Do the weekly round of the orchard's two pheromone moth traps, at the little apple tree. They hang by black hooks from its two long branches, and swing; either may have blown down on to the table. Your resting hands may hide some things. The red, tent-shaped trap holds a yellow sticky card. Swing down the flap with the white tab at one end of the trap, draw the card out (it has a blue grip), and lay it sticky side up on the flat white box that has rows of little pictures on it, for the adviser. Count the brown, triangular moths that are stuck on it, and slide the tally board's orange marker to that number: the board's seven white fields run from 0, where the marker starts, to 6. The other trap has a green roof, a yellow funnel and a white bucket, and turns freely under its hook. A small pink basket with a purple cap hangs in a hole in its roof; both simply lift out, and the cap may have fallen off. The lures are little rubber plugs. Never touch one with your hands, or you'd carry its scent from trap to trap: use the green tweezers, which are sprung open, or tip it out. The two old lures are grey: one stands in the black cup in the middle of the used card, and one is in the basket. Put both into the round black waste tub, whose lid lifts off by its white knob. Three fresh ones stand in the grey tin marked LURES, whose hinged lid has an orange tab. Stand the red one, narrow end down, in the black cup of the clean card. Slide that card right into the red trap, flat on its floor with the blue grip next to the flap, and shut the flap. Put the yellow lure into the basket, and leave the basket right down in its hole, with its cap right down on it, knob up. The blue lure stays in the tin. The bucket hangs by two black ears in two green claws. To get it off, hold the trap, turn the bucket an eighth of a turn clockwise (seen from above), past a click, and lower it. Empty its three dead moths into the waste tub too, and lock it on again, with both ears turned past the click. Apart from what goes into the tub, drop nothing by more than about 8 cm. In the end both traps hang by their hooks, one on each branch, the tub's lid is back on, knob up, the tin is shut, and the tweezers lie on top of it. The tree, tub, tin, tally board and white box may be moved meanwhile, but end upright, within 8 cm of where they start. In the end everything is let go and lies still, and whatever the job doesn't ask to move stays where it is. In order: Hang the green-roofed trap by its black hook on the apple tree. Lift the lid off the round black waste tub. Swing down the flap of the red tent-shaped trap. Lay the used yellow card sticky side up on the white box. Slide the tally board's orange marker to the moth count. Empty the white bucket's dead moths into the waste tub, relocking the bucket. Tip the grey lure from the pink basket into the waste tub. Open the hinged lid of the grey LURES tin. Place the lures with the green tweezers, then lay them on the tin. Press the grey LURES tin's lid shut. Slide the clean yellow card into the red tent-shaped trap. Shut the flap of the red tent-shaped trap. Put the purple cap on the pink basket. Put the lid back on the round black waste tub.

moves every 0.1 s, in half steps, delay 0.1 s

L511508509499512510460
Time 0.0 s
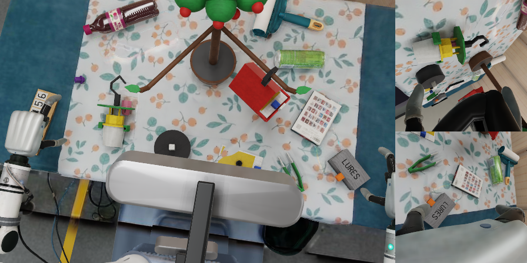C578 R611725272468577555517447583103e613658194 L412730303573559534498451587102e376661229

L522516520498524520460
L527520526498532524460
L526522524496532524475
L524522524496530524487
L527520526498530524500
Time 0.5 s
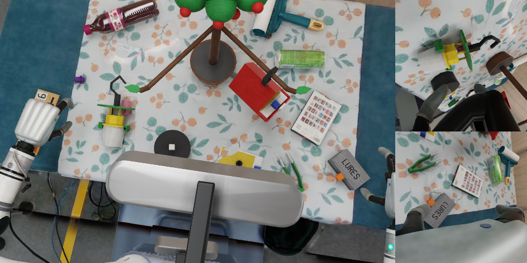C578 R611725272468577555517447583103e613658194 L416734307569570520522454586035e378658235

L527522526499530526500
L527522526496530524500
L525520526496530524500
L525520526499532526500
L526520524499532526500
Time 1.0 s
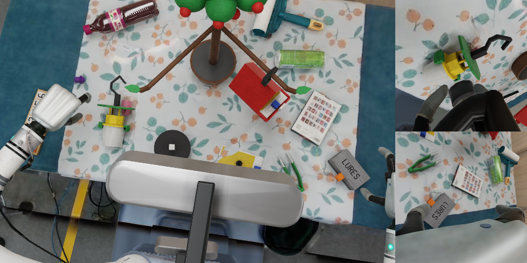C578 R611725272468577555517447583103e613658194 L424739314554584499555465576035e383655247

L524522524498530524500
L527522526498530524500
L527522526499532526500
L527520526498532524500
L527522526498530524500
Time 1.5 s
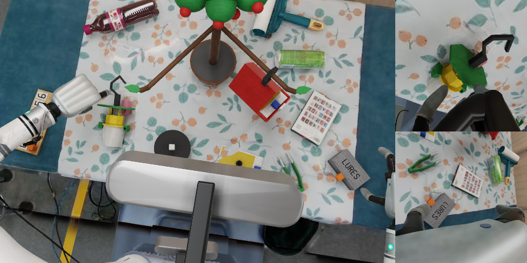C578 R611725272468577555517447583103e613658194 L431744320533593486580481557035e391653257

L527522526499530526500
L529522525499530526500
L516512517500518516500
L513512513499518512500
L511514513497520514500
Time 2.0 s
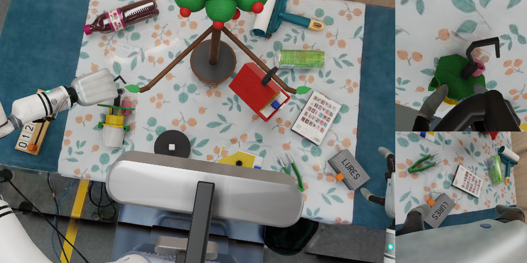C578 R611725272468577555517447583103e613658194 L436749325512597479592497539035e401653266

L522512516500520516500
L513508509501512510500
L509508507501508508500
L507508507499510508500
L511506511499512508500
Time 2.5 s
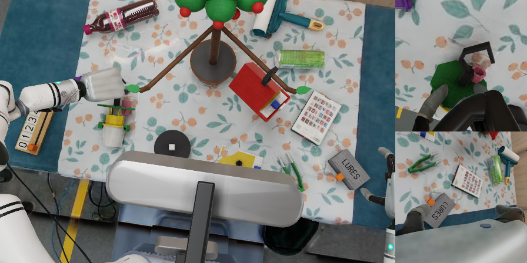C578 R611725272468577555517447583103e613658194 L439751328500597478596507527035e407655270

L511506509499512508500
L511508509499512508500
L509506507501510508500
L506504503500506504500
hold
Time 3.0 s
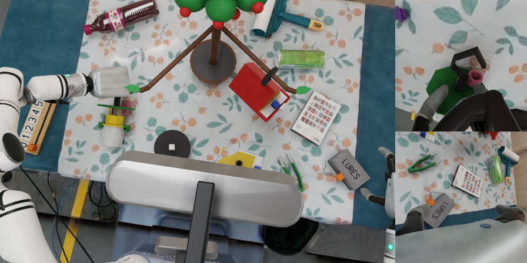C578 R611725272468577555517447583103e613658194 L441753330492597477597513519035e412658272

hold
hold
hold
L498514496
L497526494
L497522494
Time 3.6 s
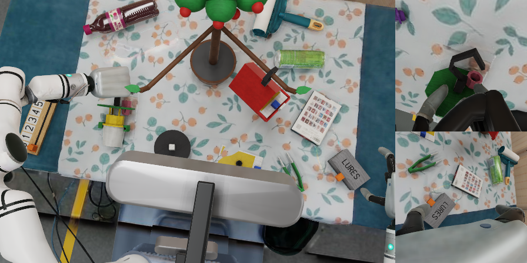C578 R611725272468577555517447583103e613658194 L441754330491597477597513518035e412660272

L500518498
L498518500
L500520496
L500512496
L500510498
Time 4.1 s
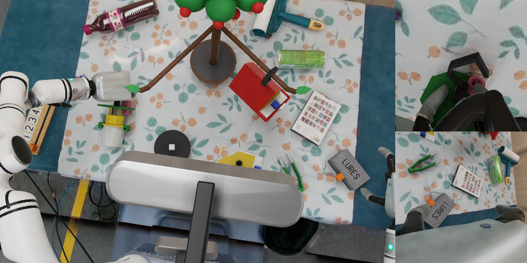C578 R611725272468577555517447583103e613658194 L441759328491597477597514518035e412665272

L498512500
L498516498
L500516498
L500512498
L500506498
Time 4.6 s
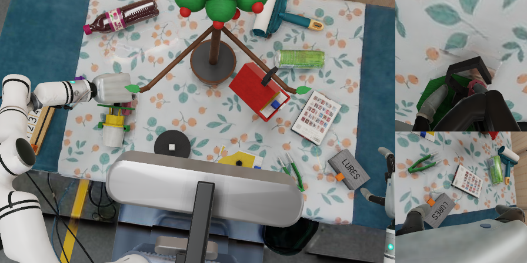C578 R611725272468577555517447583103e613658194 L441762328491597477597514518035e412668271

hold
hold
hold
L500500500502500500467
L500500500502500500467
L498498502500498500489
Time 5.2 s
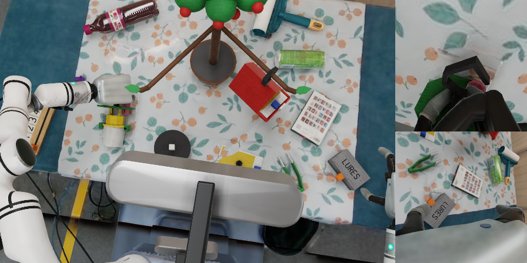C578 R611725272468577555517447583103e613658194 L441763328491597478598513517015e412668271

L500498504500498500489
L500498504502500500489
hold
hold
hold
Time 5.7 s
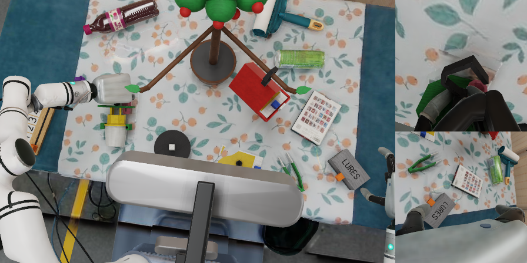C578 R611725272468577555517447583103e613658194 L441763328491597478597513518015e412667271

hold
L499482492512500499490
L498466484524500498490
L498456478526498496490
L498456480528498495490
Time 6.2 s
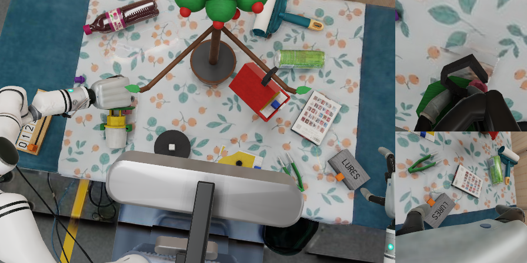C578 R611725272468577555517447583103e613658194 L441760327491599488598511518015e408660270

L496460476528496495490
L496464474526496496490
L495470470525498494490
L497470472527498493490
L499472468527498493490
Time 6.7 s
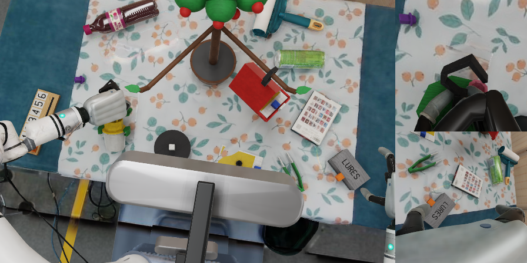C578 R611725272468577555517447583103e613658194 L440750322494599515598503519015e395652261

L501472468527500493490
L499476466527500493490
L497478466527500493490
L499480464527500491490
L501480464527500493490
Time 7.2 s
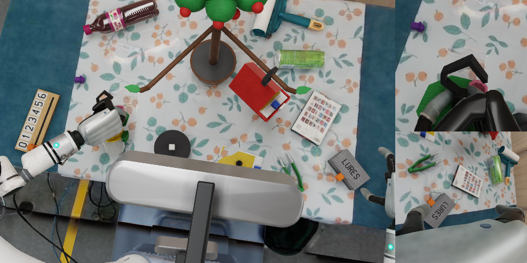C578 R611725272468577555517447583103e613658194 L439743313497590543598494518015e385658249

L502484462527500493490
L500486460527500491490
L498490460529500493490
L498490460529500493490
L498492460529502493490
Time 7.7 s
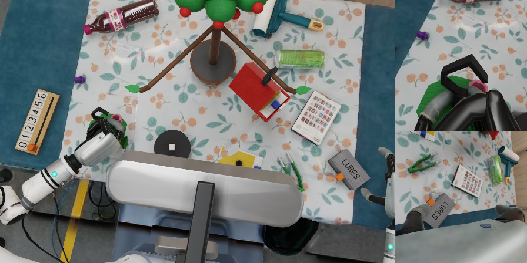C578 R611725272468577555517447583103e613658194 L438740305500577564598487515015e381668240

L496492460531502493490
L498496462527500493490
L501500468522500494490
L499500474518502496490
L499498486512502499490
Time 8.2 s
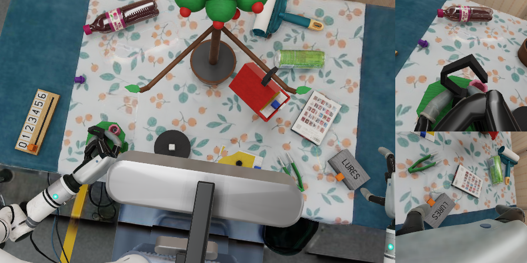C578 R611725272468577555517447583103e613658194 L437738295504558581597479510015e383684230

L501498488510500497490
L501498486512500497490
L500500482512500497490
L498498484512500497490
L500498484512500497490
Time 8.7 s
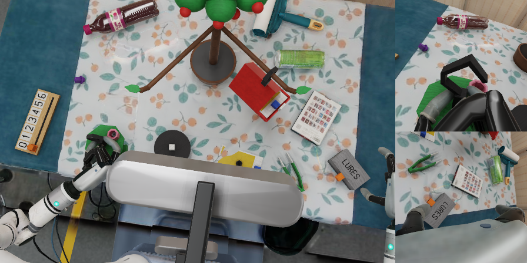C578 R611725272468577555517447583103e613658194 L437739292505550586597477508015e386690227

L501498488510502499490
L501498494
hold
hold
hold
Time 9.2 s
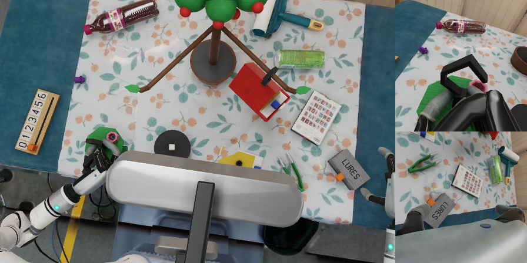C578 R611725272468577555517447583103e613658194 L437738290506546589597477506015e388693226

hold
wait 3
L506500499500500504530
L512502497501500508530
L514504497501500510520
L516508496499500512505
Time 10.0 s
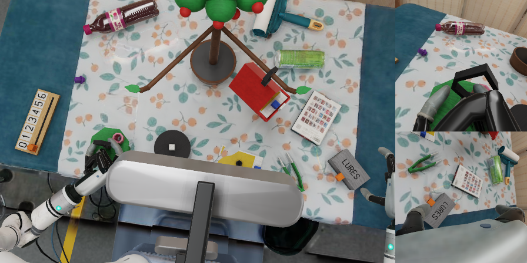C578 R611725272468577555517447583103e613658194 L438738290504544590598479506033e387692226

L515506489499500512500
L512504479499500510500
L504498457
L498494440496500500500
L489484449485496487500
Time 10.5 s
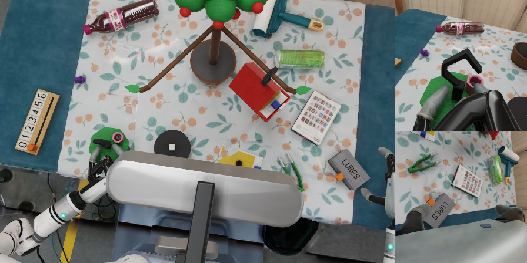C578 R611725272468577555517447583103e613658194 L441737284501544590599486506034e384688224

L481472466476494478500
L476468484473492474500
L475470492473492474500
L476470496472492477500
L476470496472492477500
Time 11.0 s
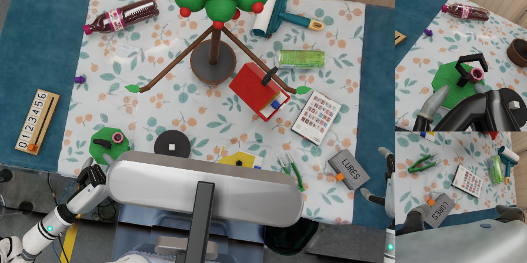C578 R611725272468577555517447583103e613658194 L437730278508561579593468516034e379680220

L476470498471490475500
L476470498473490474500
L476472498474492476500
L478474498474492476500
L480476500474492476500
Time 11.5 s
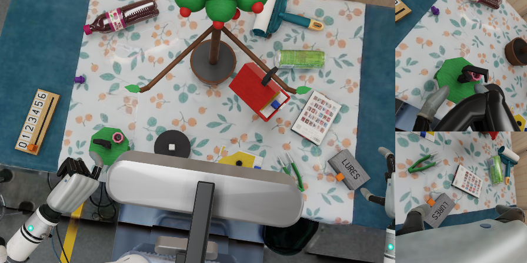C578 R611725272468577555517447583103e613658194 L431722278519575563582453532034e376668220

L482478500473492474500
L484480502472492477500
L486484503472492477500
L488488505474492476500
L489492507474492476500
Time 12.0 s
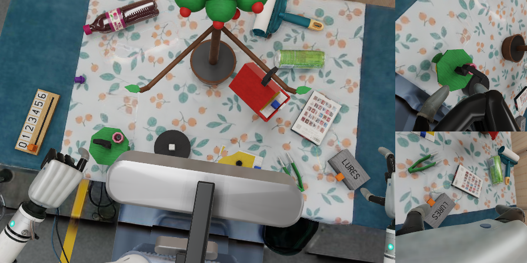C578 R611725272468577555517447583103e613658194 L428717278534582545567445550034e375656222

L491494509474492476500
L493498509474492476500
L497504508472492477500
L497506510472492477500
L499510512472492477500
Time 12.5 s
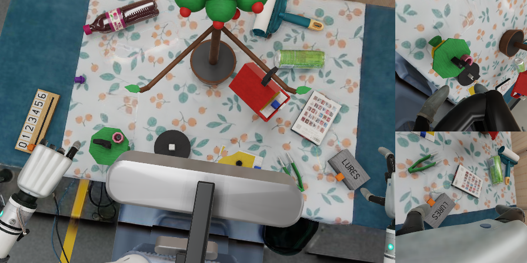C578 R611725272468577555517447583103e613658194 L426715281552581528549445568034e376649225

L501512512472492477500
L503514514472492477500
L503516514474492476500
L505518514474492476500
L505518514472494477500
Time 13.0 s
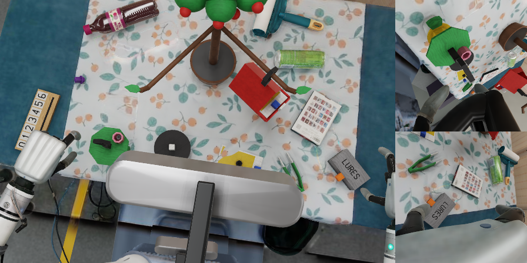C578 R611725272468577555517447583103e613658194 L427718284569571514531453583034e377644230

L503516512474494478500
L501514510478494482500
L501514508481496488500
L501514508483496488500
L501514508480494484500
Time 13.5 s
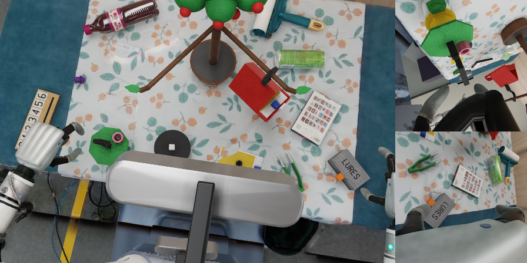C578 R611725272468577555517447583103e613658194 L429720288581559505519466592034e379641234

L501514508481494486500
L500510504489498495500
L498506500
L498504498
L498504498
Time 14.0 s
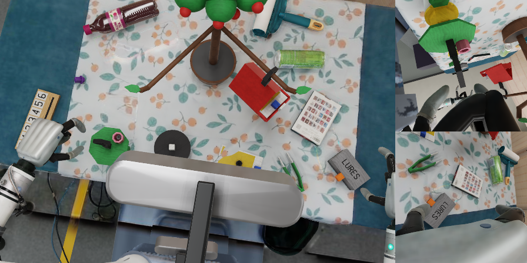C578 R611725272468577555517447583103e613658194 L429722289585552503513473595034e380640236

L498504498
L500504498
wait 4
L508510499
L516520500
L524522502498500496500
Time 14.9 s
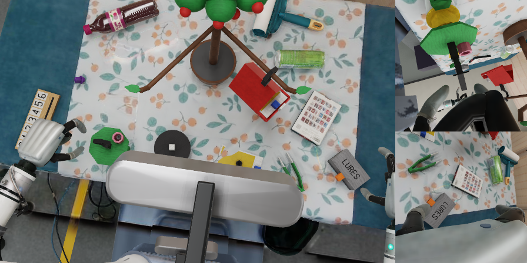C578 R611725272468577555517447583103e613658194 L430723289585553502514474596034e380641236

L520518502
L516514502
L510508501
L508506501
L510508501
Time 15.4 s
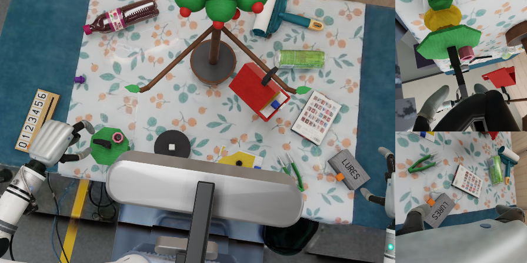C578 R611725272468577555517447583103e613658194 L433727289585552502514475596034e379646237

L512510503
L512510503500500496500
L510506501
L504504502
hold
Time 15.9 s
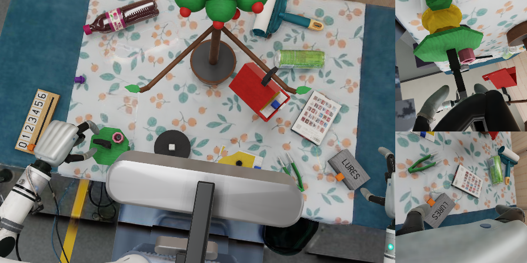C578 R611725272468577555517447583103e613658194 L435729289586551501513475596034e379649238

hold
hold
hold
L500500500500500500463
L500498500500500500463
L500500500500500500489
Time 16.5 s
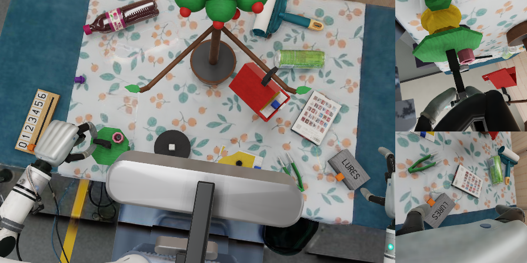C578 R611725272468577555517447583103e613658194 L436729289586551501513475596012e379649238

L500500500500500500494
L500498500500500500494
L500498500500500500494
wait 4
L502480502
L500462502
L501452512
L502452520
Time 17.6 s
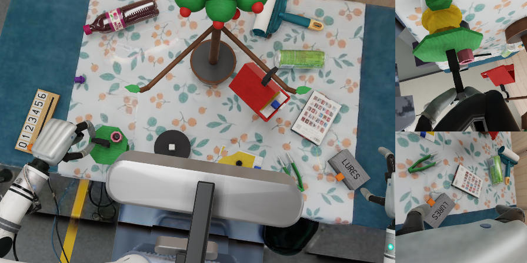C578 R611725272468577555517447583103e613658194 L436725290586551501513475596010e380644238

L505450528
L503452530
L503452530
L503452528
L505452530
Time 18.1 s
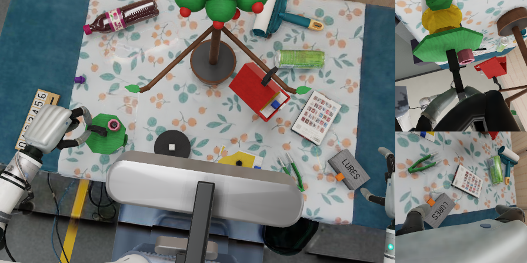C578 R611725272468577555517447583103e613658194 L436713296586551501513475596010e384631238

L503452530
L502470518
L501490506
hold
hold
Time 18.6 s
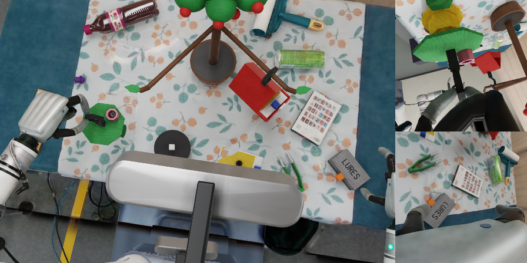C578 R611725272468577555517447583103e613658194 L437706300586551501513475596010e388623238

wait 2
L512496521500508500494
L524494540500516500494
L531492555502520502494
L532494557502522502494
L532492559502522502494
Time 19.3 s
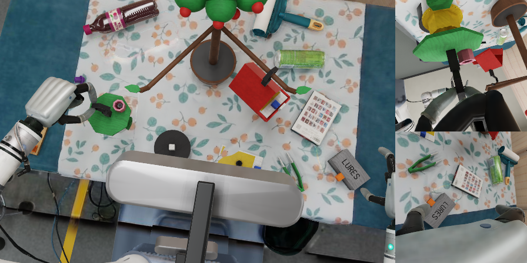C578 R611725272468577555517447583103e613658194 L441705308586550492523475594010e390623241

L532494559502522504494
L536492559500522504494
L540492556500524504494
L541492554502526502494
L543492550504526502494
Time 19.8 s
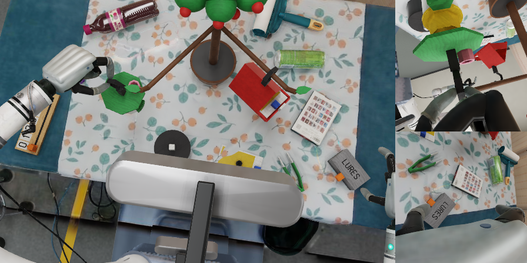C578 R611725272468577555517447583103e613658194 L451702323583551475541476588010e395627251

L549490546504526504494
L552488543502526502494
L550490537502524502494
L541494528502522502494
L534494521502518502494
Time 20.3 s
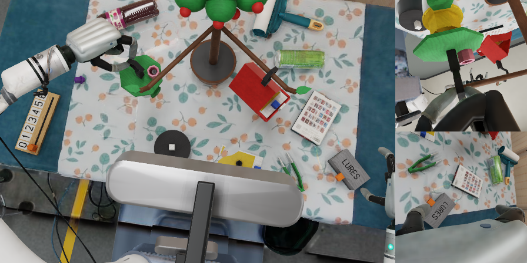C578 R611725272468577555517447583103e613658194 L462700333575551459559476577010e403634263

L519496514502510502494
L517496510500508502494
L515498511500508500494
L517496510502508500494
L513498509500506500494
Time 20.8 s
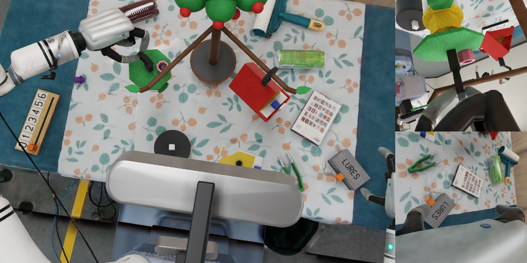C578 R611725272468577555517447583103e613658194 L468699337571552452566476571010e408639268

L513496509500506500494
L513498509502508502494
L513498509502508502494
L511498507
L506500503
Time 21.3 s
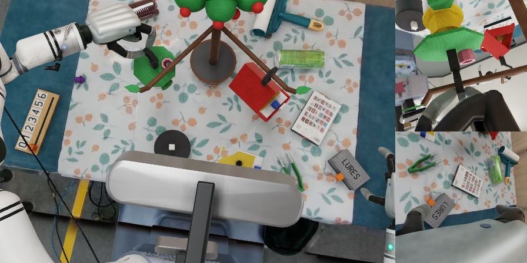C578 R611725272468577555517447583103e613658194 L471698339568552449570476568010e412643271

hold
hold
hold
L513500489
L526500475498500500494
L531496469
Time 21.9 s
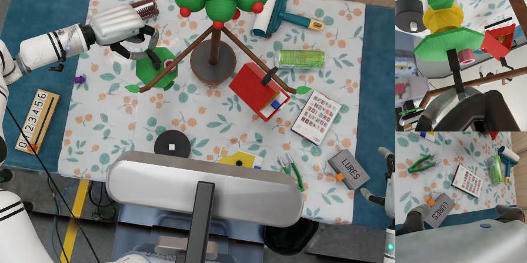C578 R611725272468577555517447583103e613658194 L473699337567553448570476567010e412642271

L526496475
L520498480498498500494
L513506489
L508510495
L504514496
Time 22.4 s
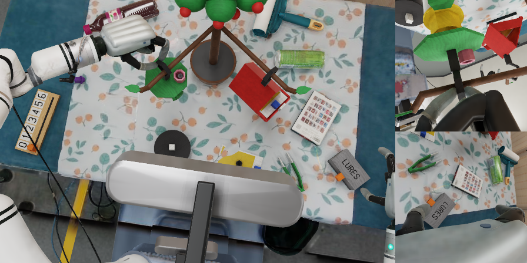C578 R611725272468577555517447583103e613658194 L478699332567553448570477567010e411636269

L502510498
L502510498
L502512500
L500514500
L500512500
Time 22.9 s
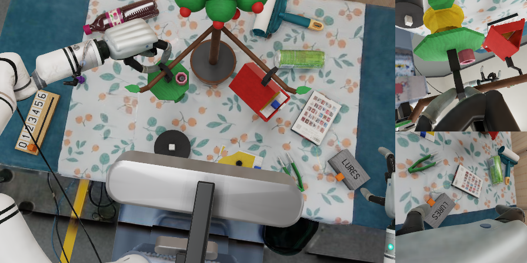C578 R611725272468577555517447583103e613658194 L479702331567552448570477567010e411638269

L498506502
hold
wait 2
L500500500500500500534
L500500500500500500534
L500500500500500500523
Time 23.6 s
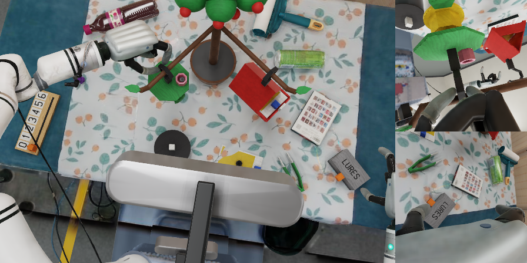C578 R611725272468577555517447583103e613658194 L479704331567552448570477568022e411639269

L498500500500500500506
hold
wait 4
L492474505
L487448511
L495440494506506503500
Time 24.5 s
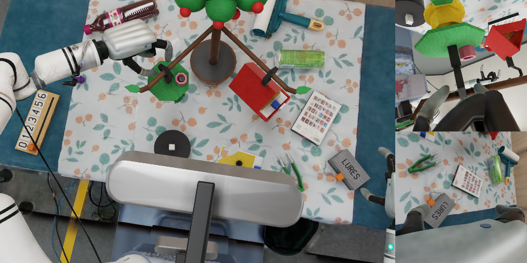C578 R611725272468577555517447583103e613658194 L478701331568551447570478568034e411637269

L509450469511510505500
L523472446511512507500
L530486441511512507500
L534494436511514505500
L532492439511512505500
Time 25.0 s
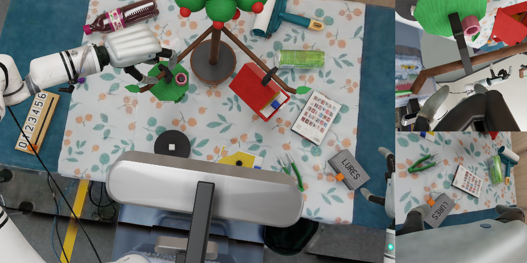C578 R611725272468577555517447583103e613658194 L482693321560559446577476559034e410626263

L532492437511512505500
L532492437511512507500
L532498437511514507500
L532500437511514507500
L526514439511516509500
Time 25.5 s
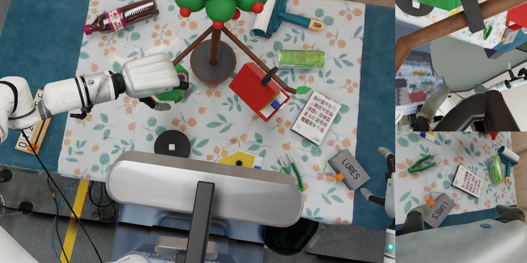C578 R611725272468577555517447583103e613658194 L490692305550568446585475547034e409619258

L522524442511518509500
L513544452509518511500
L506556461507516511500
L497566474505514512500
L490568483503514510500
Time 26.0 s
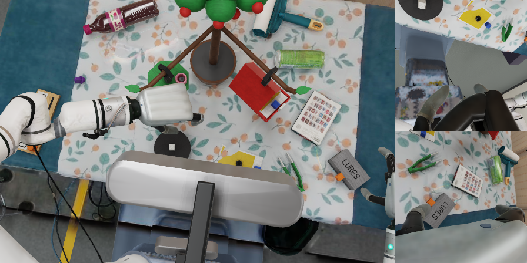C578 R611725272468577555517447583103e613658194 L493700294537576447592478532034e410619258

L485572493503512510500
L485572495503512510500
L485570495501512510500
L485570495503512508500
L484572498503512508500
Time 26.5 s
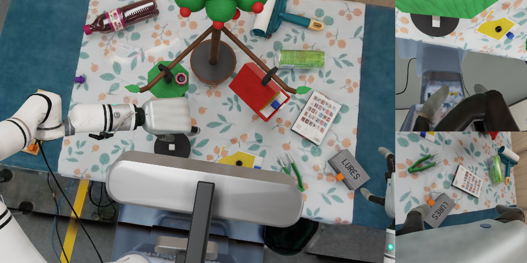C578 R611725272468577555517447583103e613658194 L490719292523581446597486520034e412629266

L483572496501512510500
L485570495503514510500
L485570495503514510500
L487564495503512508500
L488554497503510506500
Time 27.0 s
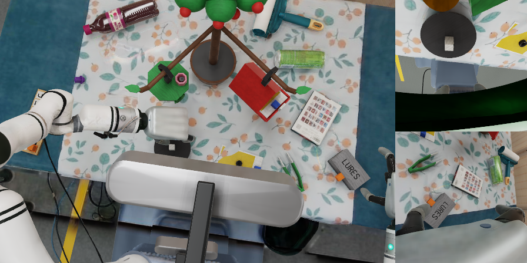C578 R611725272468577555517447583103e613658194 L486736291510583446599494509034e416640272

L490544497501508506500
L494526499
L496520498
L498520500502504502500
L496524498
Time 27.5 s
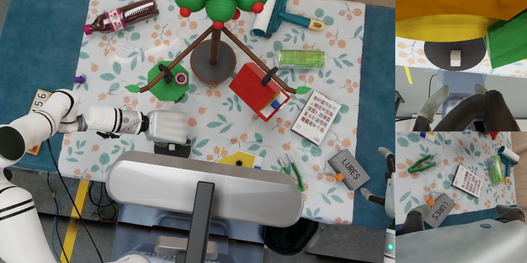C578 R611725272468577555517447583103e613658194 L484745291505584446600497504034e418646274

L496518498500504504500
L494516499
L496514500502504502500
L498516498
L496516498500502502500
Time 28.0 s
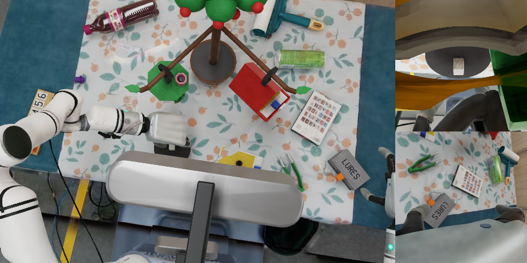C578 R611725272468577555517447583103e613658194 L484749291502585447600499502034e419649275

L498510498
hold
hold
hold
L500514500
L500524498
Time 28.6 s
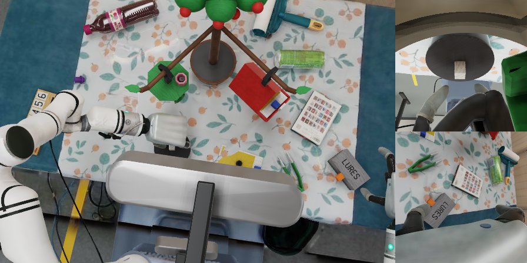C578 R611725272468577555517447583103e613658194 L483751290501585447600499501034e419651275

L498526496
L498514498
L498512498
L498514498
L498516498
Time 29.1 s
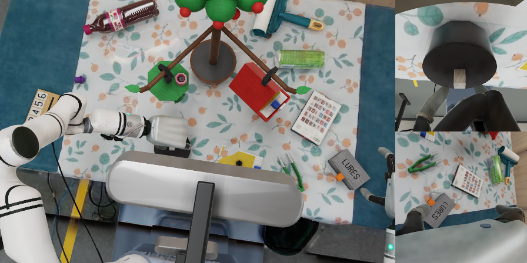C578 R611725272468577555517447583103e613658194 L483755290501585447600499500034e420654275

L498516498
L498516498
L498514498
L498508500
hold
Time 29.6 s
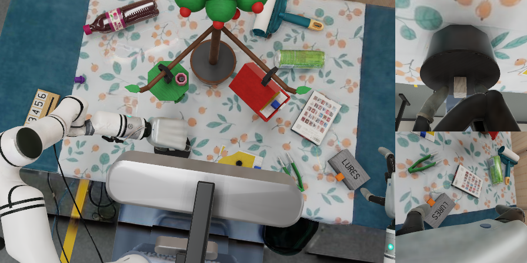C578 R611725272468577555517447583103e613658194 L483759289501585447600499501034e420657275

hold
hold
L500500500500500500463
L500500500500500500463
L500500500500500500490
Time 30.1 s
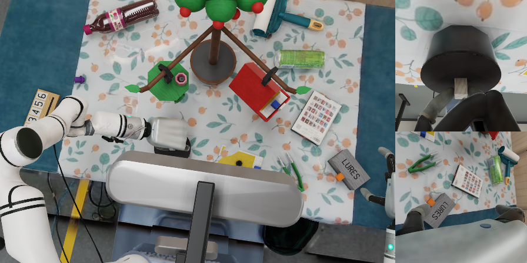C578 R611725272468577555517447583103e613658194 L483759289501585447600500501015e420657275

L500500500500500500489
L500500500500500500489
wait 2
L494478501
L490456503
L469456509502492500490
L449468509502488500490
L433480511500484502490
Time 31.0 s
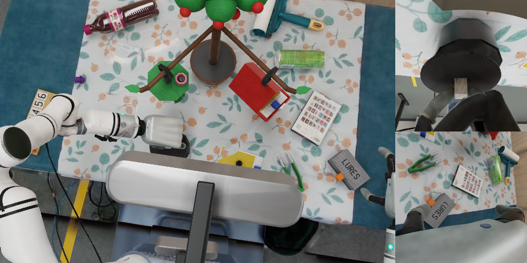C578 R611725272468577555517447583103e613658194 L479752290502585447600500503015e416651274

L435482512500484500490
L435490510498484498490
L433496509498484500490
L435510508500484500490
L438520508502484500490
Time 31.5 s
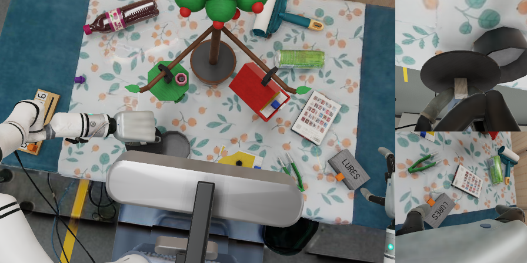C578 R611725272468577555517447583103e613658194 L462751293509585448599500517015e407649269

L442532506500484500490
L448540505498484498490
L454542504500486498490
L460540502500488500490
L472528501500490500490
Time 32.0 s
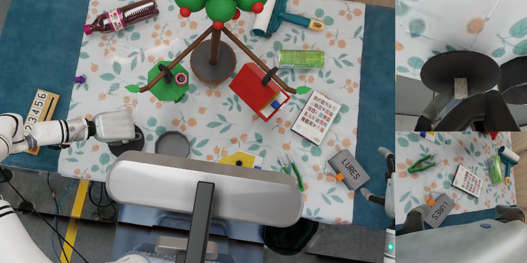C578 R611725272468577555517447583103e613658194 L448760294515585450595500530015e400656265

L484524502500494498490
L490524501
L492522501500496500490
L494518499
L496510500
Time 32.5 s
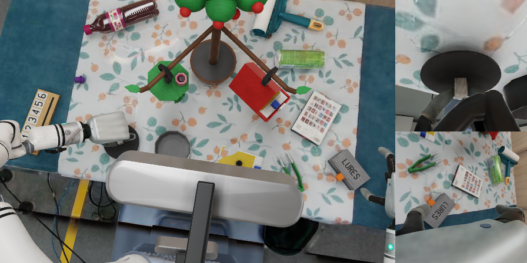C578 R611725272468577555517447583103e613658194 L444766294518585450594500534015e398663263

L500510502
L502512502
L502514500
L502514498
L502510498
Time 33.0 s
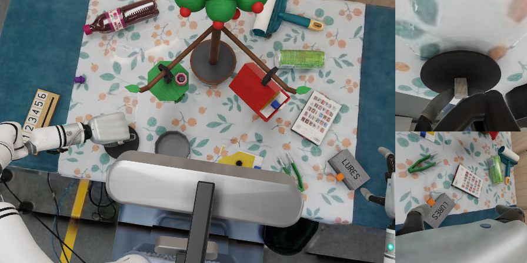C578 R611725272468577555517447583103e613658194 L444769295518585451594500534015e399666263

L502504498
hold
hold
hold
R486510517497506506460 L500500502500500498529
R471520535493510511460 L500500502500500498529
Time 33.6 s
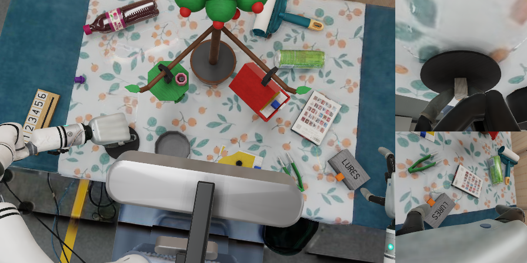C578 R611725272468577555518448583091e613659194 L444770294518585451594500535016e399666263

R458524548494512517464 L498472498498500500520
R459526550494514519483 L498444498498500500506
R455526551492514519492 L474436504
R455524551492514519500 L454444502
R469514533495508513500 L464468499
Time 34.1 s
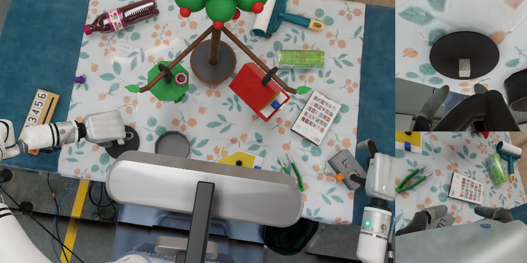C578 R602731284466577554534457584042e613664200 L441760294519584450594500535034e397659263

R467512531495508513500 L464474497
R462514540493514515500 L451470495
R443508550494514519500 L434464498
R440502546494514519500 L436464498
R438494544494514519500 L438464498
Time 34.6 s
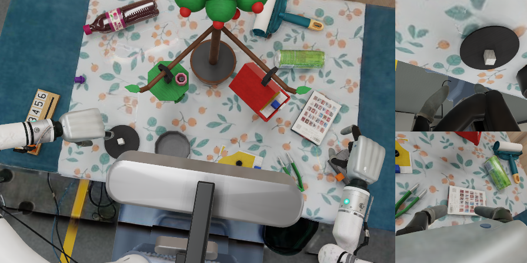C578 R592735293463576553547466581042e612671208 L429752293519584450594500535034e394654260

R438490540492514519500 L437462496
R435480536494514519500 L435462496
R437476532494514519500 L435464496
R437474530494512517500 L462480498
R437472530493512515500 L490494497
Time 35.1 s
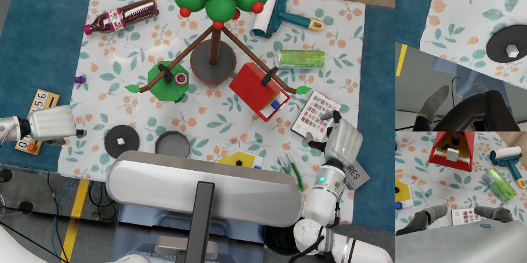C578 R578731302459574553561480576042e606678222 L414743293519585450594500535034e390654256

R440474528495512515500
R448478523497510512500
R459484516497508510500
R477490510499504506500
R483492508498502504500
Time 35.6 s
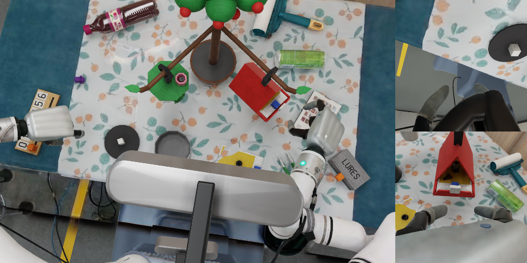C578 R566726308456572554569489572042e597683235 L413743292519585450594500535034e390655256

R483494508496504504500
R481492510496504504500
R485494508
R486494505498502504500
R486496505
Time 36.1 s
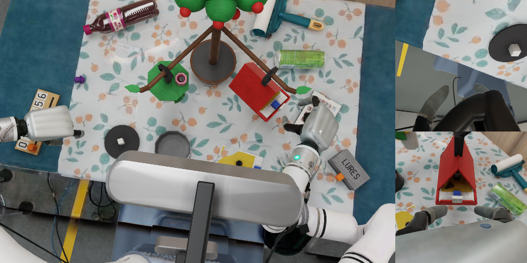C578 R562724310455572553571493570042e593684239 L413743292519585450594500535034e390655256

R488494505498504502500
R488496505498504502500
R490498505e488512503
R496500502e496512496
hold
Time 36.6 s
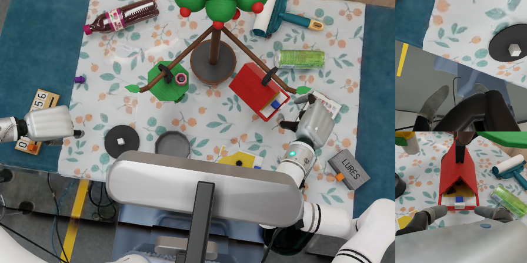C578 R559723311455572553572494569042e590685242 L413743292519585450594500535034e390655256

hold
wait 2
R494510505
R491518507
R489520507
R492510505
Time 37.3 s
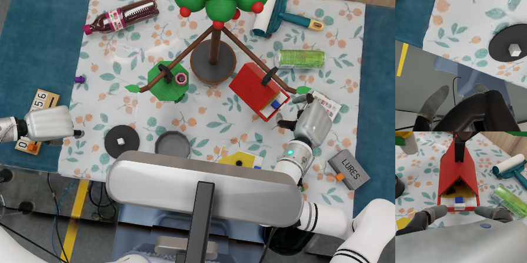C578 R559725312455572553573495568042e589687241 L413743292519585450594500535034e390655256

R492508505
R492510505
R492512505
R492512505
R492512505
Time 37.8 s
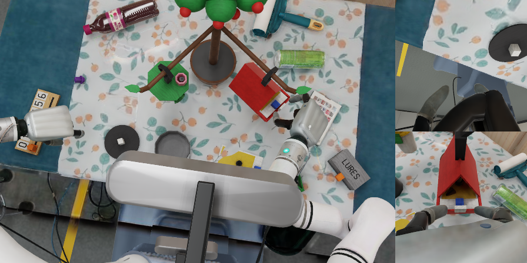C578 R557728313455572553573495568042e587688242 L413743292519585450594500535034e390655256

R494508505
R496504502e497510494
Re497510494
hold
hold
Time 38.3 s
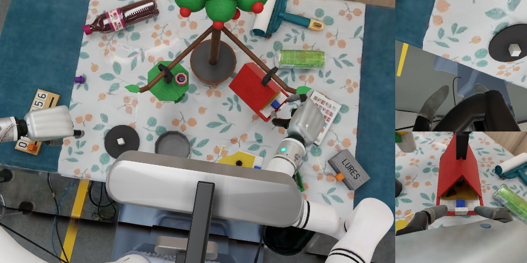C578 R556729314455572553573495568042e586690241 L413743292519585450594500535034e390655256

hold
R500500500500500500460
R500500500500500500460
R500500500500500500485
R500500500500500500485
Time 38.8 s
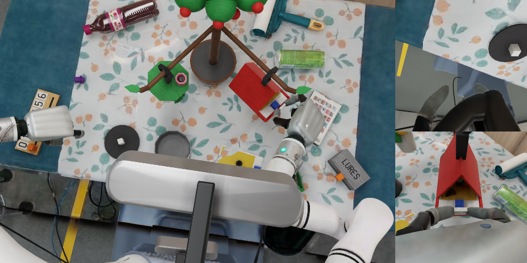C578 R556729314455572553573495569018e587690241 L413743292519585450594500535034e390655256

R500500500500500500485
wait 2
R504500498509500509490
R507502493518500518490
R511504489520500522490
R511504489520500520490
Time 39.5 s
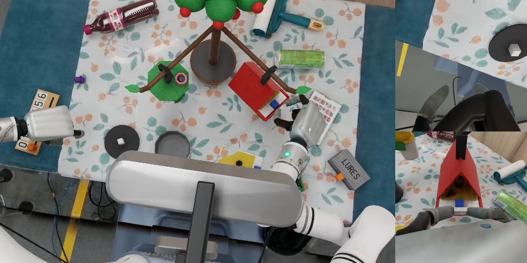C578 R557729313449562559573496568018e590692236 L413743292519585450594500535034e390655256

R511506491520500520490
R509508491520500520490
R509508491522500520490
R509508491520500520490
R509510489520500520490
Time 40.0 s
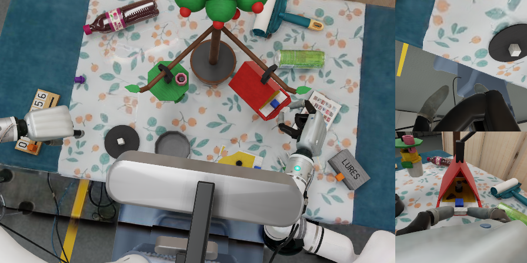C578 R559730312439537570574497567018e595696222 L413743292519585450594500535034e390655256

R509512491520500520490
R507514491520500518490
R507514491520500518490
R505514491520500520490
R505514491518500520490
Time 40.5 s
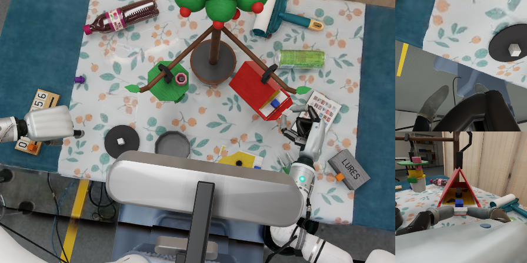C578 R560731310434510575575499566018e596699212 L413743292519585450594500535034e390655256

R503512494509500509490
R502508496
hold
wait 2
R502502500500500500525
R502502500500500500525
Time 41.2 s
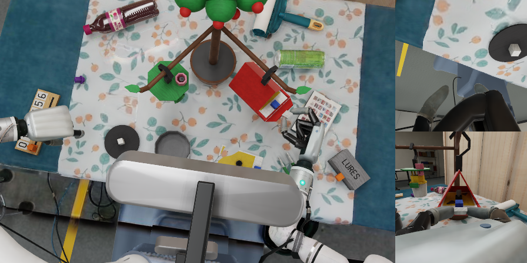C578 R561732309434501575575499566018e594701209 L413743292519585450594500535034e390655256

R500502500500500500518
R498500500500500502506
hold
hold
hold
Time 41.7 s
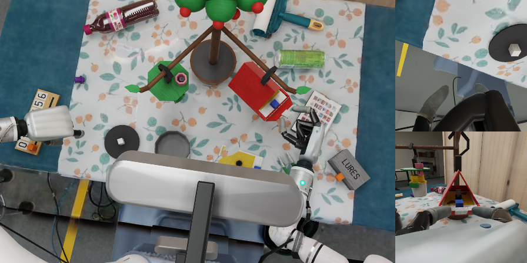C578 R561733309434501575575499566033e595701210 L413743292519585450594500535034e390655256

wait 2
R500498500489500489500
R500498500478498478500
R502492502478500478500
R502494502478500476500
R500494502476500476500
R502492504476500478500
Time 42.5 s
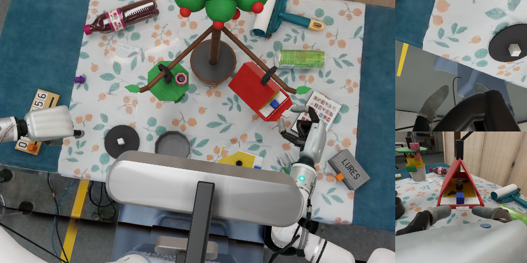C578 R561733309436529572574498567033e596697215 L413743292519585450594500535035e390655256

R500492504476500478500
R500494502476500476500
R500494502476500476500
R500494504476500476500
R500492504478500476500
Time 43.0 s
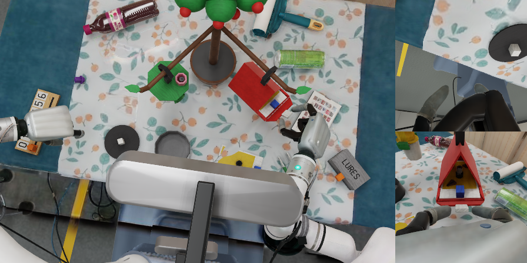C578 R561733309446558561573497568033e595693226 L413743292519585450594500535035e390655256

R498494504478500476500
R500496502487500485500
R500496502
hold
hold
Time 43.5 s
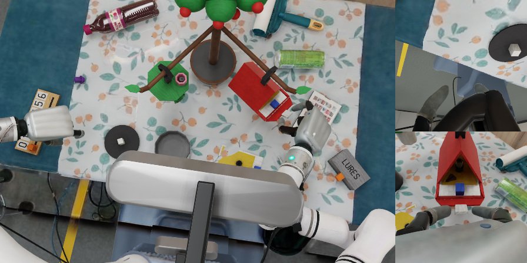C578 R561733309454571553573496569033e591691235 L413743292519585450594500535035e390655256

hold
R500498500500500500463
R500500500500500500463
R500500500500500500486
R500500500500500500485
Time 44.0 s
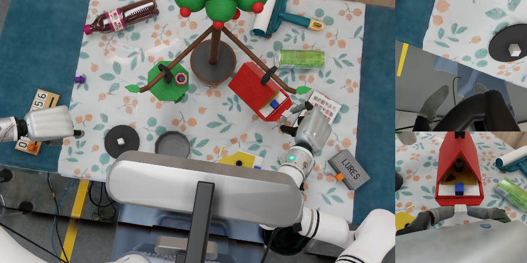C578 R561732309454571553573496569018e591691235 L413743292519585450594500535035e390655256

R500500500500500500485
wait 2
R502504500509500509490
R504506498518500518490
R507512491520500520490
R507512491520500520490
R505514493520500520490
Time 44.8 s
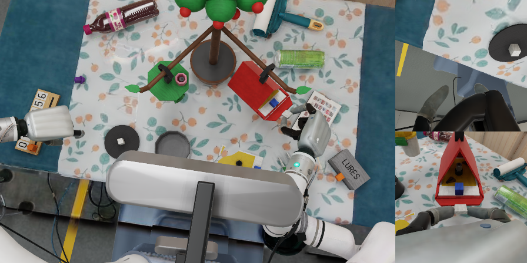C578 R561733309446558561573497568018e595693227 L413743292519585450594500535035e390655256

R505514493520500520490
R505516493520500520490
R505516493518500520490
R503518494518500518490
R504518496520500518490
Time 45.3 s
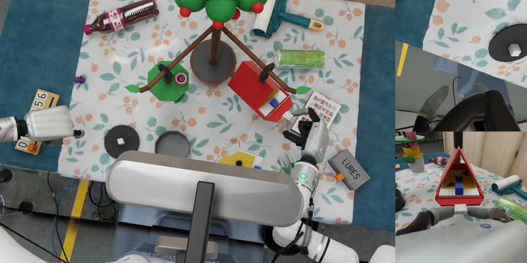C578 R562735308437533570574499567018e597696215 L413743292519585450594500535035e390655256

R502518496520500520490
R502518496520500520490
R502518496520500520490
R500518496518500518490
R500518498518500518490
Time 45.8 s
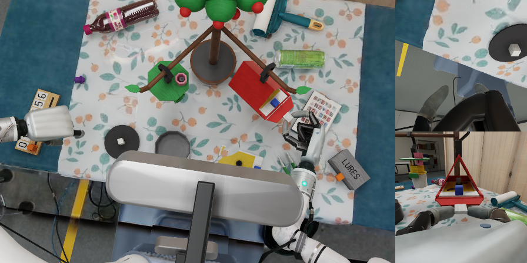C578 R563738308433506574574500567018e595701208 L413743292519585450594500535035e390655256

R500518498520500518490
R500514498511500509490
R498510498
hold
hold
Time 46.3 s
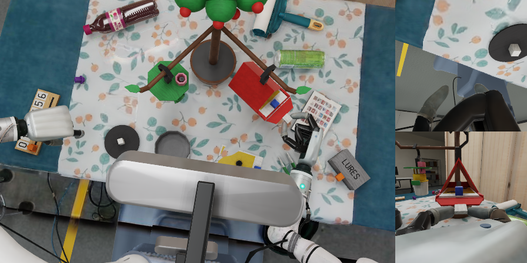C578 R563740308433491574574500567018e591704207 L413743292519585450594500535035e390655256

R500502500500500500525
R500502500500500500525
R500502500500500500520
R498500500500500502505
R500500500
hold
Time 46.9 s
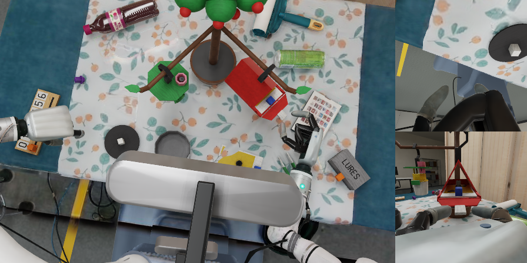C578 R563741308433491574574500567032e591705207 L413743292519585450594500535035e390655256

hold
hold
hold
R516490482498498498500
R531480465
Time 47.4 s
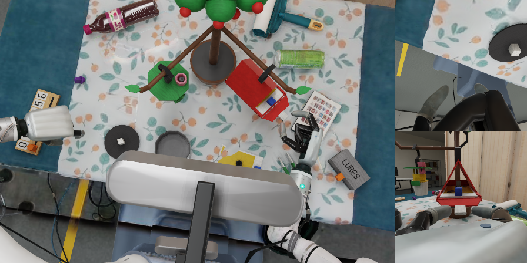C578 R563740307433491574574501568032e592703207 L413743292519585450594500535035e390655256

R522476480487492487500
R502478502476486478500
R488474517474482478500
R484476520476482478500
R482478522476482478500
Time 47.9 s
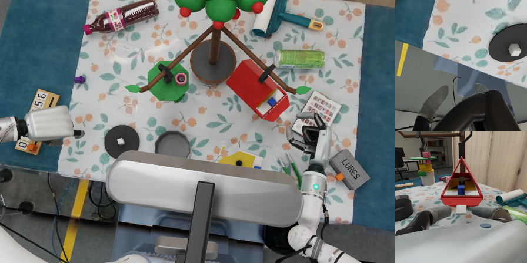C578 R565736306426515566567502574032e602691207 L413743292519585450594500535035e390655256

R482480524474484478500
R482478524476484480500
R484480520482486484500
R489484515485488485500
R493490509491494491500
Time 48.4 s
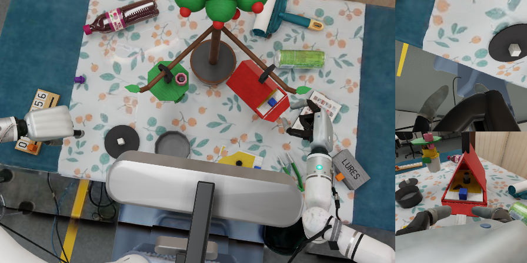C578 R561733310424541550557507582032e608675220 L413743292519585450594500535035e390655256

R493490509493494493500
R493494509489494491500
R491488513489492489500
R489488513491492489500
R493490509491494493500
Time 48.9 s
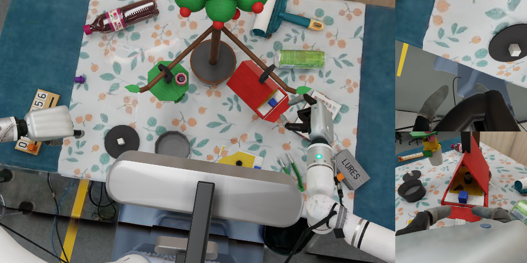C578 R559731313425552541553510584032e607666227 L413743292519585450594500535035e390655256

R494494505496496496500
R498496502
hold
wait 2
R491506507502500498496
R481512512502500496500
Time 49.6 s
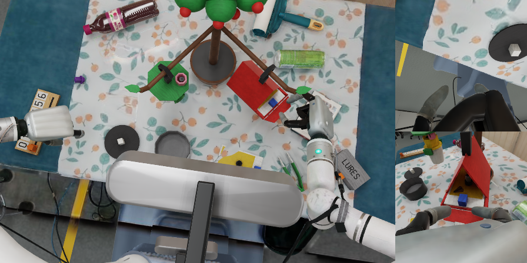C578 R559730314426555538552511585032e606663230 L413743292519585450594500535035e390655256

R483510508
R487508507502500498500
R489510509
R483510510502498498500
R491506507
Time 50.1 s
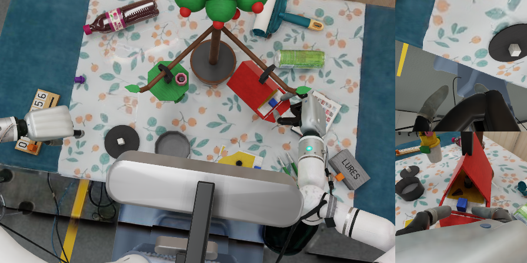C578 R555733316427556539552508585032e604667234 L413743292519585450594500535035e390655256

R492504505
R490506505502500498500
R489508507
R489508507500500498500
R492504505
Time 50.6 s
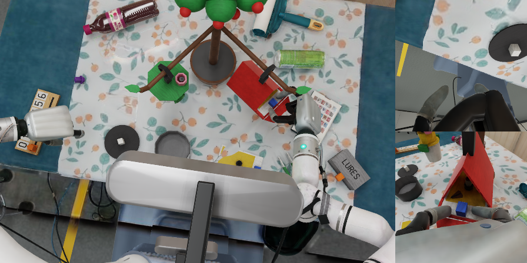C578 R552734317427557539551507586032e602669236 L413743292519585450594500535035e390655256

R494504503
hold
hold
hold
hold
R500500500500500498467
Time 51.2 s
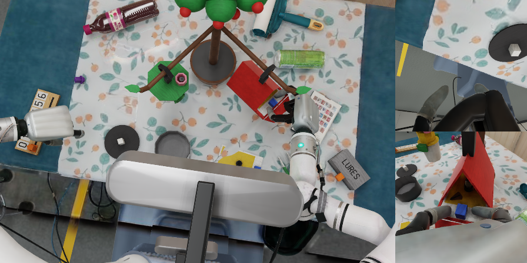C578 R552735318428557539551507586032e601670237 L413743292519585450594500535035e390655256

R500500500500500498467
R500500500500500500489
R500500498500500500489
R500500500500500500489
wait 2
R502498500
R504496500500498496490
R506494497497498494490
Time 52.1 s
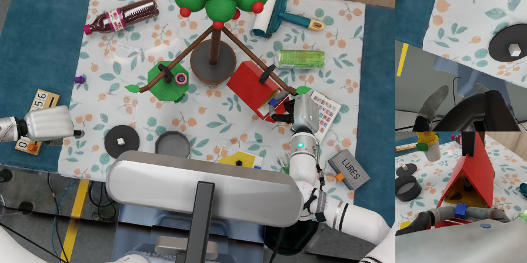C578 R552735318428558539551506586014e601670237 L413743292519585450594500535035e390655256

R506494497497498494490
R511494491
R517496486
R520498482
R520498482
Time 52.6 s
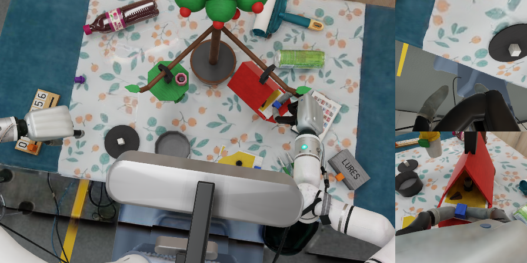C578 R554734316429560537550506586014e602667236 L413743292519585450594500535035e390655256

R513498489
R511498491
R511498491
R513500489
R507498493
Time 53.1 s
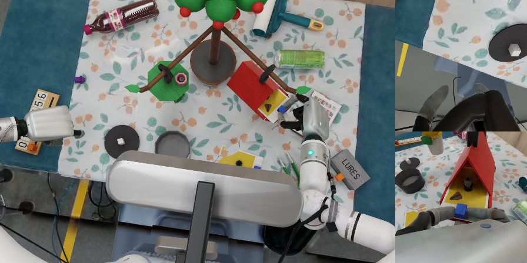C578 R558734313429561537550506586014e605666233 L413743292519585450594500535035e390655256

R507498493
R509498493
R511498491
R509498491
R508498495
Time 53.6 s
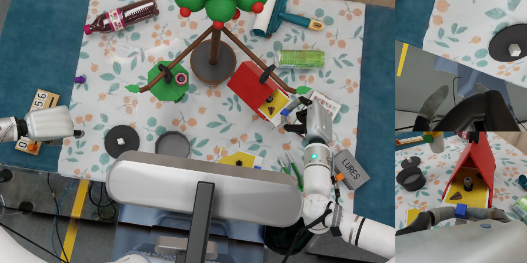C578 R559733311429561537550506586014e606665230 L413743292519585450594500535035e390655256

hold
hold
hold
R507498493
R515498485
R520500480
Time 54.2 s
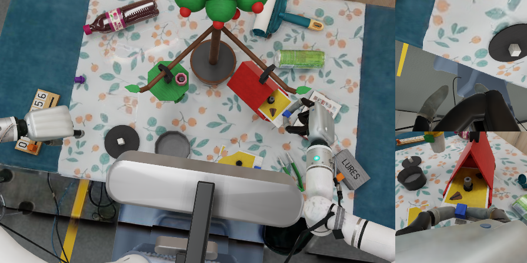C578 R561733309429560537550506586014e607664228 L413743292519585450594500535035e390655256

R520500482
R520500482
R520498482
R520500480
R520500480
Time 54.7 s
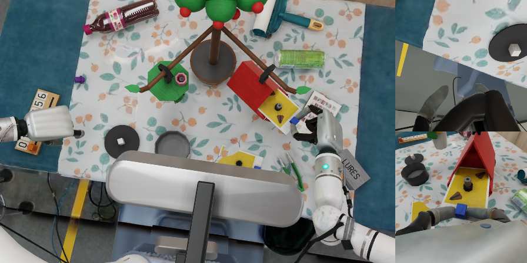C578 R566733305429560537550506586014e610662223 L413743292519585450594500535035e390655256

R520500482
R517498484
R513498489
R509500489
R511500491
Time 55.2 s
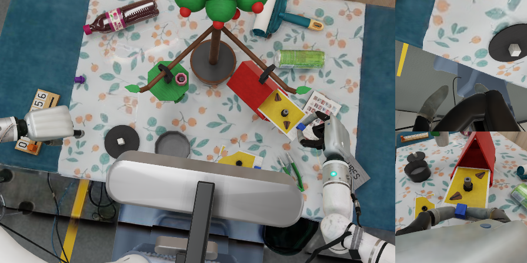C578 R570733301429560537550506586014e612660217 L413743292519585450594500535035e390655256

R511498489
R511498489
R509498491
R506500495
hold
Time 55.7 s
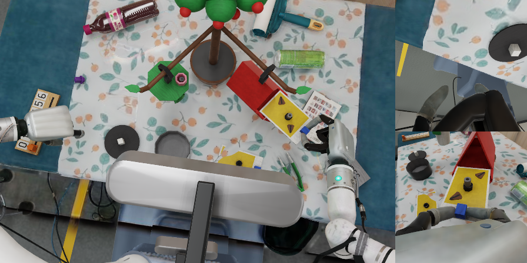C578 R572733299430561537550506586014e613658214 L413743292519585450594500535035e390655256

hold
hold
R518492482
R535486466498502502490
R542492478504516504490
R534498497513526505490
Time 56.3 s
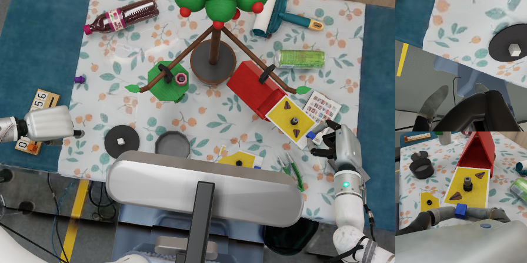C578 R576731295430560539552506585014e613657210 L413743292519585450594500535036e390655256

R518506516517530508490
R511512529519532510490
R507516533519534510490
R505516534519534508490
R505514534519534508490
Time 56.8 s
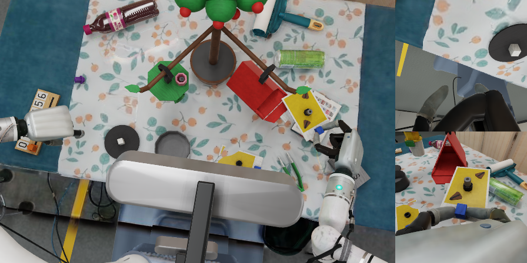C578 R582733300441548565573499568014e609676209 L413743292519585450594500535036e390655256

R505514534519534508490
R507518533519536508490
R505520534517536508490
R507526527513536509490
R506530522509538507490
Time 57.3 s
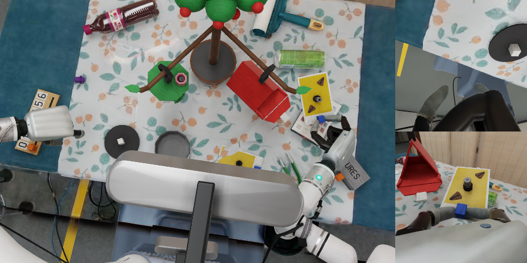C578 R584738308462532587591496541014e595698217 L413743292519585450594500535036e390655256

R509542509499538506490
R508552499489536507490
R510558483478532506490e452510545
R508560475473526507490e464500544
R507556471470522505490
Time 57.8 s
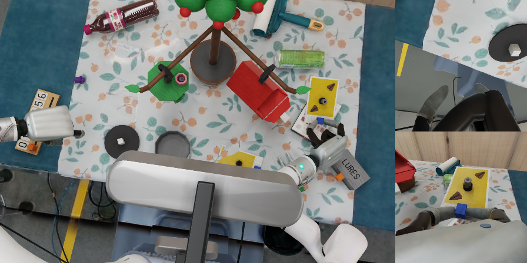C578 R587750308488538592599502512014e579707226 L413743292519585450594500535036e390655256

R505550473472518505490
R502538480480512504490
R503532486486508503490e490490523
R501530490490506501490e494488525
R501524494492504499490
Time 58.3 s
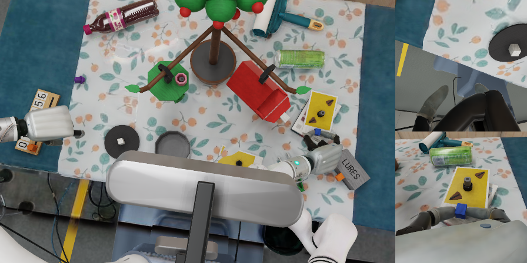C578 R589760303497554584600507499014e574706232 L413743292519585450594500535036e390655256

R502520496494504501490
R498514496
R498512498
R498514498e501490514
R498516500e502488518
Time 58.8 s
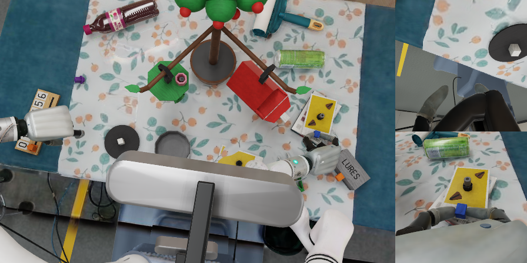C578 R589764302499557582600507496014e572706234 L413743292519585450594500535036e390655256

R500514502
R500512500
R498508498
R496504500
hold
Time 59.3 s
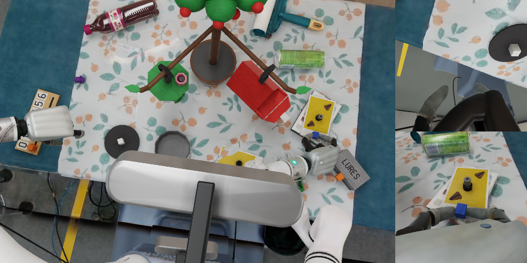C578 R589767302499557582600507496014e572705236 L413743292519585450594500535036e390655256

hold
hold
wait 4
R500500498500500500521 L479508492504494504532
R500500500500500500521 L458516486507488507532
R500500500500500500515 L444522477507482509518
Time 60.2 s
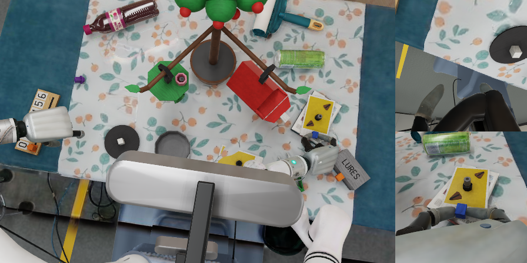C578 R589767302499557582600507497019e572705236 L411744291518586452593500536055e389654254

R500500500500500500505 L442522478509480509505
R500488500e512482517 L441524476509480509500
R500476502e518476520 L442522478509480509500
R503456506 L442522478509480507500
R503448506 L442522478509480507500
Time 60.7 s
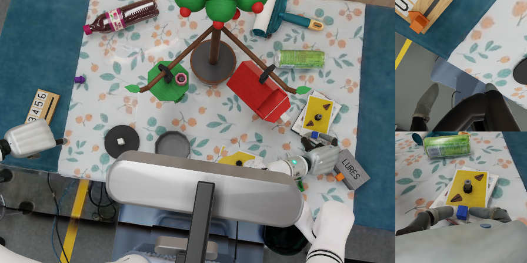C578 R588764302499557582600507496025e573702238 L397750286518591463586504551063e383653246

R504464504 L441524476509480509500
R504486502 L443524475509480509500
L443524475509480507500
Re503488512 L443524475509480507500
Re503486514 L446522477507482507500
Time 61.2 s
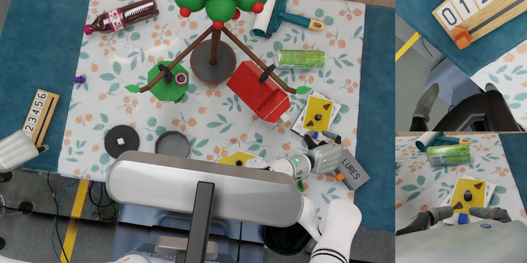C578 R589759302499557582600507496025e576700239 L382756280516595474576505565064e378656237

L454518482507486507500
L465516487507488505500
L481510492502492504500
L483508494502494504500
L481506494504494502500
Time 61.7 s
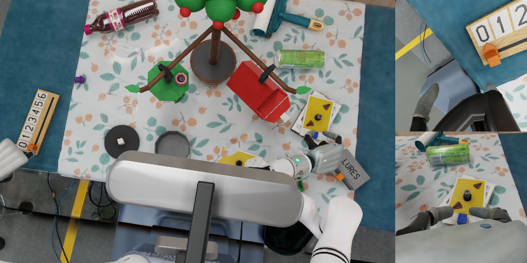C578 R589759302499557582600507496025e576698241 L373759277513597480569506572064e377660231

L479508492502494502500
Re501488512 L485506493502496502500
Re501486514 L488504497502496502500
L487504495502496502500
L487504495502496502500
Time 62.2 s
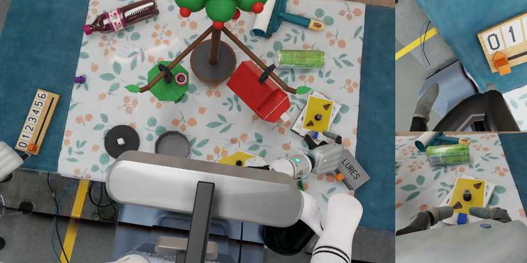C578 R589759302499557582600507497025e576697242 L369761275512598482566505575064e376662229

L487504495502496502500
L494502499
hold
hold
hold
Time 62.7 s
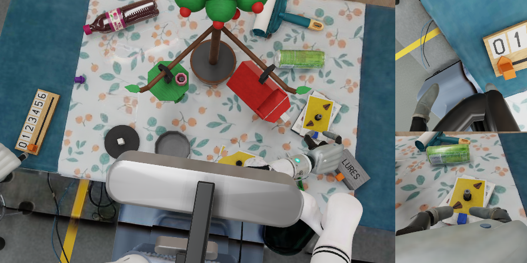C578 R589759302499557582600507496025e576697243 L368762275512598483564505576064e376663227

hold
L500520504
L503540510
L508536519
L509522529
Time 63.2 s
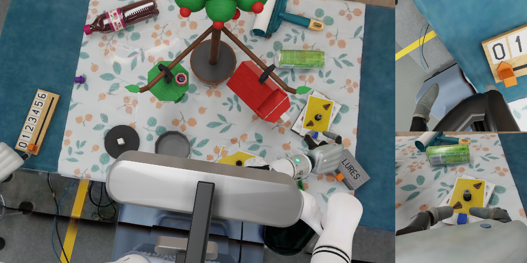C578 R589759302499557582600507496025e576697243 L368766276512598483564505576064e377667228

L510506543
L512502543
L512500539
L506498522
L504498518
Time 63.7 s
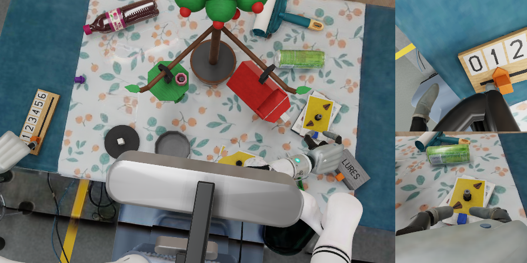C578 R589759302499557582600507496025e576697243 L370768284512598483564505576064e378669232

L504500520
L504500522
L504500518
L504500518
L504500518
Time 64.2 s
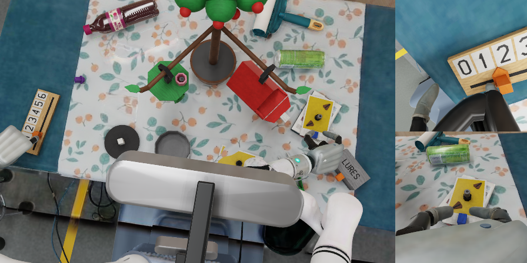C578 R589759302499557582600507496025e576697243 L371768288512598483564505576064e379669234

L504498518
L503498512
L503500506
L500500504
hold
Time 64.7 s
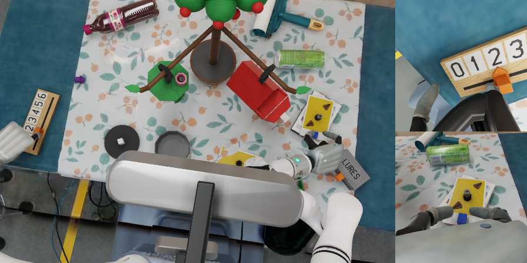C578 R589759302499557582600507496025e577696242 L372768290512598483564505576064e379669235

hold
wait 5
R496488500500482500519 L497486492
R494478501502466500519 L497470486
R500472498504460498512 L494458480
R498472496504460498505 L494454478
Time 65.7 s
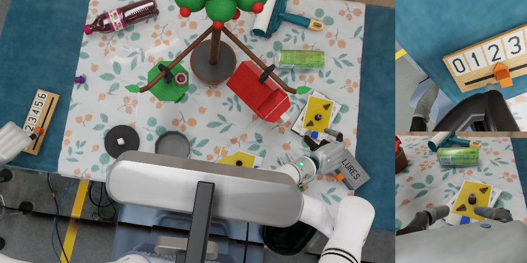C578 R588756303486556582599507512040e584693240 L372764289512598484564505576064e379665235

R496472496502460498500 L494472484
R496472498502460498500 L497490492
R492472499504460498500 L499502494
R488472499504460500500 L499500494
R478470498504460500500 L499500494
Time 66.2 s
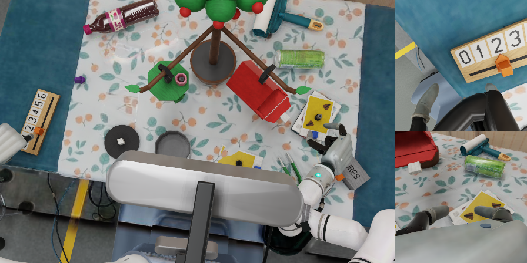C578 R586749303462554575590505543041e597683234 L371759288512598484564505576064e378660234

R472468499506460497500 L499500494
R456468500510462497500 L500500498
R446468501512464497500
R436472502512470499500
R436474502512476499500
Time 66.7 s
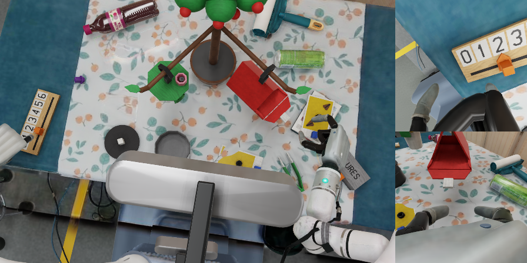C578 R575741303437550560569498573041e604673230 L371759287512598483564505576064e378660234

R430474503512478499500
R428474503512478499500
R430474503512478499500
R430476503512480499500
R430476503512480501500
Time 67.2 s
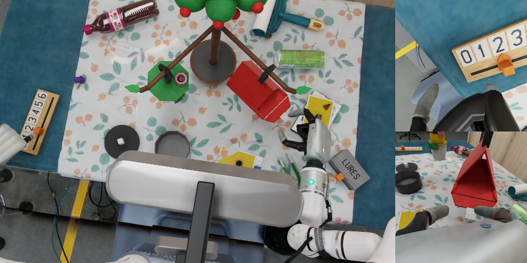C578 R558734304427545552553489584041e602674233 L371759287512598483564505576064e378660234

R428474503512478501500
R430474503512478499500
R430476503512478499500e487514511
R430476503512480499500e487514511
R432474505514480501500
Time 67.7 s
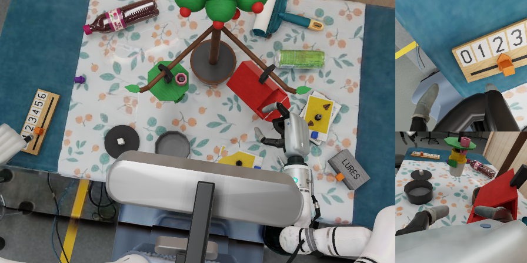C578 R541728304419541542537480591041e599676237 L371759287512598483564505576064e378660234

R430472505514478501500
R430474505512478499500
R428476507510480501500
R431476513508482503500
R432476521501484508500
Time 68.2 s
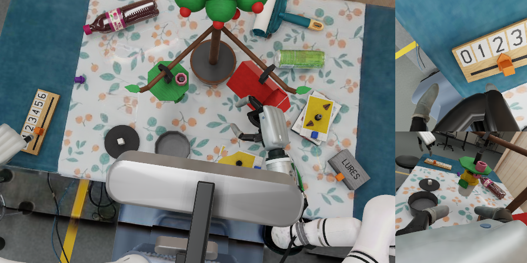C578 R524722306412537531520471593041e594677242 L371759287512598483564505576064e378660234

R434478528497484510500
R439480538491488513500
R446484545485492513500
R452486547481494516500
R464488542483496514500
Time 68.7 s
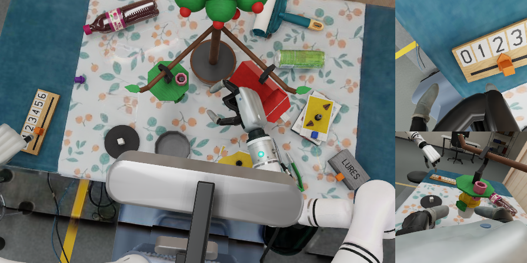C578 R509717315406528519513481597041e589673249 L371759287512598483564505576064e378660234

R473490535487496511500
R484494520493498507500
R488496517494498505500
R486496519492498505500
R486494519492500505500
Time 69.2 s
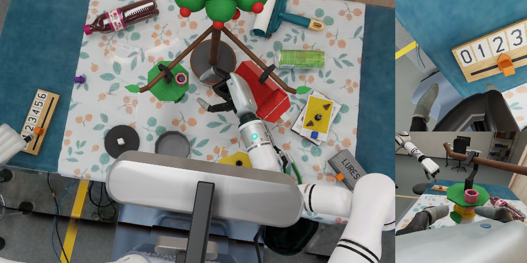C578 R503716321403522514512492599041e586669253 L371759287512598483564505576064e378660234

R487494515494500505500
R489496513494500505500
R491496513496500504500
R491496511496498504500
R491496511496498504500
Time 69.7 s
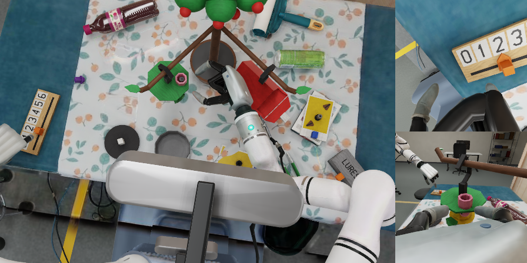C578 R500715325403519512512497599041e584667254 L371759287512598483564505576064e378660234

R493498509
R498498504
hold
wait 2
R486502503
R475504506
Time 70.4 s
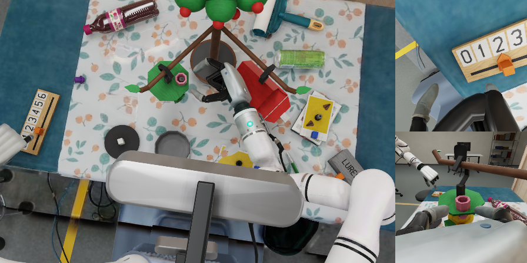C578 R499715326402518511511499599041e583666255 L371759287512598483564505576064e378660234

R480502504
R482502504
R482504506
R478504504
R488502503
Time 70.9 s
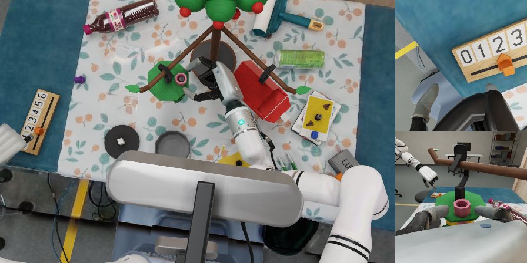C578 R494716327402517511511499599041e579668257 L371759287512598483564505576064e378660234

R492500503
R490502503
R486502503
R484502504
R488502503
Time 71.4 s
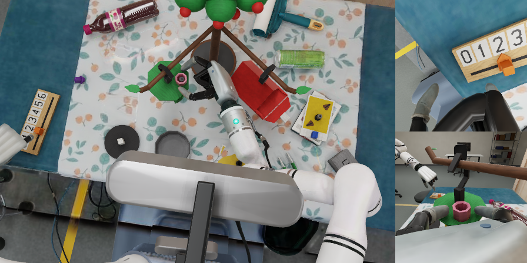C578 R491716328402517511511499599041e577669258 L371759287512598483564505576064e378660234

R494502501
hold
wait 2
L523498508501492492511
L546496516500484482511
L560492522500480476507
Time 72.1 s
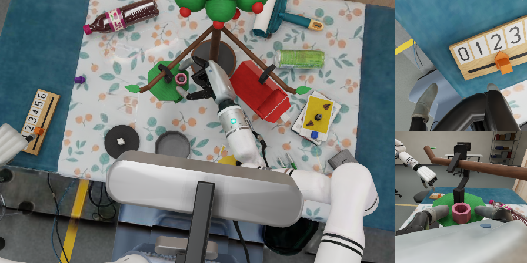C578 R490717328402517511511499599041e575669258 L374759288516597484562503579069e378659234

L563490524499480474500
L565490524499480472500
L565492524499480472500
L565492526499478474500
L567492526499478474500
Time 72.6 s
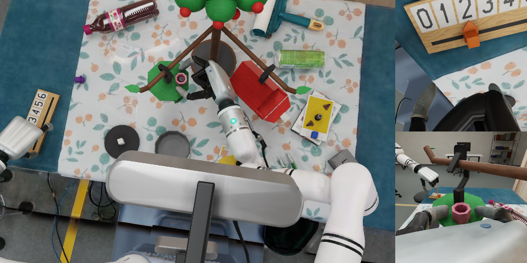C578 R490717328402517511511499599041e575669258 L390757293541591488546491588071e378657235

L567490524499480472500
L565492524499480472500
L567494524499478472500
L569492523499478472500
L568492522499480472500
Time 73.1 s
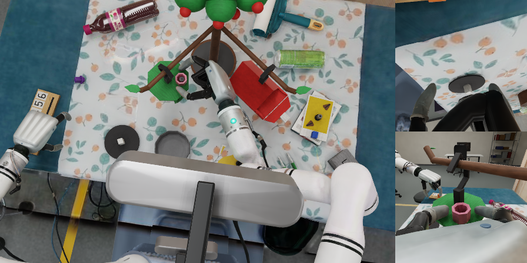C578 R490717328402517511511499599041e575669258 L405755299560580497528483595071e378659235

L566494520499480472500
L566494520499478472500
L566494522499478472500
L566492522499478472500
L566492522499478472500
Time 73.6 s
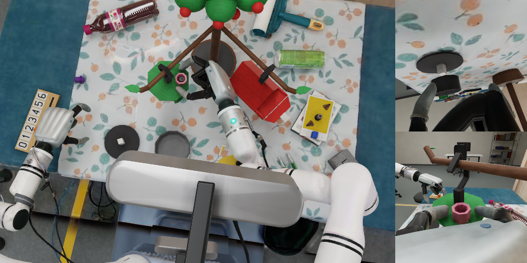C578 R490717328402517511511499599041e575669258 L423753305578562511503479598072e379667235

L566492522499478470500
L568492522499480470500
L569490523499480472500
L569490523499478472500
L569490523499478470500
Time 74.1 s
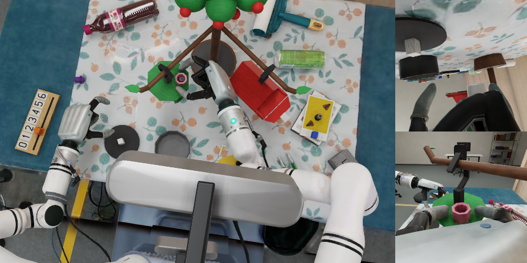C578 R490717328402517511511499599041e575669258 L439752310587543525481482596072e383679236

L569490523499480470500
L569490523499480472500
L568490522499478472500
L564490520499480472500
L554492519500484478500
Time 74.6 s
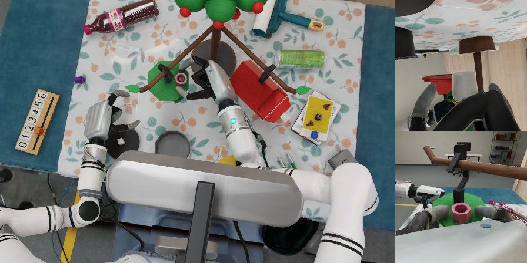C578 R490717328402517511511499599041e575669258 L456750315589522541460490591072e392693237

L540496516500486484500
L523498508501492490500
L519498506499494492500
L517496510499492492500
L521496508501492490500
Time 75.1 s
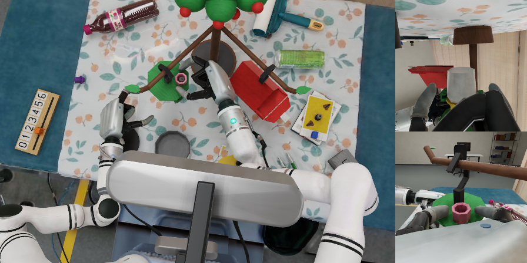C578 R490717328402517511511499599041e575669258 L464749318586512549451495587072e400701238

L517498506501494492500
L515498507499496494500
L515498507499494494500
L513498507499494494500
L513500505499496494500e517504514
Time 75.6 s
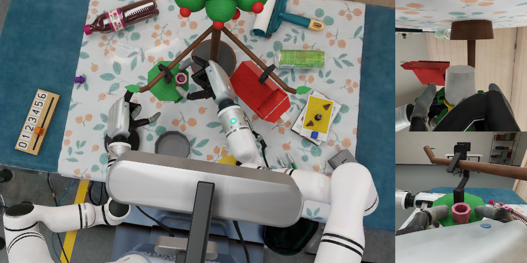C578 R490717328402517511511499599041e575669258 L468748320585506553447498585072e405705239

L506500503e510498515
hold
hold
hold
hold
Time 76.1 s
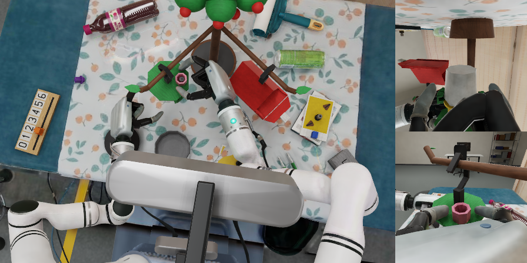C578 R490717328402517511511499599041e575669258 L469748320584505554446499584072e408705241

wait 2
L513500509
L528500517
L534496521
L530498519
L526498516e525496530
L515500509e517492527
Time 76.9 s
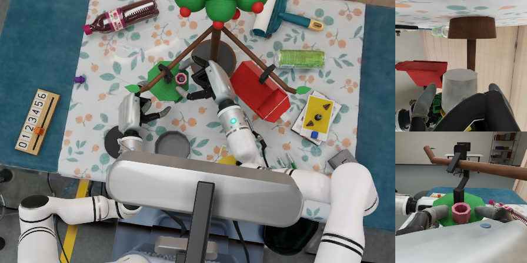C578 R490717328402517511511499599042e575669258 L475748324584504554446500584072e412706244

L511500507
L509500507
L513498509
L513498509e516492523
L513500509e518490524
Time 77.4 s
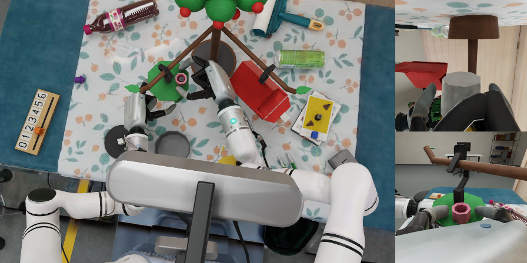C578 R490717328402517511511499599042e575669258 L478748326584504554446500584072e416705247

L511500507
L505500506
hold
hold
hold
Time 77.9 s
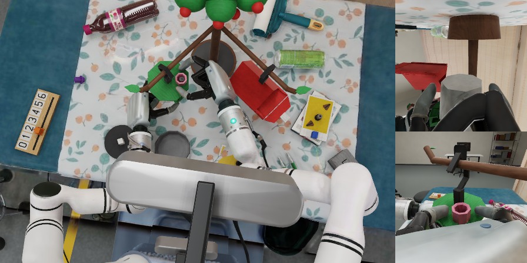C578 R490717328402517511511499599042e575669258 L480748327584505554446499584072e418704250

hold
R500500500498500500460 L500500500500500500460
R500500500498500500460 L500500500500500500460
R500498500500500500477 L500500500500500500460
R500498500500500500477 L500500500500500500460
R500498500500500500477 L500500500500500500460
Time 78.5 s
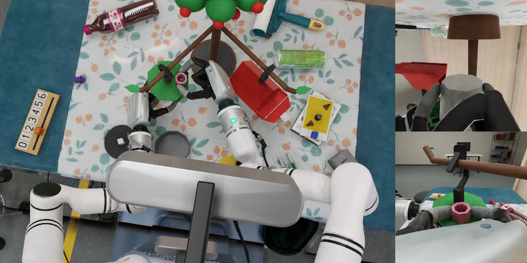C578 R490717328402517511511499599027e575669258 L480748327584505554446499584056e418704251

L500500500500500500460
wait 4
L498500500500514500490
L498500502500526500490
L494500503500532502490
L498500500500534502490
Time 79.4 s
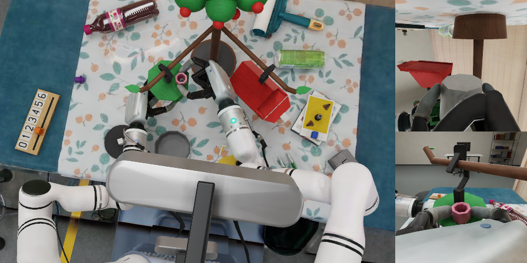C578 R490717328402517511511499599027e575669258 L480748327590504544456500590056e412700252

L498500500500534502490
L498502500500534504490
L498502500502536504490
L498502500502536504490
L498502502500536504490
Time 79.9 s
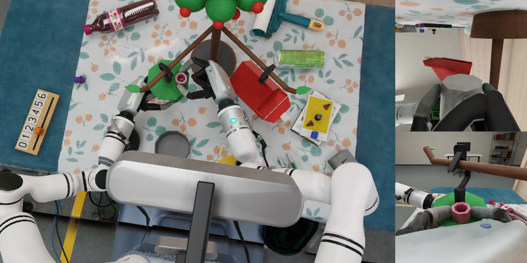C578 R490717328402517511511499599027e575669258 L480748328599503516484500599056e402689255

L500502502500536504490
L498502502503534506490
L498502502505534506490
L498510502505528506490
L498516502505520506490
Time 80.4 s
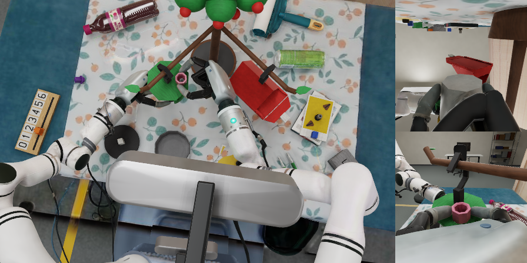C578 R490716328402517511511499599027e575669258 L480748328599502490510501599056e401682259

L502514500502510504490
L502512498502506502490
L502510498
L502514498
L504512498
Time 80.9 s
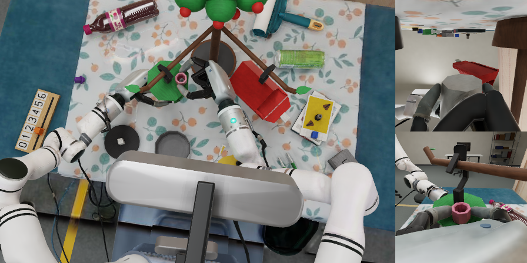C578 R490716328402517511511499599027e575669258 L479751329598505481519499598056e405683262

L502510498
L502506500
hold
hold
hold
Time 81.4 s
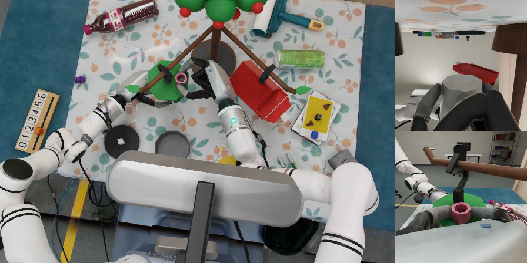C578 R490716328402517511511499599027e575669258 L480753329598505481519499598056e407685261

hold
L478500502
L453504509
L450512505515502509490
L465516493528506515490
L494516478530510515490
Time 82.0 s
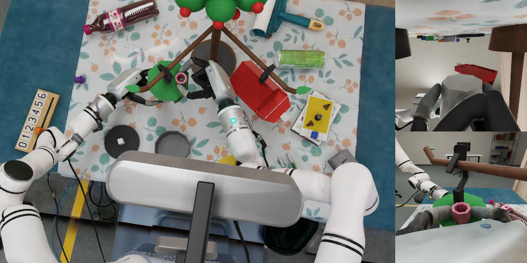C578 R490717328402517511511499599027e575669258 L473754329597510480521493597056e406686260

L506514479532510515490
L514510477531510513490
L514508477533510513490
L512506477534510515490
L510504477532508515490
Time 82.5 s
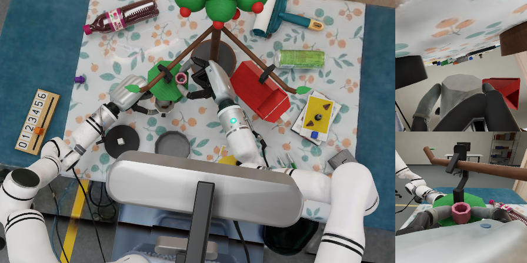C578 R490717328402517511511499599027e575669258 L474758324592531476534469589056e408692257

L506500477531508513490
L506498475531510513490
L502496476534510515490
L498494476534510515490
L496490474532510515490
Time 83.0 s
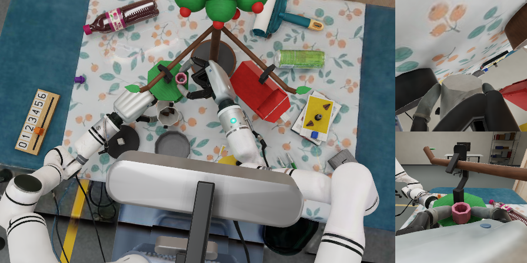C578 R490717328402517511511499599027e575669258 L476757318584550481547450573056e407695254

L496490474532510515490
L496488474532508515490
L496488476534508515490
L498486478534506515490
L500488480534504515490
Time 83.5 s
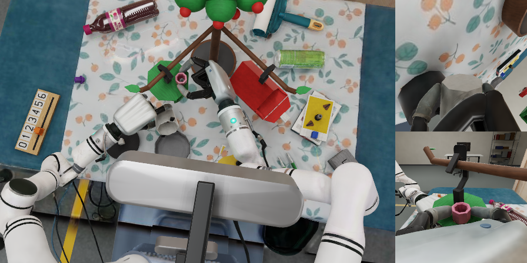C578 R490717328402517511511499599027e575669258 L475755312574567493560438551056e405695251

L502488480533502513490
L502488482534500515490
L504488482533500513490
L504486483533500513490
L504488483533498513490
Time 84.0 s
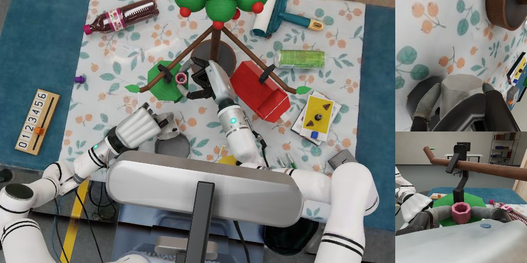C578 R490717328402517511511499599027e575669258 L476752308564575515570435529056e403696249

L506488481533498513490
L504488482533500513490
L504488482533500513490
L504490483534500515490
L504490483534500515490
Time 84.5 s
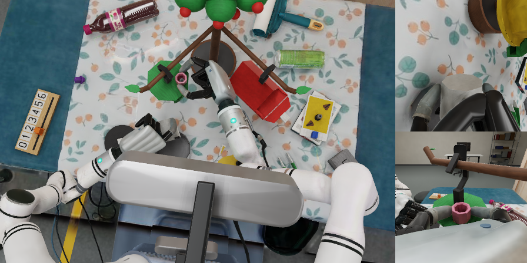C578 R490717328402517511511499599027e575669258 L477749305555575538577438511056e403698246

L504488483533500513490
L504490482533500513490
L504490483534498515490
L504490483534498515490
L504490483534500515490
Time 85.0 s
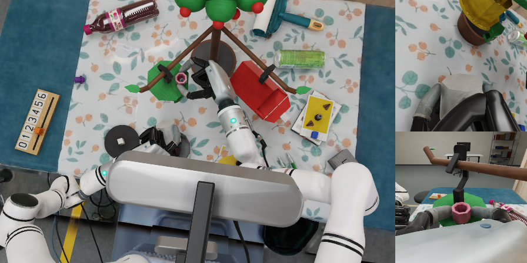C578 R490717328402517511511499599027e575669258 L478745301543564564586450492056e405701244

L504492483534500515490
L501496490519500508490
L501500494
hold
hold
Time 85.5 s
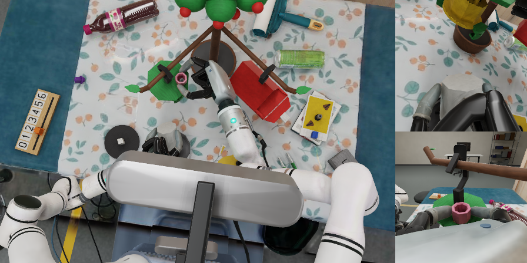C578 R490717328402517511511499599027e575669258 L479744298539555574590459483056e406702243

L497506506485500493490
L495510513471500487490
L492510517466498485490
L494512517464500485490
L494512517464500485490
L494510517467500487490
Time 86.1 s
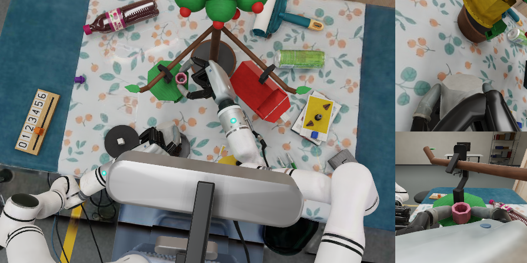C578 R490717328402517511511499599027e575669258 L478746301547568557584445496056e404701244

L496512517467500487490
L496512517464500485490
L496512517464500485490
L494512519467500487490
L494512519465500487490
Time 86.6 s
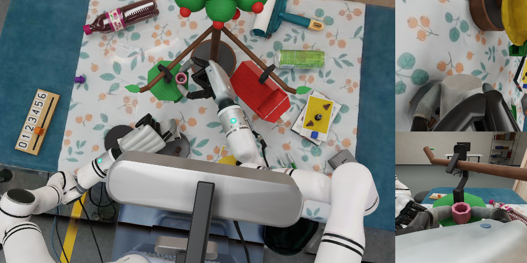C578 R490717328402517511511499599027e575669258 L477749305557575533575436515056e403698247

L494512519464500485490
L494512517466500485490
L494514517467500487490
L494514519467500487490
L492512521467500487490
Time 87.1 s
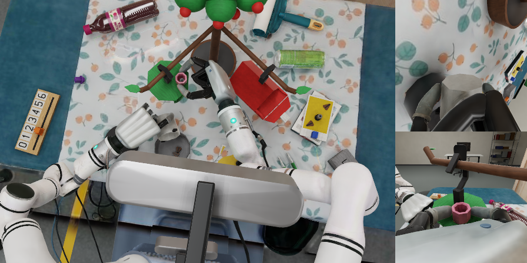C578 R490717328402517511511499599027e575669258 L476752308568573508566434537056e404696250

L494512521467498487490
L496514522467498487490
L498514524466494485490
L500514524467492487490
L502512524466492485490
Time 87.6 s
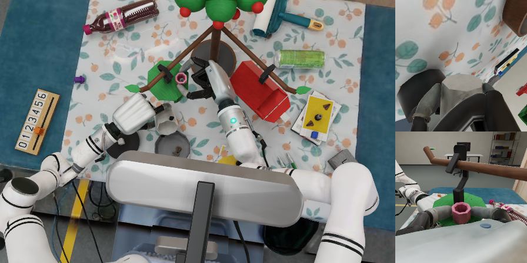C578 R490717328402517511511499599027e575669258 L475755313578561488556441558056e406695253

L501510528468490485490
L501510528468488485490
L503510526466490485490
L499506528466490485490
L495502529468488485490
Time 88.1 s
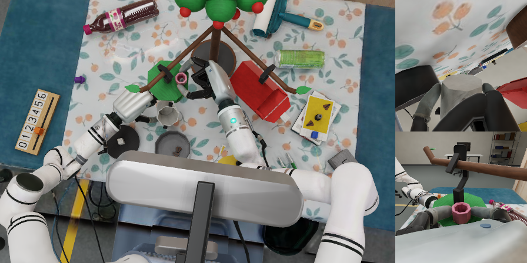C578 R490717328402517511511499599027e575669258 L476758319587543478542455579056e408694255

L491498527468488485490
L490496525466490485490
L488494525466490485490
L484492526467490487490
L484490524467490487490
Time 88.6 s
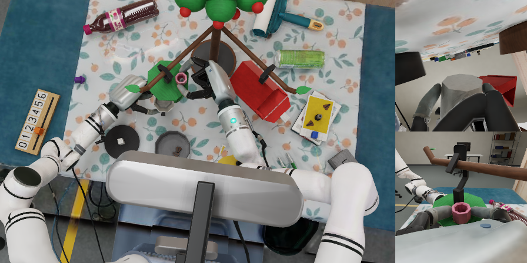C578 R490717328402517511511499599027e575669258 L474757325595522477529476593056e408690258

L484488526466490485490
L504488518471490487490
L519490512479492492490
L520490504487496493490
L516494502494498499490
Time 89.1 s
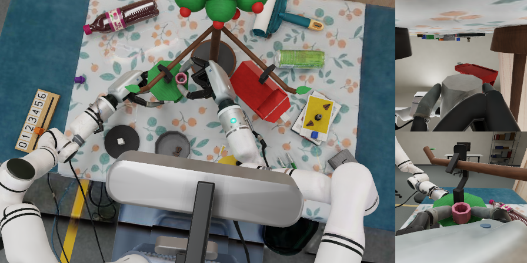C578 R490717328402517511511499599027e575669258 L474754329598506481520497598056e407684262

L516498500
L518496498
L514498499
L514496499
L516496498
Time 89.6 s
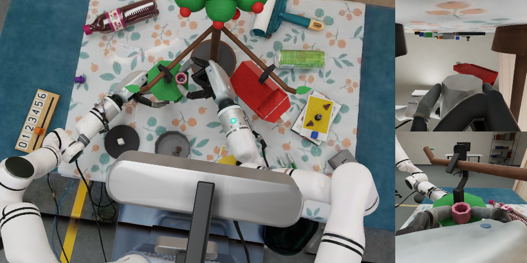C578 R490717328402517511511499599027e575669258 L478754328598506481519499598056e407683263

L514496499
L506498501
hold
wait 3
L500488500
L500474500500500502490
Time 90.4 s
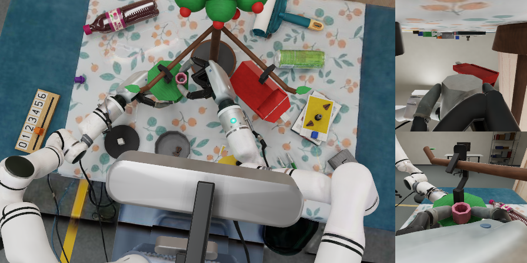C578 R490717328402517511511499599027e575669258 L480753328598506481519499598056e408683263

L498470502
L498474502
L500486500500486500490
L500494498500474500490
L501498494495466494490
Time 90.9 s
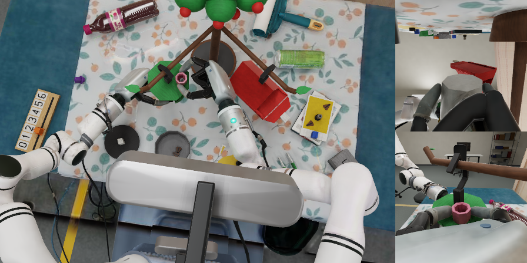C578 R490717328402517511511499599027e575669258 L480748329599509487514497599056e404679262

L502498496495464492490
L502496496497464492490
L502496496499464494490
L502496498497464494490
R498502498 L500496498497464494490
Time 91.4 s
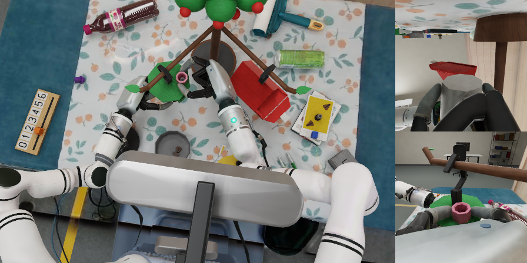C578 R491716328402517512512499599027e575669258 L480748327598508516484498599056e403687257

R496504496 L498496500500464496490
R495504494 L496496502502464496490
R493506493 L494496503502462496490
R493506493 L492496505502462496490
R493506493 L492496505502462498490
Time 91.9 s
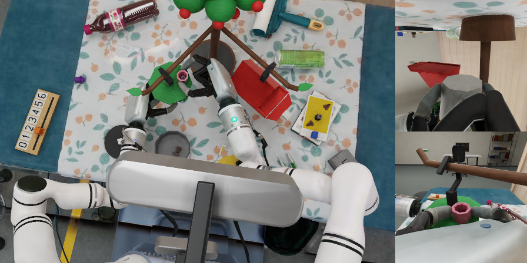C578 R491716329402517513513498599027e575669258 L481748326590506543457499590056e413699253

R495508490 L492496505502462498490
R495508490 L492496503500476498490
R493510491 L492496503500490500490e515500507
R493510491 L490496505e503492510
R495510490 L489496507
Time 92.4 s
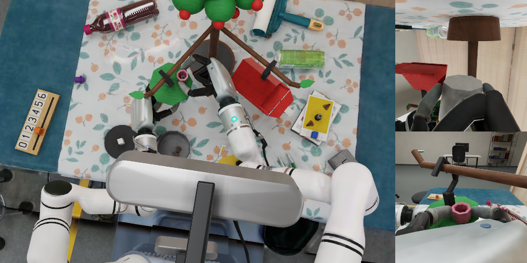C578 R491715329402517513513498599027e575669259 L482748326581505559441500581055e423705252

R495510490 L489496507
R493510491 L491496507
R493510491 L490496505
R495510490 L490496505
R495510490 L489496507502508500490
R493510491 L489496507502518502490
R495510490 L489496507502528504490
R495508492 L493496507500532502490
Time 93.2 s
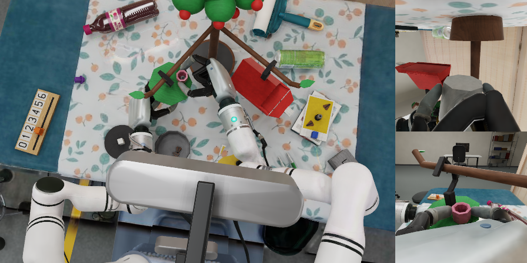C578 R491715329402517512512498599027e575669258 L481748327586505551448499586055e418701254

R497508494 L493496507500536504490
R498506496 L494496505500538504490
R500506496 L496498502500536504490
R500504498 L498498502501534506490
R502504496 L498506500500526504490
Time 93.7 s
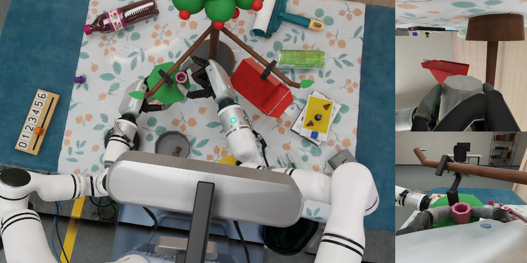C578 R490716328402517511511499599027e575669258 L480748328597507524476500597055e405689257

R501502494 L500514496498520502490
R503502490498500500490 L501522490496522502490
R505502485 L499522488496524502490
R505500493 L497514494498516504490
R508496497500502502490 L497510494498518504490
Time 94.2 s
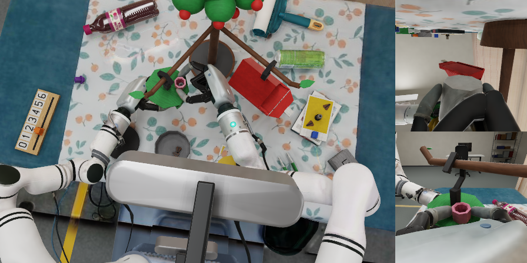C578 R490717325402517510510501599027e576669258 L480751327600507505495502600055e402684258

R507496493 L499504490496524500490
R508498495 L493506495498518504490
R508498497 L495506492499518506490
R506500495500502500490 L499504490496522502490
R506500495 L495504494500518504490
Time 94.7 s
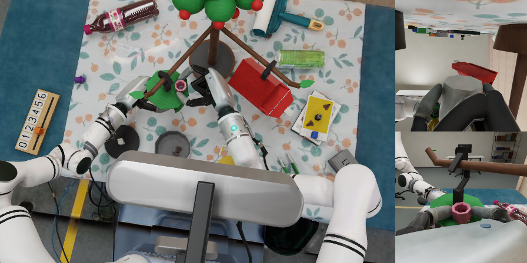C578 R490717323402516510510501599027e577670258 L480752325599506489511505599055e402680260

R506500497 L495504494500514504490
R504500496498502500490 L499502492498516502490
R504500498 L498500498500512502490
R506502501 L498502500502506504490
R507502505
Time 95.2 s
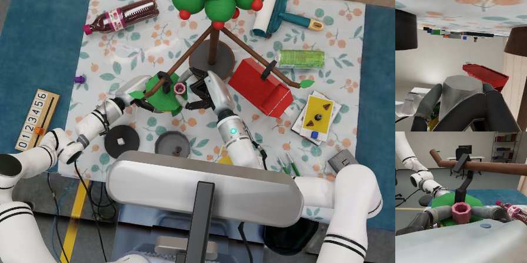C578 R489716321402515510510503599027e577670257 L479752323597507477522507597055e404677263

R507502505
R507502505
R506502503
R504502504
R504502504
R504502504
R504500504504504498490
R504500504508508497490 L500500500
R502500502510510499490 L498500500
R500500502512510499490 L498500500498498502490
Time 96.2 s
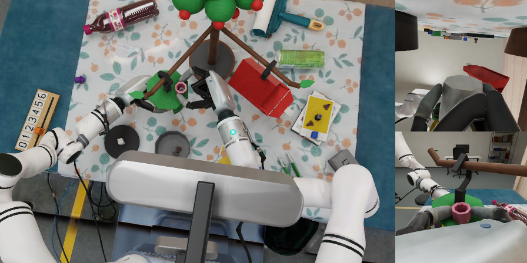C578 R490717322402515514514499599027e576672257 L479752323597508477523507597055e404677264

R502500504512510497490
R502500504512510497490
R502498504512510497490
R502498502510510497490 L498502500
R502498502506506499490
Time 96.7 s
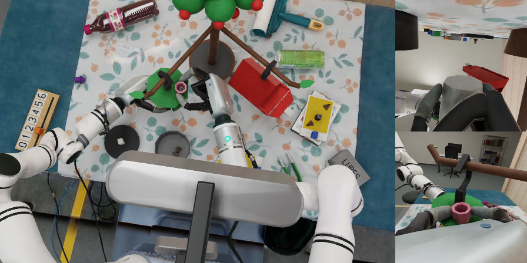C578 R490717322404516523521490597027e572678257 L479752323597509477522507597055e404676264

hold
R502498504
hold
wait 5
R500498502494498499520
R500496504486496497520
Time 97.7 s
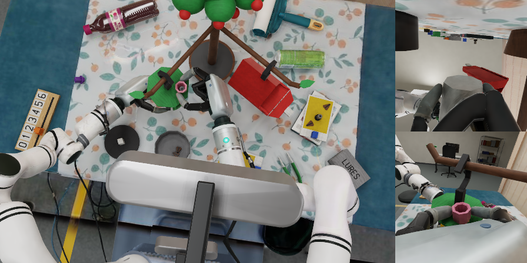C578 R490717322404516524523489597027e571678257 L479752323597509477522508597055e404676264

R501496506482496496517
R499494508482496498506
R498494504490496499500
R500494502
R498496500
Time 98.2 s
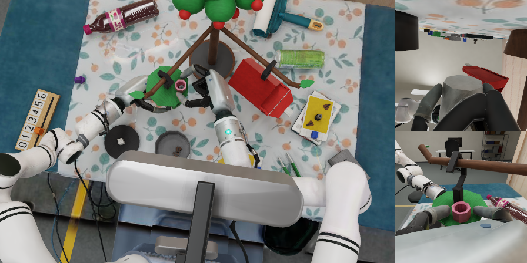C578 R491717323404521519520501598036e573671259 L479752323597509477522508597054e404676264

hold
hold
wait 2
R500496502507500507460 L496500502498500502490
R498496500511500511460 L494498503498498502490
R500504498507502505477 L494496505500498502490
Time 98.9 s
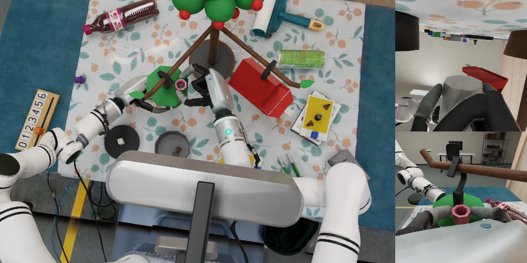C578 R490716324403517520520498598027e573672258 L478752324597509478522508597054e403676264

R500504498502502502477 L494498503500498502490
R502502500500500500477 L494500503
hold
hold
hold
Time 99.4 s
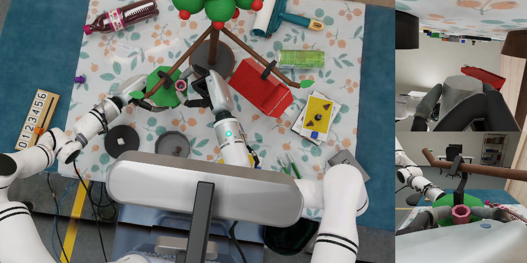C578 R490716323403516520520496598027e573675258 L477752324597511479520509598054e402675263

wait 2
L498494500502496500490
L496488500502492500490
L498484500500494498490
L500484502
L500486502
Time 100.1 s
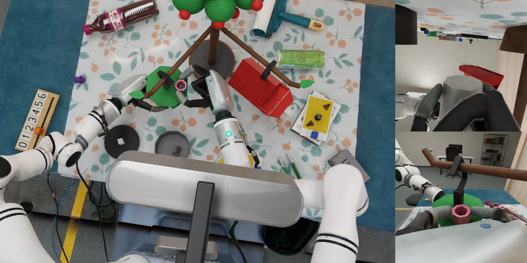C578 R490716323403515520520496598027e573675258 L477750324598511482517508598054e401674262

L500486500
L502490500
L500494502
L502498502
hold
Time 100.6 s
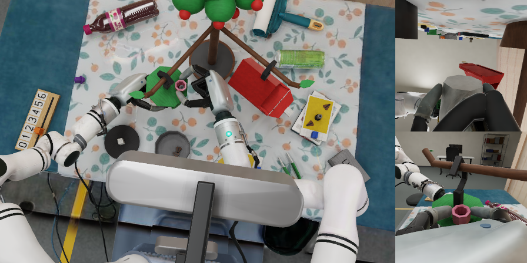C578 R490716323403515520520496598027e573675258 L477748324598511482517508598054e400672262

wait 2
L500498500502490498490
L500498498502480498490
L501498494498472496490
L502498496498472496490
L502498496497472494490
L502498496498472496490
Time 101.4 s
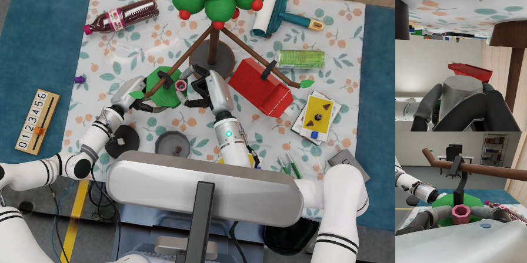C578 R490716323403515520520496598027e573675258 L477748324599512500500506600055e398676259

L502498496498474496490
L502498496500474496490
L502498498502474498490
L502498498500472498490
L502498498500484498490
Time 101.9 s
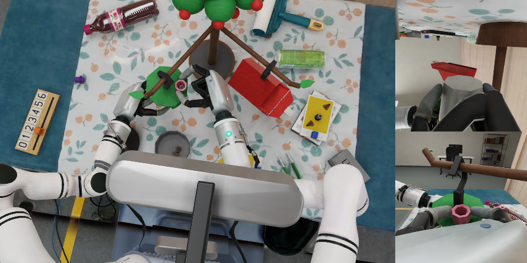C578 R490716323403515520520496598027e573675258 L477748323597512522477506597055e401683259

L502496498500494496490
hold
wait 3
L502498500502490500490
L502498500502480500490
L502498498500476498490
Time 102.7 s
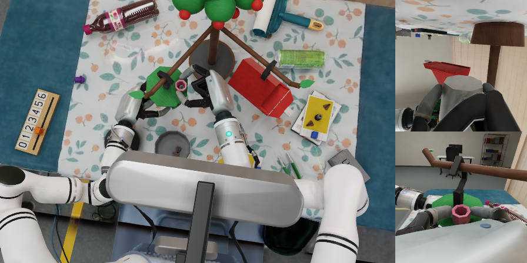C578 R490716323403515520520496598027e573675258 L477748323594511531468506595054e405687258

L502498498500476498490
L502498500502474500490
L502498500502474500490
L502498500502476500490
L502498500502476500490
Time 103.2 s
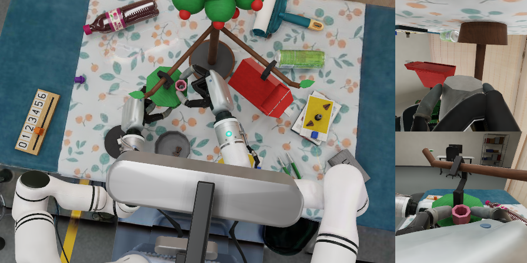C578 R490716323403515520520496598027e573675258 L478748322587510549450506587054e413697256

L502498500502474500490
L502498498502474500490
L502498500500486500490
Le513496509
Le505492512
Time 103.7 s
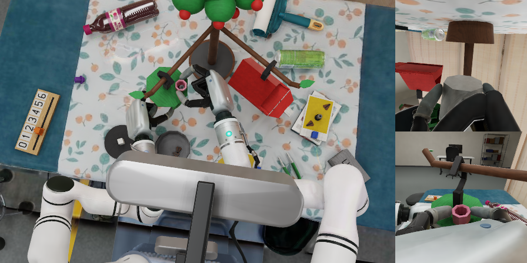C578 R490716323403515520520496598027e574675258 L478748321576509565435506575054e425704254

hold
hold
hold
L498500502502500500529
L498500500502500500529
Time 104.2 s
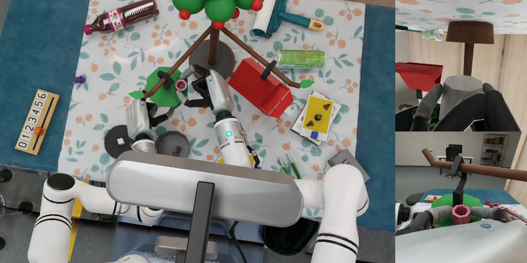C578 R490716324403515520520496598027e574675258 L478748322576510565435506575054e425703255

L500500500500500500522
L502506496498500502506
L502504498
L502504498
hold
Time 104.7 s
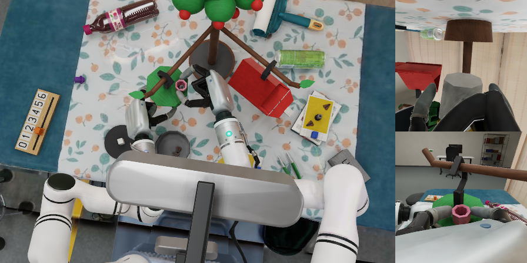C578 R490716323403515520520496598027e574675258 L478748322575509565434505575072e425703255

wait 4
L485500485
L467500471
L448500463
L444498461
L437496472e449482493
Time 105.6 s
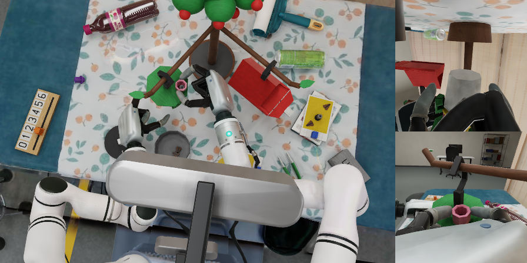C578 R490716323403515520520496598027e574675258 L472748316576509565435505576072e419702253

L434496480e445476495
L429494491
L429494495
L431494497
L433494494
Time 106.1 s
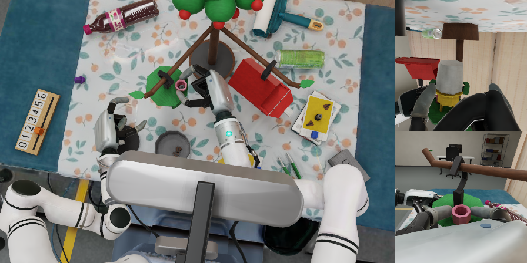C578 R490716323403515520520496598027e574675258 L455747312575509565434505575072e406697251

L431494495
L431494495
L431494495
L431494495
L431494497
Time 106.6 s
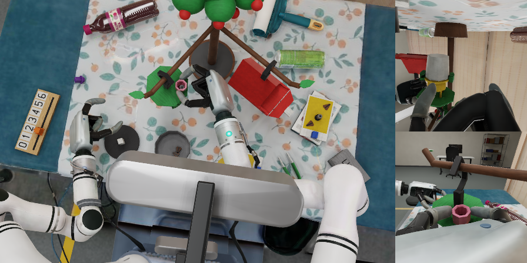C578 R490716323403515520520496598027e574675258 L439745311575509565434505575072e394687247

L431494495
L437494496
L445496495
L457496496
L474498499
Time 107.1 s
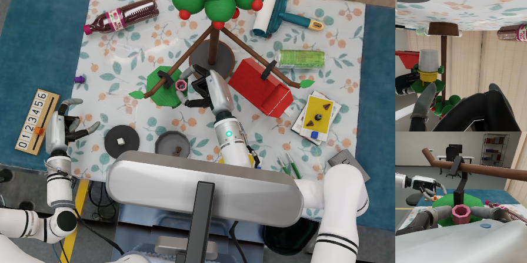C578 R490716323403515520520496598027e574675258 L424744310575509565434505575072e386678243

L478498500
L478498498
L476500498
L480500498
L482498498
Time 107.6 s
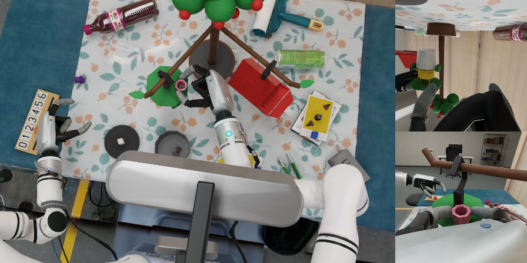C578 R490716323403515520520496598027e574675258 L420743310575509565434505575072e383674241

L482498498
L484498500
L486498499
L490500499
L496500498
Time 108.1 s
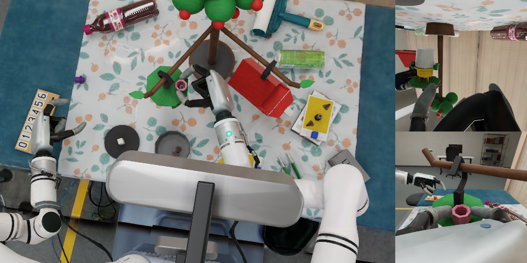C578 R490716323403515520520496598027e574674258 L416743309575509565434505575072e382672240

hold
hold
R498498502494500497490
R498496502487500493490
R498490502485500495490
R500486502489500495490
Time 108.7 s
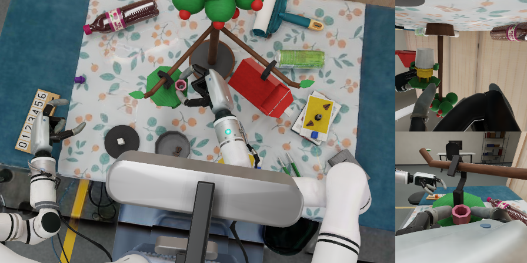C578 R490716324404519519520500598027e573672259 L416743309575509565434505575072e382672240

R498474504
R498462504
R496454502
R496454502
R496468502
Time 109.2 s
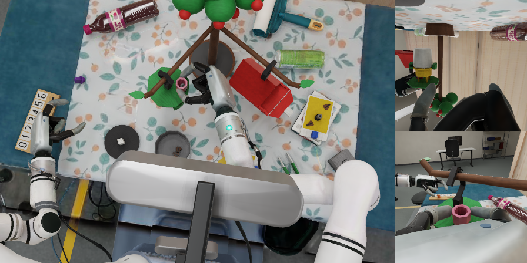C578 R491712323404523518520506598027e574664260 L416743309575509565434505575072e382672240

R494480503
R494488503
R494488503
R496488502
R496488502
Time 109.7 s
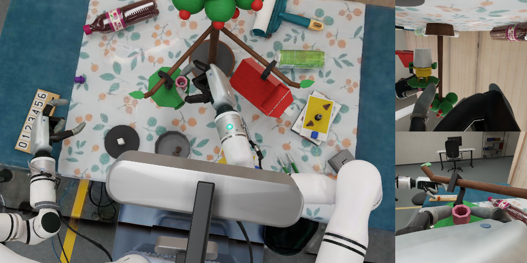C578 R491709324404523518520506598027e574662260 L416743309575509565434505575072e382672240

R496490502
R498494500
hold
hold
hold
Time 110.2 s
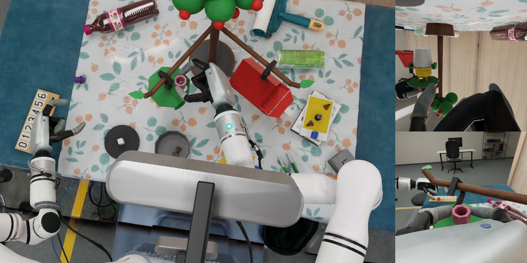C578 R490708324404522518520504598027e575662260 L416743309575509565434505575072e382672240

hold
R523496490
R546494481
R559504470503494494490
R554512461507488487490
R538524456512480481490
R524530455516476476490
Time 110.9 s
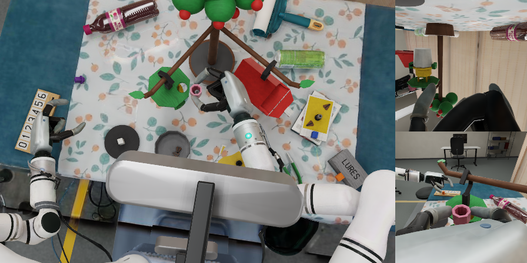C578 R500708317404526513514499599027e585660254 L416743309575509565434505575072e382672240

R516534454518474474490
R516534454518474474490
R514536456518474474490
R512538461518474474490
R505542465520474474490
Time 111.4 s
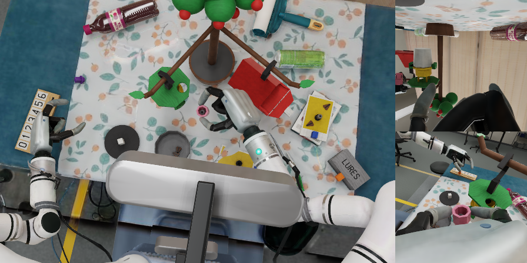C578 R504715306411546498489483598027e592660249 L416743309575509565434505575072e382672240

R501544468522474474490
R491548473522476478490
R486552477524476480490
R474558484526476481490
R467562491527478483490
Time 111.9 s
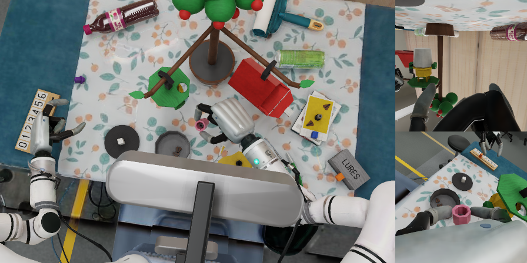C578 R503725300422562491465469589027e593664248 L416743309575509565434505575072e382672240

R457562496527478485490
R454562498527478487490
R454560500529480487490
R454562500529480487490
R458556500529480487490
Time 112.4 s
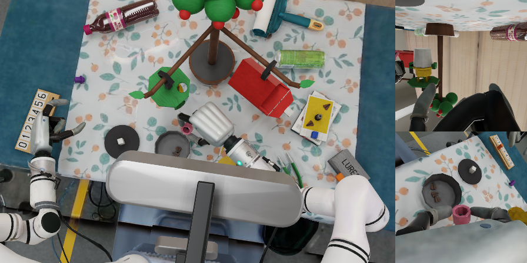C578 R493740300433574495445455571027e583678252 L416743309575509565434505575072e382672240

R464548497529484485490
R476528498519490490490
R481518494521494488490
R485518495530496481490
R487514487530498481490
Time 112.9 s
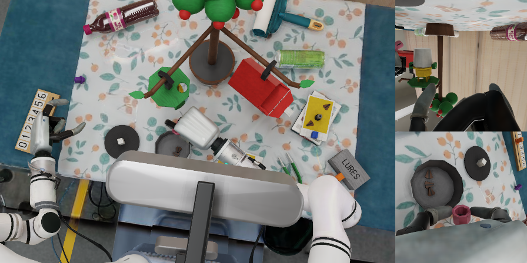C578 R486750300444582508431448551027e573687252 L416743309575509565434505575072e382672240

R493506489530500481490
R495502488530502481490
R495502488530502479490
R493504489530502479490
R495502488530502481490
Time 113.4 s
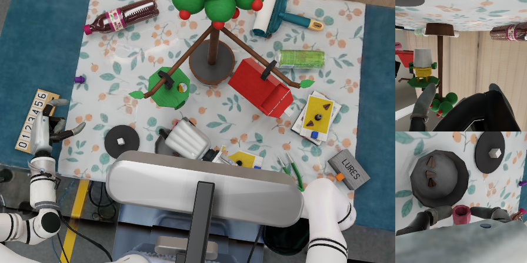C578 R485751298462585535421450535027e572690250 L416743309575509565434505575073e382672240

R495504486530502481490
R495504486530502481490
R493504487530500481490
R495504486530500479490
R497506488532502479490e494526480
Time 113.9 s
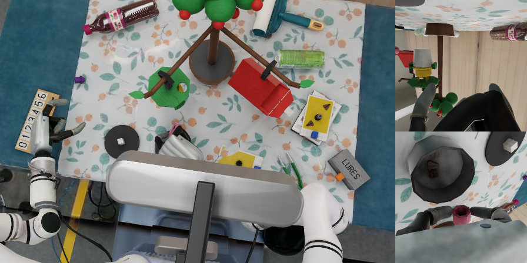C578 R484751296478577560412458522027e569695248 L416743309575509565434505575073e382672240

R495504486530502481490e492528479
R495504488530502479490
R495504490532502479490
R495506488532502479490
R495506486532502479490
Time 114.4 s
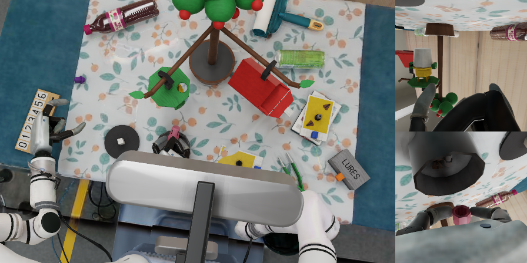C578 R483751294493558581405471513027e567700244 L416743309575509565434505575073e382672240

R495504490517500488490
R497504494
hold
hold
hold
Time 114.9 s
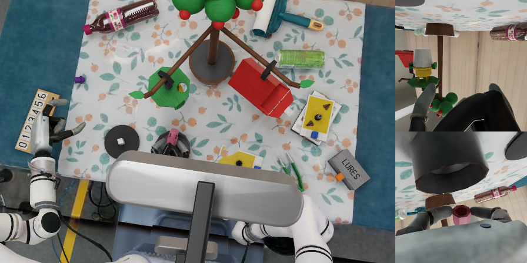C578 R483752293497549587403476510027e565703242 L416743309575509565434505575073e382672240

R500500502485498510490
R501500506472498519490
R505496512470500521490
R505498512468500519490
R505496512468498519490
R505496512468498521490
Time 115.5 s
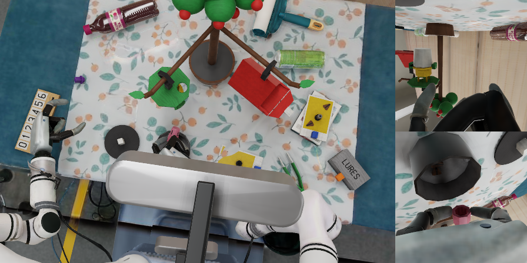C578 R483752294486569571408464517027e568699245 L416743309575509565434505575073e382672240

R503498512470498521490
R503498510470498519490
R505498512468500519490
R505496512468500519490
R503496512470498519490
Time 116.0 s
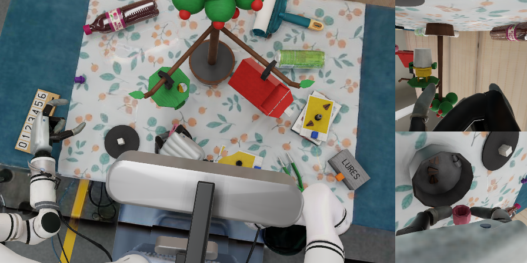C578 R484752296469583547416453528027e571694248 L416743309575509565434505575073e382672240

R503498512470498519490
R505498512470498519490
R505498512470498519490
R505498514470500519490
R505498512470500519490
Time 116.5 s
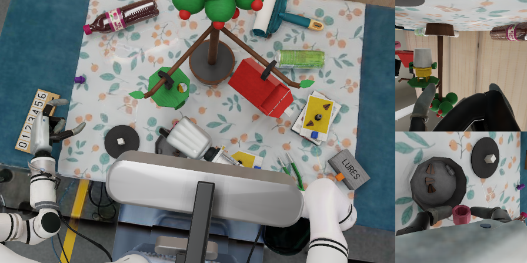C578 R484751298452585521426448542027e572690251 L416743309575509565434505575073e382672240

R509492509468500519490
R513488509470502519490
R525474508469508517490
R535462505469514515490
R544446502469520515490
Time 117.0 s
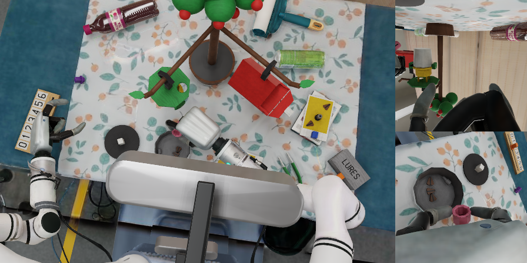C578 R488747299437578498437450560027e576684252 L416743309575509565434505575073e382672240

R548440497469522513490
R550434497469522513490
R550434499469522513490
R544438502469524515490
R539442506469524515490
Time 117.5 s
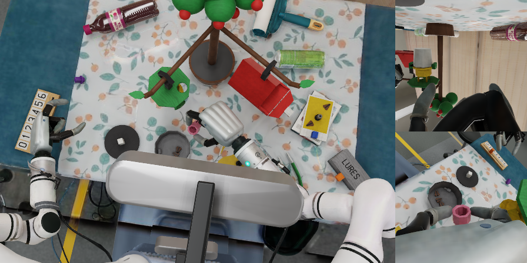C578 R499732299427568491456463582027e589671249 L416743309575509565434505575073e382672240

R529446513471524517490
R522450520476524520490
R510456523478526522490
R505460530478526522490
R497462534478526524490
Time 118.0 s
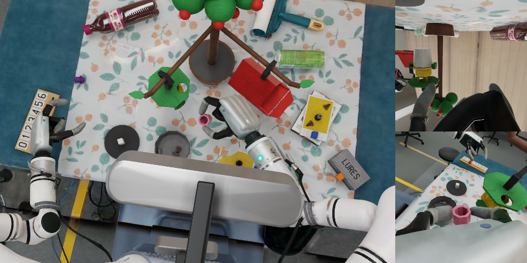C578 R505719303415552495481479596027e594662247 L416743309575509565434505575073e382672240

R494464537480526524490
R488466537482526526490
R486468540482524526490
R482468540482524526490
R480468542482526526490
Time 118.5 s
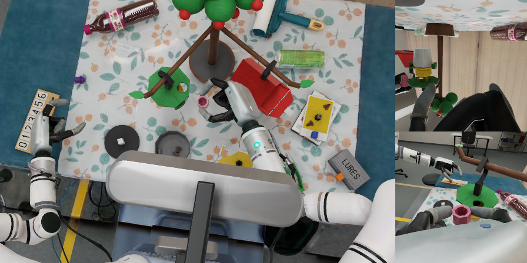C578 R503711313406533509507494600027e590661251 L416743309575509565434505575073e382672240

R469478535486518519490
R466490527493510511490
R468494519495506507490
R477498512496504504490
R479498508
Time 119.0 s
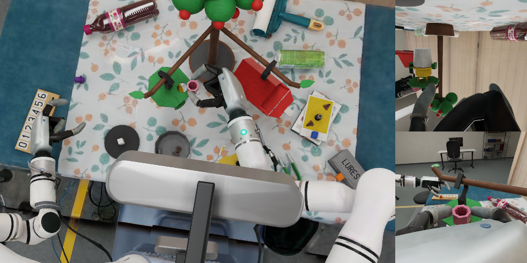C578 R498707320404522518519504598027e582662256 L416743309575509565434505575073e382672240

R483502508
R482502506
R484502504
R484502504
R484502506
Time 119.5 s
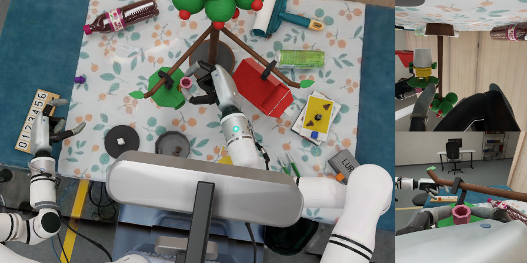C578 R493707322404521519520505598027e578663258 L416743309575509565434505575073e382672240

R484502506
R490502501
R496500498
hold
hold
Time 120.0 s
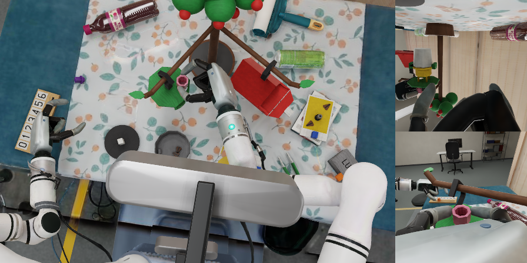C578 R491707323404521519520505598027e576663259 L416743309575509565434505575073e382672240

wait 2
R496508500498500496490
R494514503495500494490
R494516503
R498516500
R500520498
R502520500
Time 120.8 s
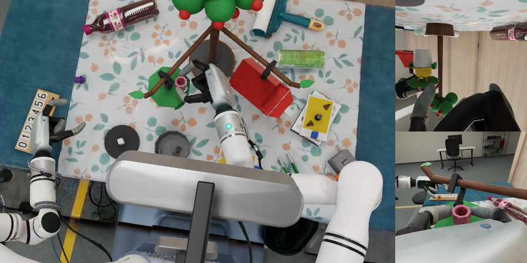C578 R490710324405524518520506598027e575664260 L416743309575509565434505575073e382672240

R500518498
R500516498
R500516500
R502516500
R500516500
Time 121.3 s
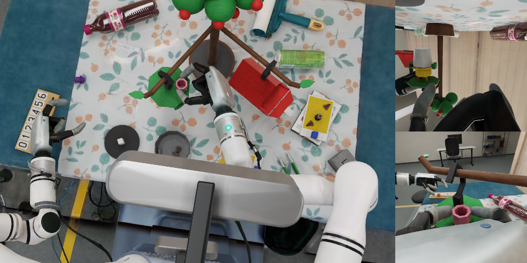C578 R490713323405524518520506598027e575667259 L416743309575509565434505575073e382672240

R500512500
R500506500
hold
hold
R500502498500500500540
R500500500500500500540
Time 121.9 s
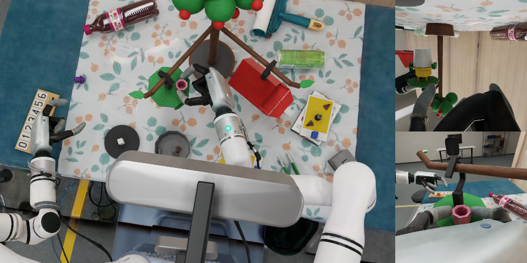C578 R490715323405524518520506598028e574668259 L416743309575509565434505575073e382672240

R500500500500500500540
R500500500500500500528
R500500500500500500519
R500500500500500500509
hold
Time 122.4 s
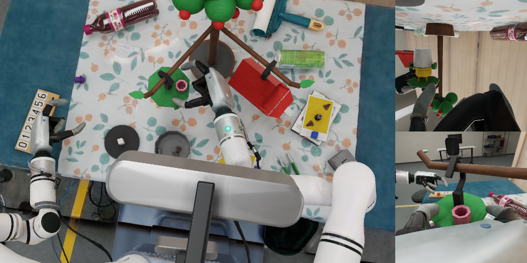C578 R490715323405524518520506598076e575668259 L416743309575509565434505575073e382672240

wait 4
R512476497
R524452496
R545456490493508493500
R558476478485512485500
R562498472478516482500
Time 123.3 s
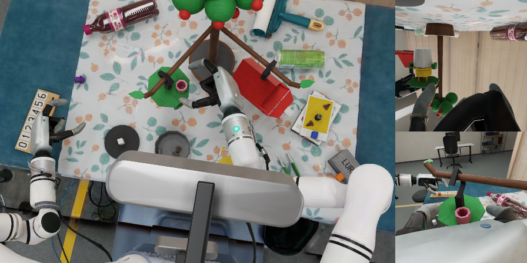C578 R495710322406527519522508597076e578662258 L416743309575509565434505575073e382672240

R562506472478516482500
R561514470478516482500
R562512472478518482500
R561514470476518480500
R559512470478516480500
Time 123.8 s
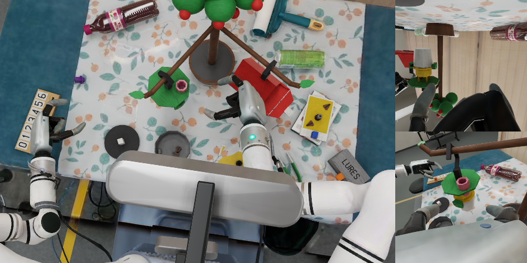C578 R513713314416548525540524589076e580648257 L416743309575509565434505575073e382672240

R561512470478516480500
R561514470476518480500
R560514472476518482500
R560512474478518482500
R562514474480516482500
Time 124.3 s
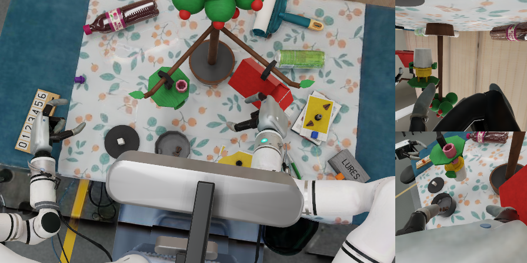C578 R529717306430567524557533575076e579639256 L416743309575509565434505575073e382672240

R562514472480516482500
R562516472480514482500e494482497
R562518474482512482500e496486498
R562522476486510481500
R564524474488510483500
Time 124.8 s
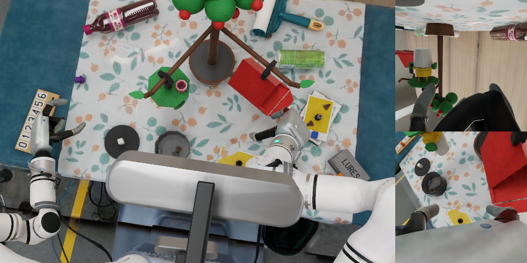C578 R543721299443580520570534563076e578636255 L416743309575509565434505575073e382672240

R562526472489506485500
R564528472490504485500
R564528476494502484500
R564528478496502484500
R562530476497500486500
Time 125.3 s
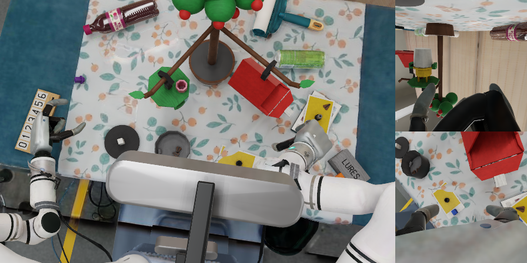C578 R560729292457589515578528556076e581638255 L416743309575509565434505575073e382672240

R560532474497498486500
R560532474497498486500
R560532476497498486500
R562532476497498486500
R562532474497498486500
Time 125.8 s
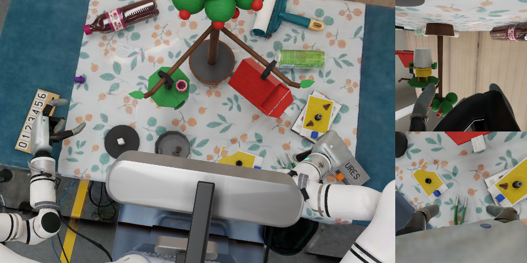C578 R575736287468594513580519556076e585643253 L416743309575509565434505575073e382672240

R562532474497498486500
R562532474497498486500
R562532474497498486500
R562532476497498486500
R562532476497500486500
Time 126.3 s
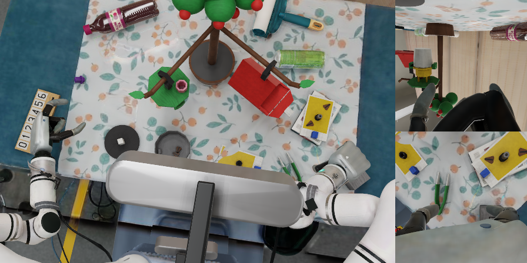C578 R591744281479597510581511557076e590649251 L416743309575509565434505575073e382672240

R560532476497500486500
R560532476497498486500e522536482
R562530476499498486500e524536480
R539518484499500492500
R531518485497500494500
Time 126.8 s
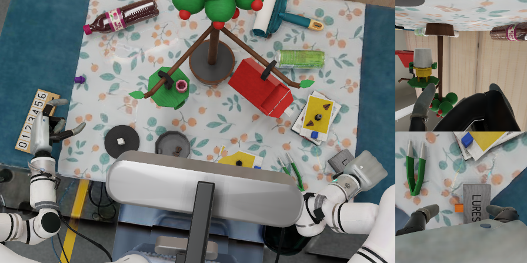C578 R606751275491599508582503558077e594657247 L416743309575509565434505575073e382672240

R533518489499498492500
R538520482497498492500
R521512492
R518510494500500496500
R518510494
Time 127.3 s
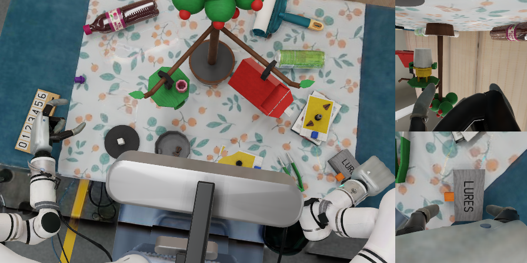C578 R613755273496600507581499559077e596660246 L416743309575509565434505575073e382672240

R519510490498500496500
R516508494498500496500
R512508497
R512508495500498496500
R512506495
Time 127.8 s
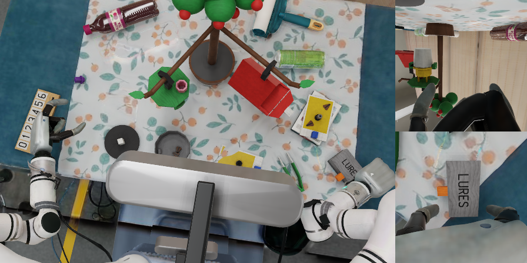C578 R617757271498600507581497559077e597662245 L416743309575509565434505575074e382672240

R512506495
R508504497
R504502498
hold
hold
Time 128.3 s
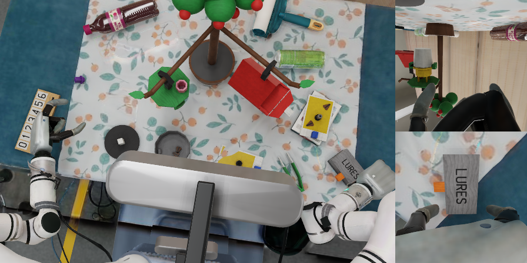C578 R619758270500600506581497559077e597663244 L416743309575509565434505575074e382672240

hold
R500516502
R500528504
R498530500
R498524500
R498520500
R498518502
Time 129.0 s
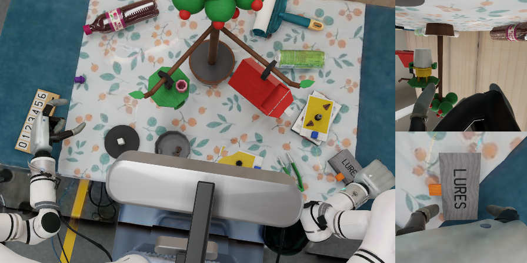C578 R619763271500600507581496559077e596668244 L416743309575509565434505575074e382672240

R498516502
R498514500
R498514500
R498514500
R498508500
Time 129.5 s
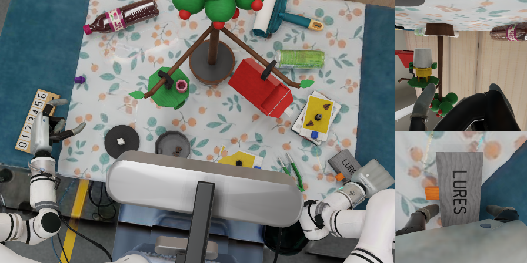C578 R619767271500600507581496559077e595671244 L416743309575509565434505575074e382672240

hold
hold
hold
R500500500500500498466
R500500500500500498466
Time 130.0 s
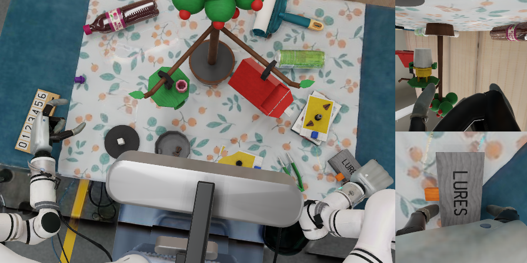C578 R619768271500600507581496559071e595671244 L416743309575509565434505575074e382672240

R500500498500500498484
R500500500500500500492
R500500500500500500492
R500500500500500500492
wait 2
R500500502500484500490
R501500506500466500490
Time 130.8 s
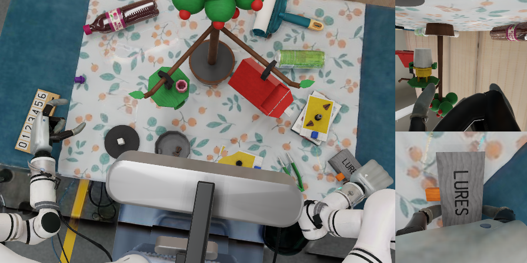C578 R619768272500600507579496561059e595671244 L416743309575509565434505575074e382672240

R503500506498458500490
R505502506498460500490
R505500506500460500490
R504500504500460500490
R504500504498460498490
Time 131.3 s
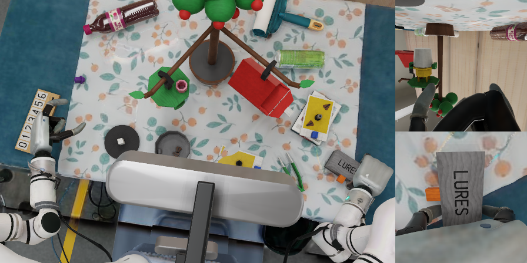C578 R619768274497600507553496584059e599669240 L416743309575509565434505575074e382672240

R507500505498460498490
R507500505500460498490
R507500505500458498490
R506500503500458498490
R506500503498460498490
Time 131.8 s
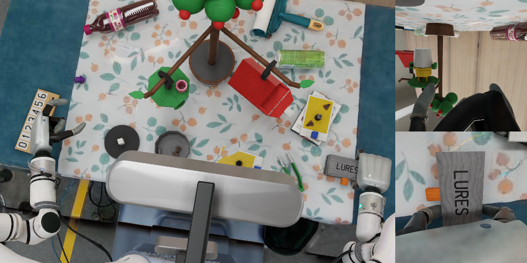C578 R619768276495600506520495598059e603667236 L416743309575509565434505575074e382672240

R507500505498460498490
R509500507500458498490
R507500507500458498490
R505500508500458498490
R502500504502476498490
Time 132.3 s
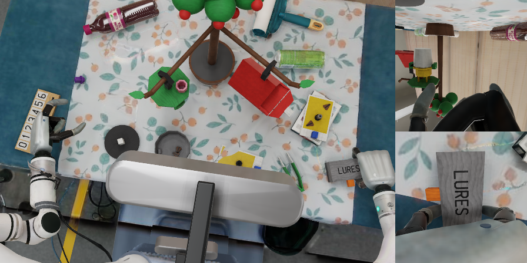C578 R620768278494600503487496599059e604669232 L416743309575509565434505575074e382672240

R500500500502492498490
hold
hold
hold
R498502500500500500529
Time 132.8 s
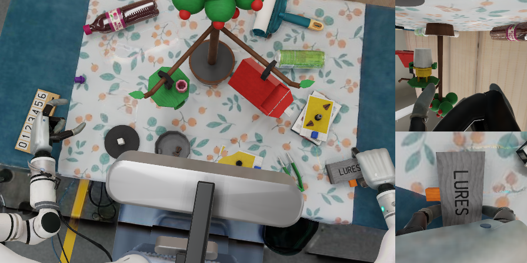C578 R620768278494600503477496597059e604671231 L416743309575509565434505575074e382672240

R498502500500500500529
R500500500500500500517
R500500500500500500505
hold
hold
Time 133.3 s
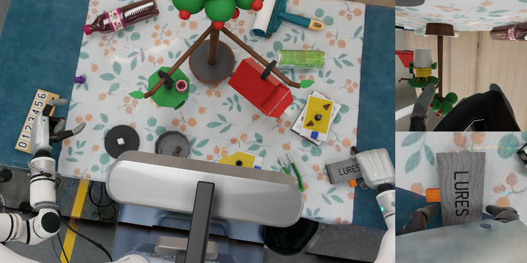C578 R620768278494600503477496597076e605671231 L416743309575509565434505575074e382672240

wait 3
R500474500
R500448500
R503446486503486490500
R501464464502474482500
R499484446500470480500
R501490448502470478500
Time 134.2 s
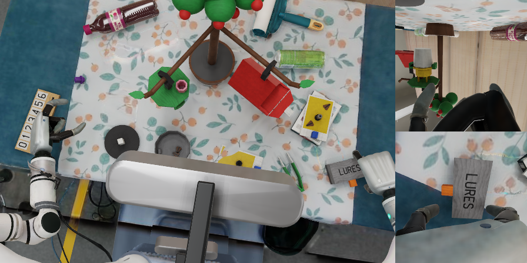C578 R620759275501600504468497595076e606664231 L416743309575509565434505575074e382672240

R499494448502468478500
R499494448500468480500
R499496452500470480500
R502498456502470480500
R503500464502470480500
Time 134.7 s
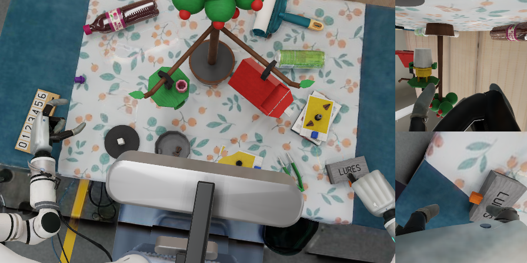C578 R620758261521597509441506580076e608665227 L416743309575509565434505575074e382672240

R503502468500468480500
R502504476500468480500
R504508480502468478500
R505510487502470478500
R505512491500470480500
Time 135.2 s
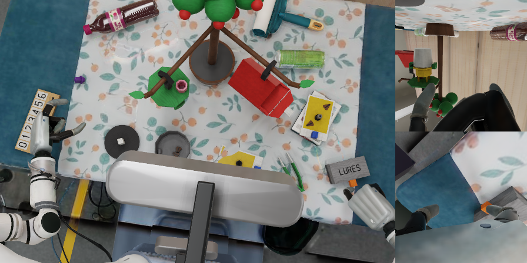C578 R621759255536591519423518561076e608667225 L416743309575509565434505575074e382672240

R508512497500468480500
R508514501502468478500e500506496
R508514503502472480500
R508512503500476484500
R509510505501480486500
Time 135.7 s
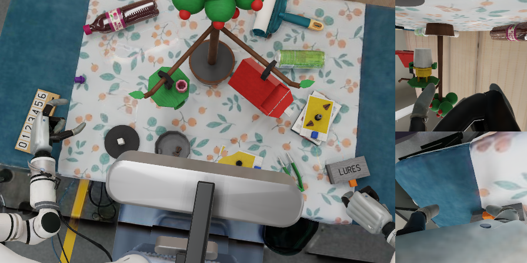C578 R623761255546583531414533540076e608669224 L416743309575509565434505575074e382672240

R506512501501480486500
R506512503501478486500
R506512503499480486500
R504506502499490492500
hold
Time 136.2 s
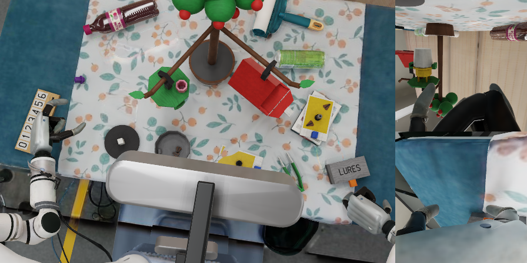C578 R625764255550577539413543525076e607671225 L416743309575509565434505575074e382672240

hold
hold
R498500500500498500481
R498500500500498500481
R500500500500500500491
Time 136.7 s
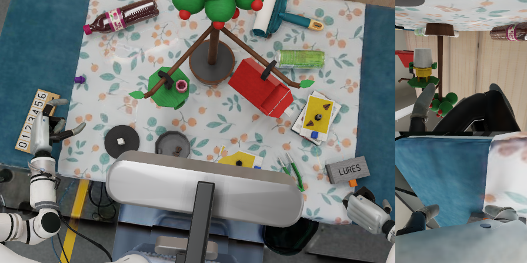C578 R625764256550577540413543524068e607671225 L416743309575509565434505575074e382672240

hold
hold
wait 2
R497510510
R494522523
R491520531
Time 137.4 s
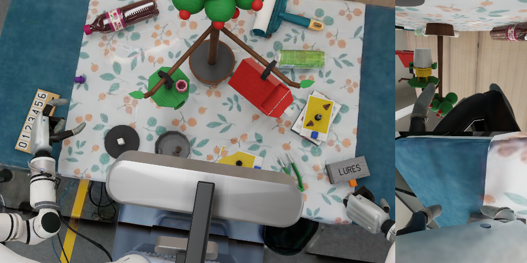C578 R625765256550577540413543524063e607672225 L416743309575509565434505575074e382672240

R493512531
R493504531
R493500533
R492474525
R496450517
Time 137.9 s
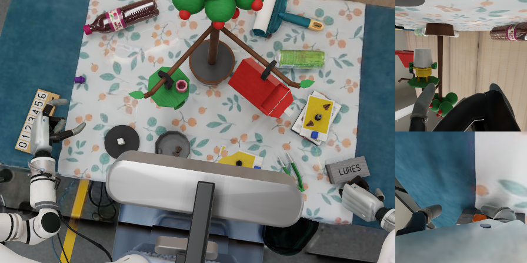C578 R623767264550577540413543524063e605672229 L416743309575509565434505575074e382672240

R496434522
R495434535
R491442549
R487452557
R484468566
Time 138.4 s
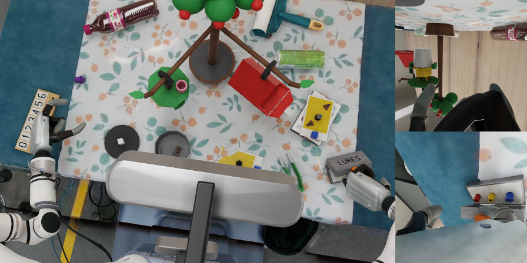C578 R621753272550577539413543525063e603660237 L416743309575509565434505575074e382672240

R483480570
R490492543
R492502537
R490510539
R488512543
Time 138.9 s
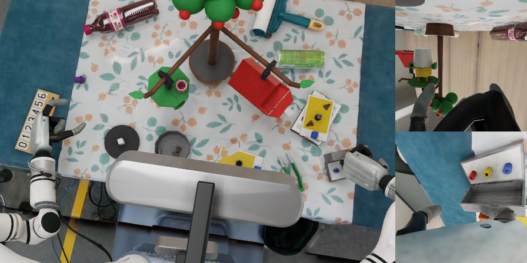C578 R618750284550577540413543525062e599656242 L416743309575509565434505575074e382672240

R492510523
R501482492
R507456469
R508464477
R503488494
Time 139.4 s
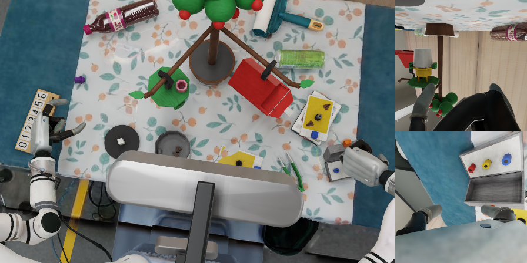C578 R617746285550577540413543524062e598654244 L416743309575509565434505575074e382672240

hold
hold
R489500495503514508488
R477500490504528516488
R473498489504534520494
R473498493504534518500
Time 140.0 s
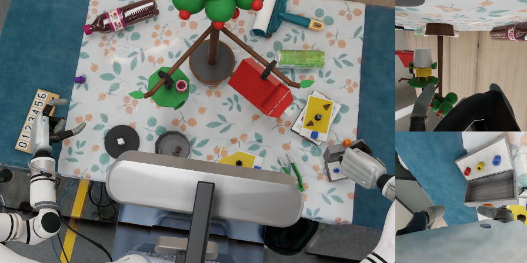C578 R615746283549579536414538533052e598652244 L416743309575509565434505575074e382672240

R475498490504536518500
R473498493506536518500
R475498490506536520500
R473500491504534520500
R475500488504534518500
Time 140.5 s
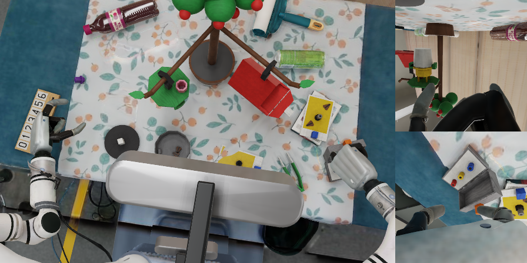C578 R607746281544587524424522562052e598649243 L416743309575509565434505575074e382672240

R473500491504536518500
R475500490504536520500
R475500490506536520500
R475502490506536520500
R471506489504534520500
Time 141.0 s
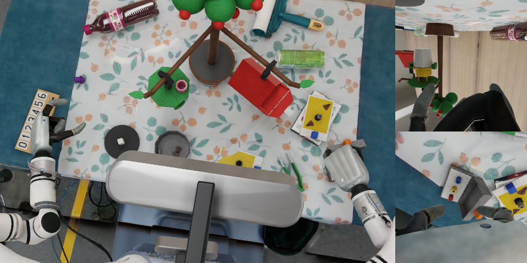C578 R601746278536592515445508583052e599650242 L416743309575509565434505575074e382672240

R471506491504534520500
R471508491504536520500
R471510493504536520500
R471512495504534520500
R473512495504534520500
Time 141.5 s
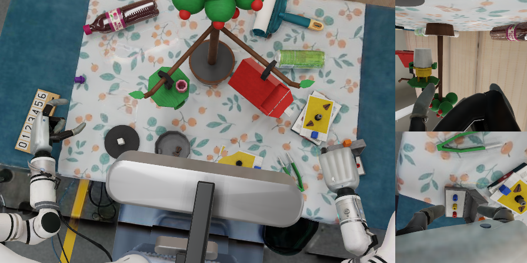C578 R594748276524597509472498596052e600656241 L416743309575509565434505575074e382672240

R473514495504536520500
R471516495504536520500
R472518497504534520500
R472518499504534520500
R472520499504536520500
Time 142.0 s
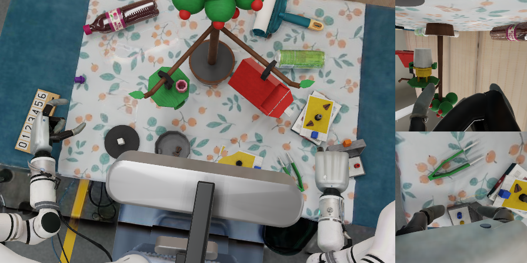C578 R587751276510599508503492600051e600667240 L416743309575509565434505575074e382672240

R472520499504536520500
R474522499504534520500e492556481
R474522499504534518500e492556479
R474522499504536520500
R472522499504536520500
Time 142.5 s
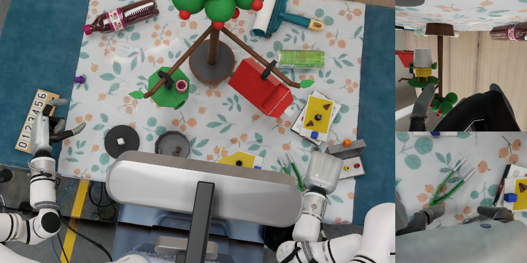C578 R581757276496599511534491594051e597680237 L416743309575509565434505575074e382672240

R474522501504536520500
R484514500503522512500
R486512499503518510500
R486512499501522510500e488536479
R484514500501522512500e488536475
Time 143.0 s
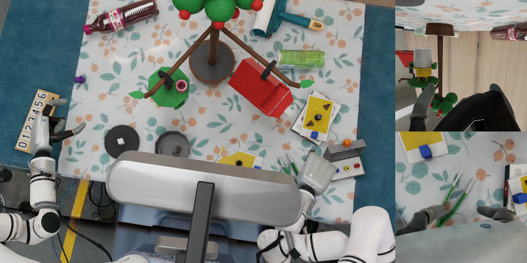C578 R576761276487598515556495583051e592690235 L416743309575509565434505575074e382672240

R492508499503514508500
R494506499503510506500
R492506501503514506500
R490510501501516508500
R490510499501516508500
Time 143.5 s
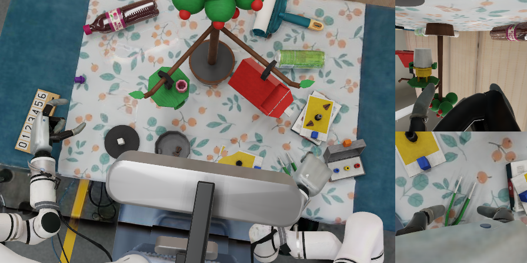C578 R573762276483597519565497576051e590695232 L416743309575509565434505575074e382672240

R490508499501514508500e488524481
R494506499500508504500e494516482
hold
hold
hold
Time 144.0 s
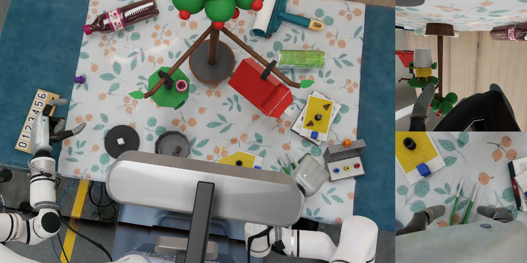C578 R571764276480596520572500570051e587700230 L416743309575509565434505575074e382672240

hold
R502512500500512500500
R502522500500522500500
R498524500500522502500
R498512500500512502500
R500510500500510500500
R500512500500512498500
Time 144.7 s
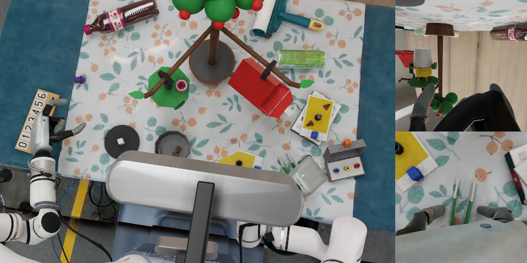C578 R572768276482596524580500559051e582704229 L416743309575509565434505575074e382672240

R498516498500514500500
R498514498500514500500
R500514500498514500500
R498510500498510500500
R498506500
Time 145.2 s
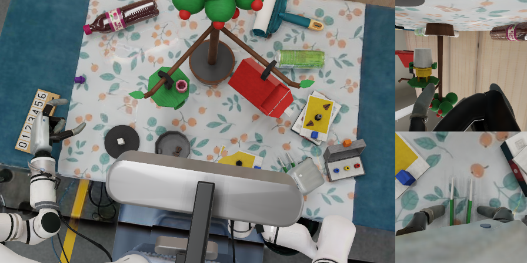C578 R572771276486596525587500550051e577706230 L416743309575509565434505575074e382672240

hold
hold
hold
hold
R500500500500500500476
R500500500500500500476
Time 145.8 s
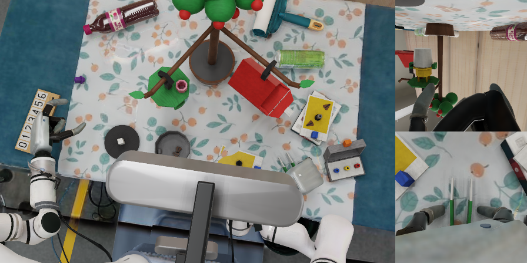C578 R572772276486596525587500549044e576707230 L416743309575509565434505575075e382672240

R500500500500500500492
hold
hold
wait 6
R500480500500484500500
R500460500500470500500
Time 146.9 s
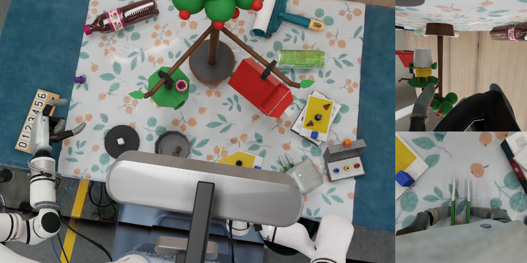C578 R571771276485596525586500550026e577706230 L416743309575509565434505575075e382672240

R509450505500464498500
R513450511497464494500
R521458530493466489500
R529466547490470483500
R532472557490474481500
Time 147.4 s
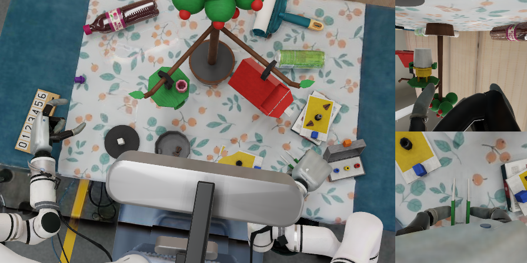C578 R573762278483597517569500572026e588697232 L416743309575509565434505575075e382672240

R534474557488476481500
R538478557488478481500
R540480558490478481500e521452514
R544484556490480483500e519454510
R545484554490482485500
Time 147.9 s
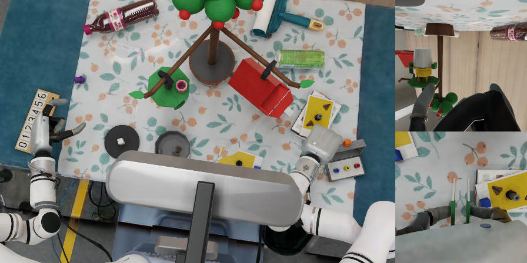C578 R581756292498600504551498586026e594683239 L416743309575509565434505575075e382672240

R547486552490482485500
R547490552492482485500
R547492546493486487500
R540494536493488489500
R531494531495490490500
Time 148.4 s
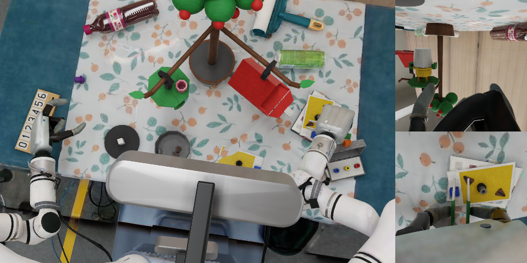C578 R593754306511599496537500593026e597672241 L416743309575509565434505575075e382672240

R518496516497494494500
R515496513498494496500
R515498515495494494500
R520496516497496494500
R513496513498496496500
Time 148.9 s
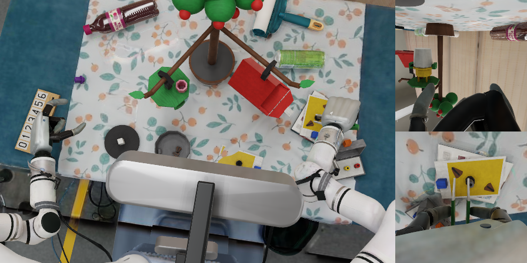C578 R598753310516598493531501595026e598669242 L416743309575509565434505575075e382672240

R513498509498496496500
R513498511498496496500
R513498511498496496500
R513496511500496496500
R509498505
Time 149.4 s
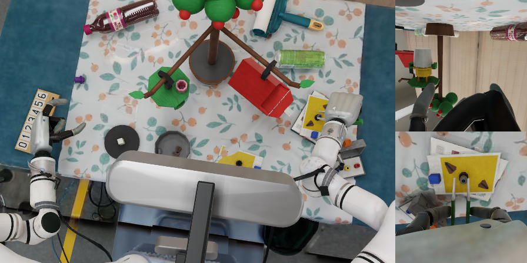C578 R600753313519598492528502596026e598667242 L416743309575509565434505575075e382672240

R504498502
R504498500
R504498500
hold
hold
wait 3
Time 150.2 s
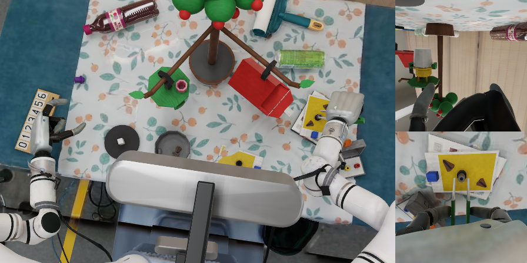C578 R601752314520598492527502596026e598667242 L416743309575509565434505575075e382672240

hold
R500510500
R500520498
R500524496
R500516498
R500512500
R500512500498502502500
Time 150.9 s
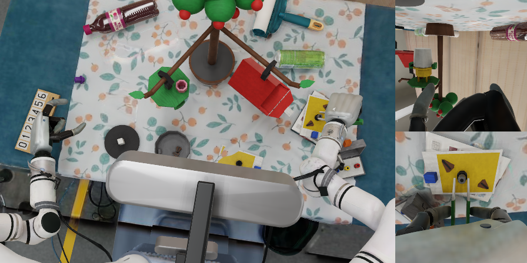C578 R602756313521598492527502596026e597670242 L416743309575509565434505575075e382672240

R498516498
R498516498
R496516500
R500510500
R500504498
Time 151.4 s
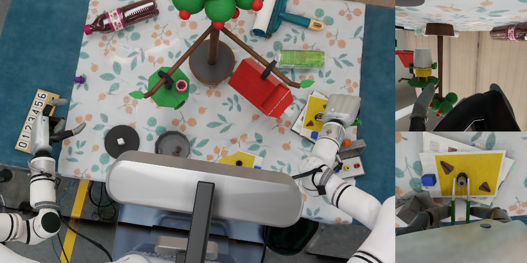C578 R602759313520598491528503596026e597671242 L416743309575509565434505575075e382672240

hold
hold
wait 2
R498502500500500502474
R498502500500500502474
R500500500500500500483
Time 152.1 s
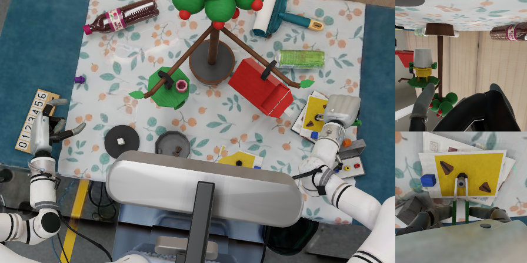C578 R602759313519598491528503596021e597671242 L416743309575509565434505575075e382672240

R500500502500500500482
R500500502500500500482
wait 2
R498480500
R500460500
R502466504
R504486502
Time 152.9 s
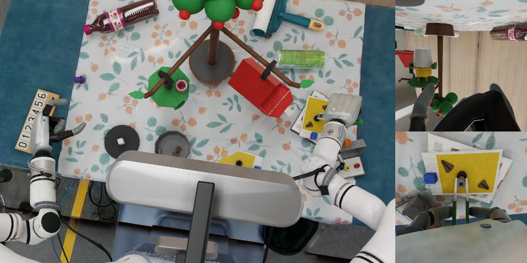C578 R601755313519598491528503596022e598669242 L416743309575509565434505575075e382672240

hold
hold
hold
R479500488500492502490
R457502474500484504490
R444504465500478504490
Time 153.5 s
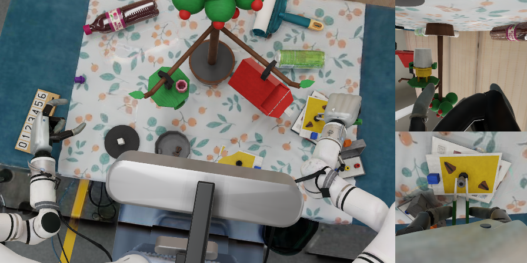C578 R598754312518598492524503597022e599668241 L416743309575509565434505575075e382672240

R444502463500476504490
R440504464500476504490
R440504464500476504490
R438504462501476506490
R438504462501476506490
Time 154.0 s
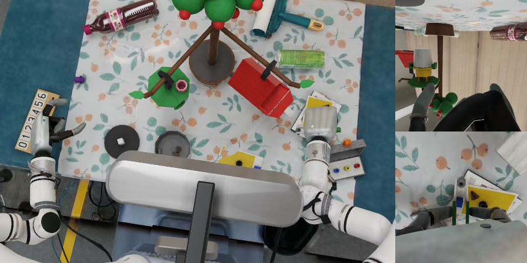C578 R583755303516599496503503600022e602668236 L416743309575509565434505575075e382672240

R442504463500478504490
R440504464501478506490
R436506462501476506490
R436506462501476506490
R434506462500476504490
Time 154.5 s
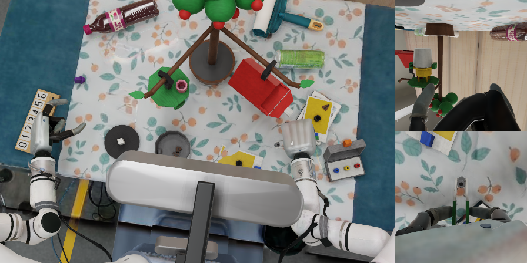C578 R568756294512599500482502598022e603671233 L416743309575509565434505575075e382672240

R434504466500476504490
R431502473500476504490
R429500477500476502490
R426498485500476502490e480506526
R425498491500476502490e477504532
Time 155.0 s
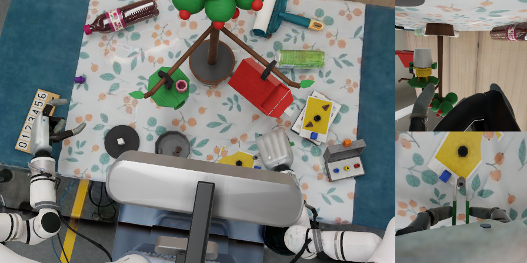C578 R553756287509600503464501593022e603674233 L416743309575509565434505575075e382672240

R426494499502476500490
R424494501502478498490
R424494507500480498490
R425492513500480498490
R427490517502480496490
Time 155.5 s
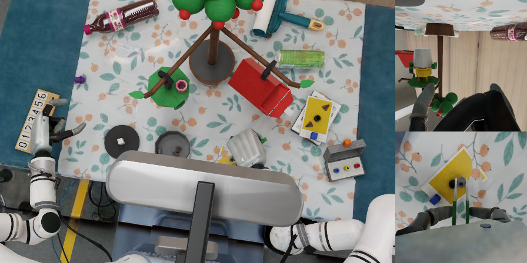C578 R533755288510599505445501583022e595675243 L416743309575509565434505575075e382672240

R427490517502480496490
R425490517502480498490
R428490519502480498490
R427492517502480496490
R427492517502480496490
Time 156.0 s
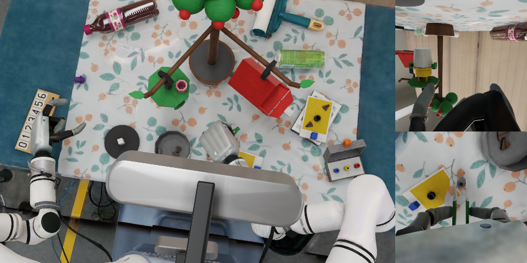C578 R515753292513599509431502573022e584673252 L416743309575509565434505575075e382672240

R427490515502480496490
R427490517504480496490
R429490517502482498490
R437492514502484498490
R455494510502488498490e462480518
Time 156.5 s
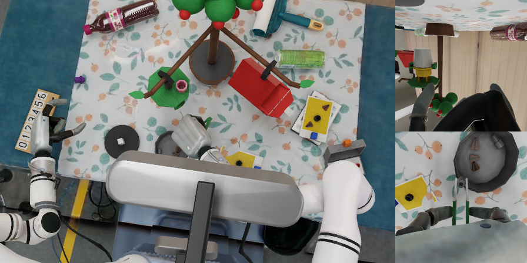C578 R498750297514598513420504560022e572669260 L416743309575509565434505575075e382672240

R462500506500490498490e467484513
R469502507502490496490
R471500507502492498490
R474500504500492498490
R482502504
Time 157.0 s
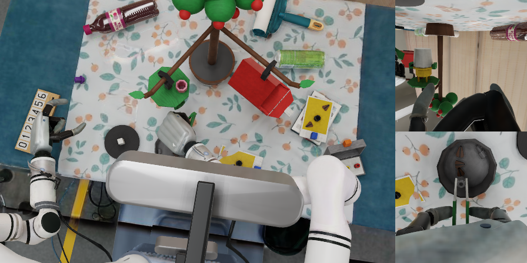C578 R489750299515598515416505553022e565666263 L416743309575509565434505575075e382672240

R492506503
R496512500
R498514498
R500516498
R500516500
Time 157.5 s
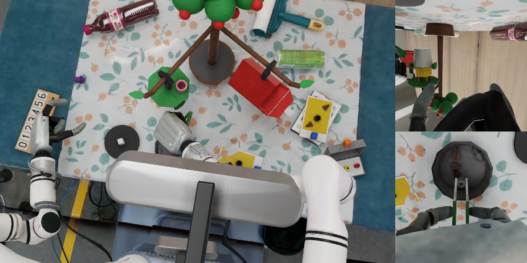C578 R488752299516598515415505552022e563667263 L416743309575509565434505575075e382672240

R500512500
R500506498
hold
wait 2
R500500500500500500514
R500500500500500500511
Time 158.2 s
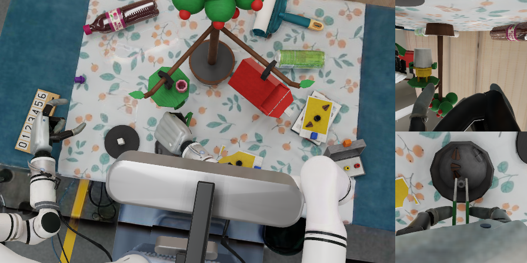C578 R488753299516598515415506552022e563669262 L416743309575509565434505575075e382672240

R500500500500500500510
hold
hold
hold
hold
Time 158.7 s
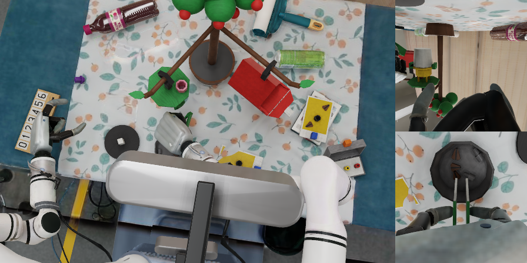C578 R488754299516598515415506552023e564668262 L416743309575509565434505575075e382672240

hold
R505480508
R511462515
R535464507502506502500
R555482491502512502500
R568500479502516502500
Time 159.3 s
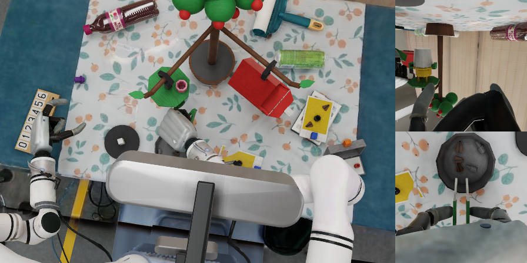C578 R492748300515598515416505554024e567665262 L416743309575509565434505575075e382672240

R568504479504518502500
R570506475502518502500
R568506473502518502500
R570506473502518502500
R568508475502516502500
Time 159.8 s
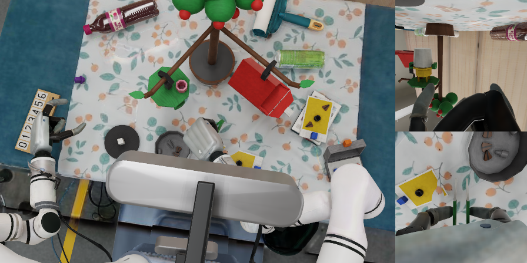C578 R509749294516598515425502567024e578670257 L416743309575509565434505575075e382672240

R568508473502516502500
R570506475504518502500
R570508475502518504500
R568508473502518504500e535512468
R570506473502518502500e531510469
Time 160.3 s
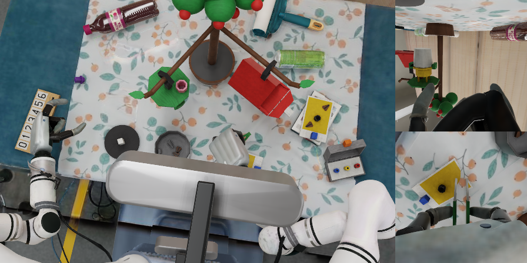C578 R526751287515598515436498577024e589676248 L416743309575509565434505575075e382672240

R570506475502516500500
R572508475502516500500
R572508473504518502500
R570506473504518502500
R570506475502518502500
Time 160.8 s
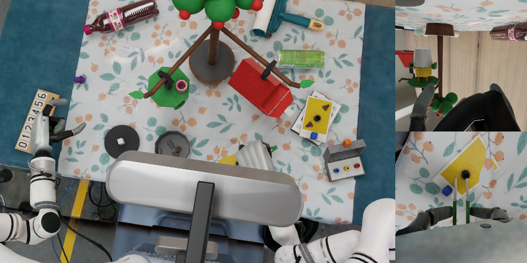C578 R543752281516598516448495585024e597678238 L416743309575509565434505575075e382672240

R572506477502518502500
R572508475502518500500
R572508477502518500500
R572506479502518500500
R577506483502518498500
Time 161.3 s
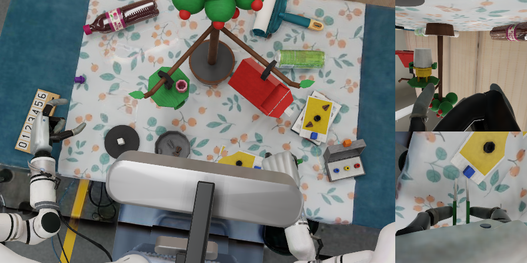C578 R560754275516598515462492592024e604678228 L416743309575509565434505575075e382672240

R575506485500518500500
R575504489500520500500
R576504493498520498500
R576504497498520498500
R576502501496520498500
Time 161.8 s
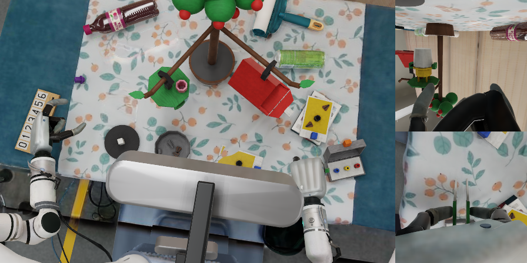C578 R578755272517598512479492597024e608673221 L416743309575509565434505575075e382672240

R577502503496522498500
R577502507496522498500
R575502507494522499500
R575502509494520497500
R573500511496520498500
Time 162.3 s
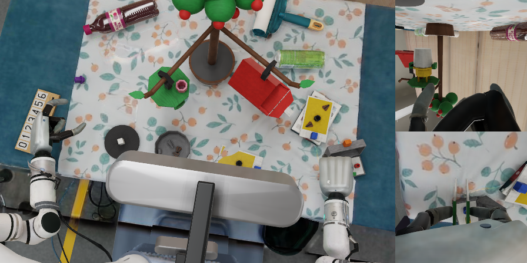C578 R596756273519598504498497600024e610666220 L416743309575509565434505575075e382672240

R575500509496522498500
R575500509494522499500
R573500509494520499500
R545498508498512498500
R539500506498512498500
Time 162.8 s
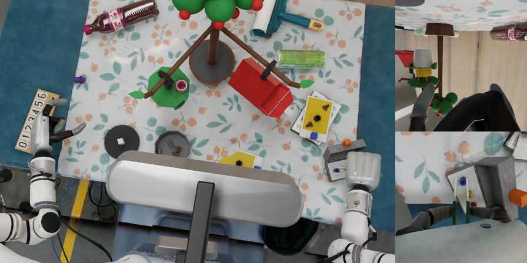C578 R613757274519598496515501599024e611660221 L416743309575509565434505575075e382672240

R541502506496512500500
R547498508498512500500
R529498505498508500500
R522500504498506498500
R522500504498506498500
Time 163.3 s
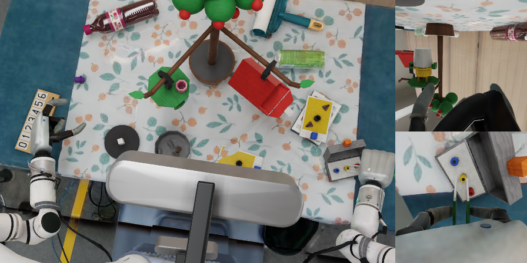C578 R622757275518598492524503597024e610658222 L416743309575509565434505575075e382672240

R524498504500508500500
R520498504500506500500
R516498502
R514500503498504500500
R516500502498506500500
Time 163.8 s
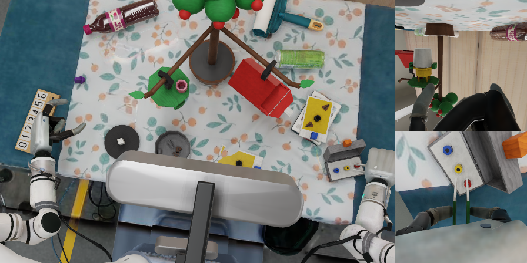C578 R626758276518598490528504596024e610657223 L416743309575509565434505575075e382672240

R517498504
R512498503
R506498501
hold
hold
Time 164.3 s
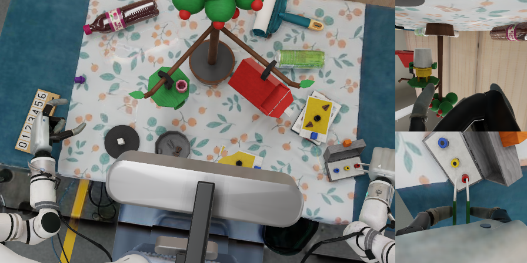C578 R629758276518598489530505595024e610657223 L416743309575509565434505575075e382672240

hold
R502506504502504496506
R505514506501506492506
R500514504501504494500
R498512502
R500514500
R498514498
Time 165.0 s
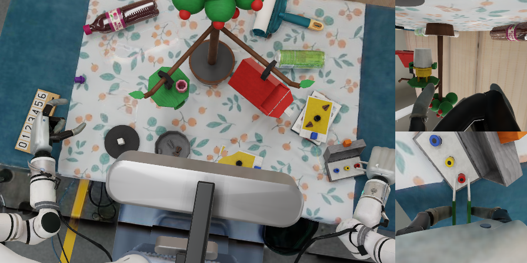C578 R630760277522597490533502594027e609661225 L416743309575509565434505575075e382672240

R498514498
R500514498
R500514498
R500508498
R498504498
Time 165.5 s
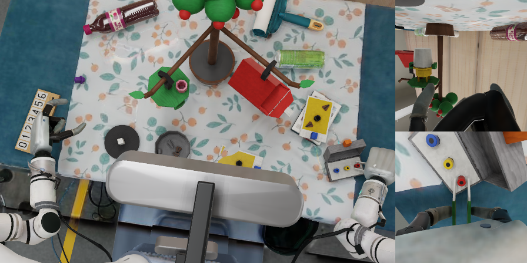C578 R630763277522597490533502594027e609664225 L416743309575509565434505575075e382672240

hold
hold
R500502500500500500470
R500502500500500500470
R500502498500500500482
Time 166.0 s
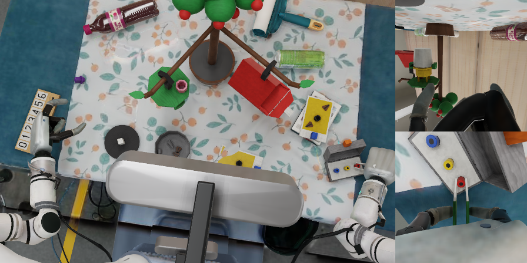C578 R630763277522597490533502594022e609664225 L416743309575509565434505575075e382672240

R500502498500500500482
R500500500500500500482
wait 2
R500480500
R500460500
R502468502
R502486504
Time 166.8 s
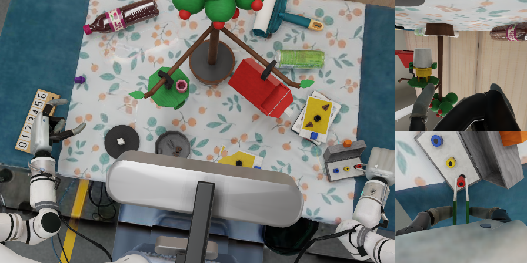C578 R629759276522597490533503594022e609661224 L416743309575509565434505575075e382672240

hold
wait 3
R480482502508492501490
R460468502518484502490
R446456499524480502490
R441452498526478501490
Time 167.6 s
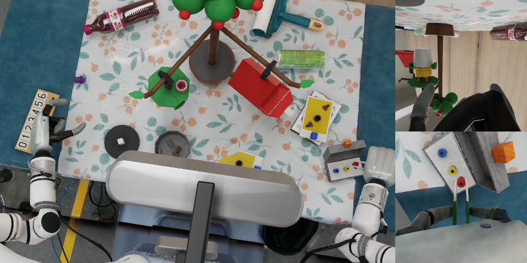C578 R624754277521598500526495596022e611660221 L416743309575509565434505575075e382672240

R442454500524478502490
R443462497522478500490
R440470500518478500490
R438478500514480503490
R436484504510480501490
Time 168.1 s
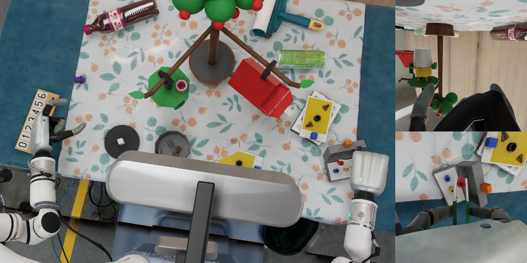C578 R609744278518596523507476597022e612662215 L416743309575509565434505575075e382672240

R434492504506480499490
R430500505500480500490
R430506507498480500490
R431512509494482499490
R430518507492484497490
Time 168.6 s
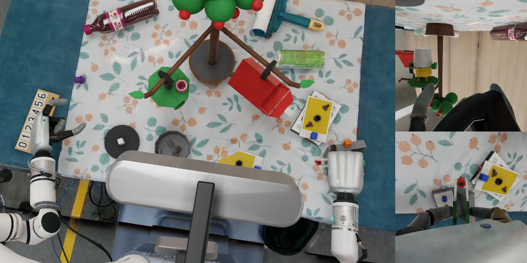C578 R593743279515595528490474596022e611666217 L416743309575509565434505575075e382672240

R430520507490484499490
R432522507490484499490
R433522509490482497490
R431522509488482497490
R431520509490484497490
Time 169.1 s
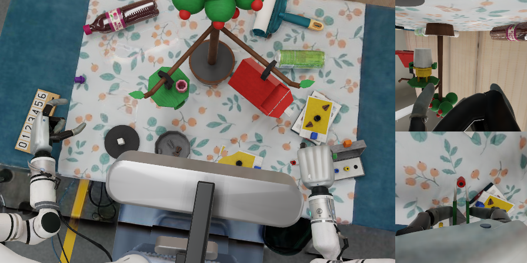C578 R577748281516596521475483595022e608669224 L416743309575509565434505575075e382672240

R431518509490484499490
R430520507490484499490
R433518509490482497490
R431520509490482497490
R431520509490484497490
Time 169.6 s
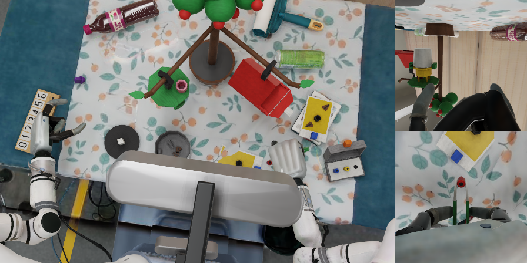C578 R560752284517597515461493592022e603672233 L416743309575509565434505575075e382672240

R434518506490486499490
R444514505492488499490
R456512506494488499490
R474508503496494500490
R482506504498496498490
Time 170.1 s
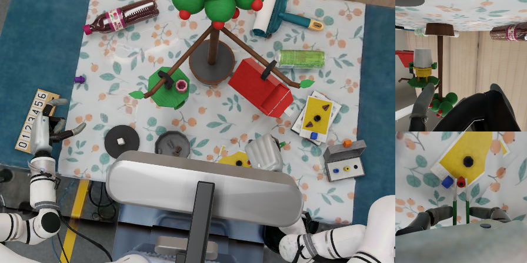C578 R547756285517598510451500587022e597673241 L416743309575509565434505575075e382672240

R480506502498496498490
R476506502496494500490
R482506502496494500490
R486504503
R488504503498498498490
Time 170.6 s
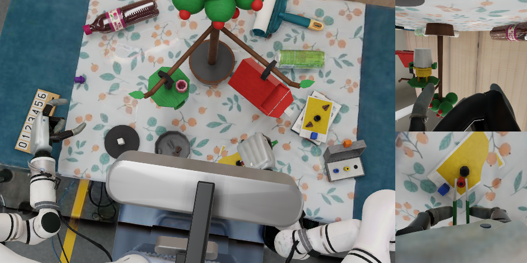C578 R543758286518598508447503585022e594673244 L416743309575509565434505575075e382672240

R484504502
R484504502498496500490
R490502501
hold
hold
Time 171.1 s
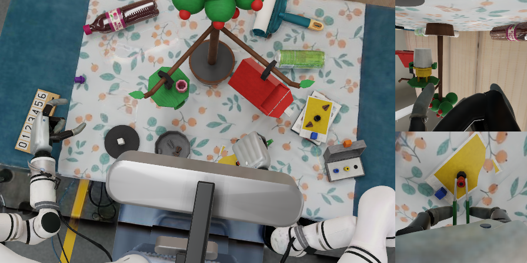C578 R540758286518598507445504584022e593674245 L416743309575509565434505575076e382672240

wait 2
R504508500502500504490
R506514499505500506490
R508518495
R500516496
R498514498
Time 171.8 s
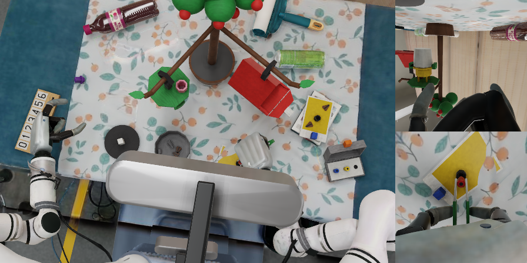C578 R541760286516598509445501584022e594675244 L416743309575509565434505575076e382672240

R498514496
R498516496
R498512496
R498504498
hold
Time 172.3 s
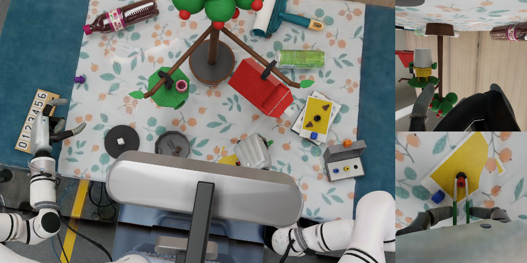C578 R541763286516598509445501584022e593678243 L416743309575509565434505575076e382672240

hold
R500502498500500502514
R500502498500500502514
R500502498500500500513
hold
hold
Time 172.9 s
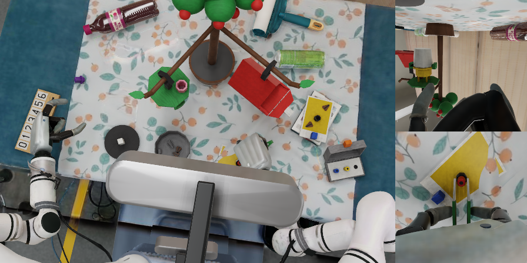C578 R541763286516598509445501584026e594677243 L416743309575509565434505575076e382672240

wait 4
R509482505
R515464509
R539466506502508500500
R554478497502514500500
R567492487500518498500
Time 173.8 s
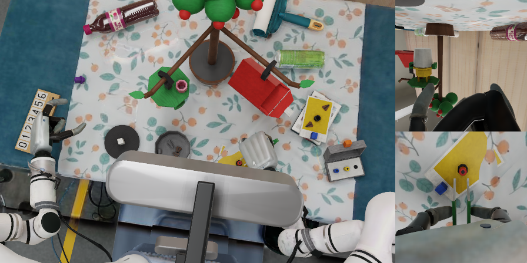C578 R545758287515598509448500585026e596673242 L416743309575509565434505575076e382672240

R567500483500518498500
R569504481502520498500
R566504480502520500500
R569504481500520500500
R571504483500520498500
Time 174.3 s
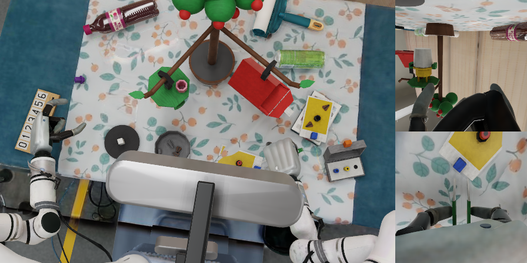C578 R561758282516598507463500593026e602672234 L416743309575509565434505575076e382672240

R571502483502520498500
R569504481502520498500
R569504481502520498500
R569502481502520498500
R569502483500522498500
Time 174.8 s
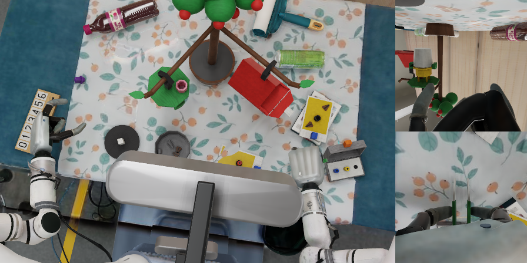C578 R578759278518598505480499598026e606671227 L416743309575509565434505575076e382672240

R571502485500522500500
R571500489500522502500
R573500491500522500500
R572498493498522502500
R572498493498524502500
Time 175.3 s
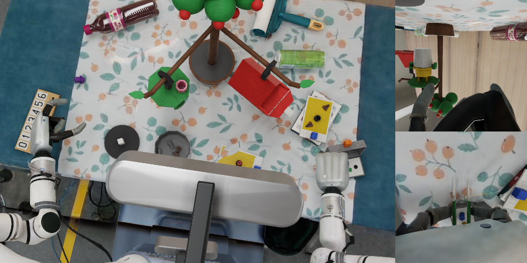C578 R594760275516599501499499600026e609668222 L416743309575509565434505575076e382672240

R572496497498524502500
R570498497496524504500
R544498500498514502500
R540496500498512502500
R540498500498514504500
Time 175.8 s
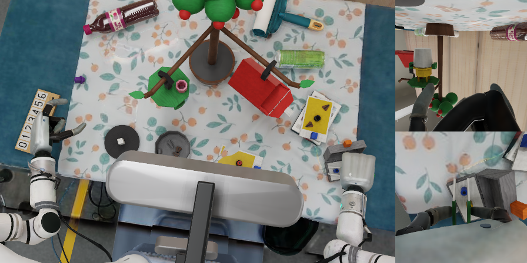C578 R609760274512599497517501599026e611663220 L416743309575509565434505575076e382672240

R548494501498516502500
R526498501500508502500
R522496502500506500500
R522498500498508502500
R524498500500508502500
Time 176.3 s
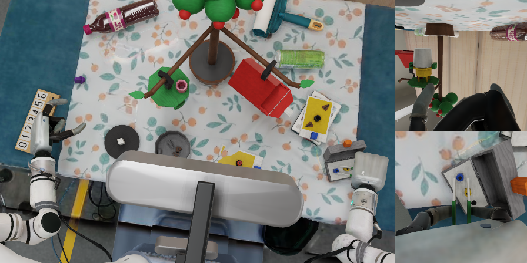C578 R616759274509599495526503597026e611660219 L416743309575509565434505575076e382672240

R518496502500506500500
R516498500
R516498502500506500500
R518498500500506502500
R516498500500506502500
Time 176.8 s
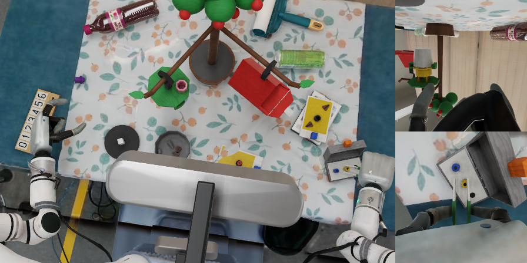C578 R620759274508600494531503595026e611658219 L416743309575509565434505575076e382672240

R512496501
R506498501
hold
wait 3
R502508502500500498500
R502516500500500496500
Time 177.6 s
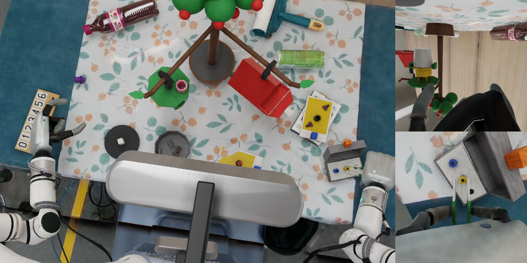C578 R622759274508600494533503594026e611658219 L416743309575509565434505575076e382672240

R498520500498500496500
R498512498
R498510500500500498500
R500512498500500496500
R500516498
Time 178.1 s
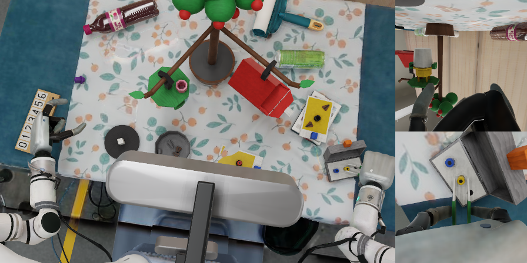C578 R622762274510599494533503594026e611662220 L416743309575509565434505575076e382672240

R500516498500502496500
R500512498
R496508498
hold
hold
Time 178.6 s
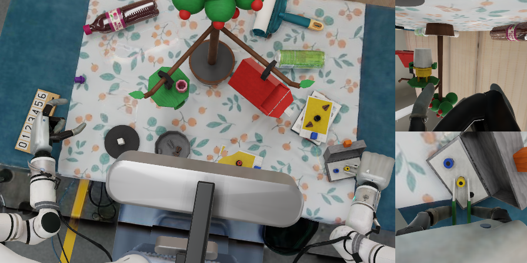C578 R622764274512599494534502594026e610665221 L416743309575509565434505575076e382672240

hold
hold
R500500500500500500470
R500500500500500500470
R500500500500500500481
R500500500500500500481
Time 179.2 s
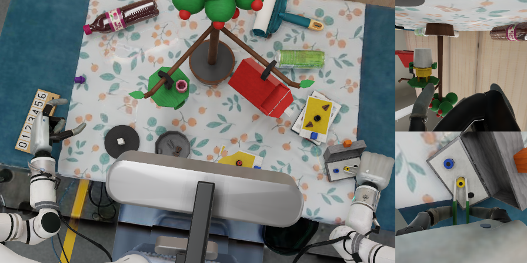C578 R622764274512599493534502594022e610665221 L416743309575509565434505575076e382672240

R500500500500500500481
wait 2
R500488500
R500476500
R502468500
R502468502
R502480502
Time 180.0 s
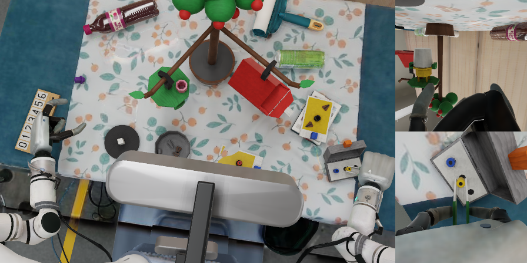C578 R622760274512599493534502594022e611662221 L416743309575509565434505575076e382672240

R500492502
hold
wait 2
R478480506500496498490
R459462512501492494490
R440450522503490494490
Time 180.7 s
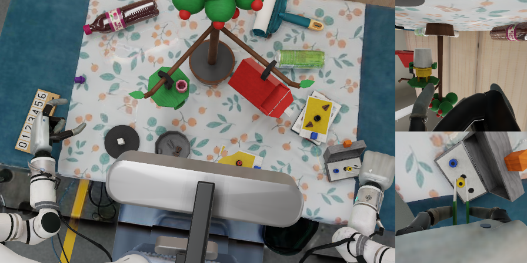C578 R620756274514599493532502595022e610659222 L416743309575509565434505575076e382672240

R436448520501490494490
R434456524502490498490
R438466526504494498490
R436478528502496500490
R431486531502496504490
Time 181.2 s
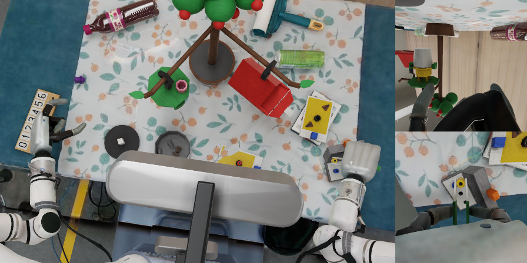C578 R605746280519598496525499597022e608658228 L416743309575509565434505575076e382672240

R431490535502496504490
R433496535502496504490
R431498535503496506490
R433498533
R433496535500498504490
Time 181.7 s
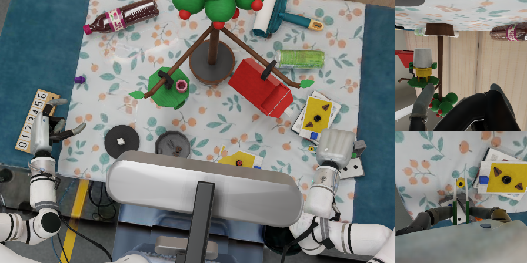C578 R588744288517599498522499598022e601663238 L416743309575509565434505575076e382672240

R433496535501498506490
R435492534503496506490
R435488532502496504490
R435482532502494504490
R435478530502494504490
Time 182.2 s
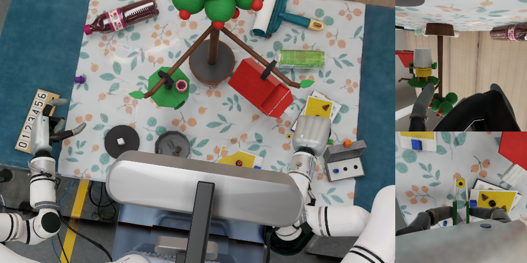C578 R574742295514599499520498598022e593667247 L416743309575509565434505575076e382672240

R438472528502492504490
R438468526502492504490
R434458526504490504490
R428450527504486504490
R421438530505482506490
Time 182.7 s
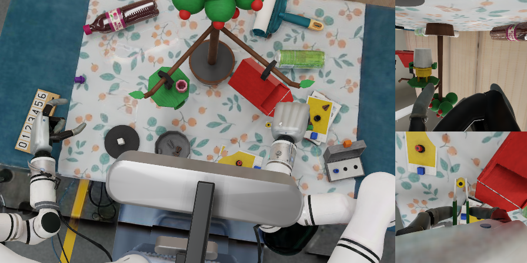C578 R557734303511599502512496599022e584665254 L416743309575509565434505575076e382672240

R417428532507482505490
R413422535507482505490e460448524
R413424533507482505490e462444520
R413422535506480503490
R415424532506480503490
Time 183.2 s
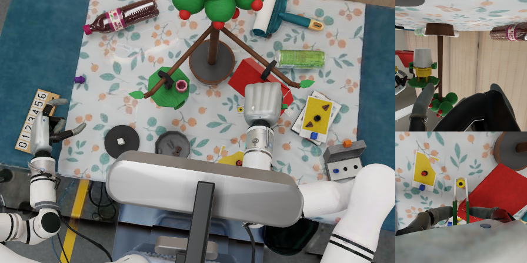C578 R536716311507599508496493600022e576654260 L416743309575509565434505575076e382672240

R422432530507484505490
R430442527505486506490
R434458524503490508490
R436470526503494510490
R440492524503498510490
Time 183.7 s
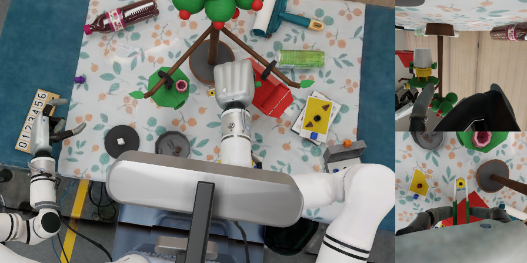C578 R518702318501599512484488598022e569646262 L416743309575509565434505575076e382672240

R448504521503500510490
R457508516501500510490
R477504508
R481504508500500504490
R477506510502500504490
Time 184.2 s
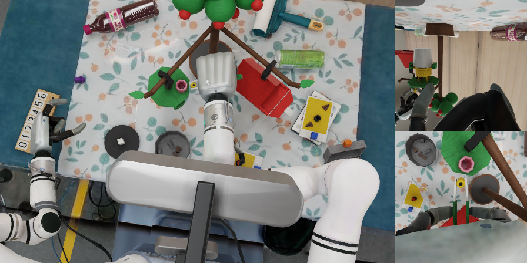C578 R508702322495599513485486598022e562649264 L416743309575509565434505575076e382672240

R477506508503500506490
R482506506
R485504508500500504490
R485504508
R486504505500502504490
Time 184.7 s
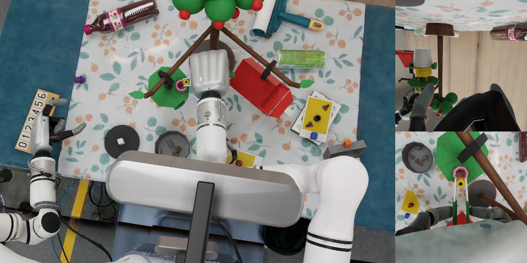C578 R504703324491599514486484598022e559650264 L416743309575509565434505575076e382672240

R486504505
R490504505
R494502503
hold
hold
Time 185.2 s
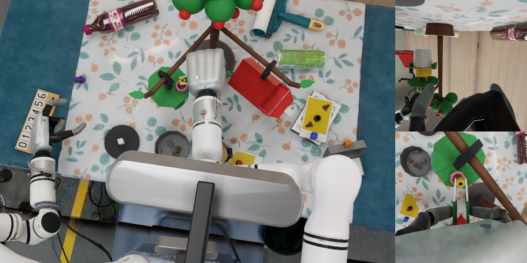C578 R502704325490598515487484598022e557652265 L416743309575509565434505575076e382672240

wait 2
R500504498
R500510496
R499514494
R501514494
R502508496
R502510498
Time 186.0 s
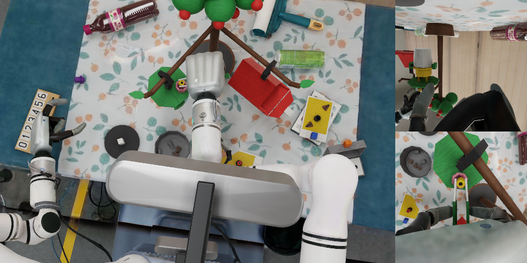C578 R502706324490598515487484598022e557653265 L416743309575509565434505575076e382672240

R500512500
R502516500
R502514500
R502510500
R500504500
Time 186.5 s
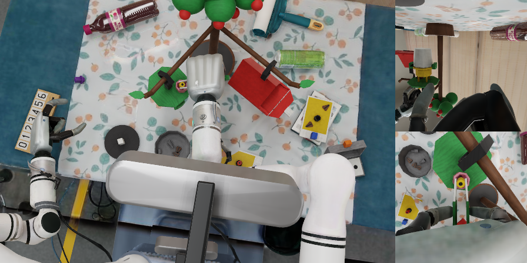C578 R502709324490598515487484598022e557655265 L416743309575509565434505575076e382672240

hold
hold
R500500500500500502514
R500500500500500502514
R500502500500500500513
hold
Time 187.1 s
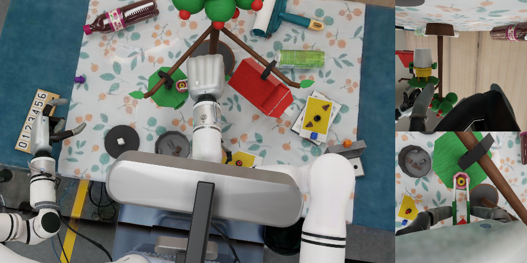C578 R502709324490598515487484598025e557655265 L416743309575509565434505575076e382672240

hold
hold
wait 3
R514482501
R526464501
R542484494500494498500
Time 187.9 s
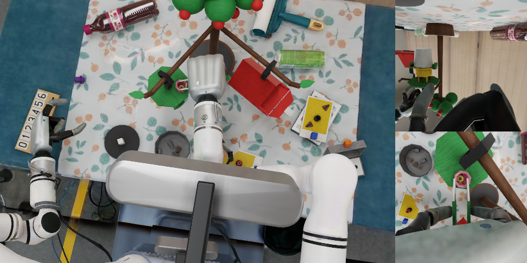C578 R503708324490598515487484598026e559654264 L416743309575509565434505575076e382672240

R549518483500488496500
R554544475497488492500
R552546475499488492500
R550548475499486492500
R552550475497486492500
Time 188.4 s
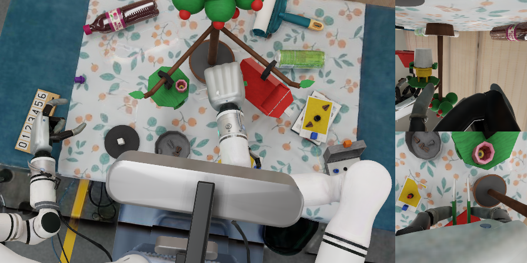C578 R514713319493599514476485596026e573655261 L416743309575509565434505575076e382672240

R554546475497488492500
R556542476499490492500
R560538478499494494500
R564534478499496494500
R569528481499496492500
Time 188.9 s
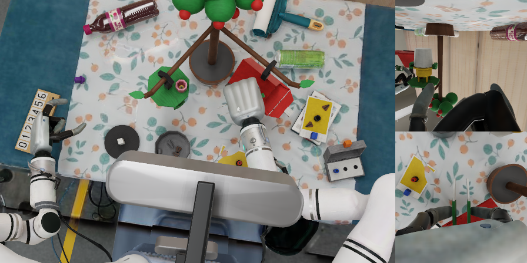C578 R528724313498599512466488593026e587657253 L416743309575509565434505575076e382672240

R571524481499498492500
R573518483499500492500
R573514485499502492500e537478462
R573510487499504492500
R573510487499502492500
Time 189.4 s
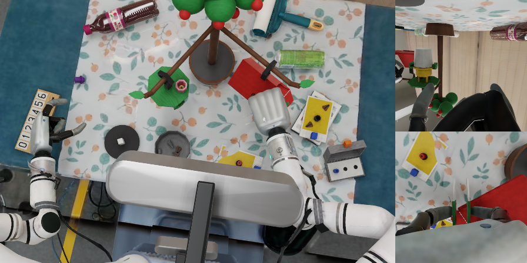C578 R543729309504599512465490593026e597655244 L416743309575509565434505575076e382672240

R573510487499502494500
R577512487499504492500
R577512488499504490500
R575512491501504492500
R576512493501506492500
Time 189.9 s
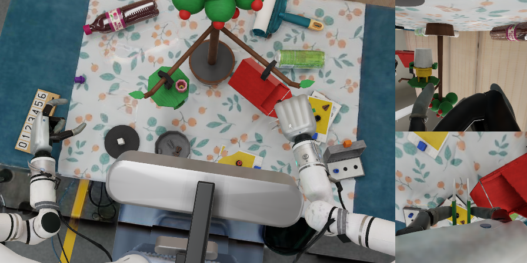C578 R562732306511599511466493594026e605651233 L416743309575509565434505575076e382672240

R578514494501506490500
R576512499503504490500
R576514499503504490500
R574516501501506488500e506496483
R575516503501506488500e505500489
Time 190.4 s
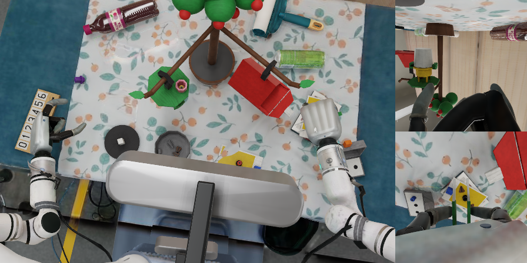C578 R581735305519597513469494595026e609651225 L416743309575509565434505575076e382672240

R573514505503506488500
R575516505505506487500
R570522501503502490500
R568528499501500488500
R566538496499496486500
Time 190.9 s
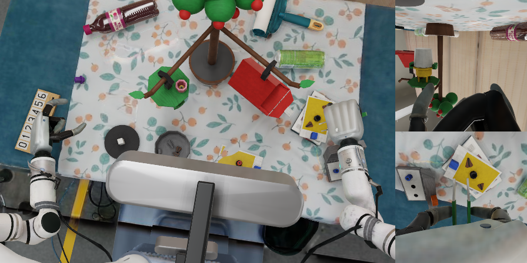C578 R598740306529595514472494596026e611653221 L416743309575509565434505575076e382672240

R558546492497492488500
R549548489495490488500
R539542488497490490500
R529536491497490492500
R518522494497494494500
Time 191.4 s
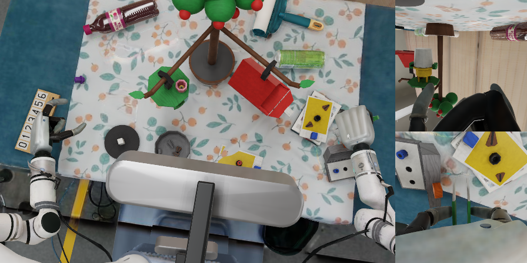C578 R610750305536592515465499594026e611659219 L416743309575509565434505575076e382672240

R514516497497496494500
R514518495498496496500
R514520495498496496500
R512514497500496496500
R510512497
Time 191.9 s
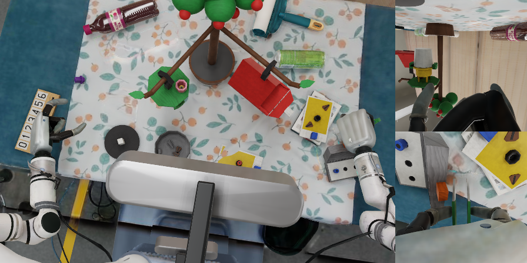C578 R614755304539591515461502592026e611662219 L416743309575509565434505575076e382672240

R510510497500496498500
R510512497
R510510497498496496500
R504506500
hold
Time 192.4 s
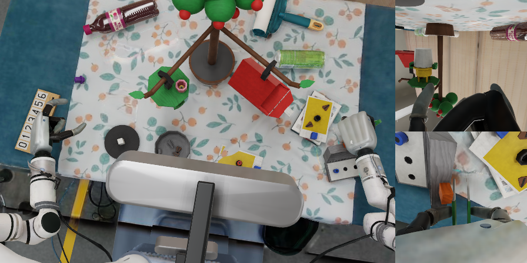C578 R616757303540590515458503591026e611664219 L416743309575509565434505575076e382672240

hold
hold
hold
R500500500500500500470
R500500500500500500470
R500500500500500500488
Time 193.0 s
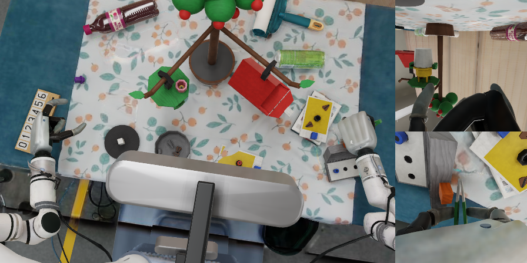C578 R616757303540590515458504591015e611664219 L416743309575509565434505575076e382672240

R500500500500500500488
R500500500500500500488
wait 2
R504492482
R507482465500502498490
R514476456498508502490
R516474456495512511490
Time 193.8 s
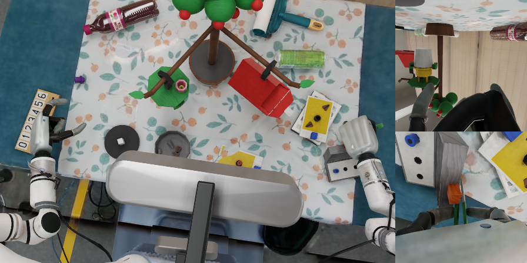C578 R616756299541590514459504591015e612661217 L416743309575509565434505575076e382672240

R520480454493512515490
R521486450493510513490
R521500448493510511490
R521508448493510513490
R517518452493510513490
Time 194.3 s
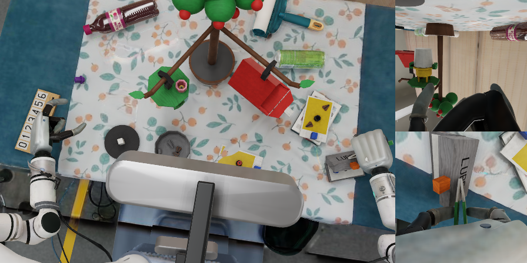C578 R620753287529595506467504594015e613654211 L416743309575509565434505575076e382672240

R518524456495508511490
R513524469497506508490
R510522475497506506490
R506520483497506506490
R506522483497504506490
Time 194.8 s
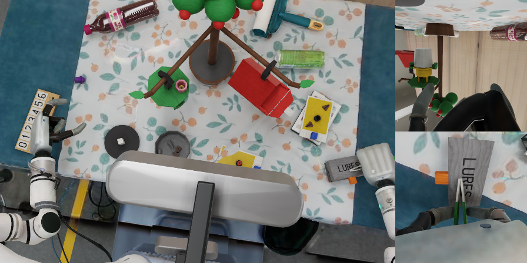C578 R623758279521598501473505596015e614655208 L416743309575509565434505575076e382672240

R489514489496508517490
R471504495494512525490
R464498499495512527490
R466494503495512529490
R482496502498506516490
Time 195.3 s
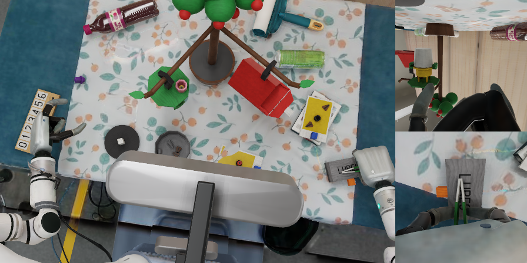C578 R617760277501600495481505598015e613655209 L416743309575509565434505575076e382672240

R484498502497504512490
R478498500496508517490
R478496502495506515490
R490498501499504508490
R492498501499502508490
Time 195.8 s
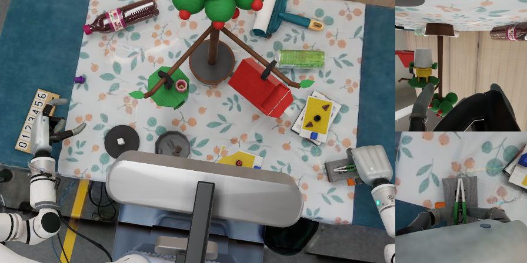C578 R612760278487599493486506599015e613654211 L416743309575509565434505575076e382672240

R488498501499504510490
R488498501499504508490
R488498501497506510490
R488498503497504510490
R492498501499502508490
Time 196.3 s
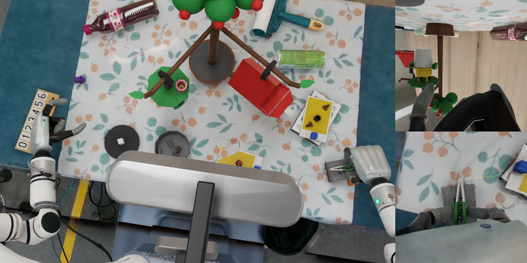C578 R609760278477597492490506599015e613654212 L416743309575509565434505575076e382672240

hold
hold
hold
hold
R502504498498496500490
R502510496496492498490
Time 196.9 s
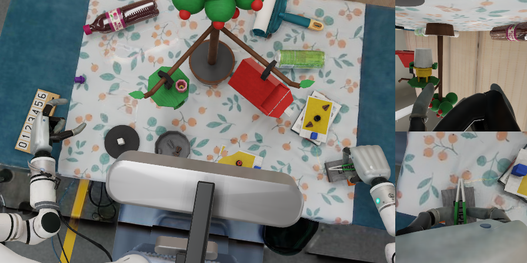C578 R608760278475596491490507599015e613653212 L416743309575509565434505575076e382672240

R500510496498492498490
R498510496498492500490
R499512494496492500490
R500510496498494498490
R500510500
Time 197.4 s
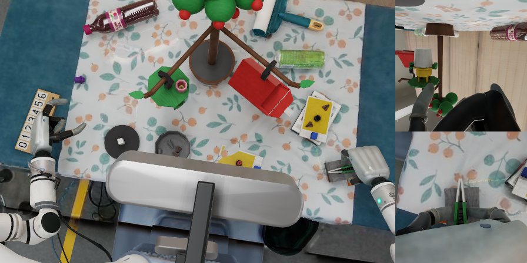C578 R608762276476596487483509598015e613655214 L416743309575509565434505575076e382672240

R500512500
R500510500
R500500500
R500500500500500500490
hold
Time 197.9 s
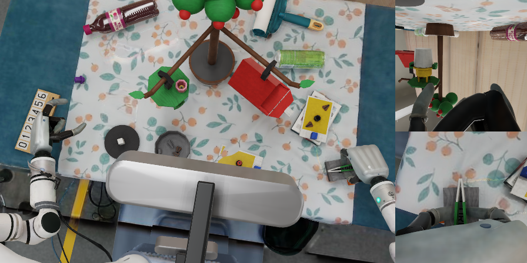C578 R609763277477596487482509598015e612656215 L416743309575509565434505575076e382672240

hold
hold
hold
R500500500500500500540
R500500500500500500540
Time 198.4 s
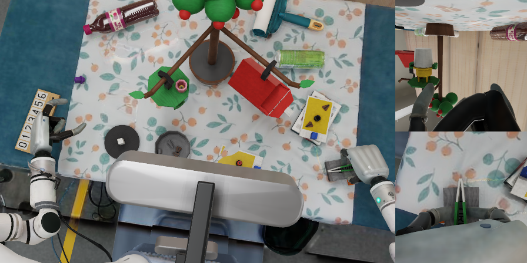C578 R609763277476596488482508598017e612656215 L416743309575509565434505575076e382672240

R500502500500500500530
R500502498500500500510
R500504496498500500506
R500504496498500500505
R500504496498500500505
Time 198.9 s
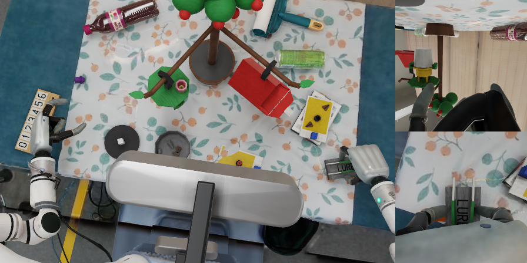C578 R609763278476596488483507598044e613656215 L416743309575509565434505575076e382672240

R500504496
R500504496
R500504496
R500504496
R500504496
R500480496
R500454496
R484448502500504504500
R468456503503506510500
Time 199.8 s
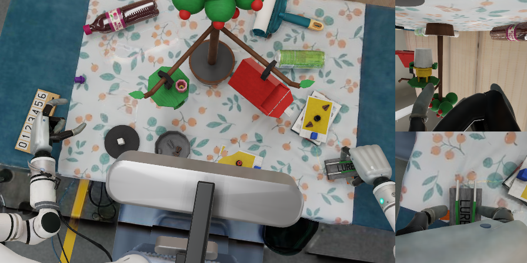C578 R608758277476596487483508598046e613652214 L416743309575509565434505575076e382672240

R446482501502508516500
R440500500502512518500
R430512499502512522500
R430512499502512524500
R430512501502512522500
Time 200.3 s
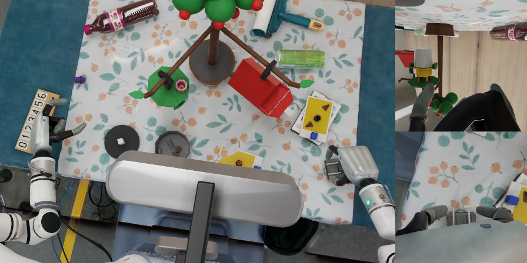C578 R594756277462592491489505599046e613651212 L416743309575509565434505575076e382672240

R430510501502514522500
R430510501502514522500
R430512501502512522500
R430512501502512522500
R430512499502512522500
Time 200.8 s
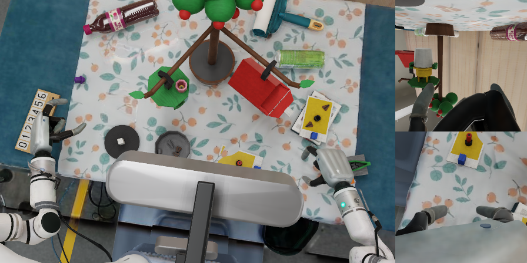C578 R577759277446584498499502600047e613660210 L416743309575509565434505575076e382672240

R430510501502514524500
R430510501502512522500
R458506500501508514500
R464506499501508512500
R462506502503508512500
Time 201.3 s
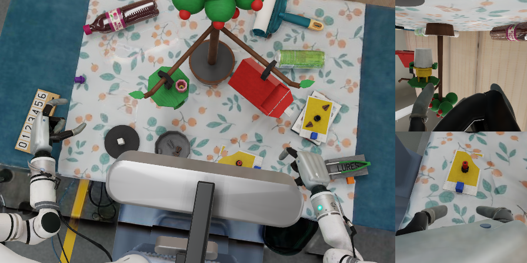C578 R562762276434575504507501600047e611672208 L416743309575509565434505575076e382672240

R456506500501508514500
R476502500501504508500
R482502502501504506500
R480502502501504506500
R478504500501504508500
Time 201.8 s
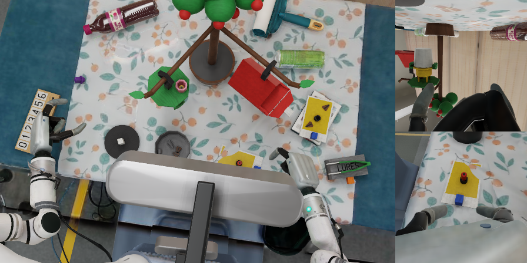C578 R555763276429570508511501599047e610678207 L416743309575509565434505575076e382672240

R482502502501504506500
R486502501500504504500
R488502501501504506500
R488502501501504506500
R488502501
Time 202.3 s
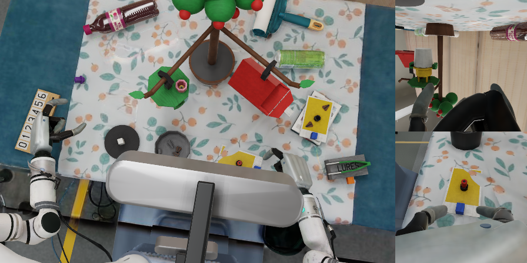C578 R550764276425566510514501599047e608682206 L416743309575509565434505575076e382672240

R492500501
hold
hold
hold
hold
R496512500500502502483
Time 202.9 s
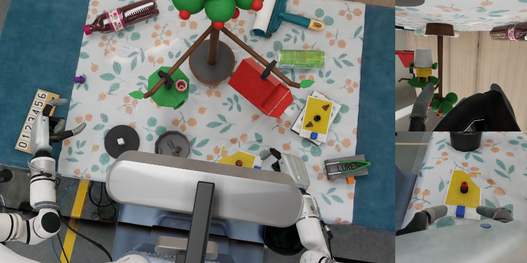C578 R549764276425565511515501599047e607684206 L416743309575509565434505575076e382672240

R492522501500500502483
R492526499500500500492
R494516499
R494512501
R496512500
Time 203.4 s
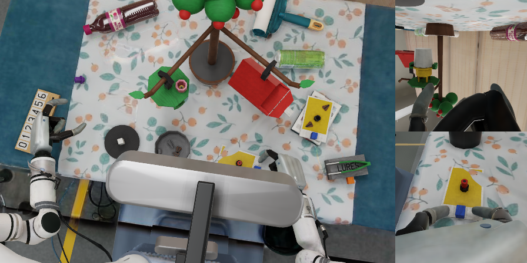C578 R548768276425565511516501599035e605687206 L416743309575509565434505575076e382672240

R496514500
R494514501
R494514499
R494512499
R498506500
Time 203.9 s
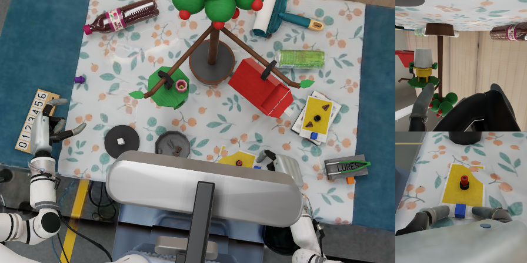C578 R547771276425565511516501599035e604690206 L416743309575509565434505575076e382672240

hold
hold
hold
R498500500500498500465
R500500500500500500465
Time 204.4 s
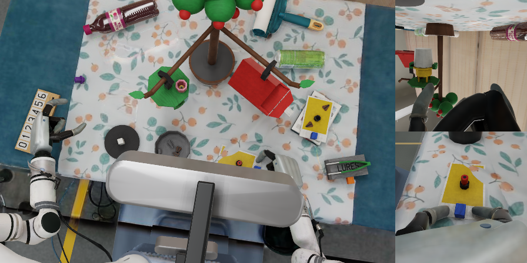C578 R547772277425565511516501599024e603690206 L416743309575509565434505575076e382672240

R500502498500500500490
R502502500500500500490
R500500500500500500490
hold
hold
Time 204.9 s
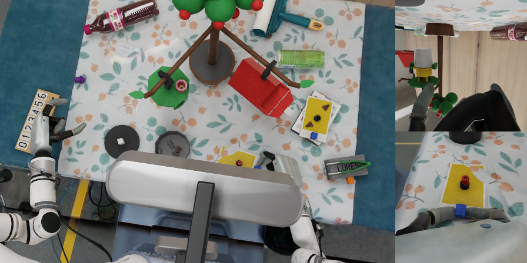C578 R547772277425565511515501599014e604690206 L416743309575509565434505575076e382672240

R504474500
R506446497500502502490
R532420495504512504490
R557412488507520505490
R575412491507524505490
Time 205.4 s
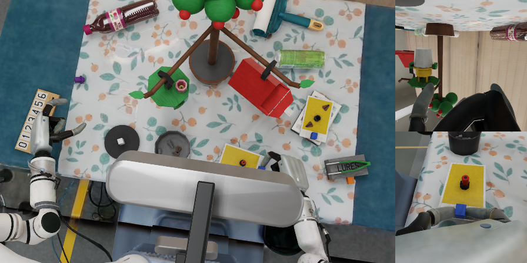C578 R550760275424563515520500598014e608683203 L416743309575509565434505575076e382672240

R576412493505524506490
R571424503502520502490
R567438510502518500490
R562450518500516498490
R560460522498514498490
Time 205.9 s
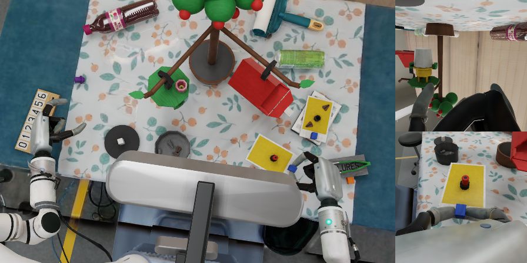C578 R567742275426561530537499593014e613666196 L416743309575509565434505575076e382672240

R557466531498510496490
R557470533498510496490
R556470535498510496490
R556472535495510494490
R556470535495510494490
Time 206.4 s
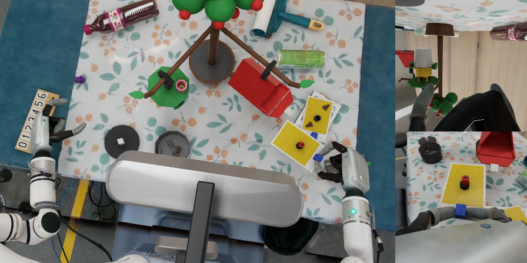C578 R581736282431563536546500589014e614654199 L416743309575509565434505575076e382672240

R554472535498508496490
R534482523
R507490527500504498490
R489494535498504498490
R485492536
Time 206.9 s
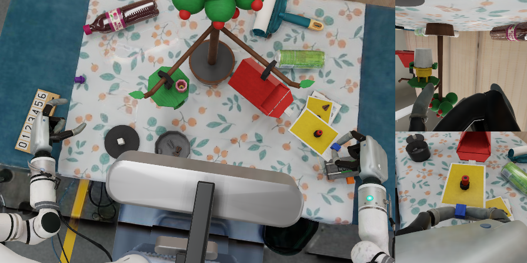C578 R591731289436567538552501585014e613646204 L416743309575509565434505575076e382672240

R484496526
R484500518
R481500516
R483500514
R485500511
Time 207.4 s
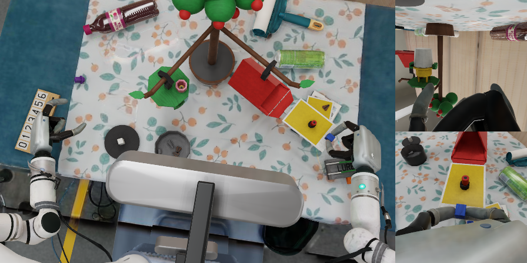C578 R587731295436567538552501585014e613648210 L416743309575509565434505575076e382672240

R487500509
R487500509
R487500509
R489500507
R494498505
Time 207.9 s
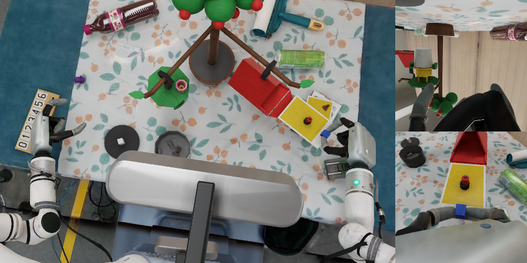C578 R584731297436567538552501585014e613650213 L416743309575509565434505575076e382672240

hold
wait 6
R494504503
R490508503500502502490
R490510503
R492510503498500502490
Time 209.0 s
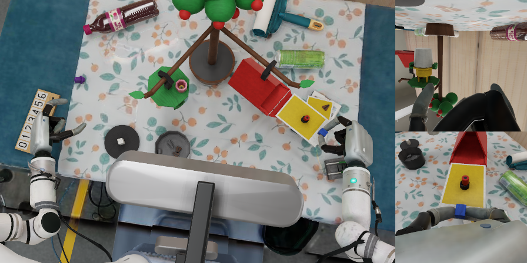C578 R583731298436566539553501585014e612651214 L416743309575509565434505575076e382672240

R492510503
R490512503498500502490
R494508501
R500504500
hold
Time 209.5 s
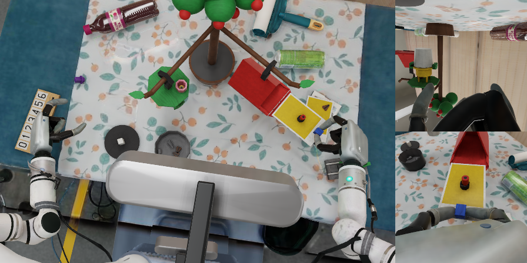C578 R581733299435565538553503585014e612653216 L416743309575509565434505575076e382672240

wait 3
R494502505
R487502511
R481502516
R481502516498500500490
R481502516
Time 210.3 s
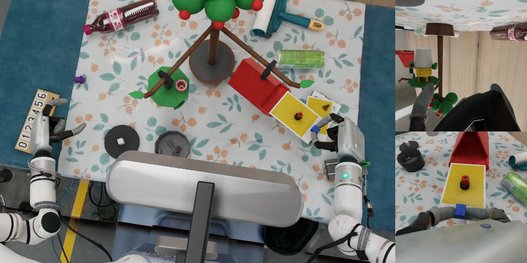C578 R579734301435566538553504585014e611654219 L416743309575509565434505575077e382672240

R480500518
R478502518
R478500518
R478500518502500502490
R478500520
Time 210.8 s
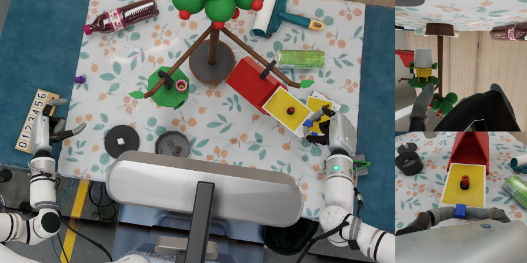C578 R574734305435566537553504585014e610657224 L416743309575509565434505575077e382672240

R478502518502500502490
R478502518502500504490
R481502516
R483500514
R487498511
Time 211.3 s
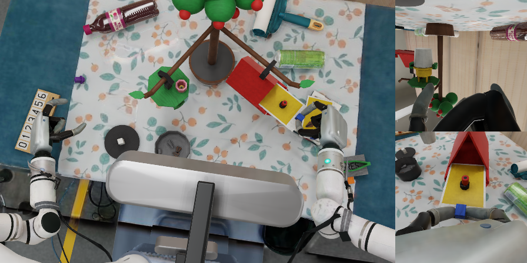C578 R569735309434564538553504585014e608660228 L416743309575509565434505575077e382672240

R493498507
R493500507
R491500509
R487500511
R489500509502500502490
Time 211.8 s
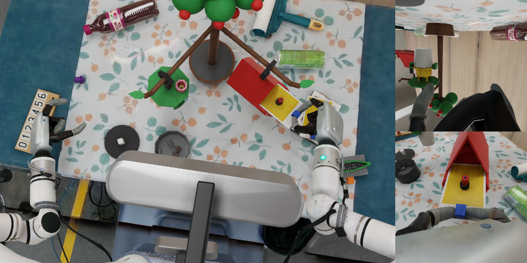C578 R567735310434564538553504585014e607661231 L416743309575509565434505575077e382672240

R492500505
hold
hold
hold
hold
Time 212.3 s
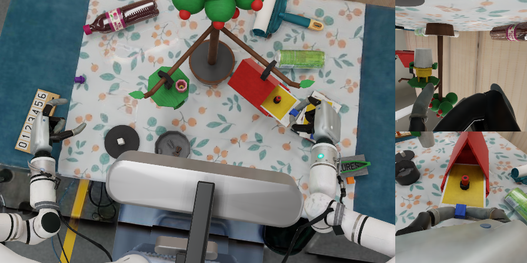C578 R565735312433563539553504585014e606662232 L416743309575509565434505575077e382672240

R495500507
R489500511
R483498514
R481498516
R479500516
R479500516
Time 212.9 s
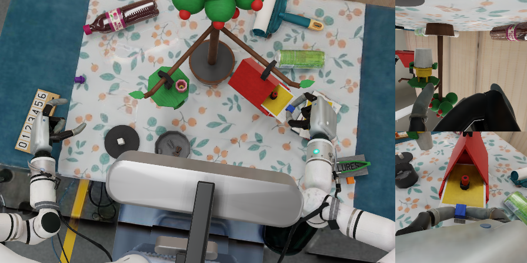C578 R563735315433563539553503585014e604663235 L416743309575509565434505575077e382672240

R479500516
R479500516
R479500516
R479500516
R481500516
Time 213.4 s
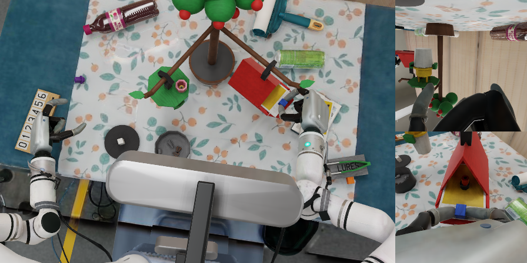C578 R558735319433563539553503585014e601665239 L416743309575509565434505575077e382672240

R483500512
R487500509
R492500505
R492500505
R491502507
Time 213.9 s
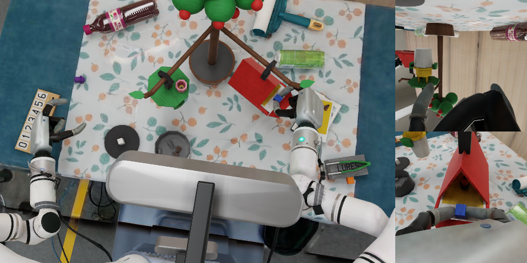C578 R555734321433563539553503585014e598666242 L416743309575509565434505575077e382672240

R487500509
R489500507
R494500505
hold
hold
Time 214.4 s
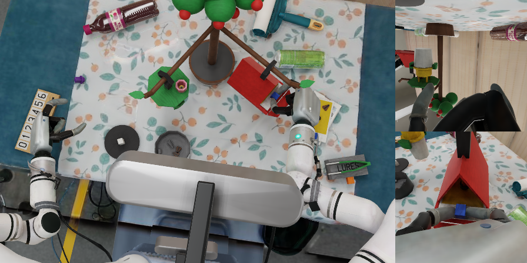C578 R553734323433563539553503585014e597666244 L416743309575509565434505575077e382672240

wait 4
R500500500500502500532
R500500500500502500532
R498500500500500500521
R500500500500500500506
hold
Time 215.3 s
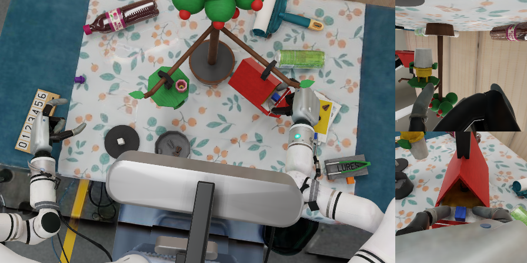C578 R553735323433563539553504585034e597666243 L416743309575509565434505575077e382672240

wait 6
R519492488
R536482476
R547492469509508511500
R545504466516512521500
R539526462516516525500
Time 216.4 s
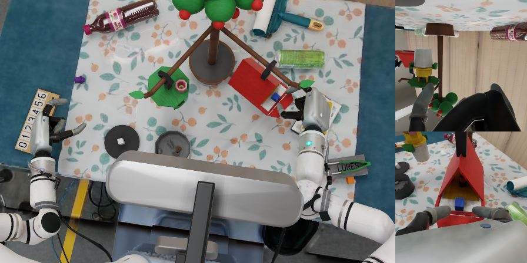C578 R559732319431557545556502583035e602667237 L416743309575509565434505575077e382672240

R529528467519516526500
R523528470518514524500
R522524474514512519500
R516520478511510515500
R507514487507506507500
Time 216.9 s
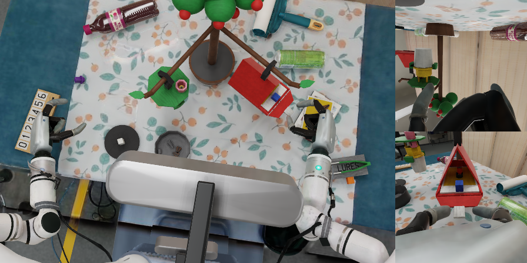C578 R566737312428534561566503575035e605681222 L416743309575509565434505575077e382672240

R505512489505504508500
R507508491507504509500
R511512489505504508500
R507510489505504508500
R505510489507504507500
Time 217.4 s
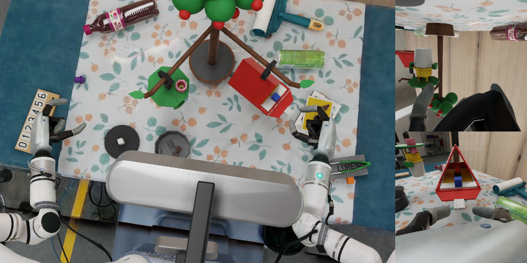C578 R568739310429525566569504573035e604686217 L416743309575509565434505575077e382672240

R505512489507506507500
R503510492503504506500
R502504496
hold
hold
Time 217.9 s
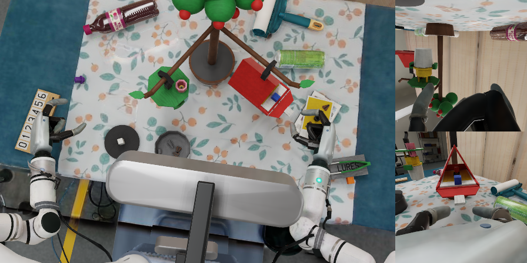C578 R570741308430519569571505570035e603689214 L416743309575509565434505575077e382672240

hold
R491502509
R483502516
R480502518
R487500509
R491500507
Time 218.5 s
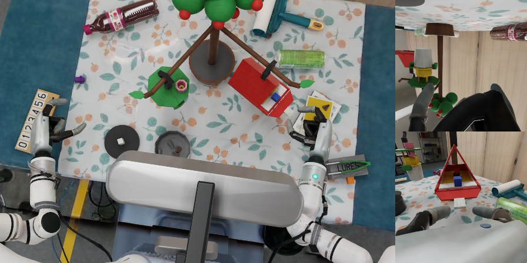C578 R567741310430519569571505571035e601691216 L416743309575509565434505575077e382672240

R491502509
R487502511502500500500
R489502511
R489500511
R491500509
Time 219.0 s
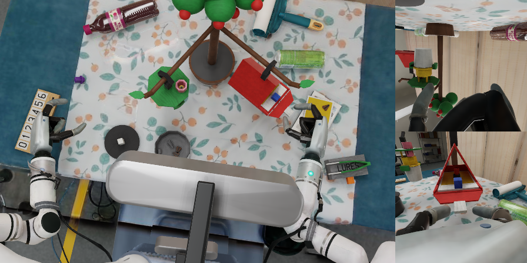C578 R565741312430519569571504570035e600692217 L416743309575509565434505575077e382672240

R494500505
hold
hold
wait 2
R498500500500498498461
R498500500500498498461
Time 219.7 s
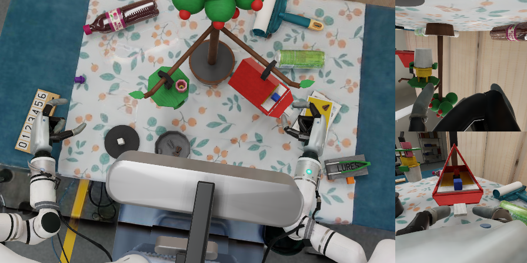C578 R564741313430519569571504571026e599692219 L416743309575509565434505575077e382672240

R500500500500500500486
R500500500500500500485
R500500500500500500485
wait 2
R500496500491500489490
R502492500482500480490
R502488498478500478490
R502488498478500476490
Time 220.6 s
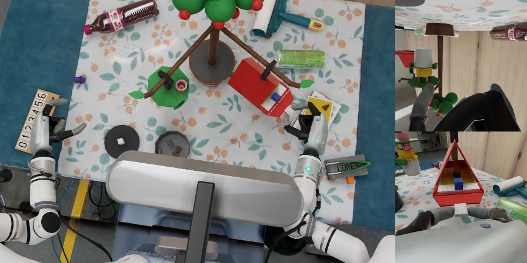C578 R564740314432531567571502571018e600690222 L416743309575509565434505575077e382672240

R500488500480500476490
R500488500480500476490
R498488500478500476490
R498488500478502476490
R498488502478502476490
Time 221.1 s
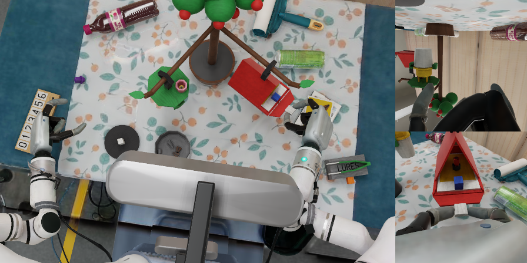C578 R564737313443558557570500571018e598683233 L416743309575509565434505575077e382672240

R498488502480500476490
R498488502480500476490
R496488504480502476490
R494488505478502476490
R494488505478502476490
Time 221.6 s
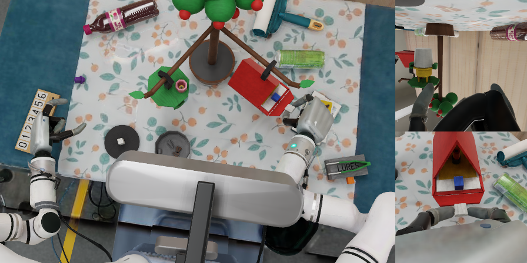C578 R563735314457578545570497571018e592677244 L416743309575509565434505575077e382672240

R496490504480502476490
R497490506480500476490
R498494504489500485490
hold
hold
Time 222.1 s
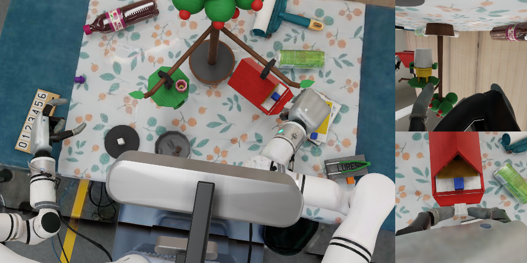C578 R562732315474591531569496572018e582672254 L416743309575509565434505575077e382672240

hold
hold
R500500498500502500525
R500500498500502500525
R500502500500500500517
R498500500500500500505
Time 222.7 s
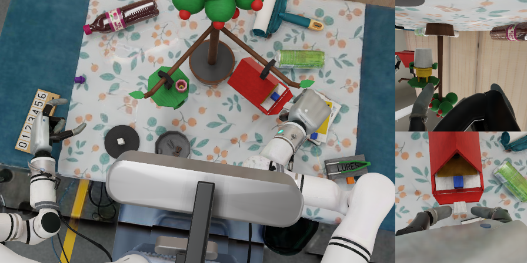C578 R562732315474591531570495571031e582672254 L416743309575509565434505575077e382672240

hold
hold
hold
hold
hold
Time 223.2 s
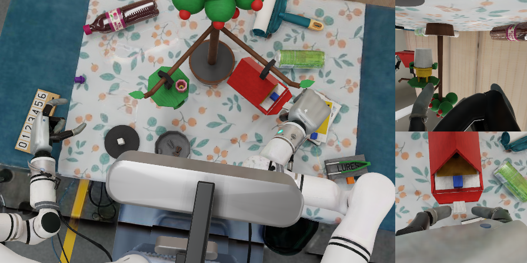C578 R562732315474591531570495571032e581672254 L416743309575509565434505575077e382672240

R500500502509500513500
R500500502521500526500
R506500499523500528500
R504502498523500528500
R504502500523500528500
R504502498523500528500
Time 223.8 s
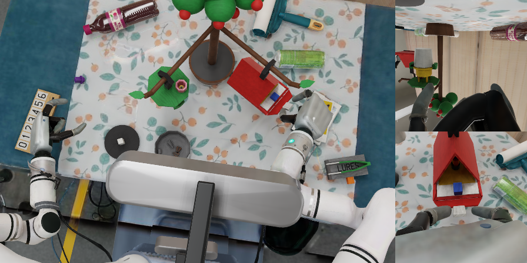C578 R561732316455576547571499570032e591677245 L416743309575509565434505575077e382672240

R504502498523500528500
R502502498523498528500
R502504498523498528500
R502506498523500528500
R502506498523500526500
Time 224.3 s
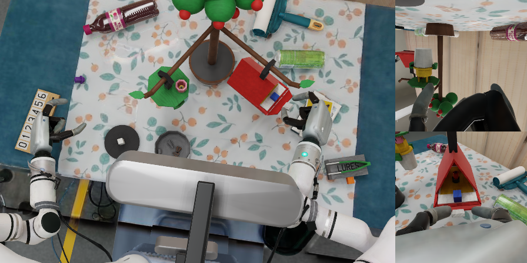C578 R562732316438549561571502570032e599683232 L416743309575509565434505575077e382672240

R500506496523500526500
R500506496523500528500
R500506498523500528500
R502506498511498515500
R500506496
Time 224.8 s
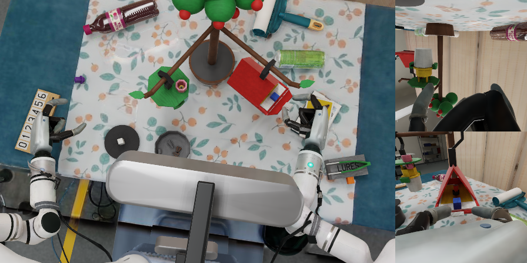C578 R562732316430519569571506570032e601690220 L416743309575509565434505575077e382672240

hold
hold
hold
R500500500500500498464
R500500500500500498464
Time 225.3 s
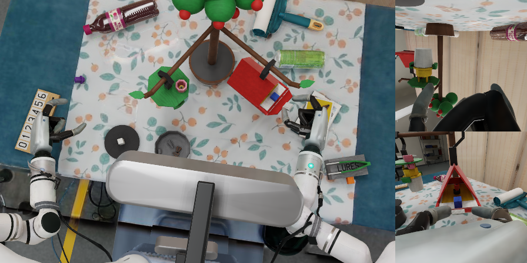C578 R562732316429519568570506571025e601690219 L416743309575509565434505575077e382672240

R500500500500500500485
R500500500500500500485
R500500500500500500485
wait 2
R498498502493500491490
R494494505484500481490
R492494505480500478490
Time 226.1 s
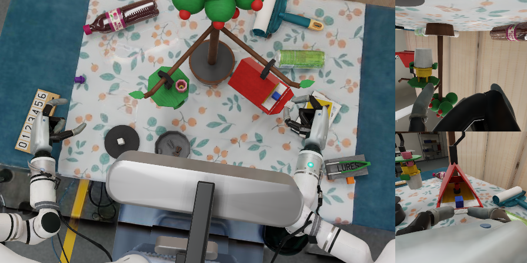C578 R562732316431525568570504571018e601689221 L416743309575509565434505575077e382672240

R492494505480500478490
R492494505480500478490
R492496505480502480490
R493496507480502480490
R495496507480502478490
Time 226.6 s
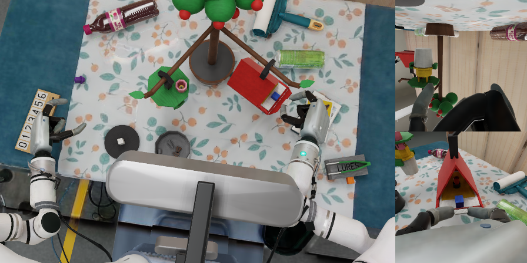C578 R560731318438550560571502571018e598684233 L416743309575509565434505575077e382672240

R497494506482502478490
R497496506482502478490
R495496509480502478490
R495496509480502478490
R497496506482502478490
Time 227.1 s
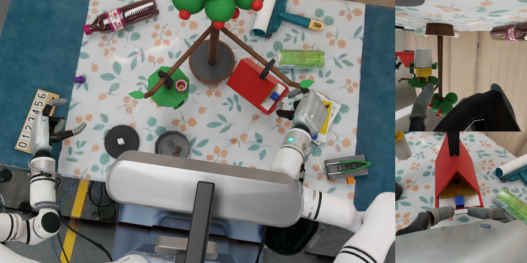C578 R557730319451572549571500571018e590678246 L416743309575509565434505575077e382672240

R495498507482502478490
R493500507480502478490
R493500507480502478490
R496500504489502487490
R494502501
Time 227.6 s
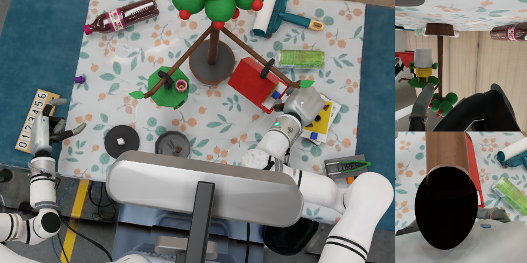C578 R557729321467587537571497570018e580673255 L416743309575509565434505575077e382672240

R498504498
R498504498
R498504498
R498502498
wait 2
R500502498500500500525 L494510517491504511460
R500502498500500500525 L489520533484510522460
R500502500500500500517 L488518545482512526480
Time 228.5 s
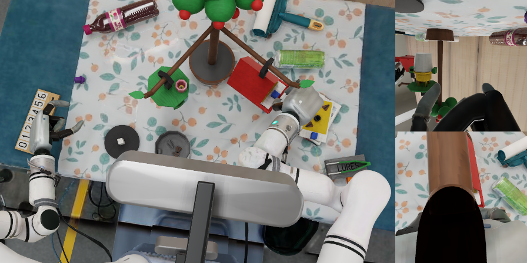C578 R556729321468587536571497570019e578673256 L415744310575514564435505576057e382671241

R502498502500500500505 L486520546483512528500
R519492484 L486520546483512528500
R537488468 L488522545481512528500
R554496461 L488522545481512528500
R558504460 L488520545482512526500
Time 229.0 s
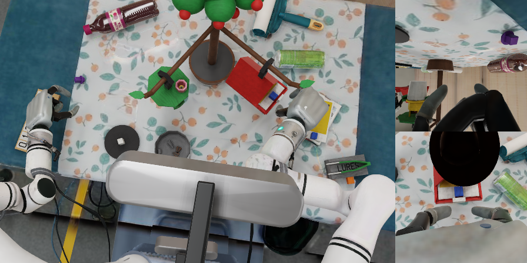C578 R560729316467588535571498571032e583672253 L411751322574545549443502582036e389660254

R563512462 L486522546482510526500
R563514466 L486524544481510528500
R563516466 L490522545481512528500
R563516466e548484453 L492522545480512526500
R563518466e544482452 L492524545482512526500
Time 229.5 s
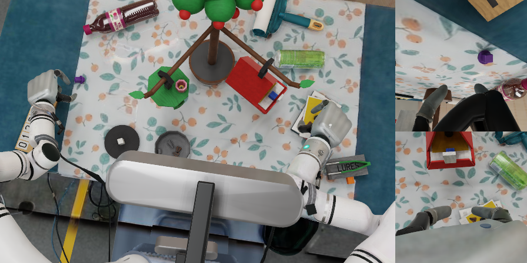C578 R575732307467588536571498570032e597671242 L407757333563570532451504587036e399654265

R563518464 L492524543482510526500
R563518464 L492526543480510526500
R563516464 L492524545480512526500
R563516464 L499514526489506515500
R561518464 L505506508
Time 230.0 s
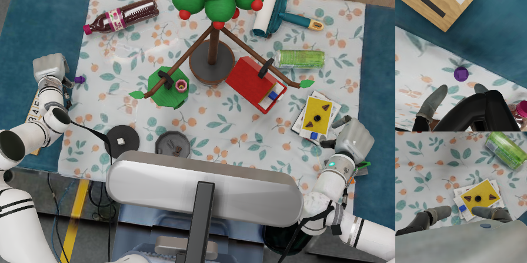C578 R590737298467588536571498570032e607667228 L404763343547587514459507591036e413655273

R538510478
R534508481
R534508483
R542512476
R525506488
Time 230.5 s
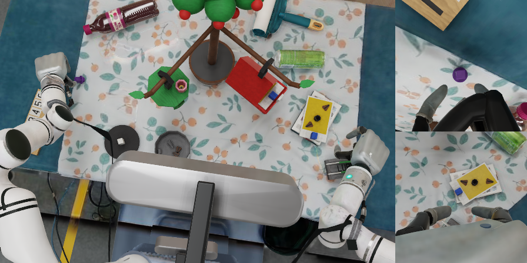C578 R599740293467588536571498570032e611664219 L404763343546588514459508591036e415656274

R521504490
R519504492
R523504490
R517502492
R515502492
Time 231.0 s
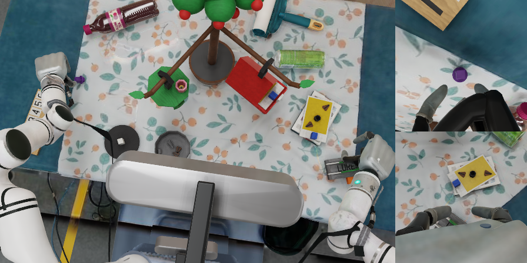C578 R605741290467588535571498570032e612662214 L404763343546588514459508591036e415656274

R513504493
R515504492
R515502492
R512500495
R506500499
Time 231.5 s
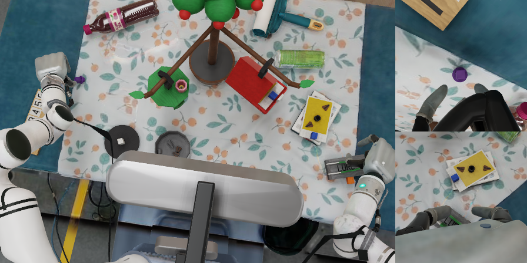C578 R608742288467588535571498570032e613661211 L404763343546588514459508591036e415656274

hold
hold
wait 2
L502512502
L504524504500502500500
L504520500
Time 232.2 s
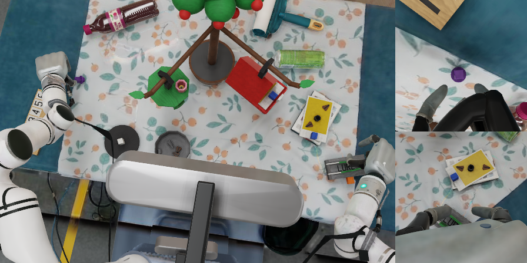C578 R608742288468588536571498570032e613661211 L404764344546588514459507591036e416657274

L504518498
L504518500
L506522497498502498500
L504514498
L502512500
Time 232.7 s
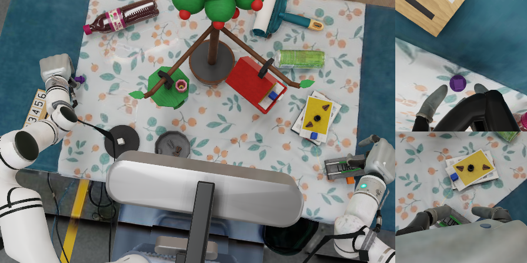C578 R608742288468588536571498570032e613661211 L405768344546588513460507591036e416661274

L504514500
L506518497
L504518498
L502512498
L502506498
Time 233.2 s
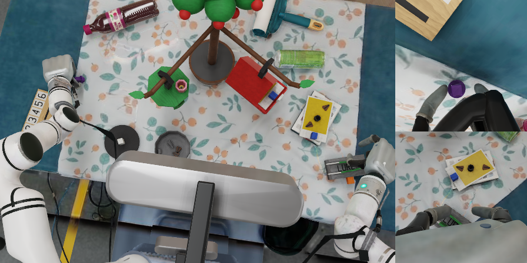C578 R608742288468588536571498570033e613661211 L406772345546588513460507592036e417664274

hold
hold
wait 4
L500500500500502500466
L500500500500502500466
L500500500502500500491
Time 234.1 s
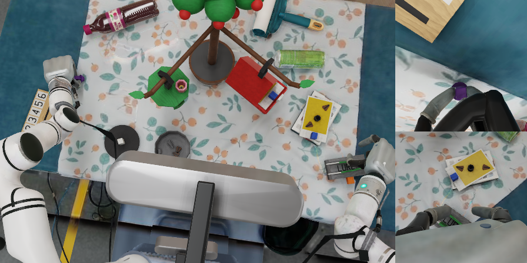C578 R608742288468588536571498570033e613661211 L406772344546588512461508592013e417665274

L500500500502500500491
L498500500500500500491
hold
hold
L500484498
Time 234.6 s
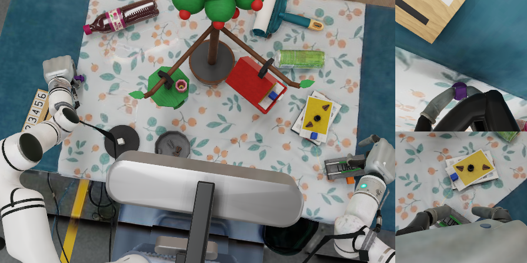C578 R608742288468588536571498570033e613661211 L406772344547588513461508592013e417664273

L500470496
L498450496
L497438494
L500458500
L498482504
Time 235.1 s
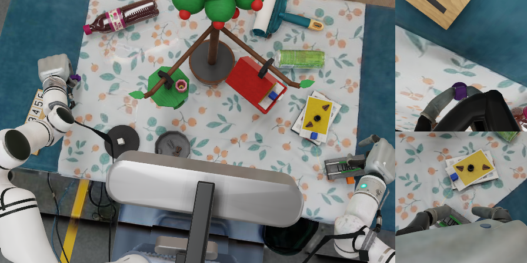C578 R608742288468588536571498570033e613661211 L406763343547588512461508592013e415656274

hold
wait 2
L513480489499504510491
L524458480500508522491
L538436474501512530491
L537426470501514534491
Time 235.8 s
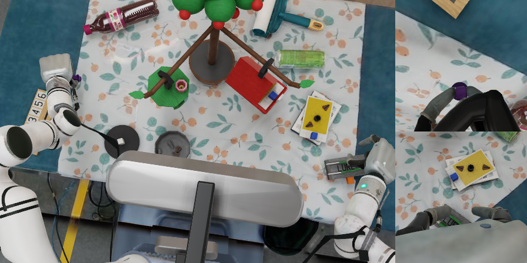C578 R608742288468588536571498570033e613661211 L409757340538592510464505593013e420649274

L545420466501514534491
L546416461501514534491
L552414457501512530491
L554412455503510526491
L558414452502510518491
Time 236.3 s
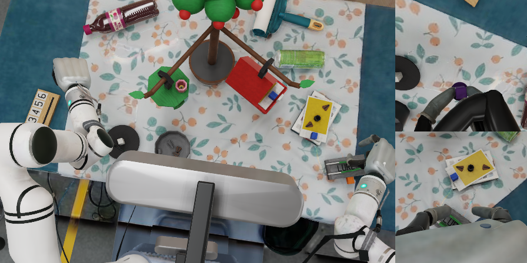C578 R608742288468588536571498570033e613661211 L421737329511599507475496597013e436634274

L559416450499508512491
L557416448499506510491
L559418448501506510491
L559418448501506510491
L561418450501506508491
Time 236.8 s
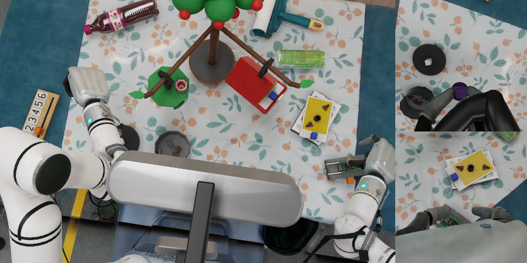C578 R608742288468588536571498570033e613661211 L435717316499600505482495598013e447619265

L561418450501506508491
L561420448501506508491
L562428454501506508491
L562436460501506508491
L564450472503506510491
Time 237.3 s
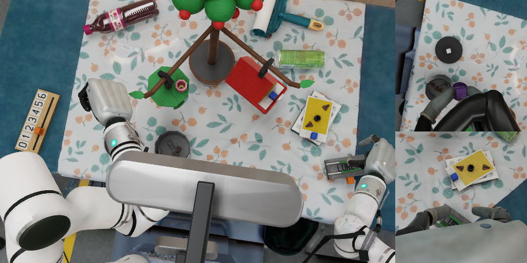C578 R608742288468588536571498570033e613661211 L449698303490599504488495599013e454607252

L563464482503508510491
L565480490503508512491
L568486497503508514491
L571498503504508516491
L569506509505508514491
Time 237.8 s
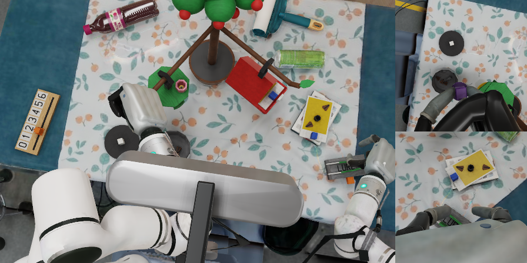C578 R608742288468588536571498570033e613661211 L464691300481598507495492600013e464608247

L567512512503508514491
L568512516504508516491
L568514516506508516491
L566516516505508514491
L562516520505508514491
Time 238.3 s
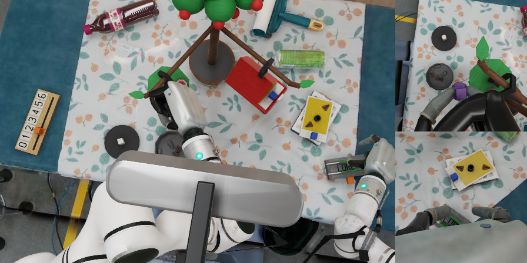C578 R608742288468588536571498570033e613661211 L482694303467594512505489599013e481620246

L563518524505508514491
L547526534505510510491
L532534543503512506491
L507536548500510502491
L494532543500508498491
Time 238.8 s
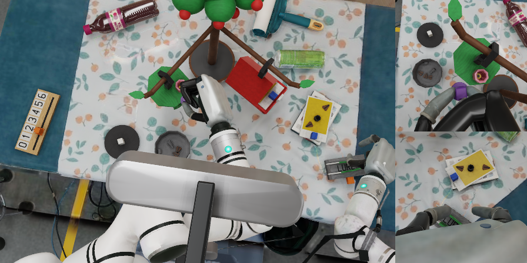C578 R608742288468588536571498570033e613661211 L494700311461590519515486598013e488632246

L487524535498506498491
L494514519
L494510517
L494512519500502498491
L492512519
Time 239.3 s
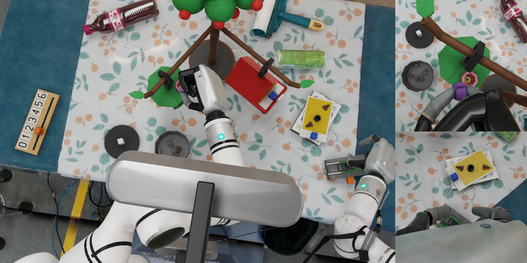C578 R608742288468588536571498570033e613661211 L493704318462591519518487597013e486634250

L493510515500504498491
L495508513
L493508513
L495508513500502498491
L495508511
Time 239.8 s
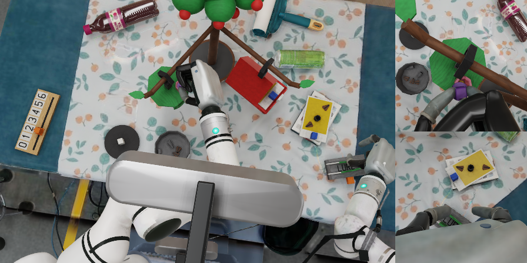C578 R608742288468588536571498570033e613661211 L491707321464591520520487597013e485634252

L497504506
L498502504
hold
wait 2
L498508504
L496514504500500502491
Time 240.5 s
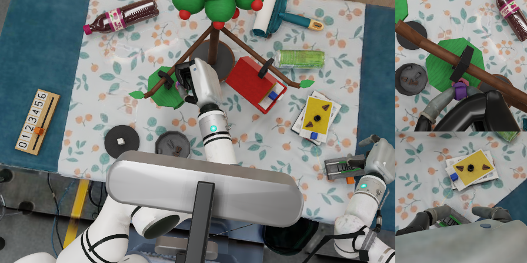C578 R608742288468588536571498570033e613661211 L491708323465591520521487597013e484635253

L496516504
L496512504
L498512502
L500514502
L500516500
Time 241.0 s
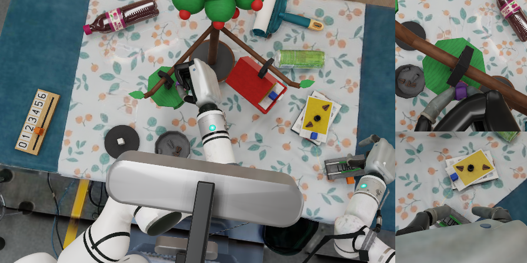C578 R608742288468588536571498570033e613661211 L490711324464591520521487597013e485637254

L500510500
hold
hold
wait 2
L500500500500500500529
L500500500500500500529
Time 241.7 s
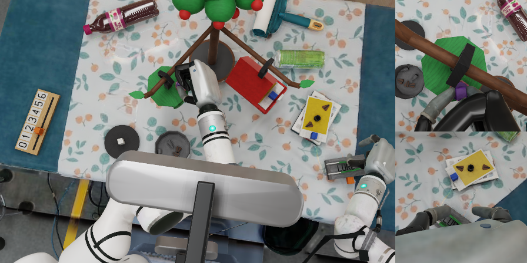C578 R608742288468588536571498570033e613661211 L490712324464591520521487597013e485639254

L500500500500500500520
L500500500500500500506
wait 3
L500498500
L500494500
L520478494
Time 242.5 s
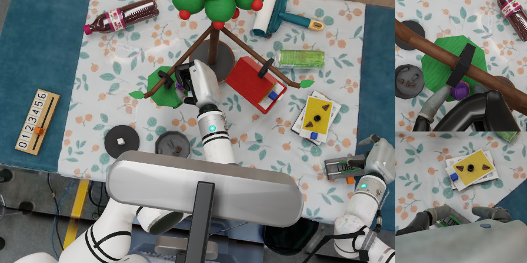C578 R608742288468588536571498570033e613661211 L490712324464591520521487597032e485639254

L537464488498500500500
L541474466493496491500
L531492445489492485500
L524506433487490485500
L522510434487490485500
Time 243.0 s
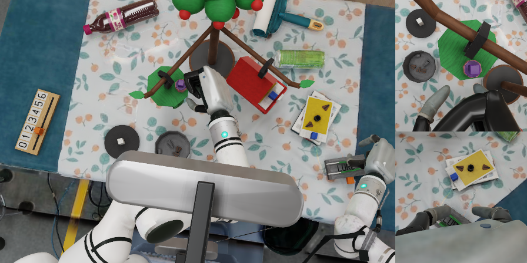C578 R608742288468588536571498570033e613661211 L497709315469594513517492598032e486635251

L520512432484490483500
L520510432484490483500
L518512432484490483500
L518514432484490483500
L508520435484488481500
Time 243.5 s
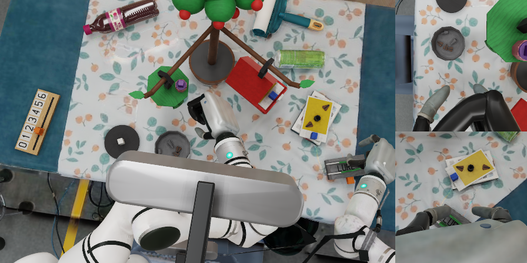C578 R608742288468588536571498570033e613661211 L502713298483598497508504600032e485632250

L500526438484486479500
L479538452486482479500
L466544465488480477500
L452548485490480481500
L446546501492482485500
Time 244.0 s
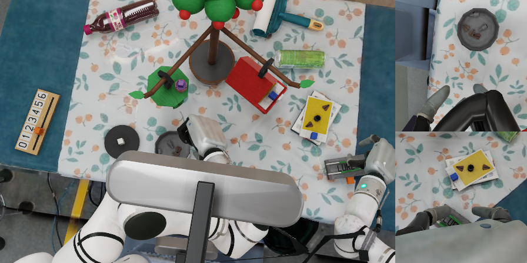C578 R608742288468588536571498570033e613661211 L499722286505599485494516599032e480630254

L443544514497482486500
L441542518497484486500
L441544518497484486500
L441544518497484488500
L443544518497484488500
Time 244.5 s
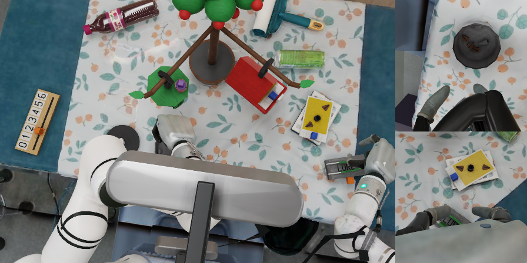C578 R608742288468588536571498570033e613661211 L486734289522596483481521596032e469632265

L443542518497482486500
L441542518497482486500
L441544518499484488500
L441544516499484488500
L441544516497484486500
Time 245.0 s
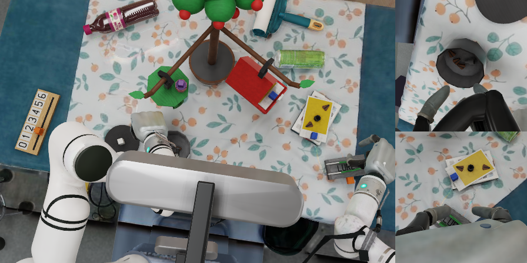C578 R608742288468588536571498570033e613661211 L472745294536592486469526592032e456637272

L441544518497482486500
L441544516499482486500
L441542510507486485500
L436538506512490483500
L458524498507496491500
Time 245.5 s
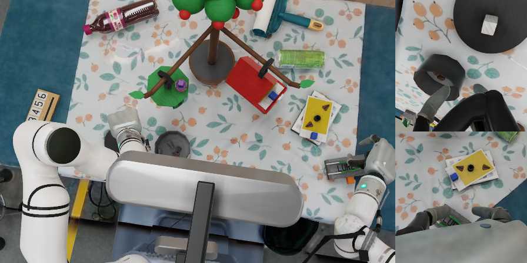C578 R608742288468588536571498570033e613661211 L458755298551586495460529587032e441644277

L459516494515498492500
L463514496527500485500
L460516486517502492500
L473510489520504494500
L475506492523502492500
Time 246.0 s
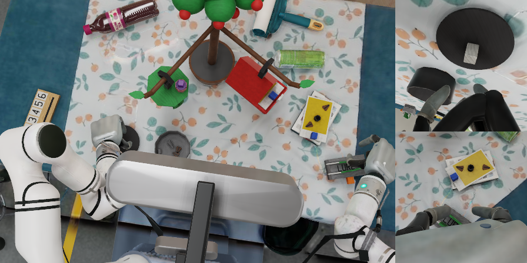C578 R608742288468588536571498570034e613661211 L450759297560579510461519590032e432655277

L470512485520502494500
L483506492512502497500
L487504493510502497500
L488502497514502495500
L481506494514502495500
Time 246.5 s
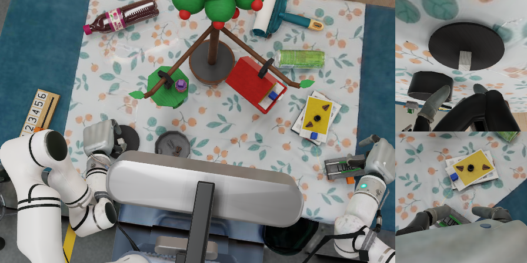C578 R608742288468588536571498570034e613661211 L445761295565573520462508592032e427668276

L483504496514502495500
L483504496514500497500
L487502495510500497500
L494502497
hold
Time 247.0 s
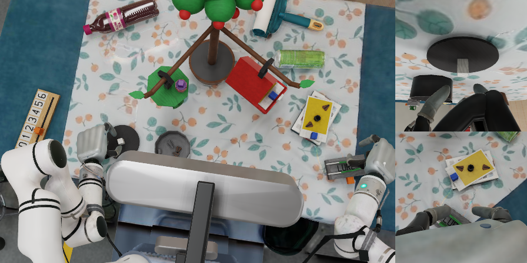C578 R608742288468588536571498570034e613661211 L442762294568568527463501593032e424677273

hold
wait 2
L502512502
L504522504
L506526501
L504516500
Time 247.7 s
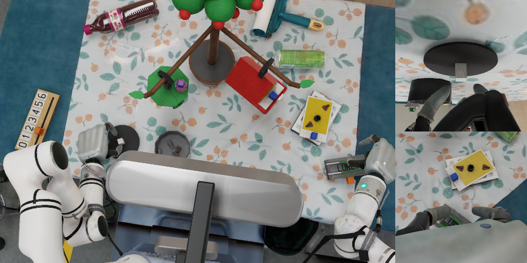C578 R608742288468588536571498570034e613661211 L442764295568568527463500593032e424678272

L504512500
L504514502
L504516500
L504516500
L504516500
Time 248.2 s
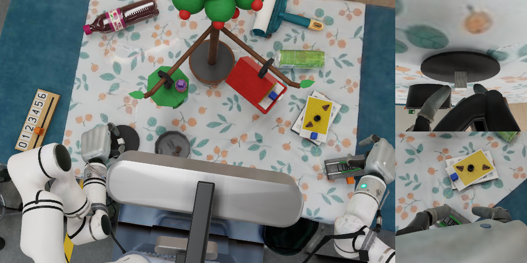C578 R608742288468588536571498570034e613661211 L443768295568568527463500593032e425681271

L504512500
L502508500
hold
hold
hold
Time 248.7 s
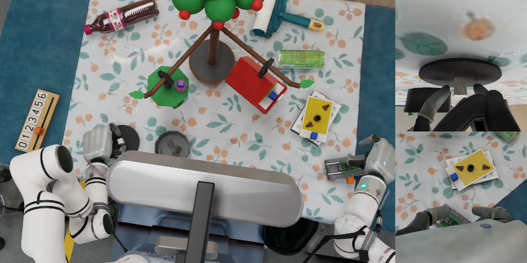C578 R608742288468588536571498570034e613661211 L444770295568568527463500593032e426682271

hold
L500500498500500500465
L500500500500500500465
L500500500500500500489
L500498500502500500489
L500498500502500500489
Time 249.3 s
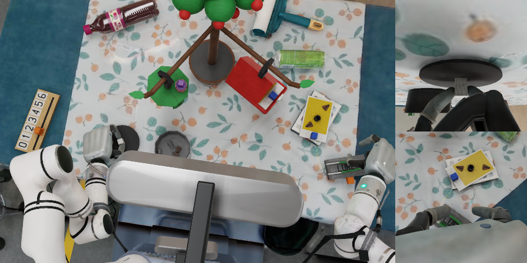C578 R608742288468588536571498570034e613661211 L444770295568568527463500593015e426682271

hold
hold
L500476502
L502454502500502500490
L519444510504516498490
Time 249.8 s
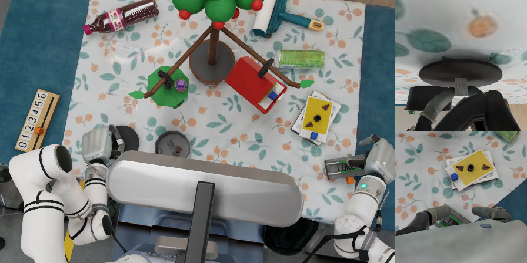C578 R608742288468588536571498570034e613661211 L444767295568568527463500593015e425681271

L536448515506528495490
L544458516508532495490
L548466515506534495490
L555474507504532496490
L559478502504530498490
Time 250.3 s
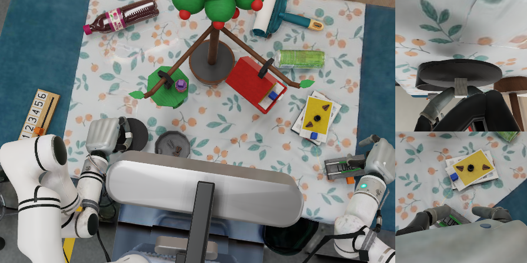C578 R608742288468588536571498570034e613661211 L453756298575564513486496599015e427671275

L561488490500524500490
L561494484498518504490
L564500478496514504490
L566502476496512502490
L541502484496508500490
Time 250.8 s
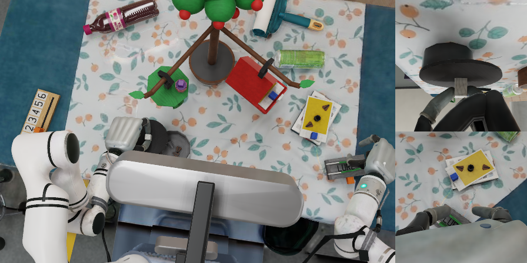C578 R608742288468588536571498570034e613661211 L468754296575566500504496600015e434668277

L535502485496506500490
L535502485498508502490
L542500482498508502490
L523502490
L521500492498504500490e502500500
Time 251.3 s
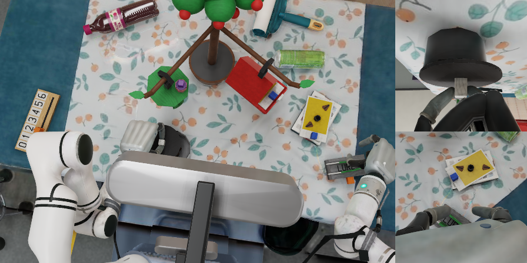C578 R608742288468588536571498570034e613661211 L477754293574567494510498599015e440668277

L519502492e502500500
L521500492498504500490
L515502492
L517500492
L515500492498504500490
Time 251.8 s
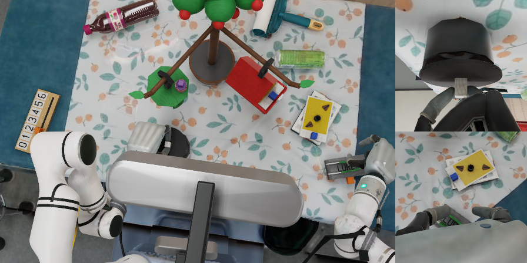C578 R608742288468588536571498570034e613661211 L480755291573568492512499599015e441667277

L518498494
L512500495
L508500495
hold
hold
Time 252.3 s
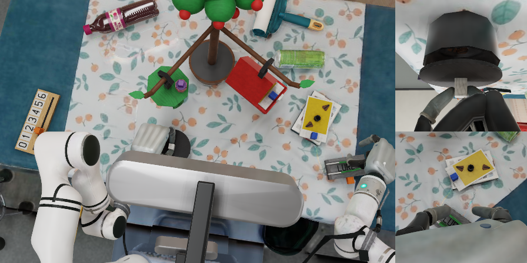C578 R608742288468588536571498570034e613661211 L483755290573568490514500599015e443667277

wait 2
L500506500
L500512500
L498516500
L498518498
L498518498
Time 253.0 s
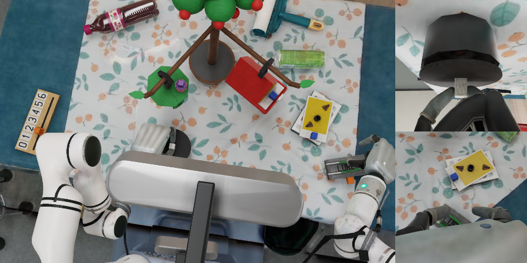C578 R608742288468588536571498570034e613661211 L483757290573568490514499599015e443669276

L498512498
L498506498
hold
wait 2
L500502498500500502529
L500502498500500502529
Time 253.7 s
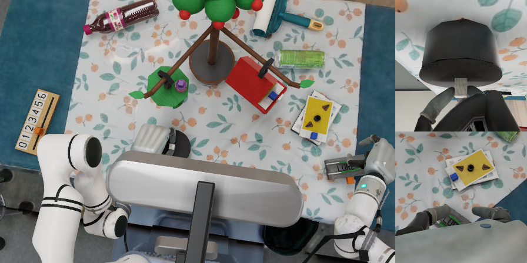C578 R608742288468588536571498570034e613661211 L483758290572568490514500599016e443670276

L500500500500500500520
L500500502500500500506
L500500502
hold
hold
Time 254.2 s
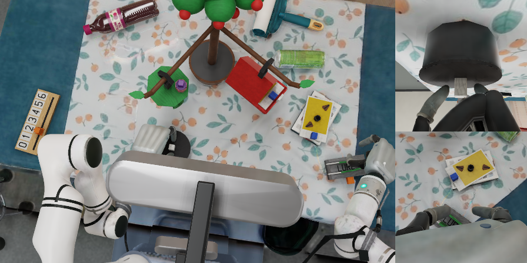C578 R608742288468588536571498570034e613661211 L483759290572568490514500599034e443670276

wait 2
L478496504
L457492508
L437490512
L437488512
L435486516
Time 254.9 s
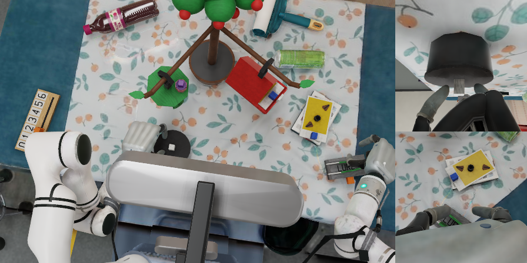C578 R608742288468588536571498570034e613661211 L475757292572568490514500599034e438667277

L438484520
L438482520
L438482520
L436484520e449462493
L436484522e449462491
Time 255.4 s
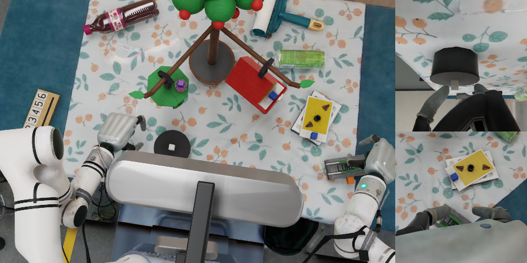C578 R608742288468588536571498570034e613661211 L460752297572568489515500599034e428658277

L436482522
L438482522
L438482522
L436482520
L440484520
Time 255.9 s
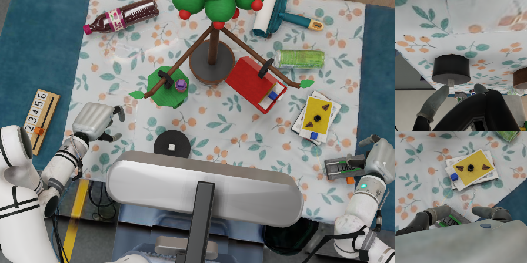C578 R608742288468588536571498570034e613661211 L446748302573568490514500599034e419649274

L449488517
L459490512
L474496504
L478496504
L480496504
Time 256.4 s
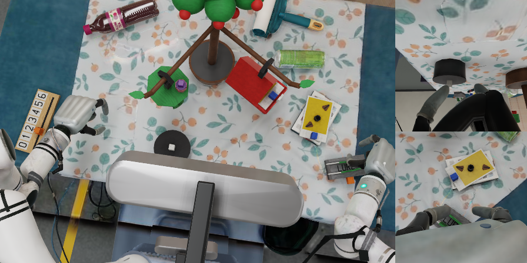C578 R608742288468588536571498570034e613661211 L436745306572568490514500599034e414645272

L478496506
L482496504
L482496504
L482498504
L482498504
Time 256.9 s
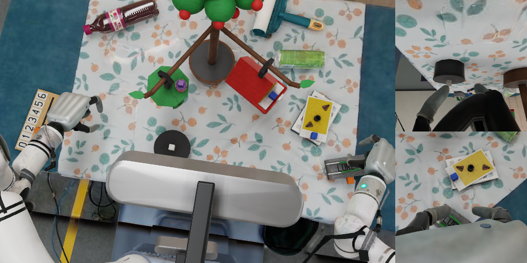C578 R608742288468588536571498570034e613661211 L432743307572568490514500599034e413643271

L486498501
L490500501
L496502498
hold
hold
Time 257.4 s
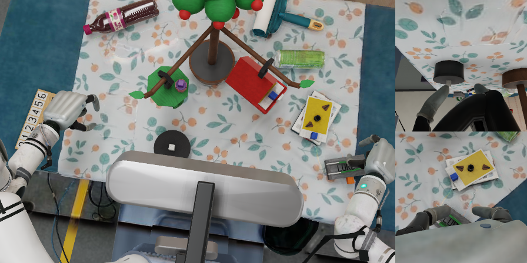C578 R608742288468588536571498570034e613661211 L430743308572569490514500599034e412643271

hold
hold
hold
hold
hold
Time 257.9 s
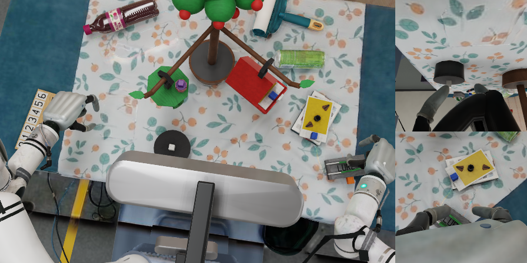C578 R608742288468588536571498570034e613661211 L430743308572569490514500599034e412643271

hold
hold
hold
hold
hold
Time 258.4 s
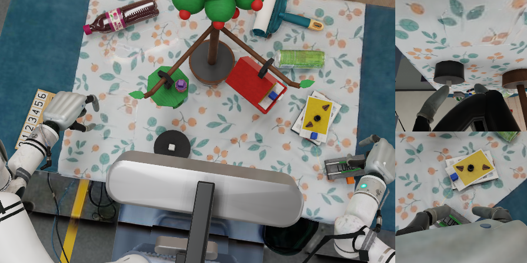C578 R608742288468588536571498570034e613661211 L430743308572569490514500599034e412643271

done
